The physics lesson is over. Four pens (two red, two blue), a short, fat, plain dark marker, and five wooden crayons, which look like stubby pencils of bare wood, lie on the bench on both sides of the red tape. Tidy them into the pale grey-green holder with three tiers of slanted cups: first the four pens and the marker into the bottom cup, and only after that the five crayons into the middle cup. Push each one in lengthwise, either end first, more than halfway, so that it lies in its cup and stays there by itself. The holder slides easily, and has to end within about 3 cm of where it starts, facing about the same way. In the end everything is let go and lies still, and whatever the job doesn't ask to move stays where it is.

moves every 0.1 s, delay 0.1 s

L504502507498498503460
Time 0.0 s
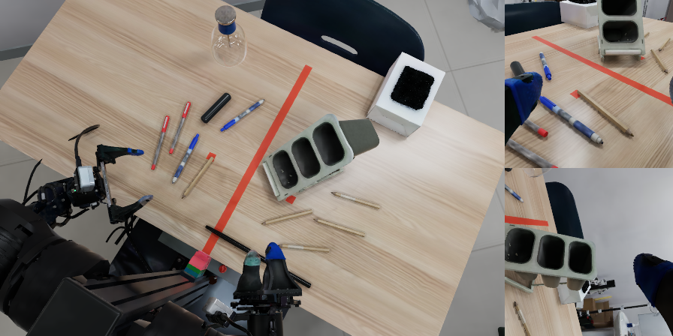C577 R505666254497509600533406509093e498625161 L445694291596495526526498403093e396653246

L507504514497496507460
L515505528494491513463
L521509537490487518482e505502492
L526506543490485518493e511507497
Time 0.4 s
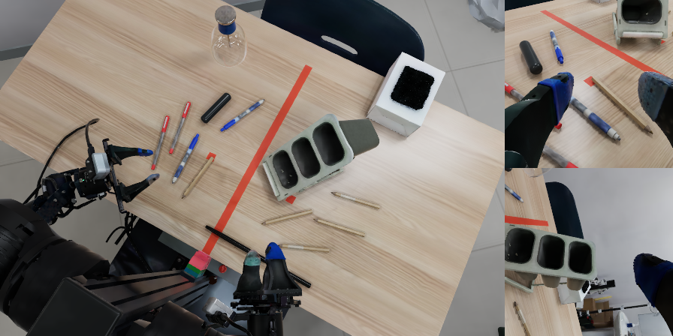C577 R505666254497509600533406509093e498625161 L449697300593513534535496406046e398654244

L527508543488487520500
L529506548489486520500
L531502552491485519500
L532504548491485517500e532514534
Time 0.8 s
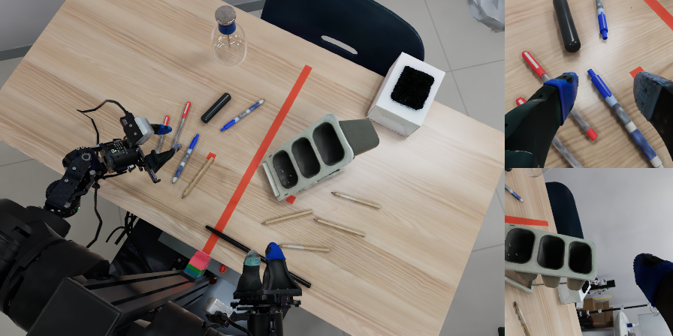C577 R505666254497509600533406509093e498625161 L457704316574551545554495416042e406658246

L532506546492486516500e534509542
L524510529494493513500
L516508519496495507500
L507507508497497504500
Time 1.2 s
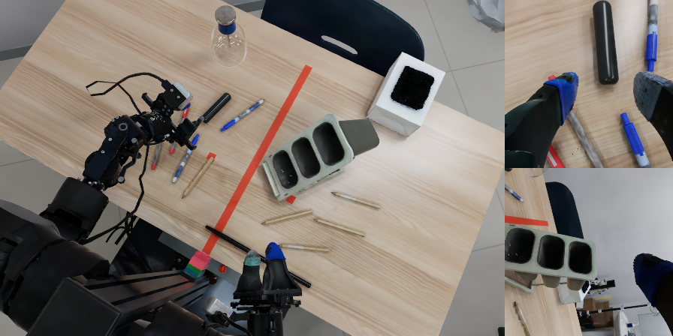C577 R505666254497509600533406509093e498625161 L466707331553569550569500427042e418662257

L503503502
hold
hold
hold
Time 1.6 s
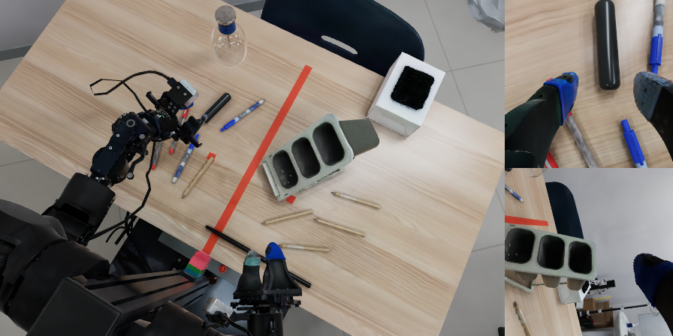C577 R505666254497509600533406509093e498625161 L467709332551571549570500428042e420663259

L502508501500498500500
L506515500500497500500
L511522501500496500500
L513526503500496500500
L511523503
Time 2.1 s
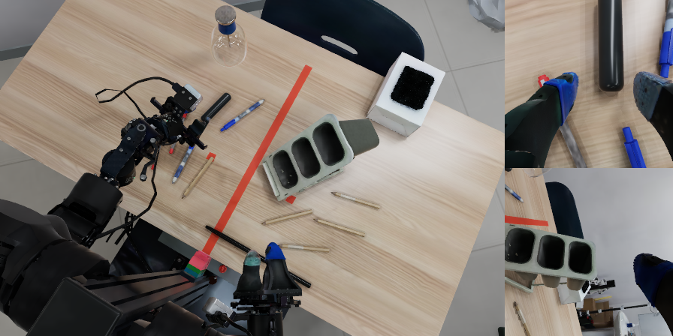C577 R505666254497509600533406509093e498625161 L469716332547571552573501432042e423663260

L508518504
L503510505
L502505503
L502501502
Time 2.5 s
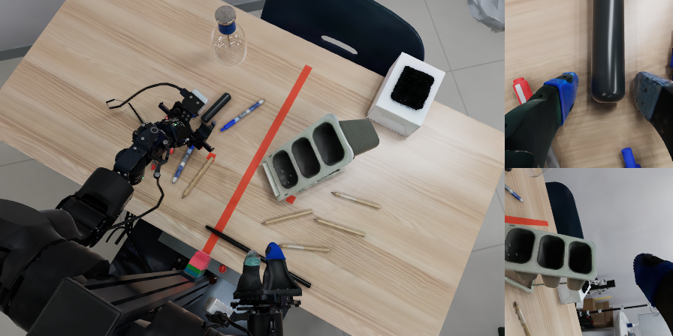C577 R505666254497509600533406509093e498625161 L471723333547572552574500433042e427662263

hold
hold
hold
R505506500496498501460 L500501499500500500460
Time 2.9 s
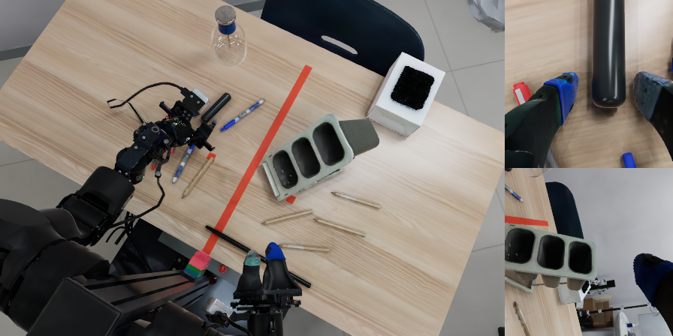C577 R505666254497509600533406509093e499625161 L471723333547571552574500433042e427662264

R510511500491496502460 L500501499500500500460
R521521500482491503460 L499501500500499500472
R529530501475488505472 L499501500500499500479
R534532502473486504485e547502516 L498494498499500500479
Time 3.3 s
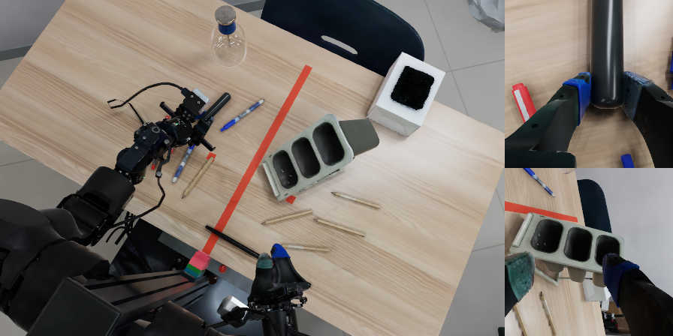C577 R510674253488528595537412531043e508624163 L472723333547571553574500433021e427662263

R535535500471485505495e548503523 L496486496499500500479
R538535500471486505500 L501474484499504502490
R540535501471486504500 L505468471497508505490e479502481
R538536500470486505500 L512467460496512505490e480501482
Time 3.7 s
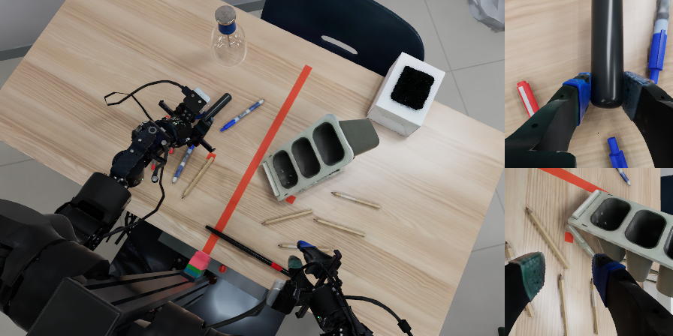C577 R522688252464561570533438571034e528625173 L473715329547573549572502430021e425663259

R541536500470486504500 L515470455495514507490
R539538501469486505500 L517472453495513507490
R539541504467487506500 L520472453495513506490
R528534506473490505500 L523477450495514506490
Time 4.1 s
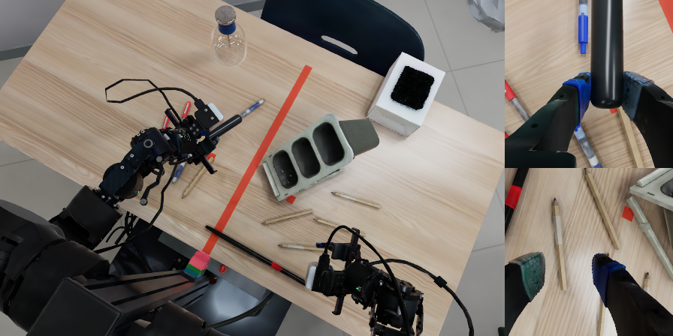C577 R533702250449578536520470593034e539633190 L478703313545582536558504419021e421663254

R521526506478492502500 L524480450495513505490e503500498
R512511507490498500500 L527491452495513505490e505501502
R504502502 L528500456496514506490
R501501498 L525504475497509504490
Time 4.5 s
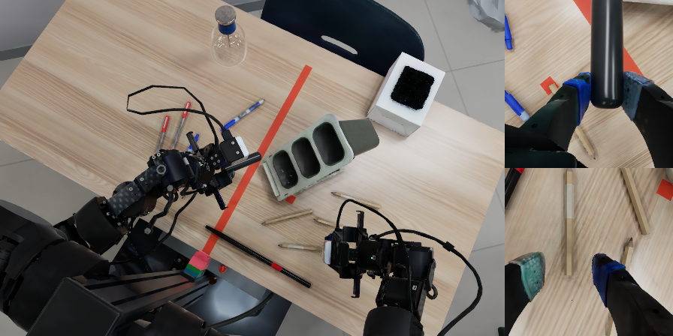C577 R539710252444582513512492599034e541639208 L488698293542588521541502409021e423663252

L522503492497505502490
Re504495502 L511501502e506499516
Re504495502 L505498502e498499513
R503500498 L500499502
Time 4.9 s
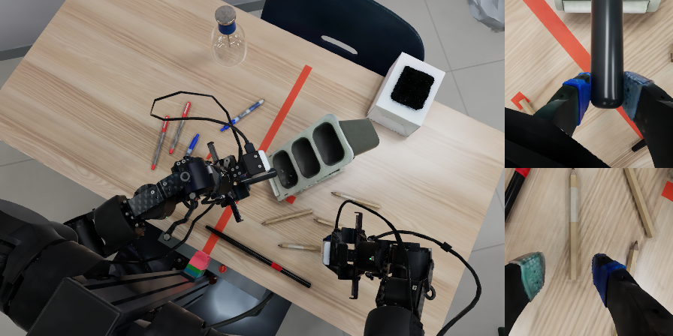C577 R538711251443581512512494599034e541638209 L495700288540590515535500406021e428664255

R503500500 L499500502
hold
hold
hold
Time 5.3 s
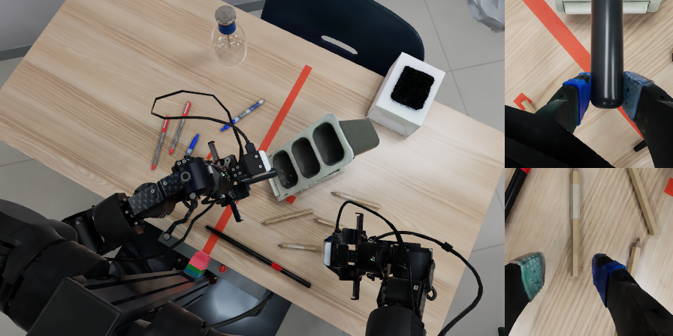C577 R539711251444582512512494599034e542638209 L495700288540590515535500406021e428664256

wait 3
L505502503
L510504505
L520507508500500501490
L528508509e521495523
L532508510500501500490e523492527
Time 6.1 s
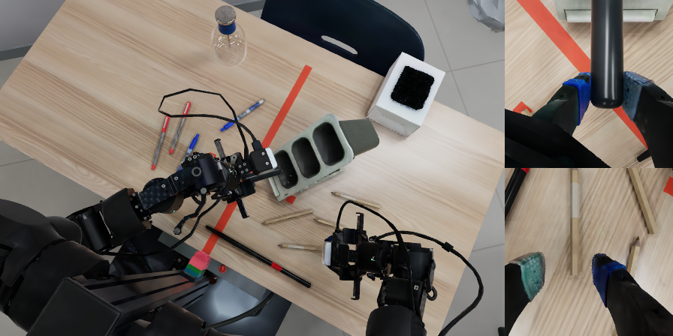C577 R539711251444582512512494599034e542638209 L499703290538591515536500407021e432663259

L529508514501502502490
L527507513
L527505509500500500490
L520503504e516490515
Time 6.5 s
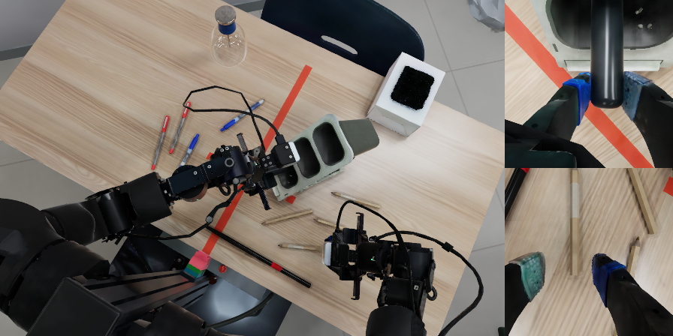C577 R539711251444582512512494599034e542638209 L509708295536592514535501406021e441660267

L514500502e509491515
L506498504
L501499504
hold
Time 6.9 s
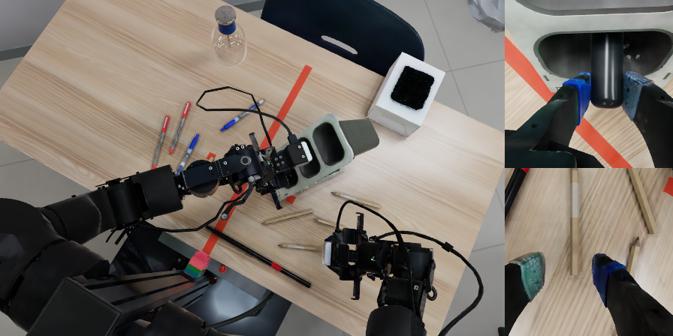C577 R539711251444582512512494599034e542638209 L514708295536592514534501406021e445657270

hold
hold
L501500500499500500521
L501500500499500500521
L501500500500500500517
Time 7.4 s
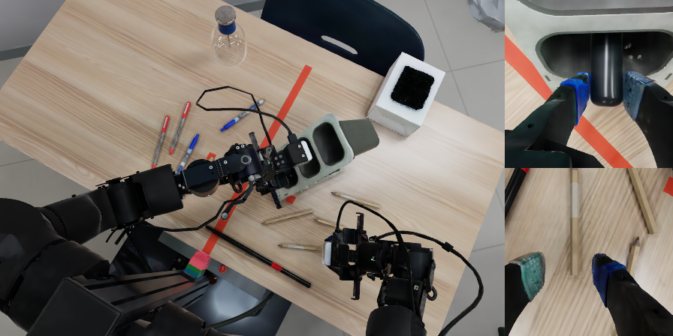C577 R539711251444582512512494599034e542638209 L514708295536592514534500406031e445657271

hold
hold
hold
hold
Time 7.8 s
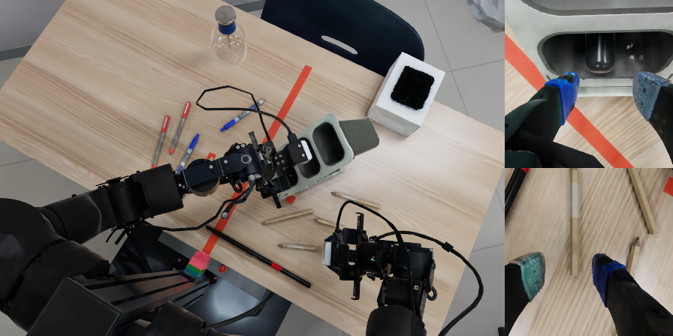C577 R539711251444582512512494599034e542638209 L514708295536592514534500406041e445657271

L497495498
L493490497
L482480500502496495500
L469476504504493493500e457508502
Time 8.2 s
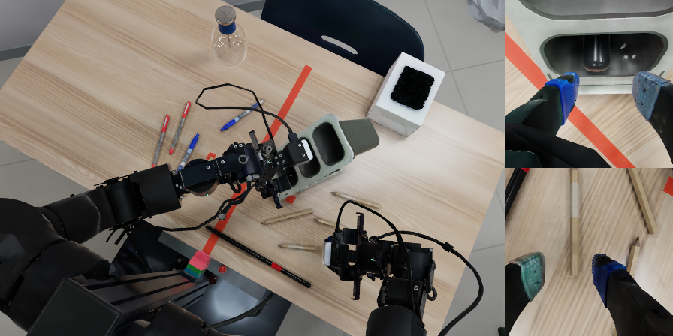C577 R539711251444582512512494599034e542638209 L513704295539591515534500406041e442658271

L458490522506490491500e448505503
L452506538507490490500
L448516547506488491500
L450518548506488491500
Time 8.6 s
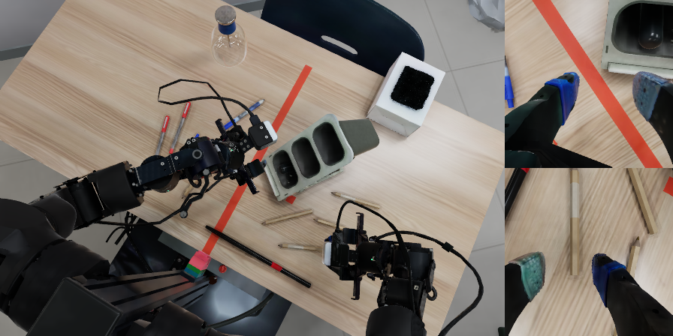C577 R539711251444582512512494599034e542638209 L500699306551581528547501412041e425660271

L456520545506489491500
L457524543505489492500
L470523529501494497500
L482520517
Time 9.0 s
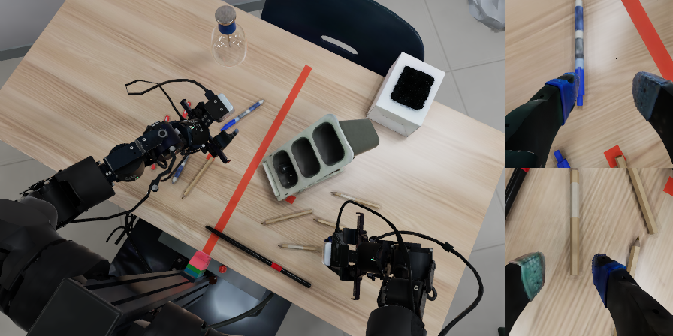C577 R539711251444582512512494599034e542638209 L485706323557571542559501419041e415658270

L495509508
L501501503
L503499499
L502499499
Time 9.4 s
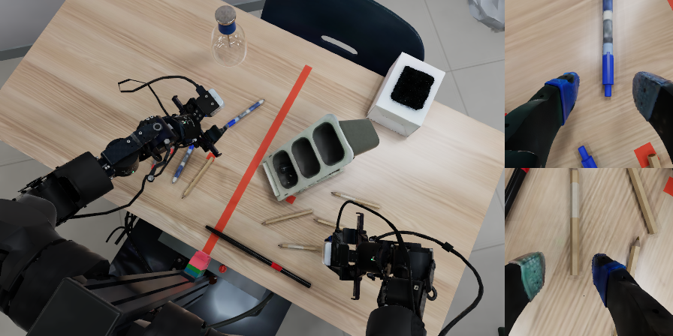C577 R539711251444582512512494599034e542638209 L481710327555572543560501420041e415658271

L502499499
L502499499
L502499499
L502499499
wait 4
L503507501501500499490
L506515502501499499490
L507524502499499501494
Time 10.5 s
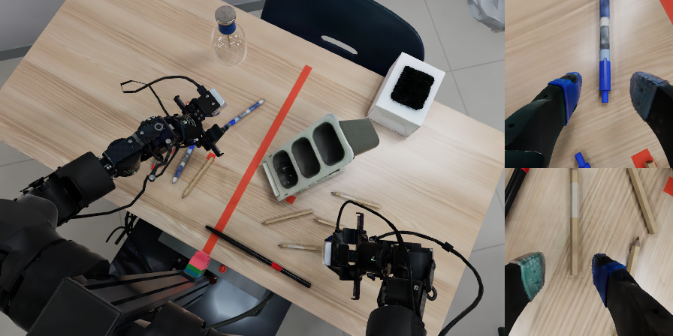C577 R539711251444582512512494599034e542638209 L482711327556570543561500421035e417658272

L511527503
L509523504
L507519503
L504513502
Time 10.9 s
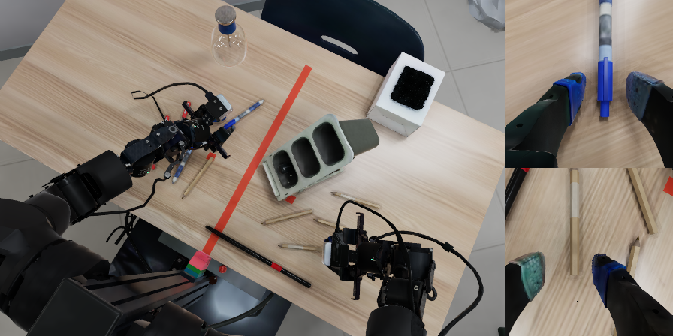C577 R539711251444582512512494599034e542638209 L485721328556571543561499421032e424659273

L501508500
L501503500
L499503499
L499502499
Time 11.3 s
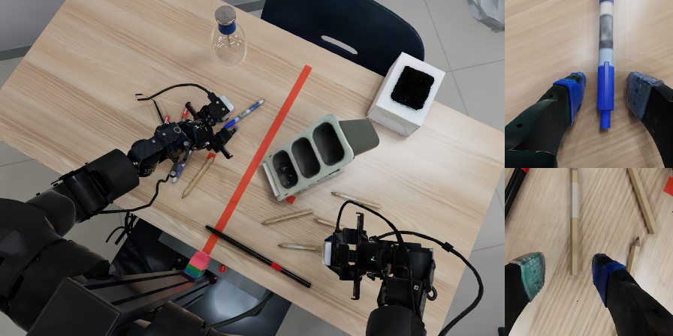C577 R539711251444582512512494599034e542638209 L486723329556571543561499421032e427658274

L498502499
L498502499
L499502499
L499502499
L498502498
L498502498
L498502499
L498502500
L498502499
L498502499
L498502499
L498503499
L498502499
L498502498
L498502499
L498502499
L498502499
L498503499
L497503499
L498502499
L498502499
L498502499
L498501499501500501468
L498501499501500501468
L499501499500500501482
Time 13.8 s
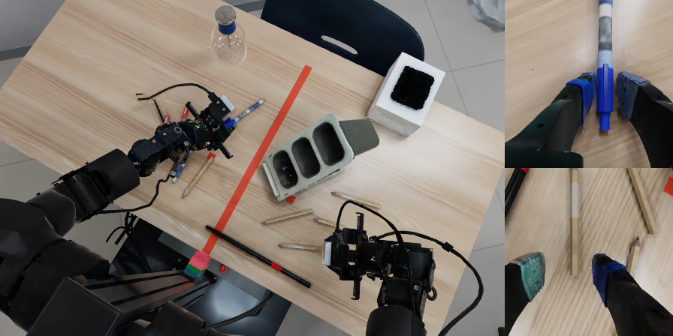C577 R539711251444582512512494599034e542638209 L487723329557570543561500421014e427658274

L498502498500500501490
L496494497500500501490
L494487496499501501490
L490475484498504504490
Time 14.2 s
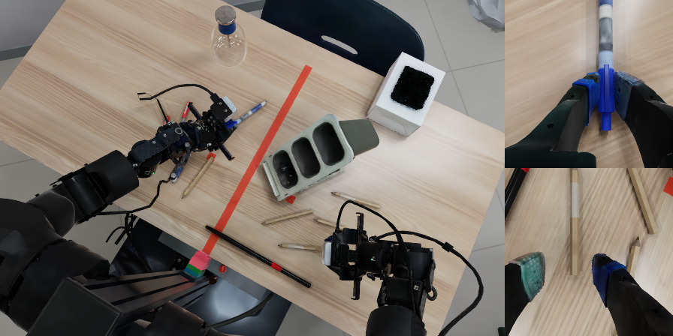C577 R539711251444582512512494599034e542638209 L488720328557570542559499420011e425659273

L484468472496506508490
L486465459496509509490
L485467454495509510490
L490469449495509510490
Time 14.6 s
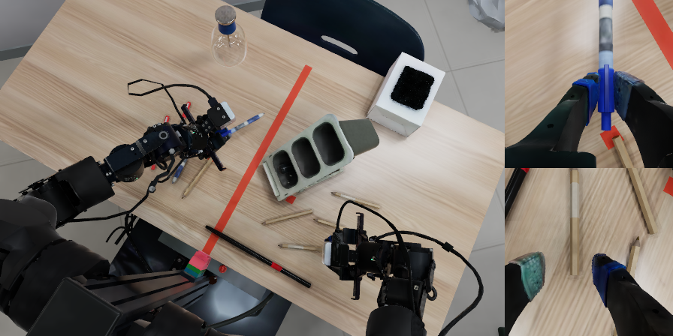C577 R539711251444582512512494599034e542638209 L484707316553578533551501414011e414658270

L494470449495510509490
L504475448495510509490
L510478452496509509490
L518487470497507505490
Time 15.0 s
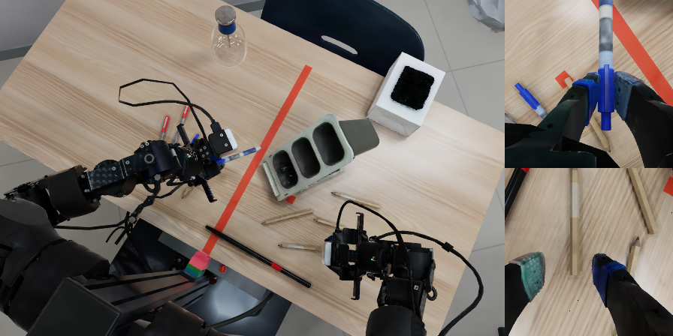C577 R539711251444582512512494599034e542638209 L482696295543588520540501408011e410657269

L523493490498505501490
L513499500
L506498502
hold
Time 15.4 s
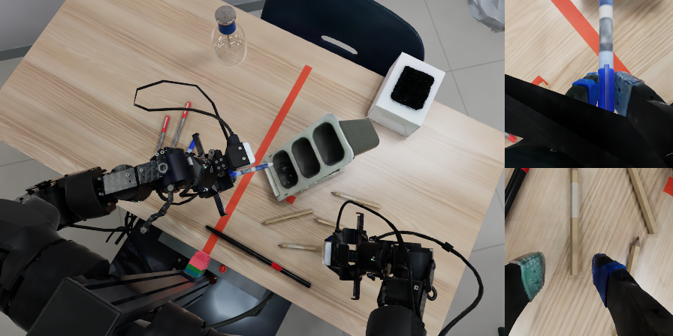C577 R539711251444582512512494599034e542638209 L488693290542590515535500406011e416659270

hold
hold
L504503502
L509505504
L517507506500499501490
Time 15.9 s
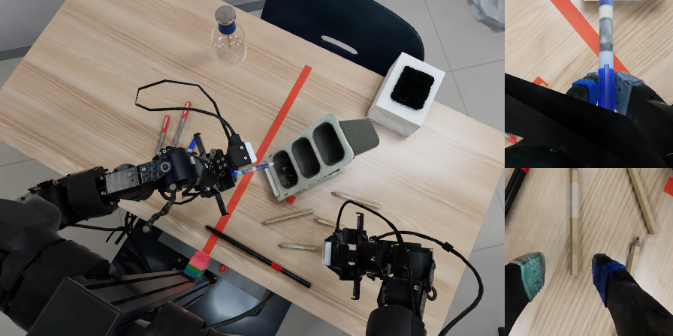C577 R539711251444582512512494599034e542638209 L489694291541590515535500406011e418659270

L523508509500500502490
L527508509
L528507510
L527509509500500501490
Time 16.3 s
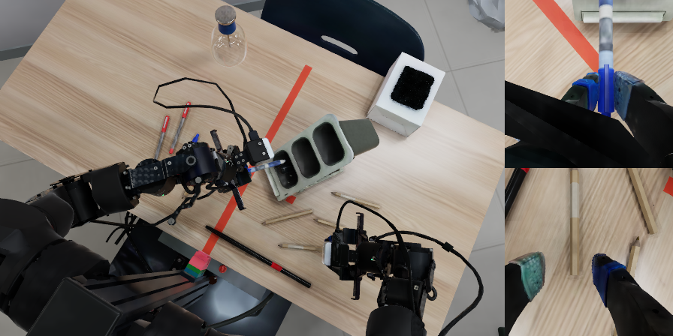C577 R539711251444582512512494599034e542638209 L497699294538591514535500406011e426659272

L527509510e527493512
L525506509e524492512
L521505509500500500490
L515504506
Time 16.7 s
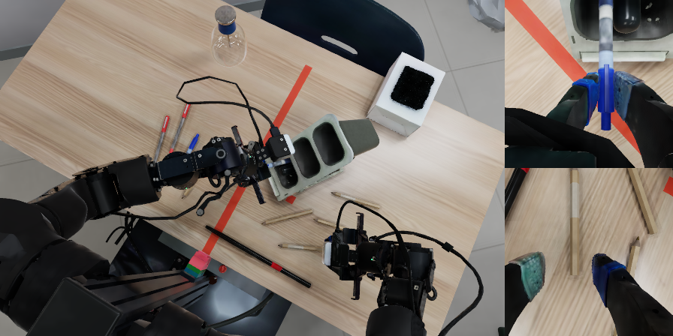C577 R539711251444582512512494599034e542638209 L506703297536592514535501406011e436657275

L512502503
L506500501
L503500500
hold
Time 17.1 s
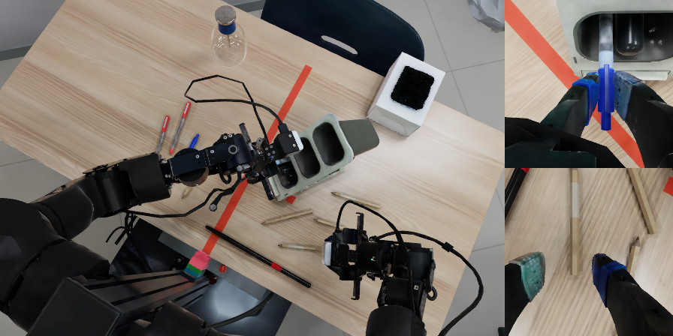C577 R539711251444582512512494599034e542638209 L509704299536592514536500407011e440656276

Le500498504
Le500498504
hold
L499500502
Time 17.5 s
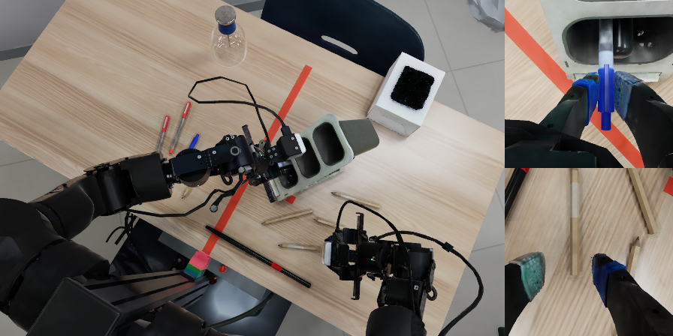C577 R539711251444582512512494599034e542638209 L510704297537592513534500406011e440656277

L499500502
hold
hold
hold
L499500500500500501522
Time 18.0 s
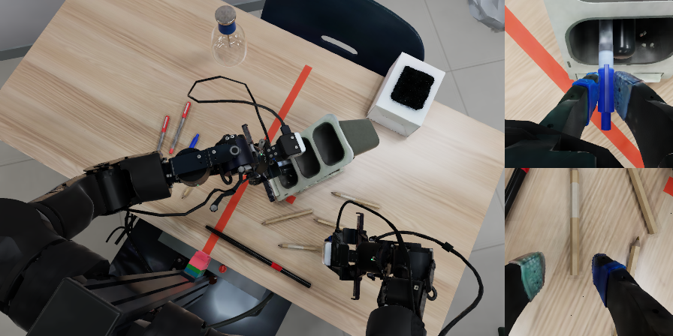C577 R539711251444582512512494599034e542638209 L510704298537592513534500406011e440656277

L499500500500500501522
L500500500500500500516
hold
hold
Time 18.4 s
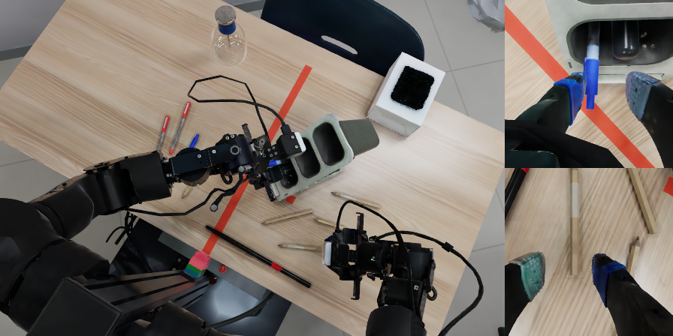C577 R539711251444582512512494599033e542638209 L510703298537592514534500406031e440656277

hold
hold
L496496498
L493491497
L481482496
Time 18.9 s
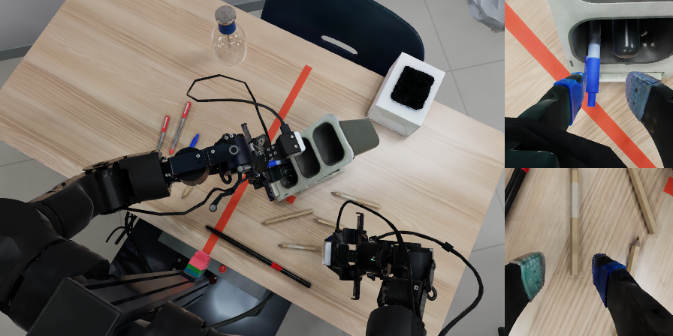C577 R539711251444582512512494599033e542638209 L510702298537592514534500406031e438656277

L470476494
L454489500503490498500
L442503505506481496500e440503488
L432515504506477496500e435501477
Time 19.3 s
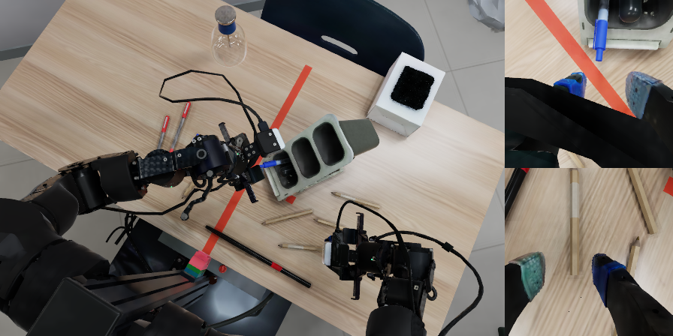C577 R539711251444582512512494599033e542638209 L498694297539590519543501410031e426657276

L431516506508475496500
L431517503507474496500
L432518500506474496500
L432519500506474496500e464490443
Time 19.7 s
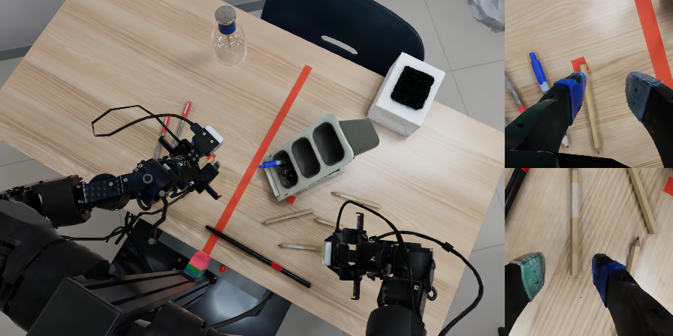C577 R539711251444582512512494599033e542638209 L473699301537582544573504432031e404655264

L433519499505474496500e475490437
L436522496504473495500
L441524495503475495500
L458522496501482497500
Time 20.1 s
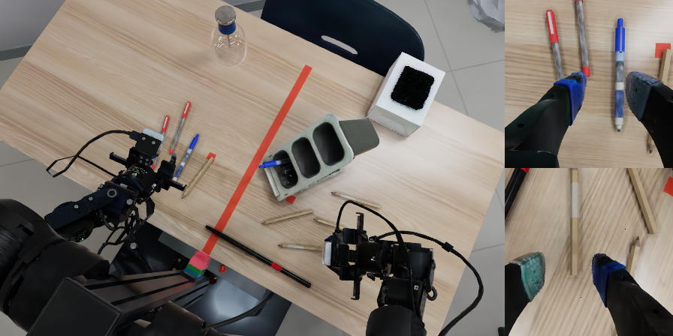C577 R539711251444582512512494599033e542638209 L449704304524572565593502464031e395652245

L475518497500489499500e513502472
L491510498500496499500e513504481
L495504498500497500500
L500501498
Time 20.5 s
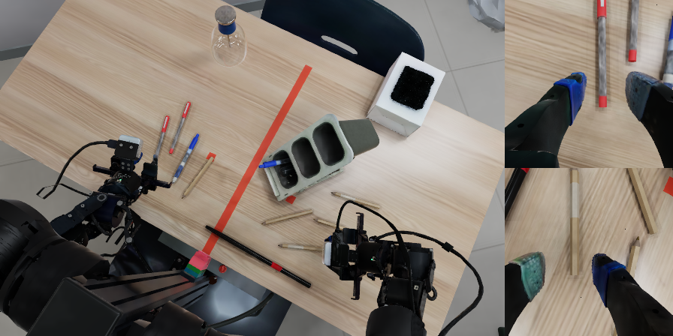C577 R539711251444582512512494599033e542638209 L440709304516571569597500477031e397651236

hold
hold
hold
L500508500
L500515501500499500500
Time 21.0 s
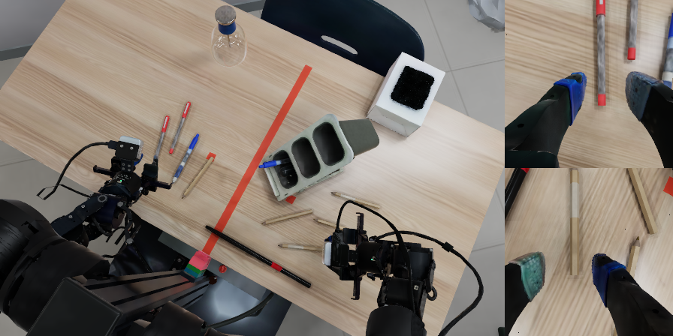C577 R539711251444582512512494599033e542638209 L440710304516571569597501477031e397652236

L501523504
L504525509500498499500
L504523508e520512502
L505518506e517510501
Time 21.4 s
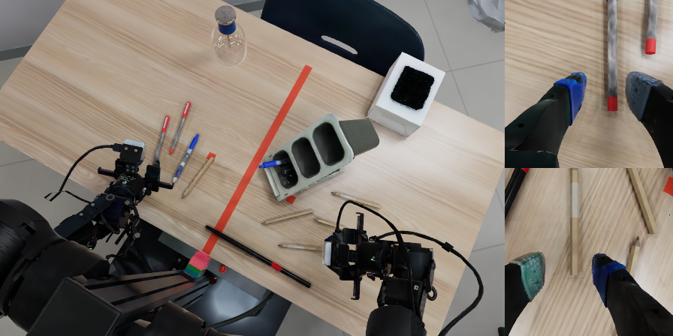C577 R539711251444582512512494599033e542638209 L439719305514571568598501478031e401655237

L502511505
L501506503
L501502502
hold
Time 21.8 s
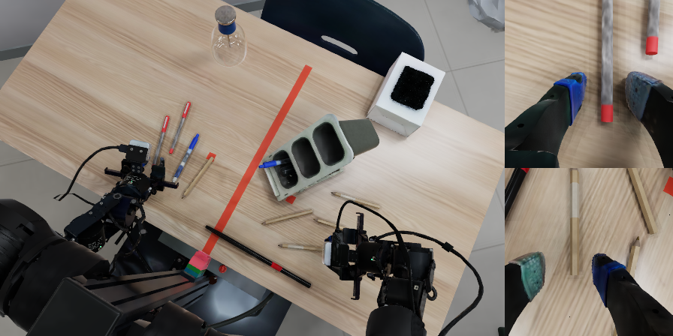C577 R539711251444582512512494599033e542638209 L440723306515570569598500479031e405657237

hold
hold
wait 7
L499501499500500500468
L499501499500500500468
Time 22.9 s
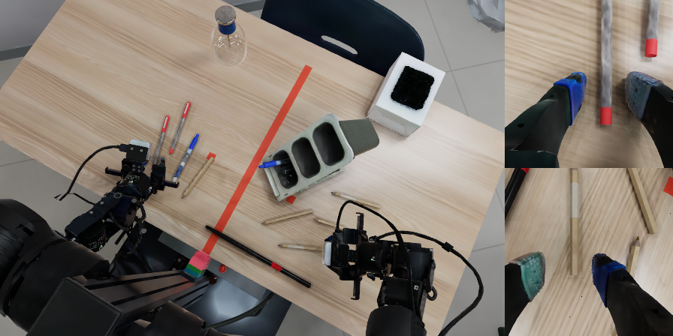C577 R539711251444582512512494599033e542638209 L441723307515570569598500479024e405657237

L499500500500500500482
L499500500500500500491
L498493498499502501491
L497485496499504502491
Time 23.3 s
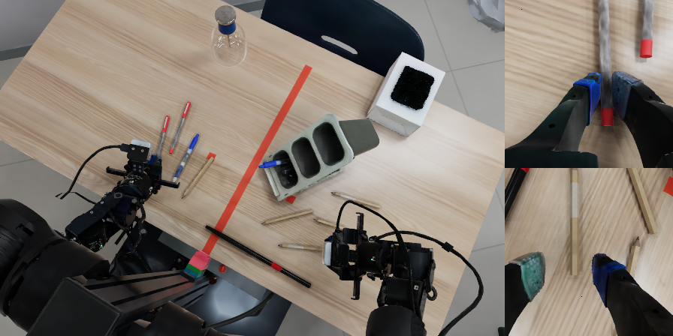C577 R539711251444582512512494599033e542638209 L441723306516571569597500477010e405657237

L509472492498513503491
L521460491497521505491
L534456492497526505491
L539457493497526505491
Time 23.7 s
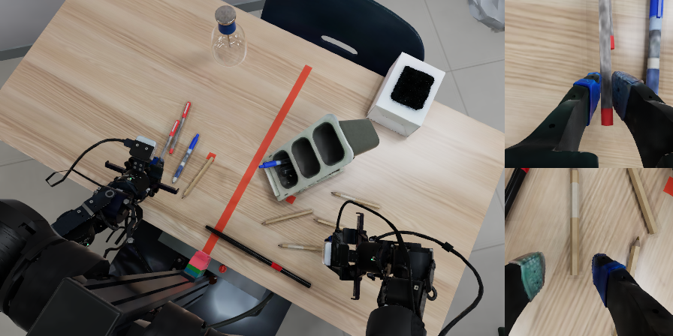C577 R539711251444582512512494599033e542638209 L446713302524577558591502459009e399654240

L545459492497526504491
L549459493498527503491
L551466489498527503491
L554470487498526502491
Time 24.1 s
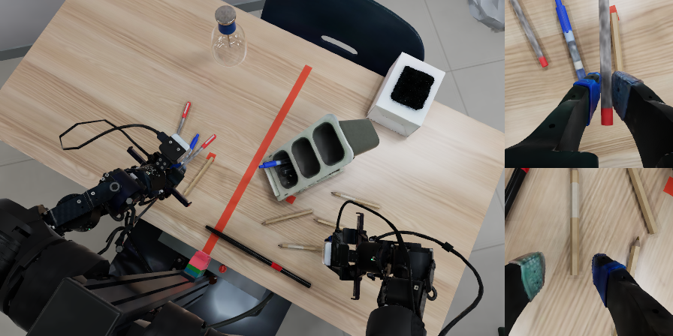C577 R539711251444582512512494599033e542638209 L462700295535586538570503429009e399655251

L556477487497525501491
L558481488497524500491
L545489496498517500491
L534493502500511498491
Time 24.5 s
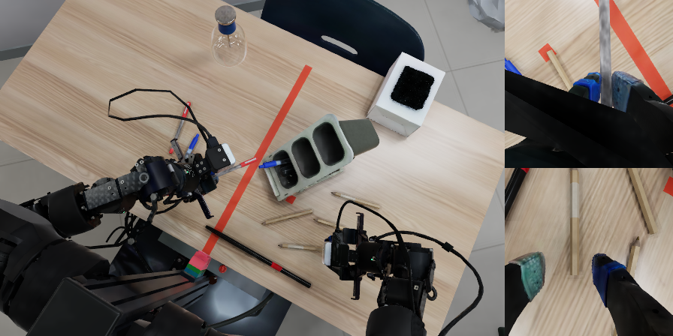C577 R539711251444582512512494599033e542638209 L481694289538590519542501409009e411659262

L518496504501505498491
L508496501
L504497499
L503497499
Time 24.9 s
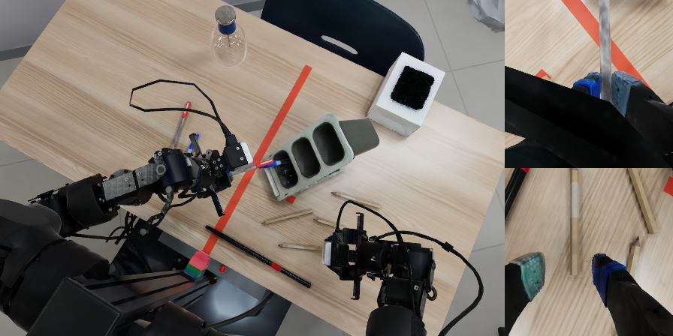C577 R539711251444582512512494599033e542638209 L486694290539590517536501407009e417660266

L503497499
L503497499
L503498499
L503498499
L502498499
L502498500
L502498500
L502498500
L502498500
L502498500
L502498500
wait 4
L506502502
L511504504
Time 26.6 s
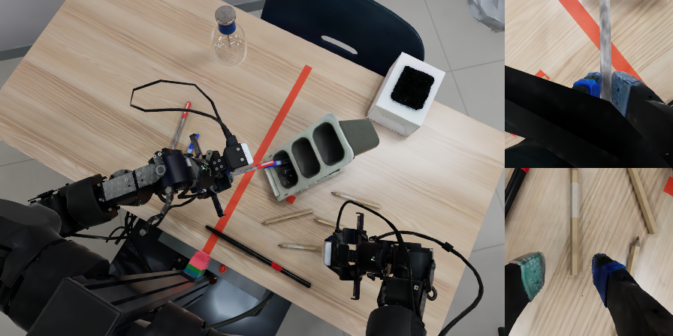C577 R539711251444582512512494599033e542638209 L487694290540590516535501406009e418660266

L518507507499500501491
L523508509
L527508510500500501491
L527509509e526496514
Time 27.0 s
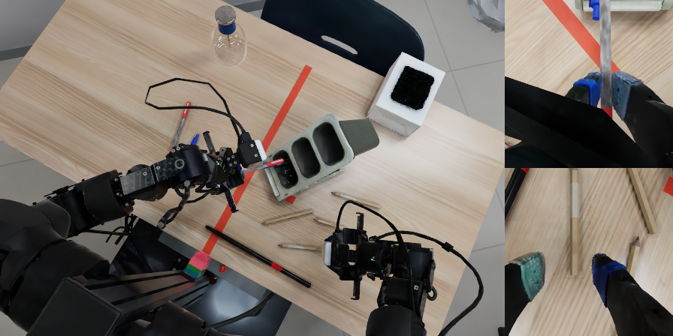C577 R539711251444582512512494599033e542638209 L493697292539591515535500406009e424661268

L528509510500500501491e525494515
L526509512
L524507510500500501491
L522506507
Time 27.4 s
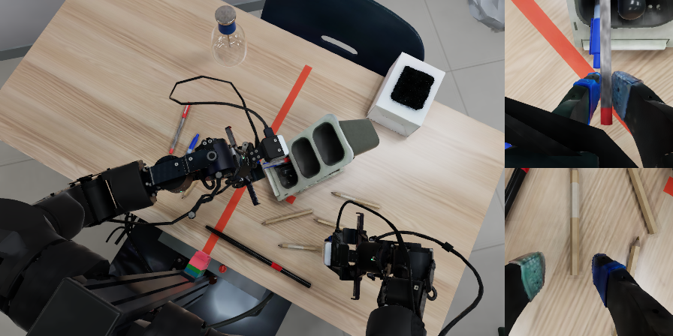C577 R539711251444582512512494599033e542638209 L503702296536592515535501406009e433659272

L516504505
L511502503e509493509
L506501501e504495508
L501500503
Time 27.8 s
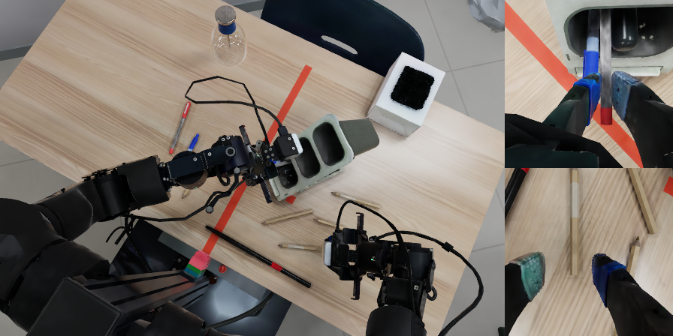C577 R539711251444582512512494599033e542638209 L509703297537592513533500406009e439657274

L499500502
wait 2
L499501502
L499501502
hold
L500500501500499500523
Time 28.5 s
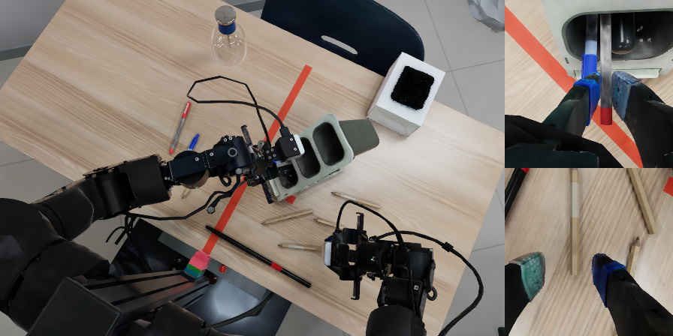C577 R539711251444582512512494599033e542638209 L510703297537592513533500406009e440657275

L500500501500499500523
L500500501500500500517
hold
hold
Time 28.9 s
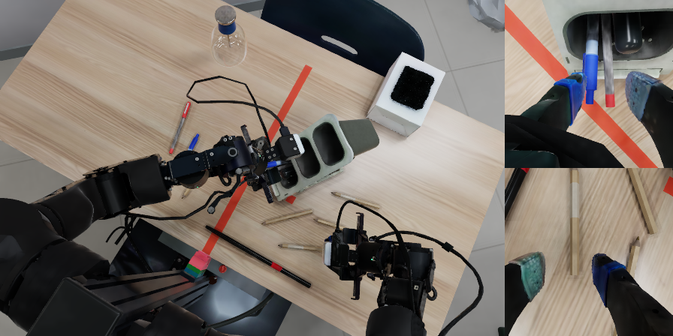C577 R539711251444582512512494599033e542638209 L509703297537592513533500406031e440657275

hold
hold
L496495499
L493490497
L479482497501497500500
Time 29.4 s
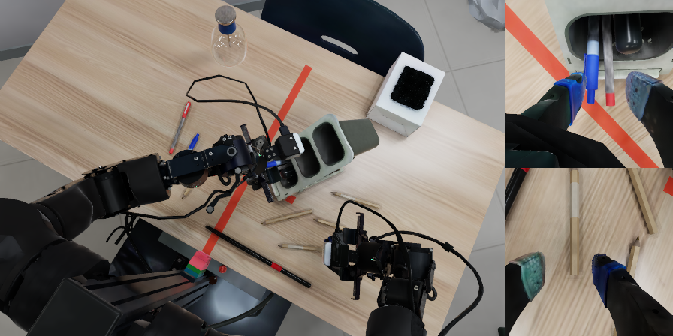C577 R539711251444582512512494599033e542638209 L509701297538592514533501406031e438657275

L466478496501494500500
L450492506504484496500e449504495
L439508515507475494500e438504483
L428520517508473496500
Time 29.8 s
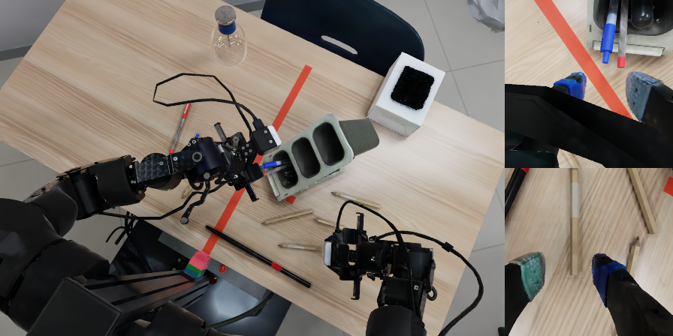C577 R539711251444582512512494599033e542638209 L497694299541588524549501413031e425658274

L429521515507473496500
L430522513507473495500
L432522513507472495500
L435525511505473496500e480497449
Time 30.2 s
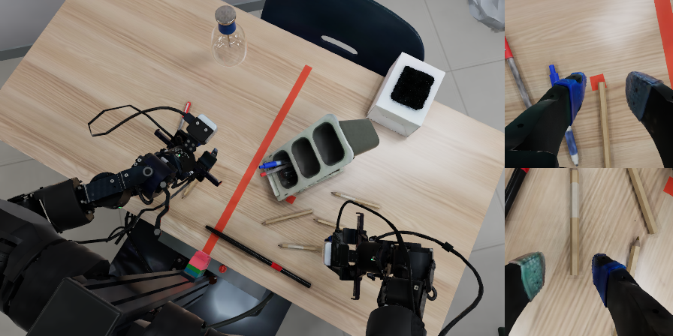C577 R539711251444582512512494599033e542638209 L472699308536578552580504440031e406657262

L439526510505474495500e493500448
L457526503502480496500
L476524497499488498500
L493512498499495498500
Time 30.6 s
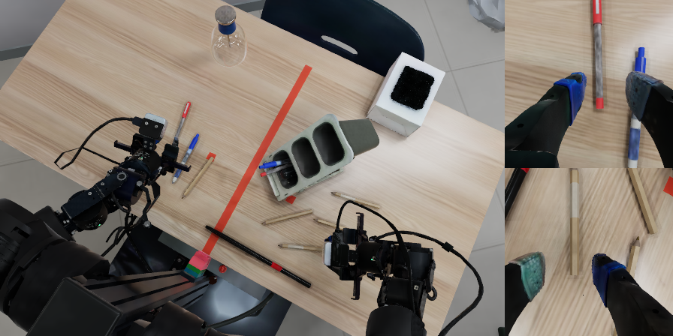C577 R539711251444582512512494599033e542638209 L451707314521571568595502468031e401657247

L498504499e505502493
L500502498e503501494
L499502497
L499502497
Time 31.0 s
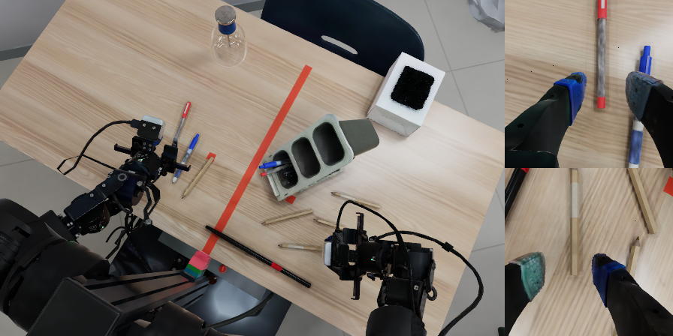C577 R539711251444582512512494599033e542638209 L451709314521570568596500471031e403657245

L499501498
L500501498
L500501498
L500501498
L499501498
L499501498
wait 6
L501507501
L501515501
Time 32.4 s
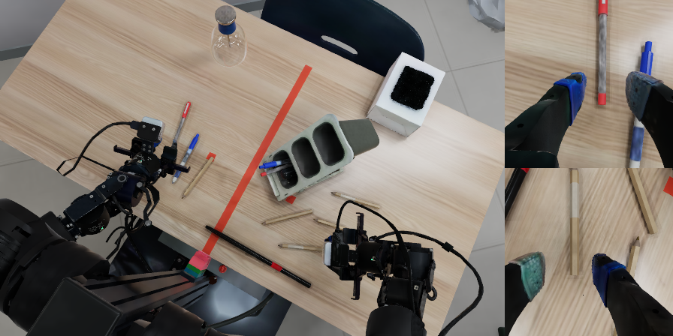C577 R539711251444582512512494599033e542638209 L450710313520571567596500471031e403657245

L501523504
L503526507
L504523507
L504518506
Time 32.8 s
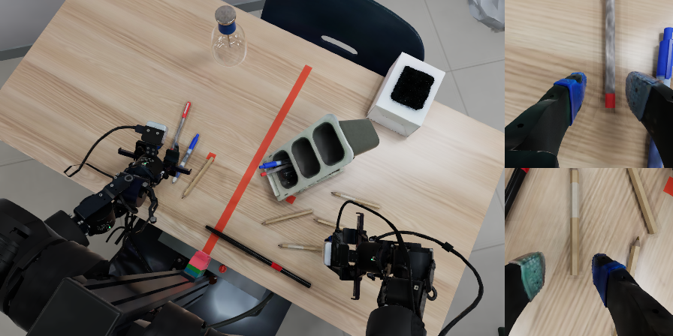C577 R539711251444582512512494599033e542638209 L449719315519571567596501471031e407659246

L504510505
L503505503
L503502501
L501502500
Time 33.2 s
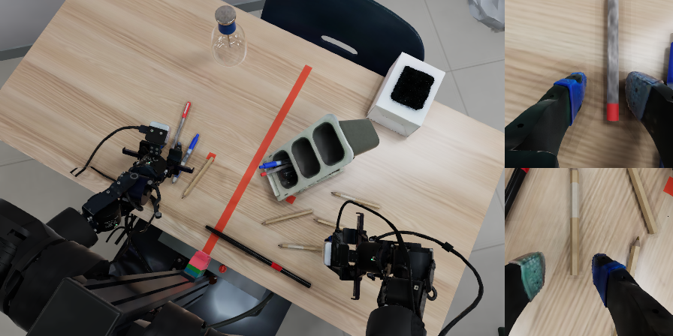C577 R539711251444582512512494599033e542638209 L450723316520570568596501471031e410660247

hold
hold
hold
hold
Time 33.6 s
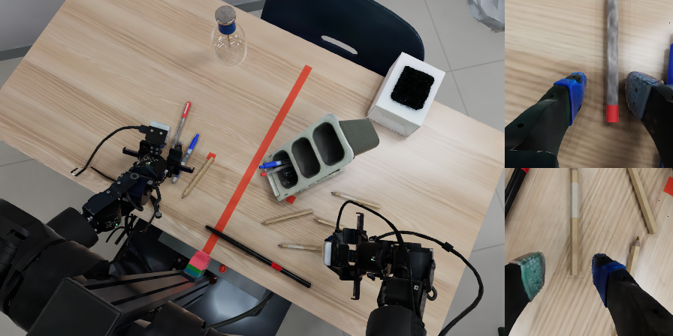C577 R539711251444582512512494599033e542638209 L450723317520570569596501471031e410661247

hold
hold
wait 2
L501501499499501500468
L500501499499501500468
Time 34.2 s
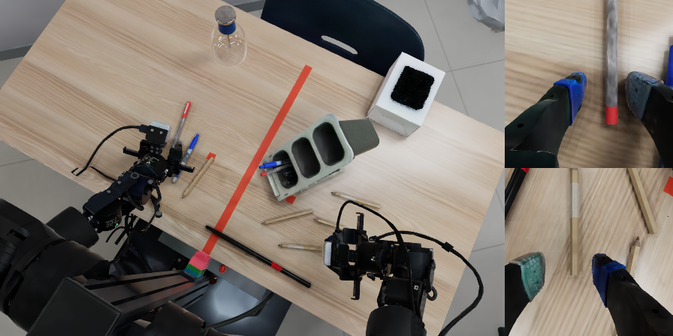C577 R539711251444582512512494599033e542638209 L451723317521570568596500471024e410661247

L498500500500500501482
L498500500500499501491
L498492497500500501491
L497485495500500501491
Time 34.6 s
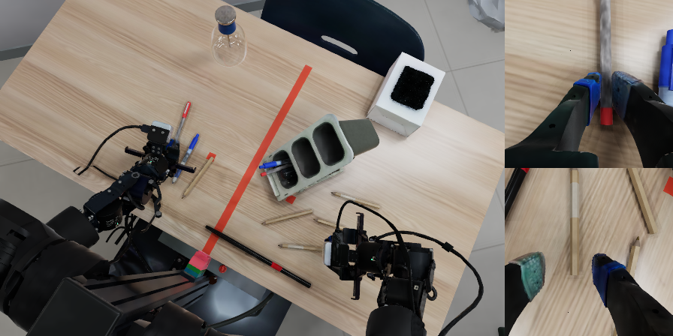C577 R539711251444582512512494599033e542638209 L452723316521571567595499470009e409660247

L507472486497509501491
L516462478495516502491
L525457474495522502491
L528460470492524502491
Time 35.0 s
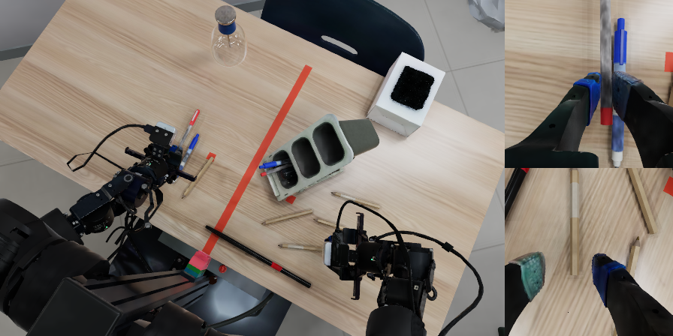C577 R539711251444582512512494599033e542638209 L457712308529577557590497457009e404658247

L531461471492524502491
L534460473494524501491e503501517
L539462473494524500491e513506519
L541466471493523500491
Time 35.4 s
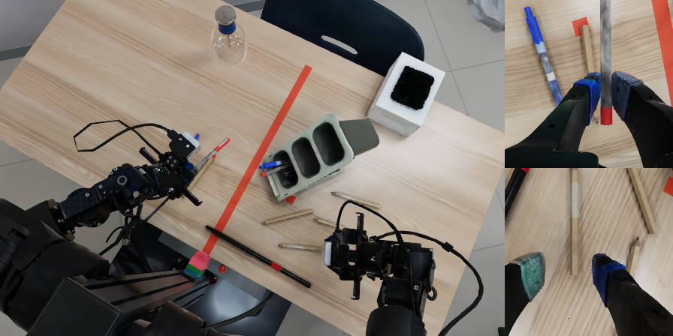C577 R539711251444582512512494599033e542638209 L469700293541586530570492430009e401656253

L546477472493523498491
L550487476494521497491
L539495489496514499491
L530497501498509498491
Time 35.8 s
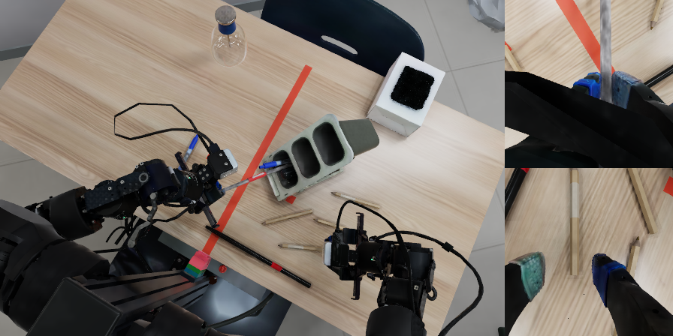C577 R539711251444582512512494599033e542638209 L484694281545589506546483413009e412660261

L516497505500503498491
L507496505e503499508
L503497503e499498506
L501497504
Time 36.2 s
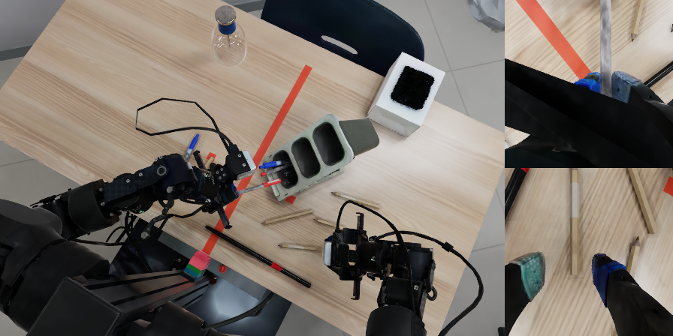C577 R539711251444582512512494599033e542638209 L490694280545589501540480411009e417661264

L501497505
L501498504
L501498504
L501498503
L501497503
L501497503
L501498503
L501498503
L501498503
L501498503
L501498503
L500498503
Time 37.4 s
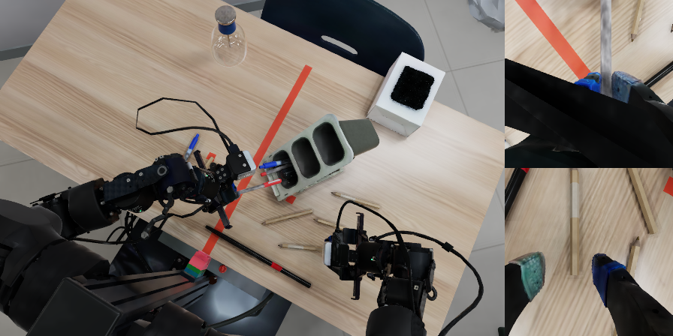C577 R539711251444582512512494599033e542638209 L490694280546589501540480410009e417661265

L500499502
hold
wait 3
L505501503
L510503505
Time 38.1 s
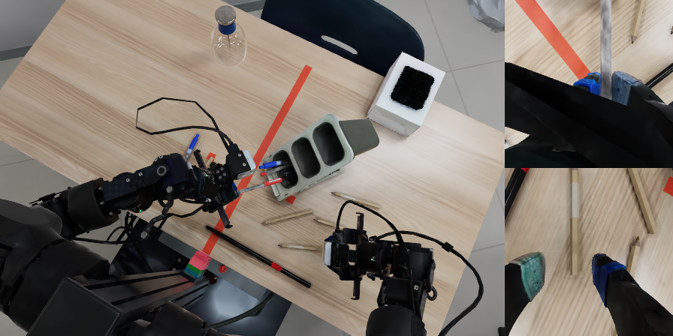C577 R539711251444582512512494599033e542638209 L490694281546589502540481410009e418661265

L518506508499500501491
L525508508
L528508509500501500491
L528508508500501501491e525496515
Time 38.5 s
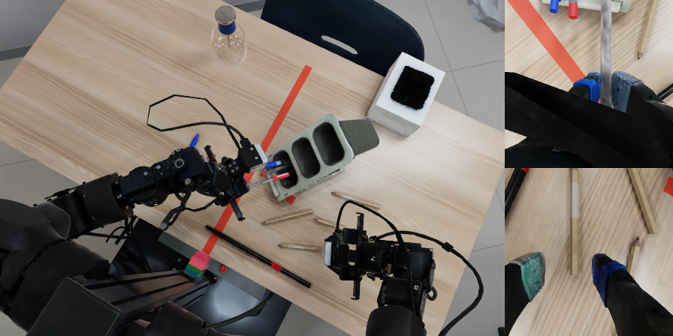C577 R539711251444582512512494599033e542638209 L496697284544590501542480411009e424661267

L528508508e525494516
L527508510500501501491
L525506508
L523505506
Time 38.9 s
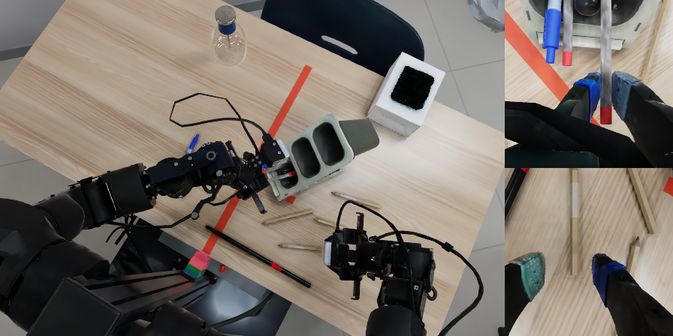C577 R539711251444582512512494599033e542638209 L506702288542591501543481411009e433659272

L517503504
L512501502499501500491e510493510
L507500500e505495509
L503499502
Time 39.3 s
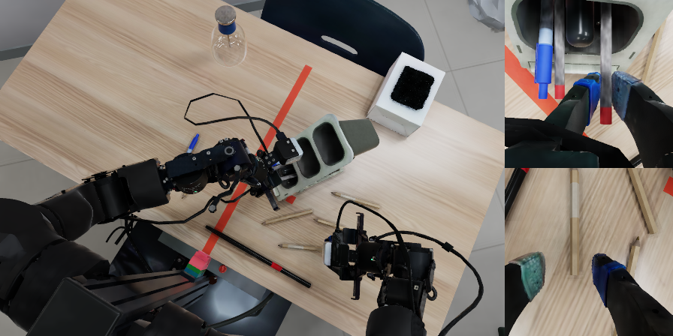C577 R539711251444582512512494599033e542638209 L512704289542591499541480411009e439658274

hold
hold
hold
L501499500500500500523
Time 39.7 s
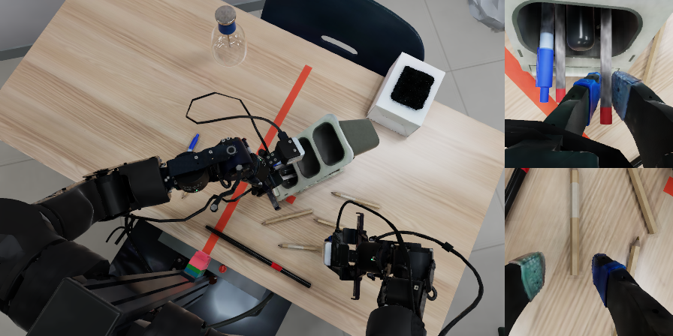C577 R539711251444582512512494599033e542638209 L512704289542591499541481411009e439657274

L500499500500500500523
L500500500500500500517
hold
hold
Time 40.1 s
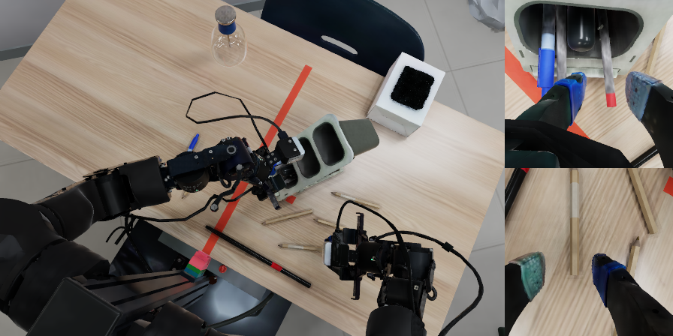C577 R539711251444582512512494599033e542638209 L512704290542591500541481411031e439657275

hold
hold
L496494498
L493489498
L480482497
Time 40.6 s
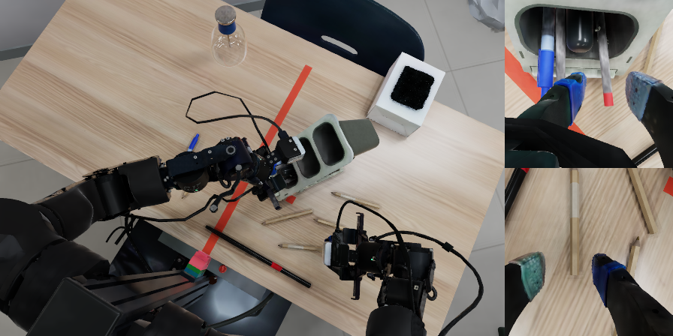C577 R539711251444582512512494599033e542638209 L512701289543590500541481411031e438657275

L466479497
L450491502503492499500
L439506507507485497500e433501487
L430518505508479496500e426497472
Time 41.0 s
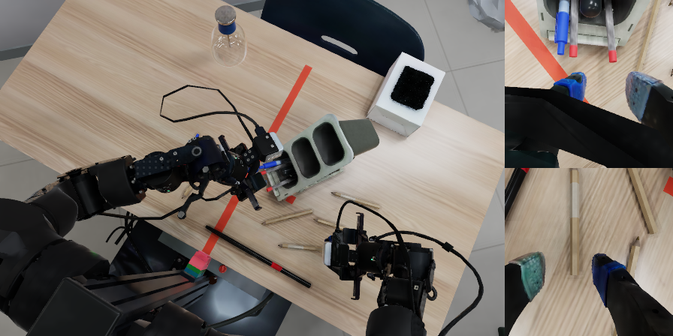C577 R539711251444582512512494599033e542638209 L500694289547588506546481413031e425658273

L427521505509475496500
L427522502509474496500
L428523499508475496500
L431525497507476496500
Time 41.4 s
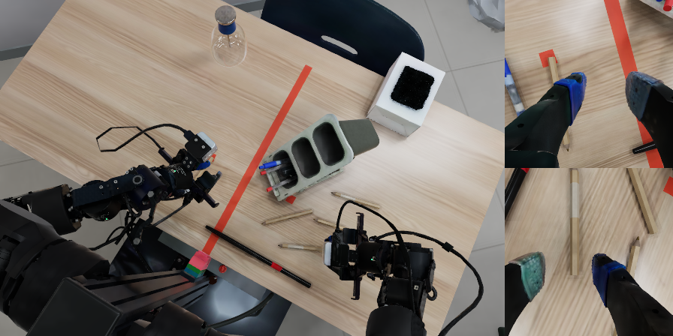C577 R539711251444582512512494599033e542638209 L475699295550578537573486433031e401655260

L435526496506476496500e478482443
L453526495503483499500e494491456
L473524492499489499500
L491513494499496499500
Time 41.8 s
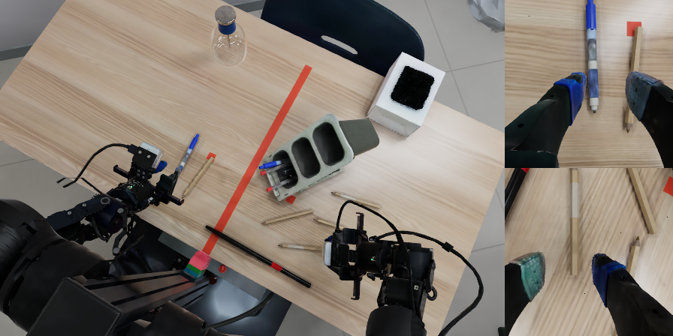C577 R539711251444582512512494599033e542638209 L454707296540571558588488454031e392649243

L496504498
hold
hold
hold
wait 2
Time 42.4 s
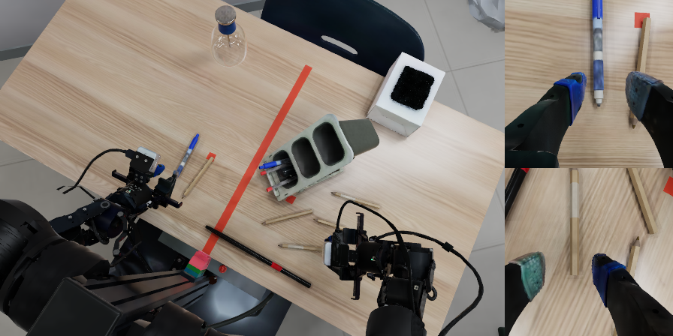C577 R539711251444582512512494599033e542638209 L453709296539571559589487456031e392649241

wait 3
L502508500500499500500
L502515501
L504522504500498499500
L507525506
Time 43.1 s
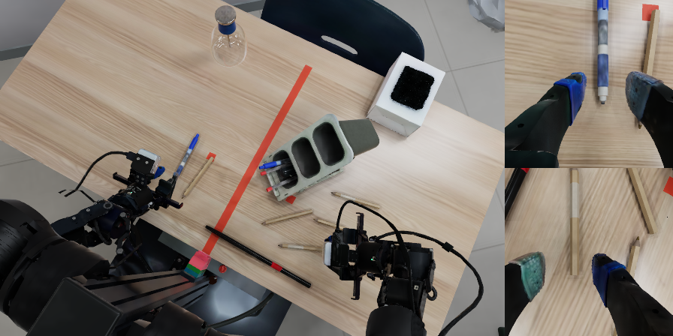C577 R539711251444582512512494599033e542638209 L452713296538571559590487458031e394651241

L507522506
L506517506
L504510504
L503506502
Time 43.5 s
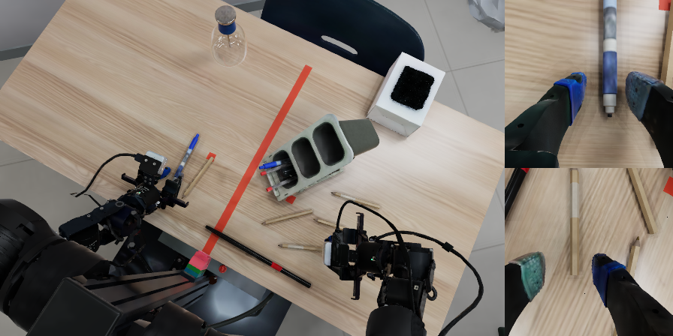C577 R539711251444582512512494599033e542638209 L453722297538571560590487459031e399655242

L503502501
L502501501
hold
hold
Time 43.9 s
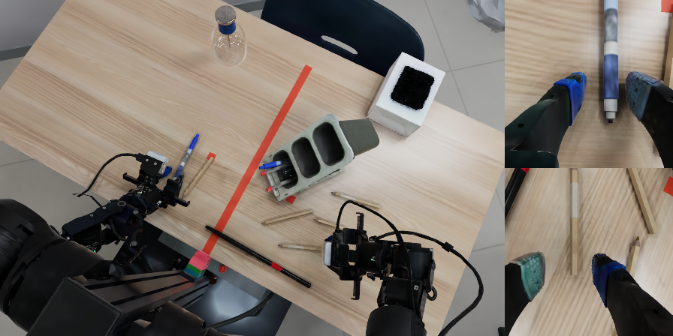C577 R539711251444582512512494599033e542638209 L454722298538570561590487459031e400655242

hold
hold
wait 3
L500501499500499500468
L500502499500499500468
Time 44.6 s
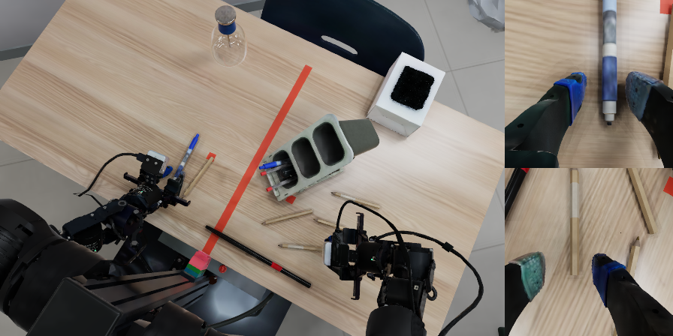C577 R539711251444582512512494599033e542638209 L454722298538570561590487459024e400655242

L501501500500500500482
L500501500500500501490
L498493498500500501490
L497485495499501500490
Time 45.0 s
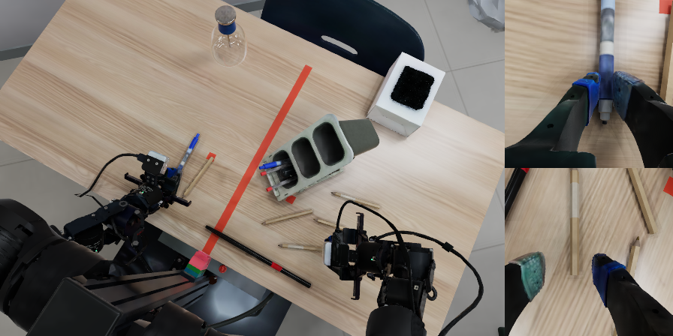C577 R539711251444582512512494599033e542638209 L455722298538570561590486459011e400655242

L509470489496510502490
L518461485494519506490
L532453486494525506490
L537453488494526506490
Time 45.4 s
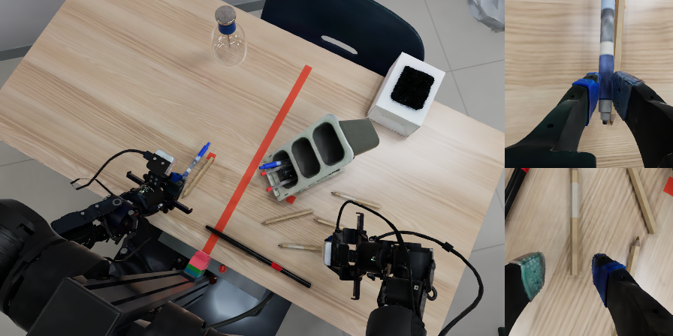C577 R539711251444582512512494599033e542638209 L461712291544578545582485445011e396652246

L544453491495527505490
L546455491496526504490
L551466491496525503490e542518534
L556477489496524502490e554518530
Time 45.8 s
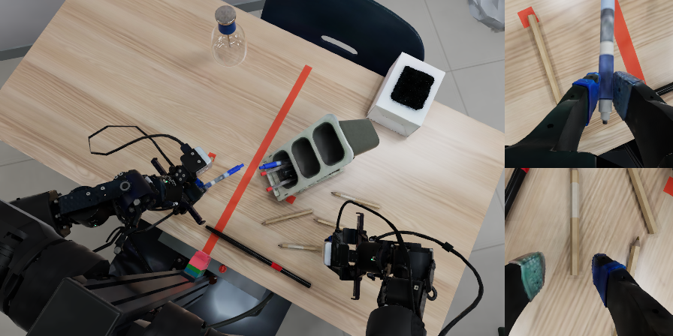C577 R539711251444582512512494599033e542638209 L475697283546587516558484420011e401655260

L546489496497516500490
L534494504499509498490
L516499506499503500490
L506499503
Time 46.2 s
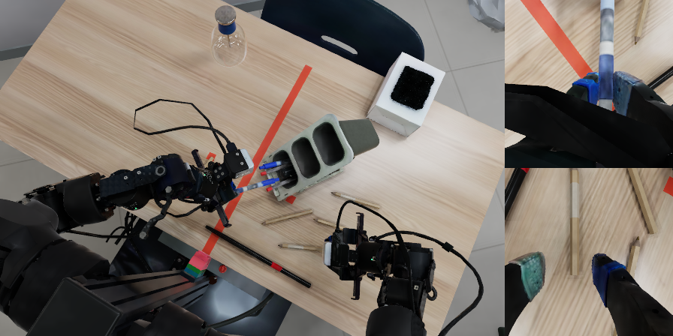C577 R539711251444582512512494599033e542638209 L490694282546589503541481411011e415659268

L502498501
hold
hold
R500507501 L505501502
R500515502 L510503504
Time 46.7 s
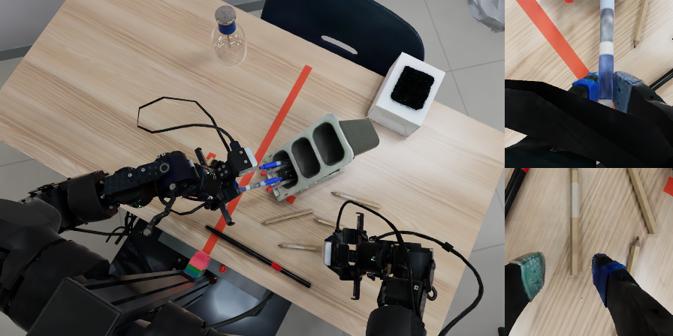C577 R540711251444582512512493599033e542638210 L491694282546589502541481411011e418659269

R497523503 L518505507
R496527503 L524507510501500501490
R496524502 L527508511
R498519500 L529507510500500500490
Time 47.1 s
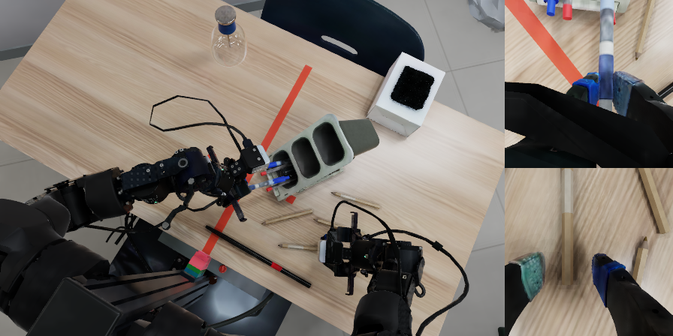C577 R538720252444582513512493599033e539642216 L497698284544590500541480411011e424660270

R500512499 L527508511e526495512
R500507499 L528507510500500500490e526493512
R501503500 L524506511
R500502500 L523505509
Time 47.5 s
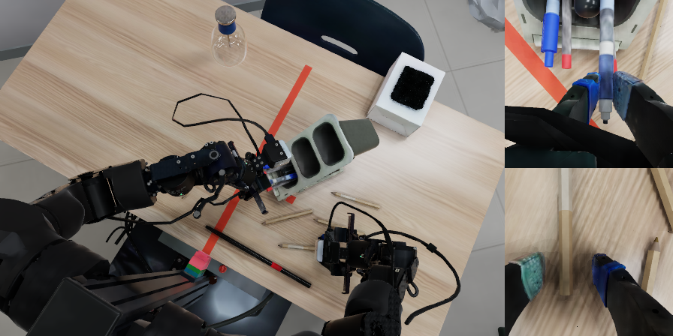C577 R538724252443581513513493599033e536645221 L507702288542591500542481411011e434658274

R500502500 L517503506500500500490
R501502499 L511501503
R502502499 L507499502
R502502499 L504499501e501497506
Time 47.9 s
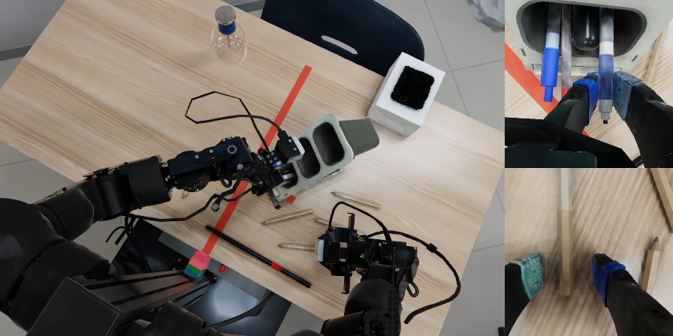C577 R538724252443581513513493599033e536645221 L512704290541591500542481411011e440657275

R501502499 L502499501e499497506
R502502499 L500499503
R502502500 L499500503
R501502500 L500500502
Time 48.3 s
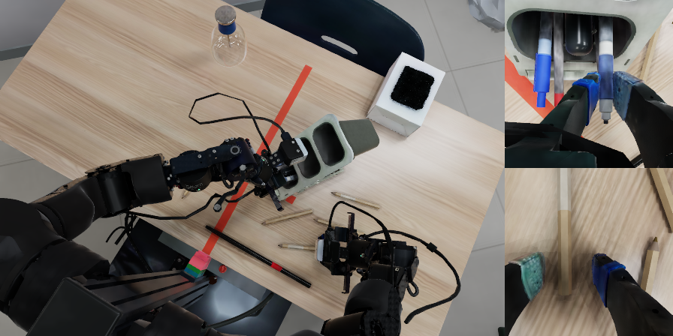C577 R538724253443581513513493599033e536645221 L513703289542591499540480411011e440656276

R500502500 L500500502
R500502500 L500499502
R500502500 L500499502
R500502500 L500500502
R500502500 L500500502
R500502500 L500500502
R500502500 L500499502
R500502499 L500499502
L500500502
L500500502
L500500502
L500499502
L500499502
L500500502
L500500502
L500499502
L500499502
L500500502
L500500502
R501501500500500499468 L500499502501499500522
R501501500500500499468 L500499502501499499522
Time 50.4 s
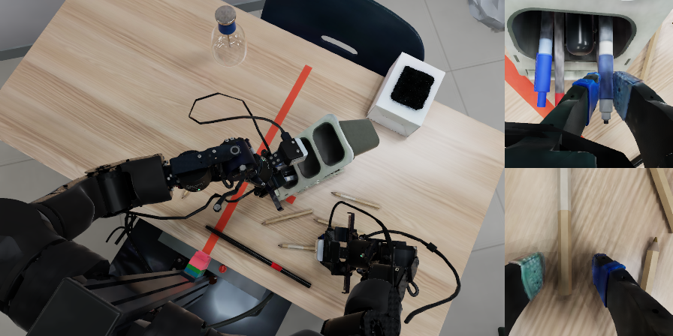C577 R538724253443581513513493599027e536645221 L513703289542591499540480411013e440656276

R501501500500500499481 L497495501501500499516
R501501500500500500494 L492491501
R502496500506501501494 L479484500
R501490501511502502494 L467480499e466498510
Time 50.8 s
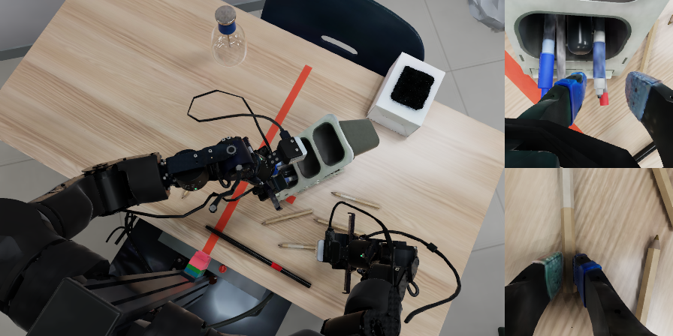C577 R538724253444581514513492599008e536645220 L512700289543590500539481410031e437656277

R502482499521507504494 L451487503503493498500e446500503
R500476501530511507494 L439495508507489496500
R494476500531517509494 L431506504510483493500
R487477503530522510494 L430509504513479490500
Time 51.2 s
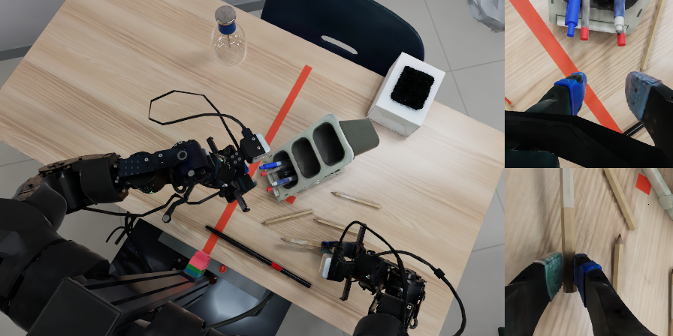C577 R539717255443567547527461588008e536644207 L495693289550586510547482414031e418656275

R484478503525526512494 L430519493512479490500
R484479502521528515494 L430525486511478491500
R484478504518530517494 L436534478509479492500e461478436
R481479505515531519494 L442537475509480492500e480484436
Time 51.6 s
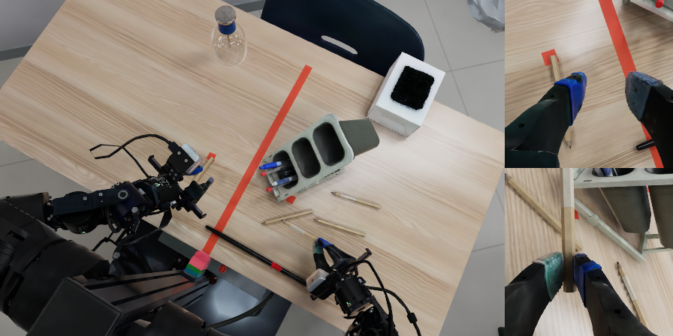C577 R534708258462535586564443551008e528646191 L472698291558568544569487429031e394650258

R481478505510531521494 L461536478503486496500
R482478505507531523494 L479529483499492499500
R481477507505530525494 L494510498501496499500
R481477508503529527494 L498503501
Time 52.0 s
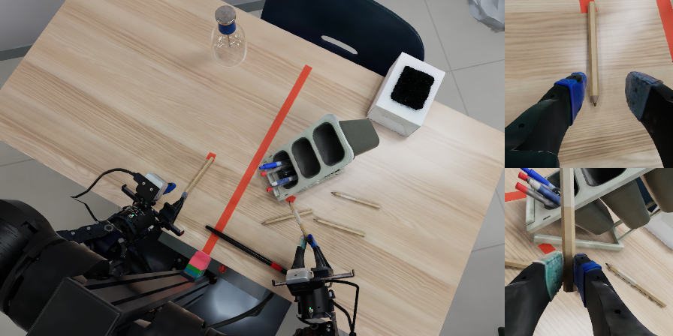C577 R527701260500518598593464507008e515647180 L459709285554562558579487440031e390647243

R483477509501527529494
R484477510500525530494
R484477512499523532494
R484478513499521533494
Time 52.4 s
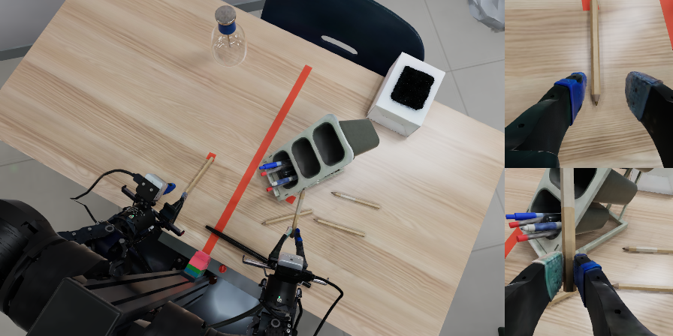C577 R519694264528528592595505469008e500646174 L459710285553562558580487441031e390648243

R485479515498518534494
R484481516498516536494 Le502500494
R485481519500513536494 Le502500494
R486483520500511537494
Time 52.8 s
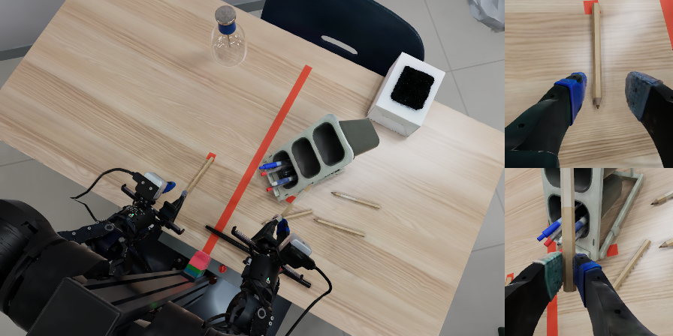C577 R512689269530550581570546445008e489647176 L459709286553561559580486442031e390648242

R488483523502508537494 L500500498
R491483524504506537494
R496487524505503536494e508518526
R500490525506501534494e512518528
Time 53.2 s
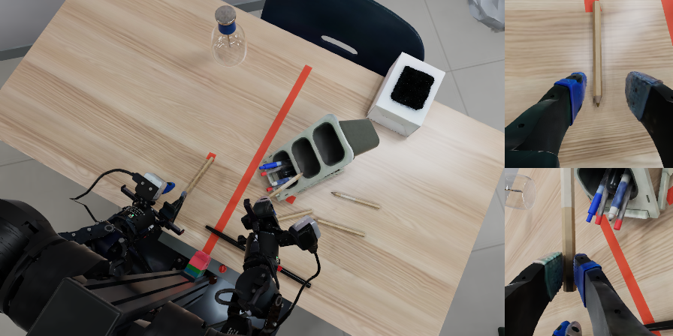C577 R505683278505560580528576441008e486654185 L458709285553561559580486442031e391648241

R506498517504500523494
R509502510503501515494
R506502504501501507494
R505501502
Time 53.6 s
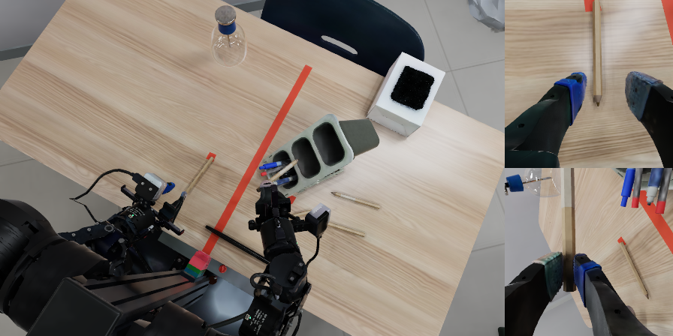C577 R505681284486555583503584445008e489658192 L458709285553561559580487442031e390648241

R503500501
R502500500
R502500500
R502500500
R503499500
R503500500
R502500500
R502499500
R502500500
R502500500
R502500500
R502499500
R502499500
R502500500
R502500500
R503500500
R503500500
R502500500
R502499500
R502499500
R502500500
R502500500
R502500500
R507502503500502500494 L502507501
R513505507499504501494 L504514501500499499500
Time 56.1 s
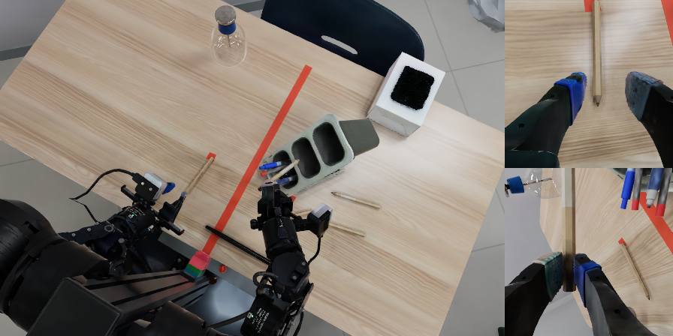C577 R506681284486554583502584445008e490659193 L458710285553562558580486442031e391648241

R521509512498506502494 L507522505501498499500
R526512515498507503494 L511524508501497499500
R528514515498508503494e502507526 L510521507
R528515515498508504494e501506527 L509516506
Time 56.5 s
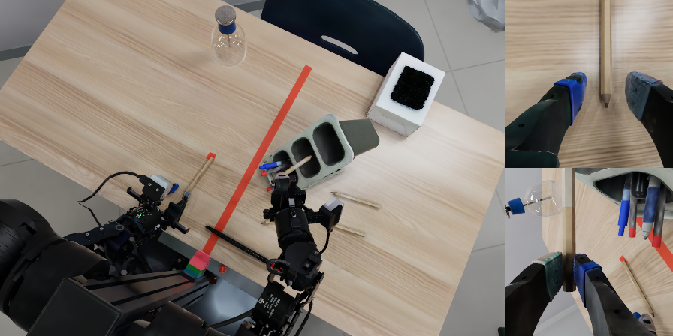C577 R514685289490556582495582443008e492661199 L459719287551562560582487444031e396652241

R523513514498507504494 L506511504
R522512513498506502494 L504506502
R515509509499505502494 L504502501
R511506505499504501494 L502501500
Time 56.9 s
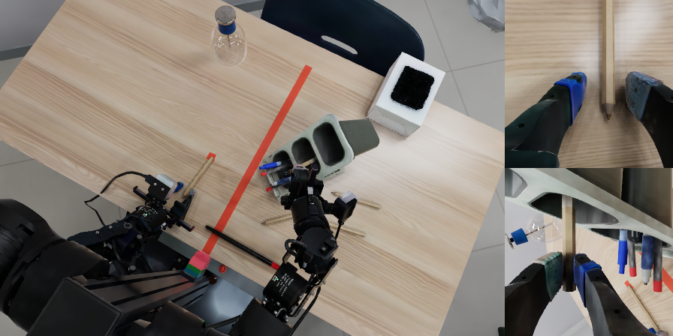C577 R522690294494558581487580442008e494663208 L461722288551561561582487444031e400655241

R506502502 L502500500
R504500501 L502501499
R503500500
R503500500 L502501499
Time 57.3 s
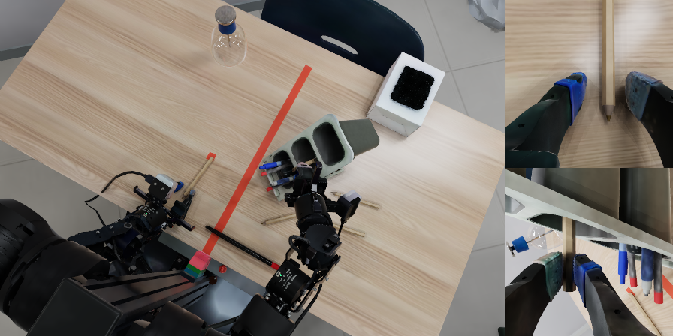C577 R524691295495558581485580442008e494663209 L461722288551560561582487444031e400655241

R503500500
R503500500
R502500500
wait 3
R500500500500500500516 L500501499500500500469
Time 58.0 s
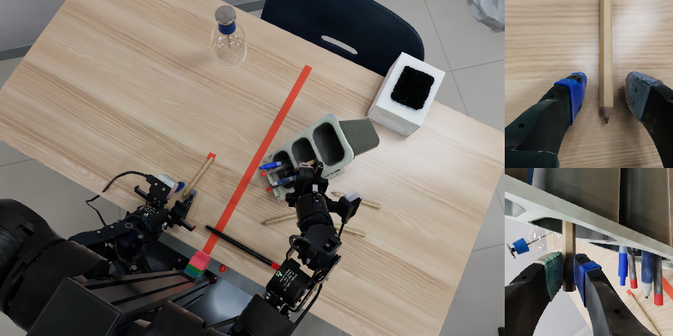C577 R525691295496558581485580442008e495663209 L461722288551560561582487444031e400655242

R500500500500500500516 L500502499500500500469
R499496496500500500512 L500501500500500500483
R498492491 L500500500500500500493
R502486480 L498492498499502501493
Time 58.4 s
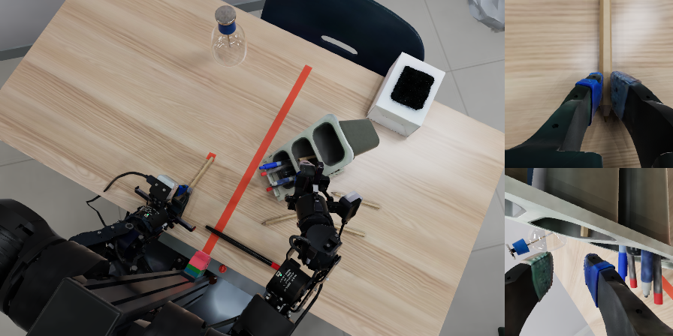C577 R525690295496558581484580442022e495663208 L461723288552560561582487444007e400655242

R505483470 L496483495499504502493
R526493466491503498500 L507465499500514507493
R541504467483505498500e513501508 L519453502499523512493
R552512477478507496500e505505546 L535441512501529512493
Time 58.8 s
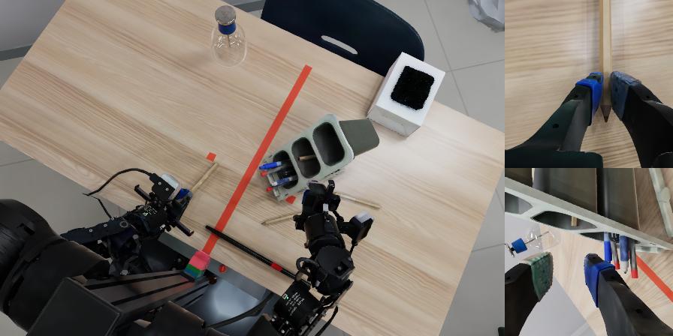C577 R531687282498566575484574435022e497662204 L464715284554568549574489434007e396652245

R551517489477509498500 L541441518502530512493
R547522499477509500500 L549441521504526509493
R548526502475509499500 L554443521504522507493
R544530504476508500500 L561448519504512501493
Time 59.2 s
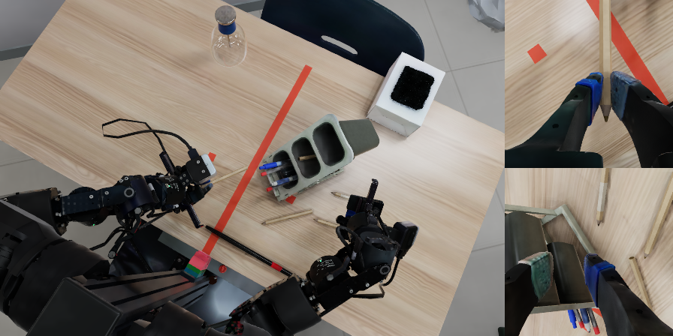C577 R554696276511588546477547415022e503661223 L478697287552582524544499410007e400653263

R541530504477507499500 L566452517504503495493
R526526501482505500500 L552471511502501495493
R511520503489503502500 L538484509502501495493
R503512501495501501500 L517493506
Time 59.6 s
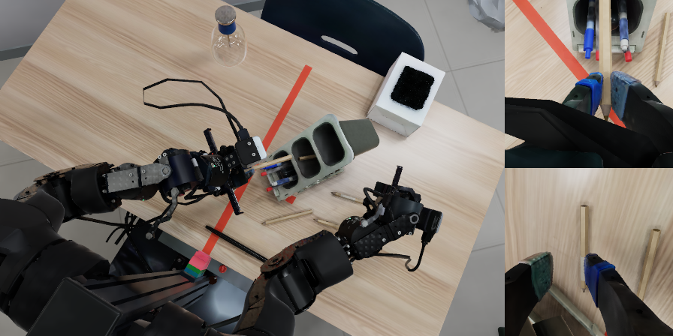C577 R569707278517597518469522407022e514653239 L499683292555581522537500407007e420658274

R499505499 L506496503
L502497502
L501497502
L501497502
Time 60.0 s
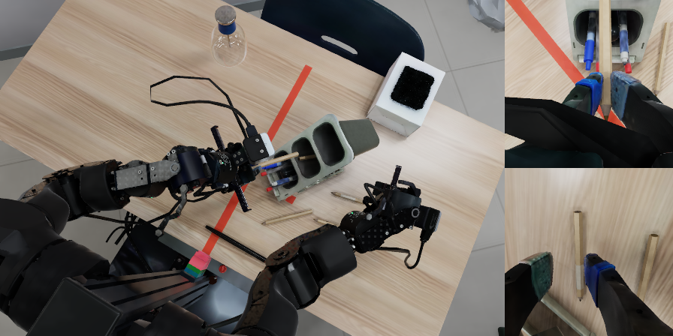C577 R569709277516598514468519407022e515652241 L501683293555580522537500407007e423658274

L501497502
L501497502
L501497501
L501497502
L501498502
L501498501
L501498501
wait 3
L500499501
hold
R500507502499501500510 L504501504500500501493
R500514504499501500510 L508503507499501502493
R497523505499501501506 L517505509499501503493
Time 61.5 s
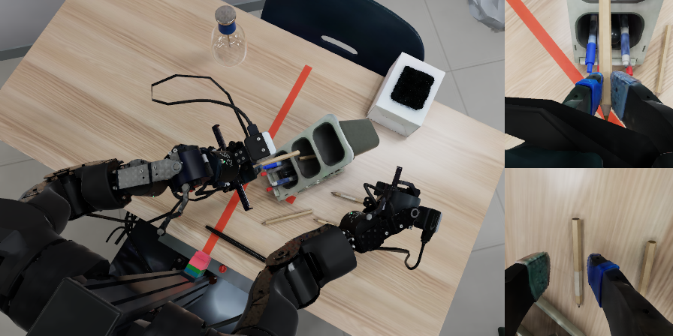C577 R569711277517598513468518407029e516651241 L502683294555581522537501407007e424658275

R500526505498502500500 L522507510498501505493
R500523503 L526507509498501505493
R498518503 L528506509498501504493
R499511501 L528507508498501504493
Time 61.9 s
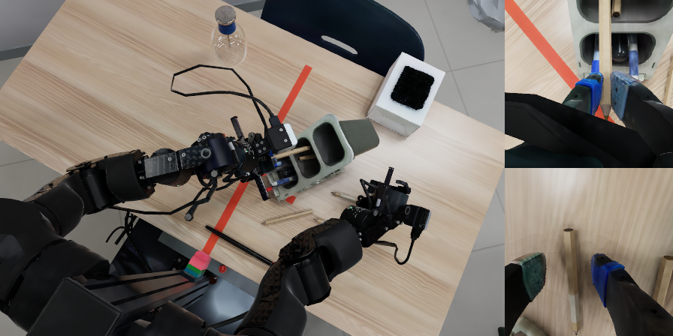C577 R570721278518598511466516407032e520647243 L510687298548585520536501407007e434656278

R499506501 L527506508498500504493e530485512
R500502502 L525505507498500503493e526484512
L522503509500501502493
L516501507500500501493
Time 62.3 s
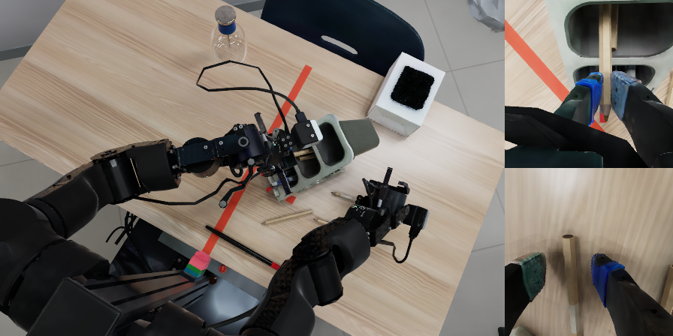C577 R570723279518598511466516407032e524645243 L519691301543589517535501407007e445651281

L512501502
L507500500
L503499499e502495505
Le500496505
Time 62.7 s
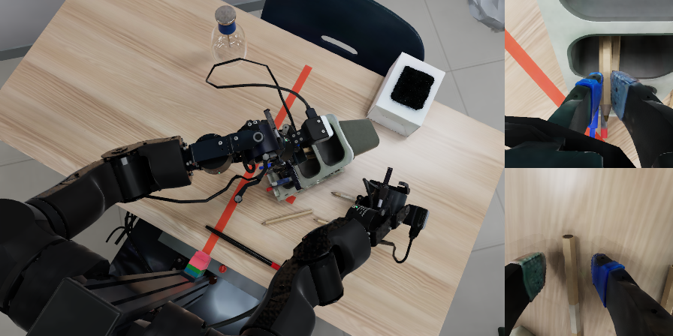C577 R570723279518598511466516407032e524645243 L523692302542589516535500406007e450649281

L500499503
L499500504
L499500502
L499500502
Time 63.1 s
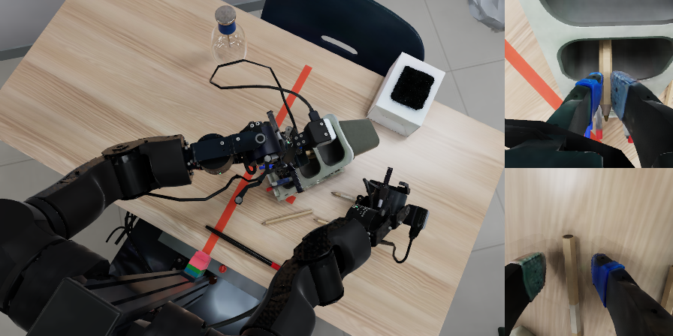C577 R570723279518598511466517407033e524645243 L524691301543589516534500406007e450648282

L499501502
L499501502
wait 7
R500501500500500500468 L500500500500500501525
R500502500500500500468 L500500500500500501525
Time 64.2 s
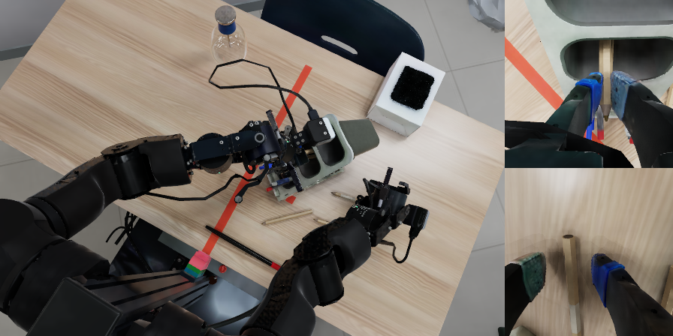C577 R570723279518598511466517407026e524644243 L523691301543589516534500406010e449648282

R501501500500499500482 L496494498500500500518
R501500499500499500494 L493488497
R500493498501495499494 L478483494499502499500e475500513
R500487497502490498494 L465482491498502499500e462501515
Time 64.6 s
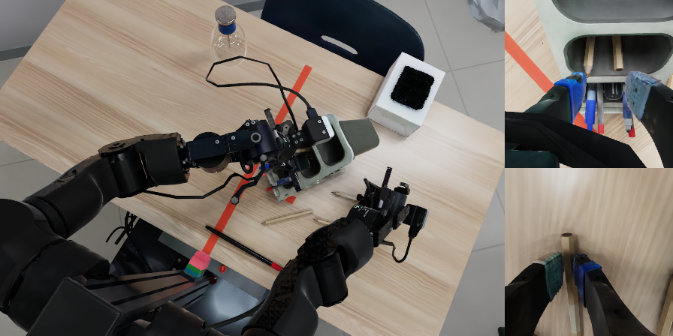C577 R569723279516598513467517407007e524645242 L522687300544588516534500406031e446648283

R497478496506479492494 L446499496499504497500
R494470495510470488494 L436516497497505494500
R483470491510464484494 L426530496495504496500
R477471489511463483494 L426531497495504496500
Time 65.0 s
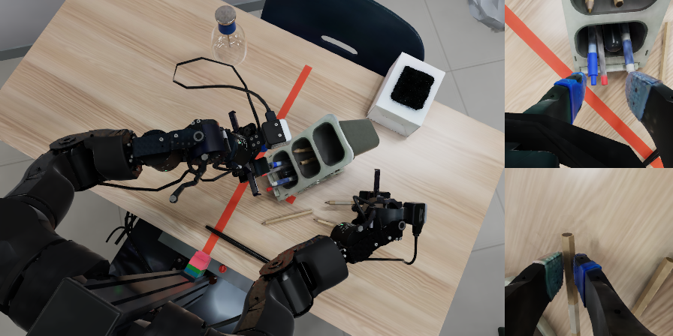C577 R564715278516594529502529404007e511656235 L503687298552585509527494404031e425650285

R473473490511464483494 L429529495496504497500
R474474490511465481494 L429528496496502499500
R471474492511466480494 L446522496
R471475490511467479494e490501445 L462516498499499503500
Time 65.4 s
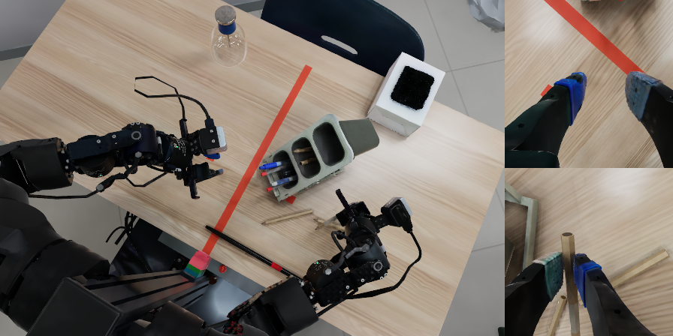C577 R552705274516583554558537427007e500662218 L479696296559581502521487403031e400646279

R470475491512467478494e497495441 L484507497
R471478489510467476494 L493503497
R468477493511468476494 L499500498
R467477495511469475494e507482454
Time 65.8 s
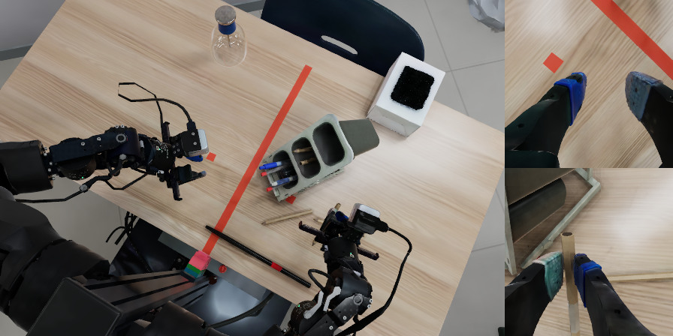C577 R540696271509567574593522469007e497660198 L472699296558582502522487403031e395642277

R466479497512470474494e513478456
R464480498512469473494
R462481503512470474494
R463482507513471473494e525481480
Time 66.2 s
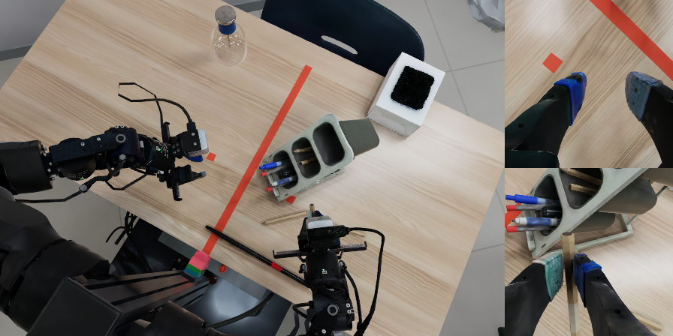C577 R527688270497552586598486512007e501653183 L472699296558582502522487403031e395642277

R463484512515472473494e533483487
R463487515516472472494
R465490521517473473494
R469491526519474472494
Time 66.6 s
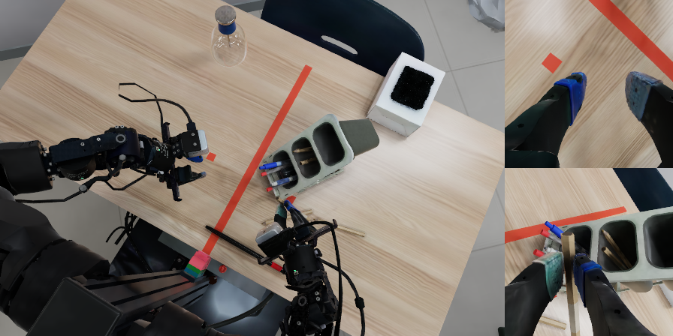C577 R513682276479537590573445540007e510648179 L472699296558582501522486403031e394642277

R474495528519476473494
R476496528519478475494
R488499524513486483494
R498501519507492491494
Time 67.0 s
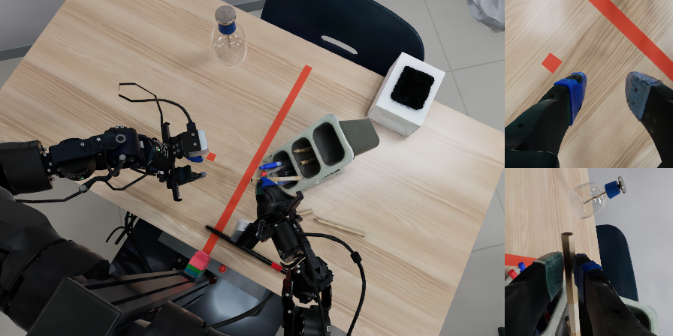C577 R504681287461526589534415539007e517652188 L472699295558581501521486403031e394642277

R500500511503497496494
R499499504
R497498501
R497498501
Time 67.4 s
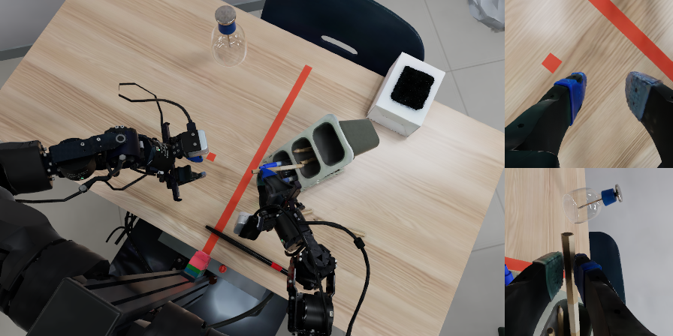C577 R504681290459524588528412538007e519653193 L472699295558581501521486403031e394642277

R497498501
R497498501
R497498501
R497498500
R498499500
R498499501
R498499501
R498498500
R498498500
R499498501
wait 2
R498499500
R498499500
R505502502501499501494
R511504504501498501494
R521508507500498502494
R526510508500497503494
R531513509499498503494
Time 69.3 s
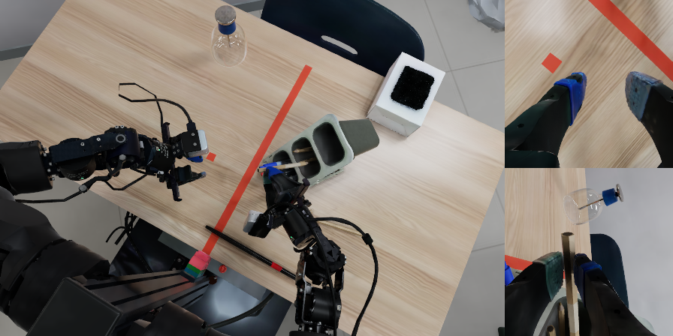C577 R509683292455522586530413538007e521654197 L472699295558581501521486403031e394642277

R531513509498498503494
R527512508499498503494
R524510507500499502494
R515508506499499502494
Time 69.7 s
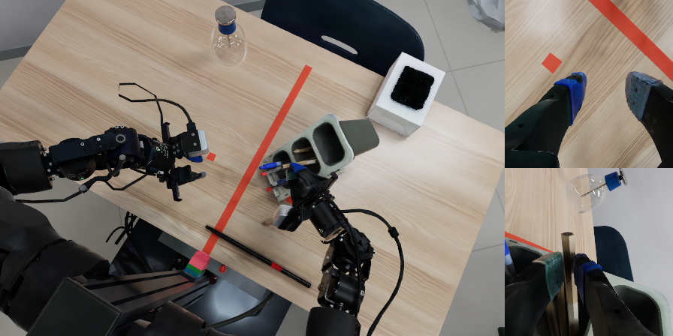C577 R520688295451522585532415541007e525654205 L472699295558581501521486403031e394642277

R510504504
R503501502
hold
hold
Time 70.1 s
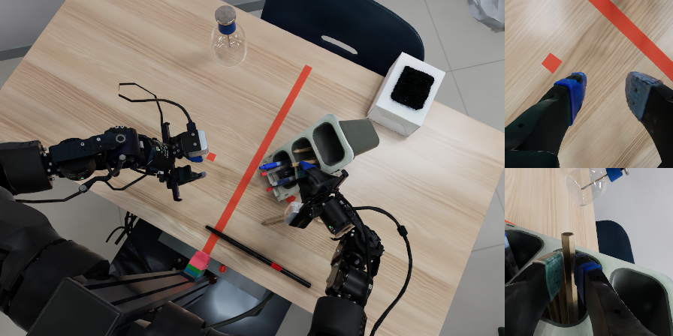C577 R524690296451522584534416542007e526654209 L472699295558581501521486403031e394642277

hold
hold
hold
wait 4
R500500501500500500516
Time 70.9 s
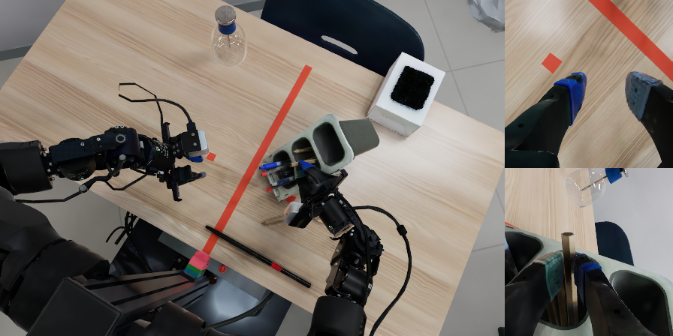C577 R524690296450522584534415541007e526654209 L472699295558581501521486403031e394642277

R500500500500500500516
R501500500500500500512
hold
hold
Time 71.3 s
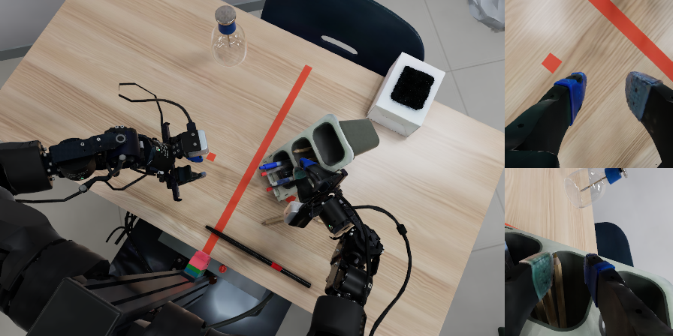C577 R524690296450521584534415541022e526654209 L472699295558581501521486403031e394642277

hold
hold
R501497494
R503494488
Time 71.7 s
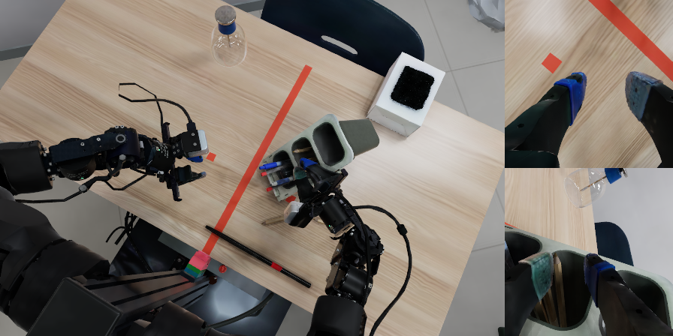C577 R524690296450521584533415541022e526653208 L472699295558581501521486403031e394642277

R505492482495508506500
R507491480491515511500
R505494477489519515500
R507495477488522516500
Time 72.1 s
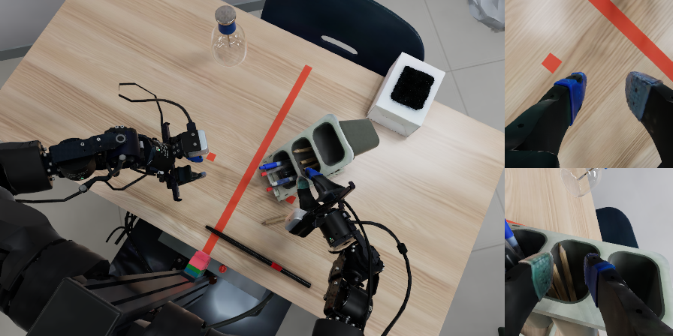C577 R526687290461523589549424542022e524652199 L472699295558581501521486403031e395643277

R507499477486523517500 L509501501
R507501478487523517500 L518501501
R507502479488523518500 L538503490
R508503478487523518500 L552506479
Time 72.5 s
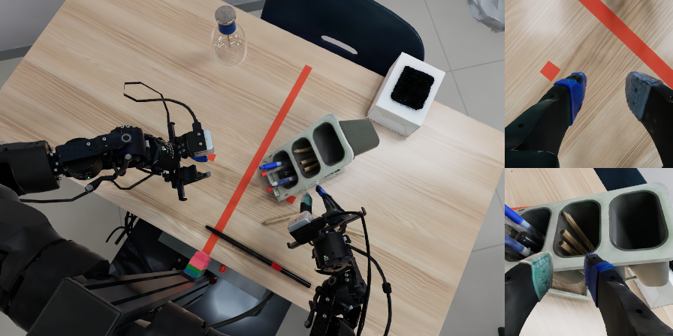C577 R530687281485534593579447532022e516652187 L476699296557582502522487403031e398645277

R509502479487523517500 L559506461498501495500
R508502479487523517500e485494486 L557506453498501493500
R508502479487524518500e490493487 L550511449497501493500
R509504478486523517500 L547514448496501493500
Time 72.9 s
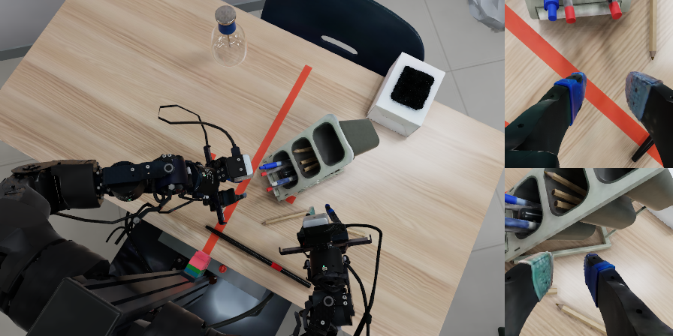C577 R533689272506551586597476508022e506651182 L496703283561579502522486403031e412655275

R509502480488522516500 L533515462497500495500
R509502480488521515500 L522513476498500496500
R508501482492515511500 L510508490
R507500486496509506500 L502503497
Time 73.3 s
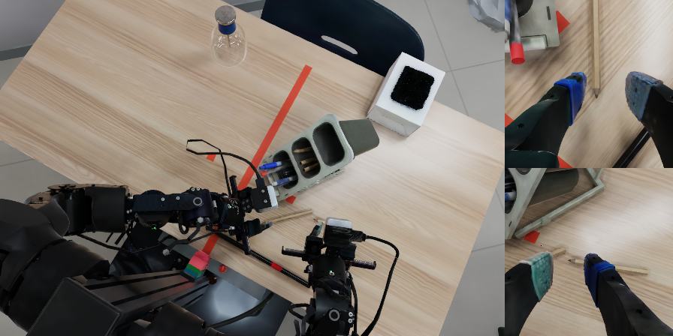C577 R537691263516568572598498480022e502652181 L508708270566575500521481404031e422660268

R504501491497504503500
R501500496
hold
hold
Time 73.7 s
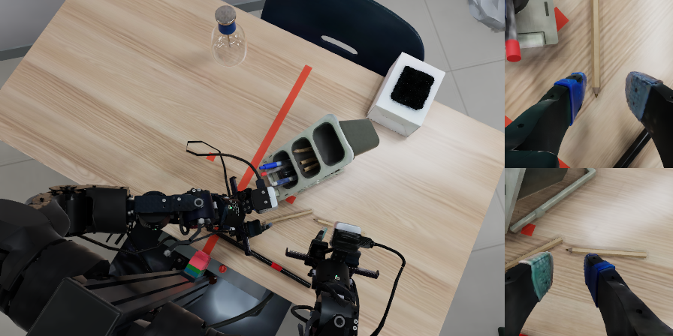C577 R538691261517571569597501474022e501651180 L508709270566575500521481404031e422661268

hold
hold
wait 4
L501508499
L502515498499499500500
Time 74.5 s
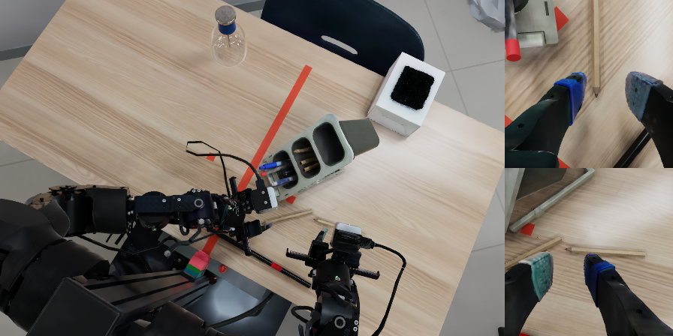C577 R538691260518571568597501474022e501651180 L508709270566575500521482404031e422661268

L503523496499498501500
L507526495
L506523495
L505518497
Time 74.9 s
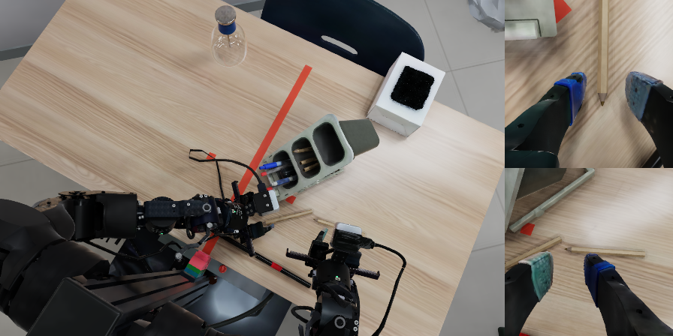C577 R538691260518571568597501474022e501651180 L509718269566575502524481405031e426662265

L504511499
L502507500
L501503500
L499502501
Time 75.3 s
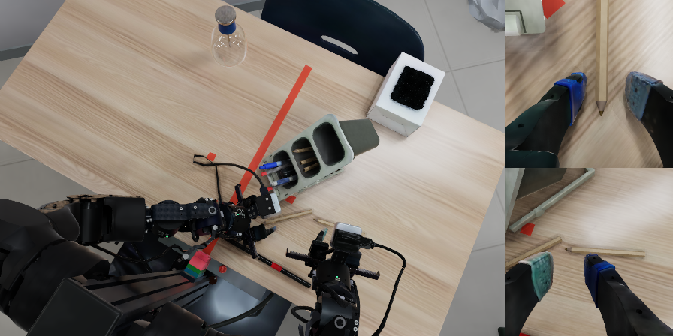C577 R538691260518571568597501474022e501651180 L511722269567574502524481405031e428662264

L499502501
L498502501
L498502501
L498502501
L499502501
L498502501
L498502501
L498502501
L498502500
L498502501
L498502501
L498501501
L498502501
L499501500
hold
L498502500
L498502500
L498502501
L498501501
L498501501
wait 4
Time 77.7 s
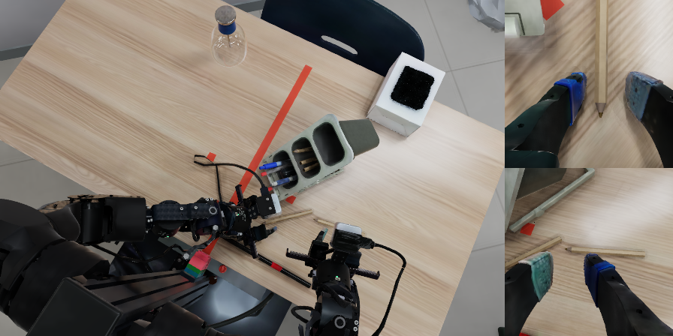C577 R538691260518571568597501474022e501651180 L511722268567574502524481405031e429662264

hold
R500500500500500499510 L500502500500500501468
R500500500500500499510 L500503500500500501468
R499501500500501500506 L500502500500500500483
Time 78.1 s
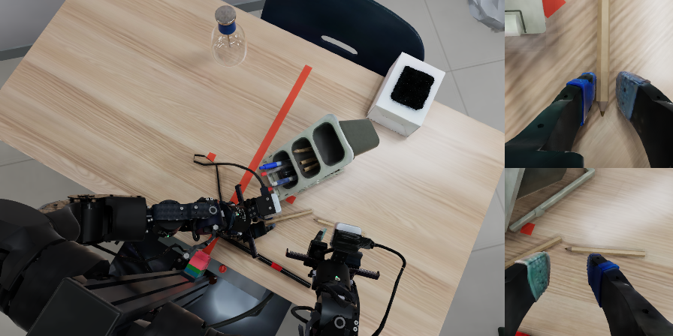C577 R538691260518571568597501474029e501651180 L511723269566575502524481405012e429662264

L500502500500500500493
L497494500500499501493
L494486500499499502493
L492467504498498503493
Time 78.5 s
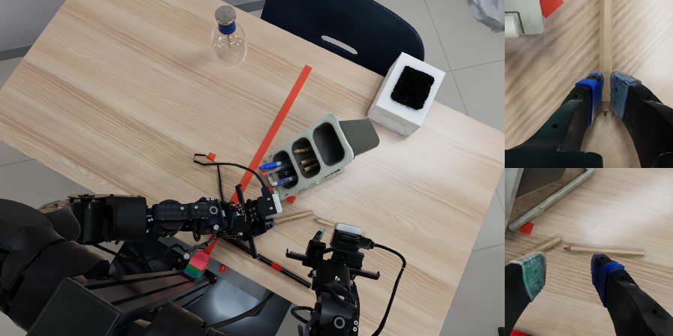C577 R538691260518571568597501474032e501651180 L511721268565576501523481405007e428662265

L485456510498496505493
R503502501499505499500 L485446516498495504493
R507504501498511499500 L484445521498495505493
R511507502495524499500 L486446529499496505493
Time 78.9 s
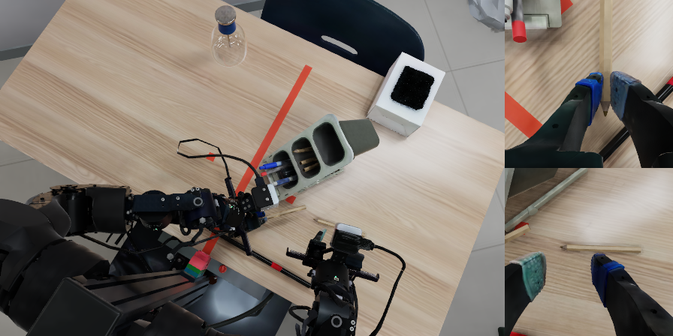C577 R539692260523572566595499468032e499652182 L504704270557582500529479407007e422660269

R516507504493534499500 L488447535499496505493
R514507507495537503500 L493458545500495505493
R516508506496539506500 L500466552501496503493
R515512505496540511500e506514546 L507481541501497502493
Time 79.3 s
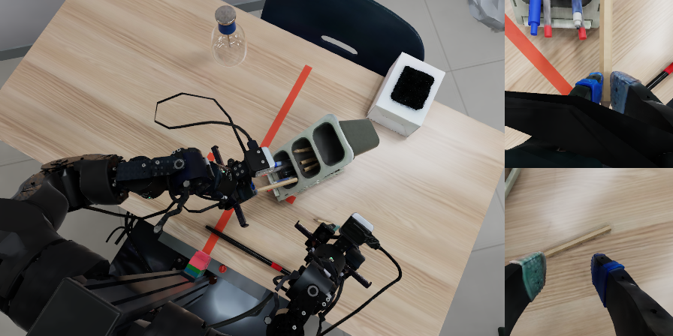C577 R546695260549578539568494427032e494659194 L499687283549587499536479409007e423655279

R515513506498539514500e513510549 L513491527
R518512506499536517500 L510497511
R516513505500536521500 L506497502e502494508
R516513504501533525500 L503497500e498493508
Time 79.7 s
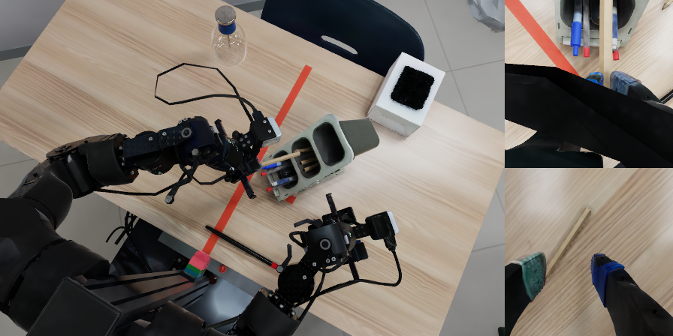C577 R552701261544590509519500402032e498662214 L502684292547588501539480410007e427652284

R514515505503531529500e526488551 L501498503
R513515502503526532500e524479559 L501498505
R505517505505522534500 L502499502
R497515508506514528500 L501499501
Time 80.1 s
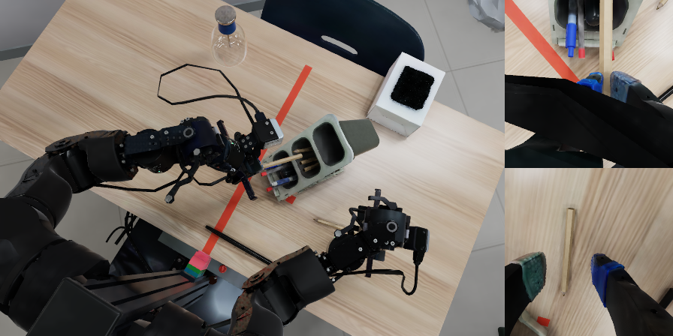C577 R559706261506600499476501403032e508658233 L502684292547588500538480409007e427651285

R496509507505506519500 L501499501
R499504502502502509500 L501499502e498495505
R500501501501501503500 L501499502e498495505
L501498504
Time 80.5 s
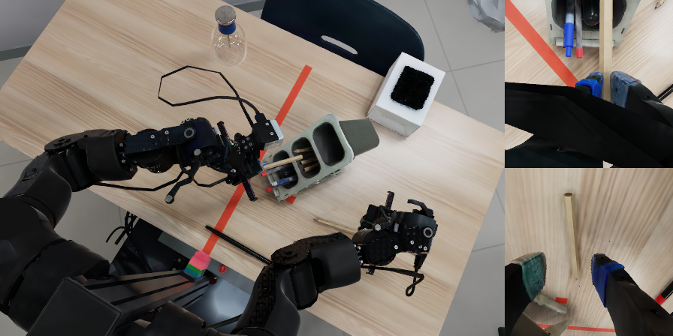C577 R558710262484599505466499406032e516651241 L502684291547588500537480410007e426650286

L502498503
L501499502
L501499501
L501499502
L501499502
L501499502
L501499501
L501499501
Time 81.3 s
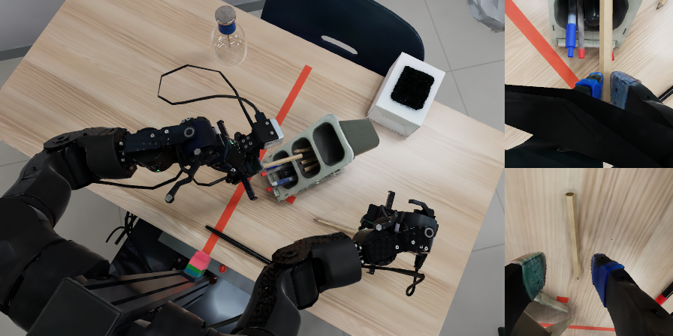C577 R558709263484599505466499406032e516651241 L502683292547588500538480409007e426650287

hold
hold
R500508501 L507502504
R500515503 L512505505499500501493
R498523503 L522508508499500503493
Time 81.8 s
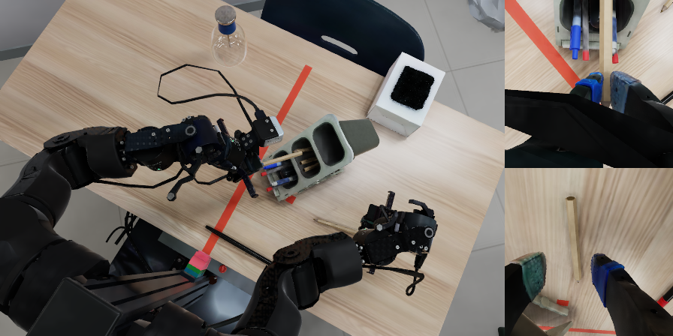C577 R558711263484599505466499406032e517651241 L503685294546589501540481410007e428650287

R497528503 L530509508499501503493
R496526501e512491502 L534509509499501503493
R495520501e513491502 L534509509498501503493
R497511504 L531507507498501503493
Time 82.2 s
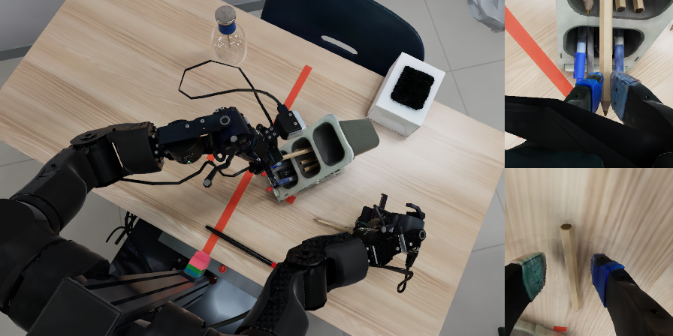C577 R558722263484599504466499406032e521649241 L512690298541591499541481411007e439648287

R498507502 L528505505499500502493
R499503500 L521502502
R499502500 L515501500499501501493e516488502
L508500499e509490504
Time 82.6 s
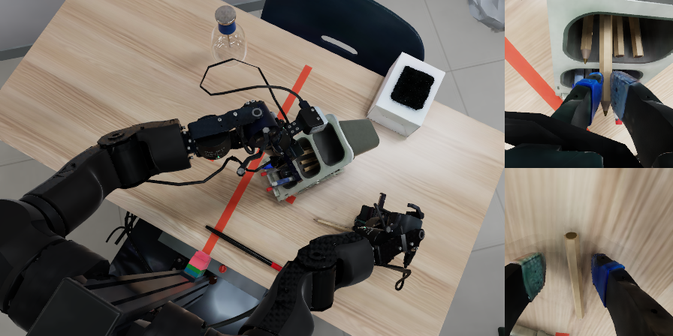C577 R558723264484599505466499406033e523647241 L520693300537593497542480412007e450644286

R498501500 L504497502
R498501500 L503497501
R498502500 L502498499
R497502500 L502499499
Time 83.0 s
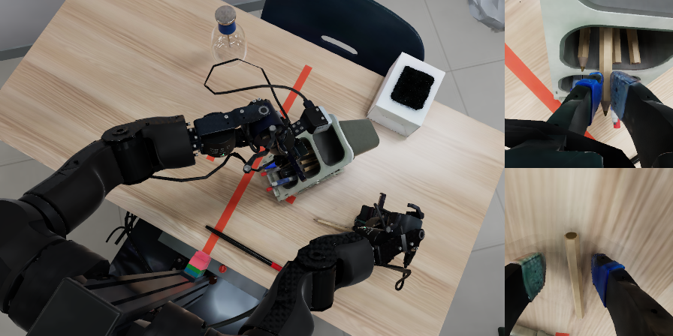C577 R558723264484599505466499406033e523647241 L522693300537593497542481411007e452642287

R498501500 L502499499
R498501500 L502499499
R497502500 L502499499
R497502500 L502499498
R497502500 L502499499
R497502500
R498502501
R498501500
R498501500
R498502500
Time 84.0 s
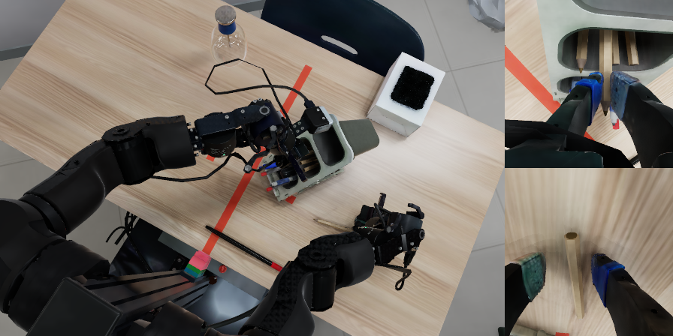C577 R558723264484599505466499406033e523647241 L522693300537593497542481411007e452642287

R498502500
R498501500
R498501500499500500468 L500500500500500500525
R498500500499500500468 L500500500500500500525
R498500500500499500482 L496495498500500500518
R498501500500499501494 L492489498
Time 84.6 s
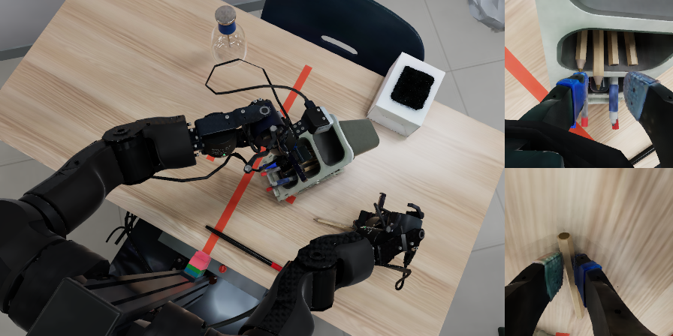C577 R558723264484599505466500406008e523647241 L522692300537593497541481411029e451642288

R499495499502496499494 L478482498
R500489499505492497494 L464479501
R497483499510482492494 L448493507506498497500
R493478499515474489494 L437508512512497493500e423509504
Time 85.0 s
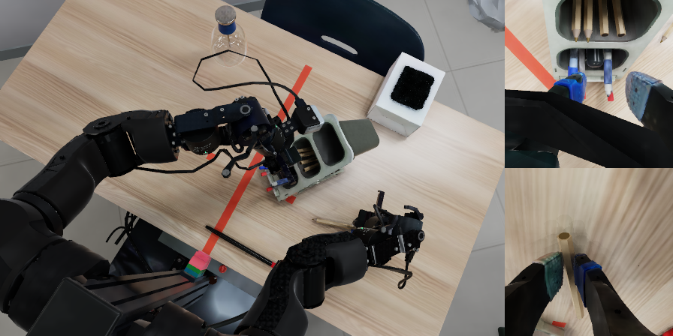C577 R557720265485598511477508403008e518649242 L515684298540592498538481410031e441643290

R484478501517471487494e457516498 L427520513514496493500e414506494
R480479502517470485494e459513494 L423522512514496494500
R475481504516469486494 L424520511513496495500
R475482501514468485494 L424521509512496496500
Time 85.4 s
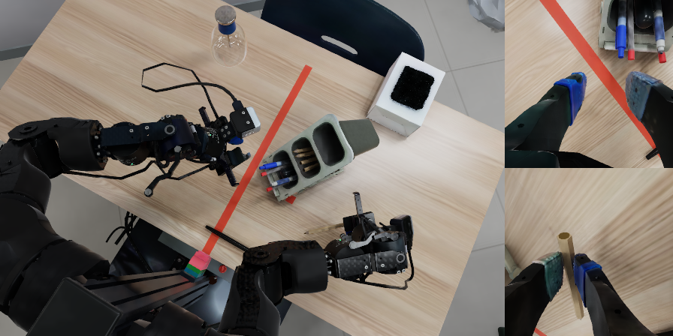C577 R550711267494595531524532408008e502656239 L492688303554583517540493409031e412644288

R474482504514468484494 L426520509507497499500
R473484502512467483494 L427520506502498503500
R472484502512467483494 L444514507501497504500
R472483504512467482494e487506460 L461510504500498504500
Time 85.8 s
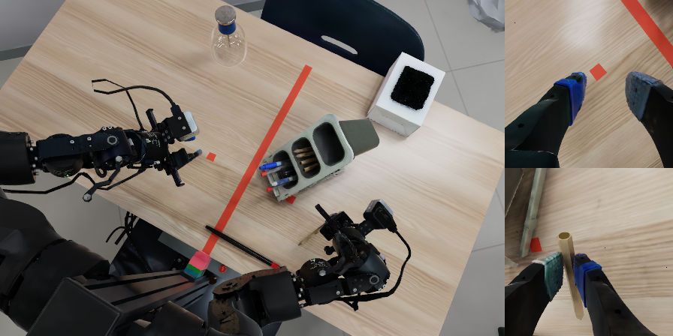C577 R540704268496587548570537439008e493661226 L467693307557578526542500409031e391635281

R471483504512467482494e492504457 L481505502
R473483503511467481494 L491503501
R473483504512468480494 L496501501
R472483505512468480494e531490436 L498500500
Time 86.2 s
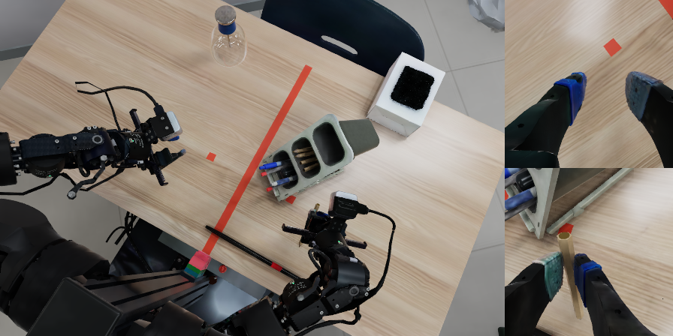C577 R530697271493579561597521485008e492662210 L461695307556579526542500409031e387630279

R470485503510467479494 L498500500
R469485504511468479494 L498501500
R469484506512468479494 L498501501
R469485506512469478494e535482481 L498501500
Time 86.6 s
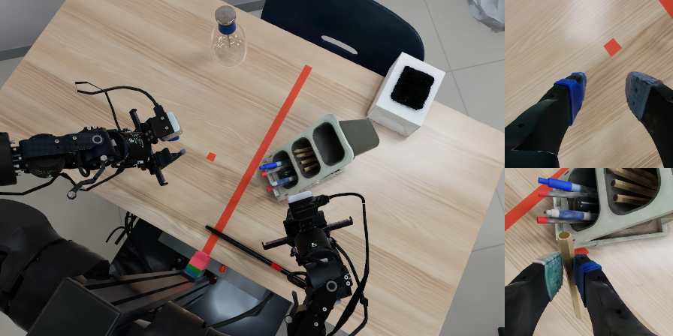C577 R520690274486570570594489531008e505657191 L461695307556579526542500409031e387630279

R470484509512470477494 L498500500
R469485510512470477494 L498500500
R472485515514471477494e534488507 L498501500
R474486519515471477494e538487515 L498501501
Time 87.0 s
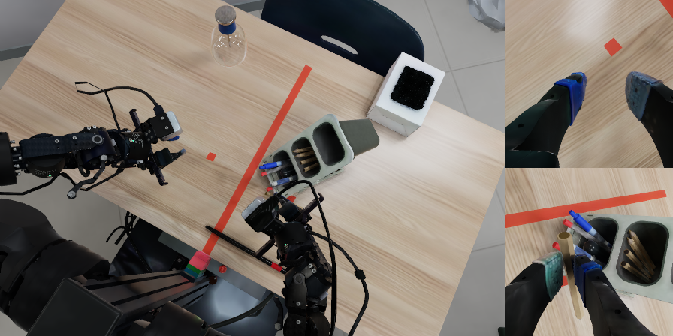C577 R509685278478564573564453561008e517651188 L461695307556579526542500409031e387630279

R483492522514472476494 L498500500
R490496526514475477494 L498500500
R501502518509483483494 L498500500
R505503509506489490494e519488513 L498501500
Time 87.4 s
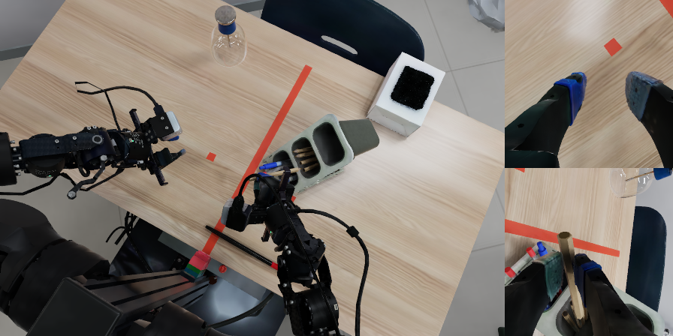C577 R504681288470558576519426564008e529648195 L461695307556579526542500409031e387630279

R505503503503495495494e514490506 L498501501
R501502500 L498500500
R497500500
R498500500
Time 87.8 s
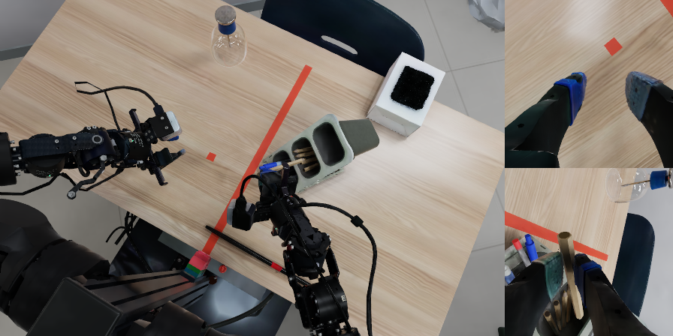C577 R506682289469557576509422562008e533645198 L460695307556579526542500409031e387630279

R498500500
R498500500
R497500500
R498500500
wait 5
R504504502
R510507504499500501494
R520512507498501502494
R526514510498501503494
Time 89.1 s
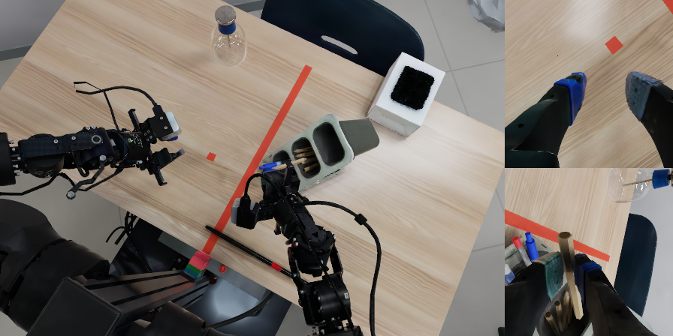C577 R508684290467557575510423563008e533645199 L460695307556579527543500410031e387630279

R530516511498501503494
R529515512499501504494
R527514510498501503494e506497515
R524513509498501502494e505497515
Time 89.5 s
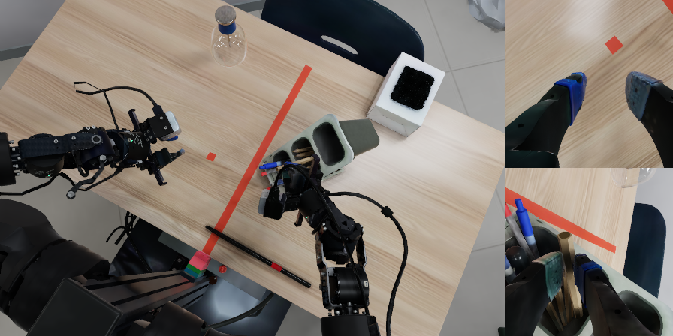C577 R519689294464556574514425564008e535645204 L460695307556579527543500410031e387630279

R516508506
R510506504499501501494
R502503502
hold
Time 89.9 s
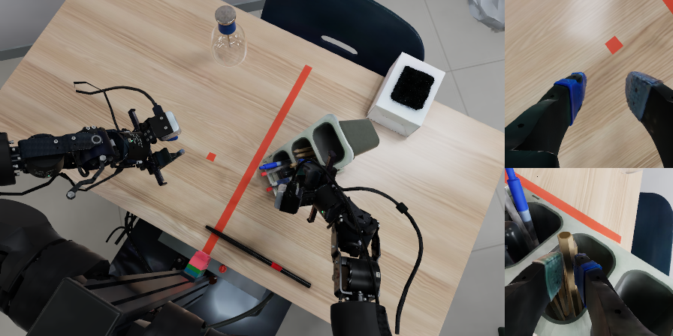C577 R525692296464557574517426565008e536644208 L460695307556579527543500410031e387630279

hold
hold
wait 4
R500500500500500500516
R500500500500500500516
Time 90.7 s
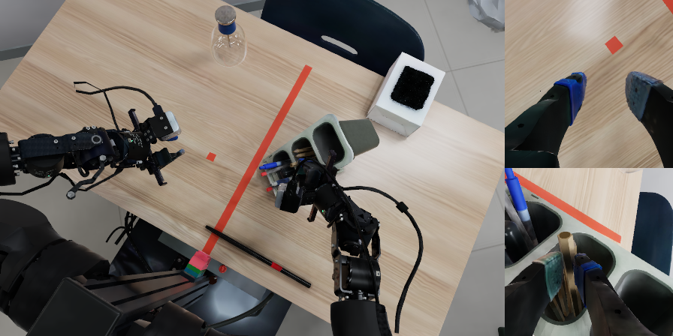C577 R525692297464557574517426565009e536645208 L460695307556579527543500410031e387630279

R500500500500500500512
hold
hold
hold
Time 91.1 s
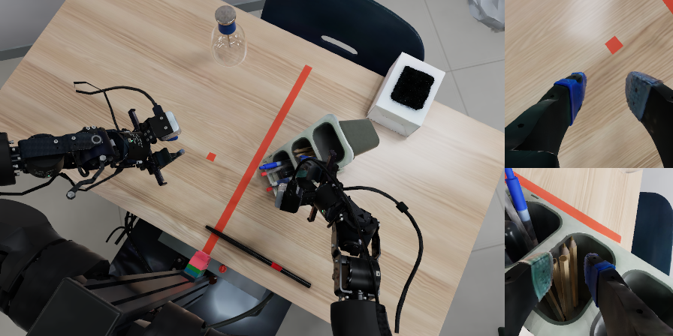C577 R525692297464557574517426565023e536645208 L460695307556579527543500410031e387630279

hold
R501496496
R501492492
R503484480500505500500
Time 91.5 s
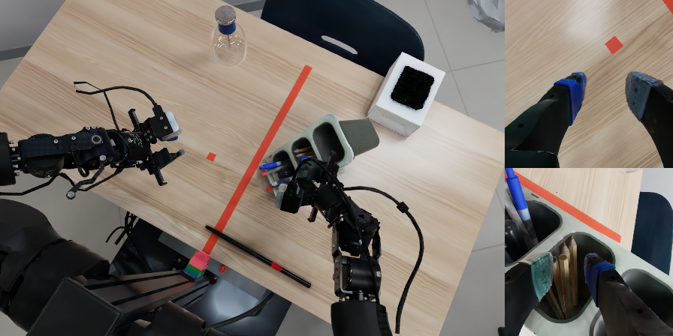C577 R525692296464557574516426565023e537644206 L460695307556579527543500410031e387630279

R504478470500509500500
R503483457500513500500
R502489451500516500500
R498497459498511501500
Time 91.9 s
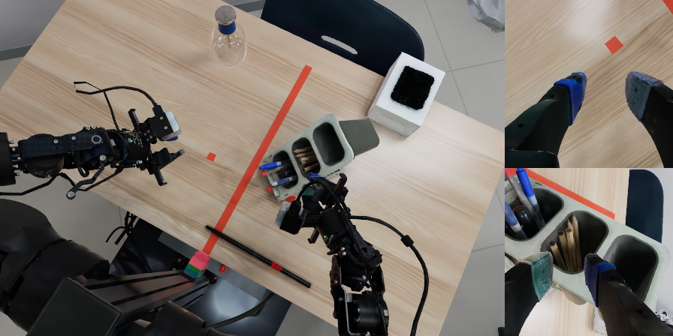C577 R528685283477556580527425560023e538636193 L460695307556579527543500410031e387630279

R497497474499506501500
R500497489500503500500
R500500495
hold
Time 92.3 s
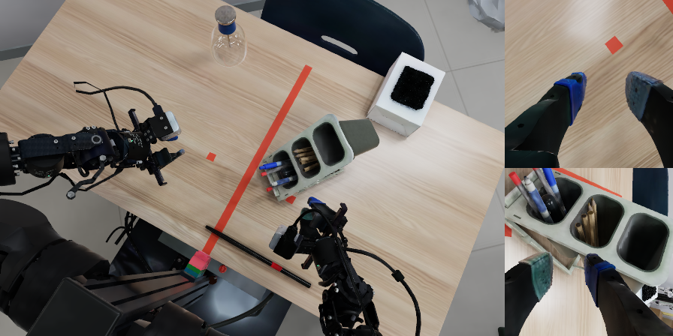C577 R528684274483557581532426559023e539627185 L460695307556579527543500410031e387630279

hold
hold
hold
hold
hold
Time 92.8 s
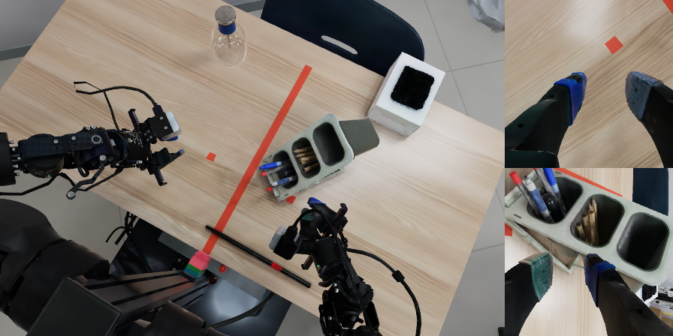C577 R528684274483557581532426559023e539627185 L460695307556579527543500410031e387630279

hold
hold
hold
hold
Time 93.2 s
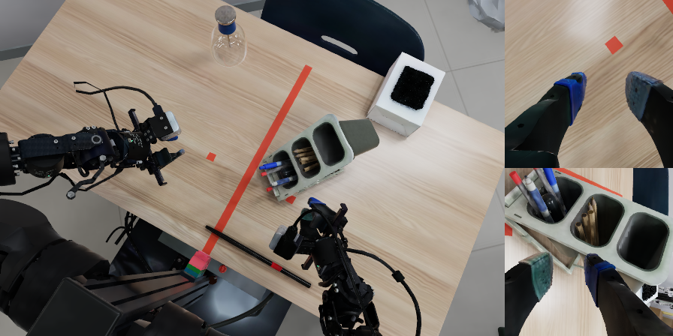C577 R528684274483557581532426559023e539627185 L460695307556579527543500410031e387630279

hold
hold
hold
hold
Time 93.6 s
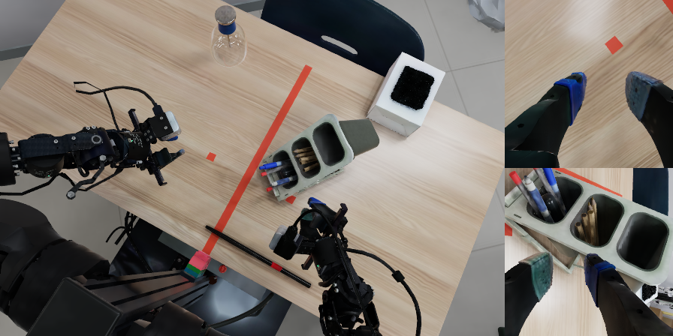C577 R528684274483557581532426559023e539627185 L460695307556579527543500410031e387630279

done
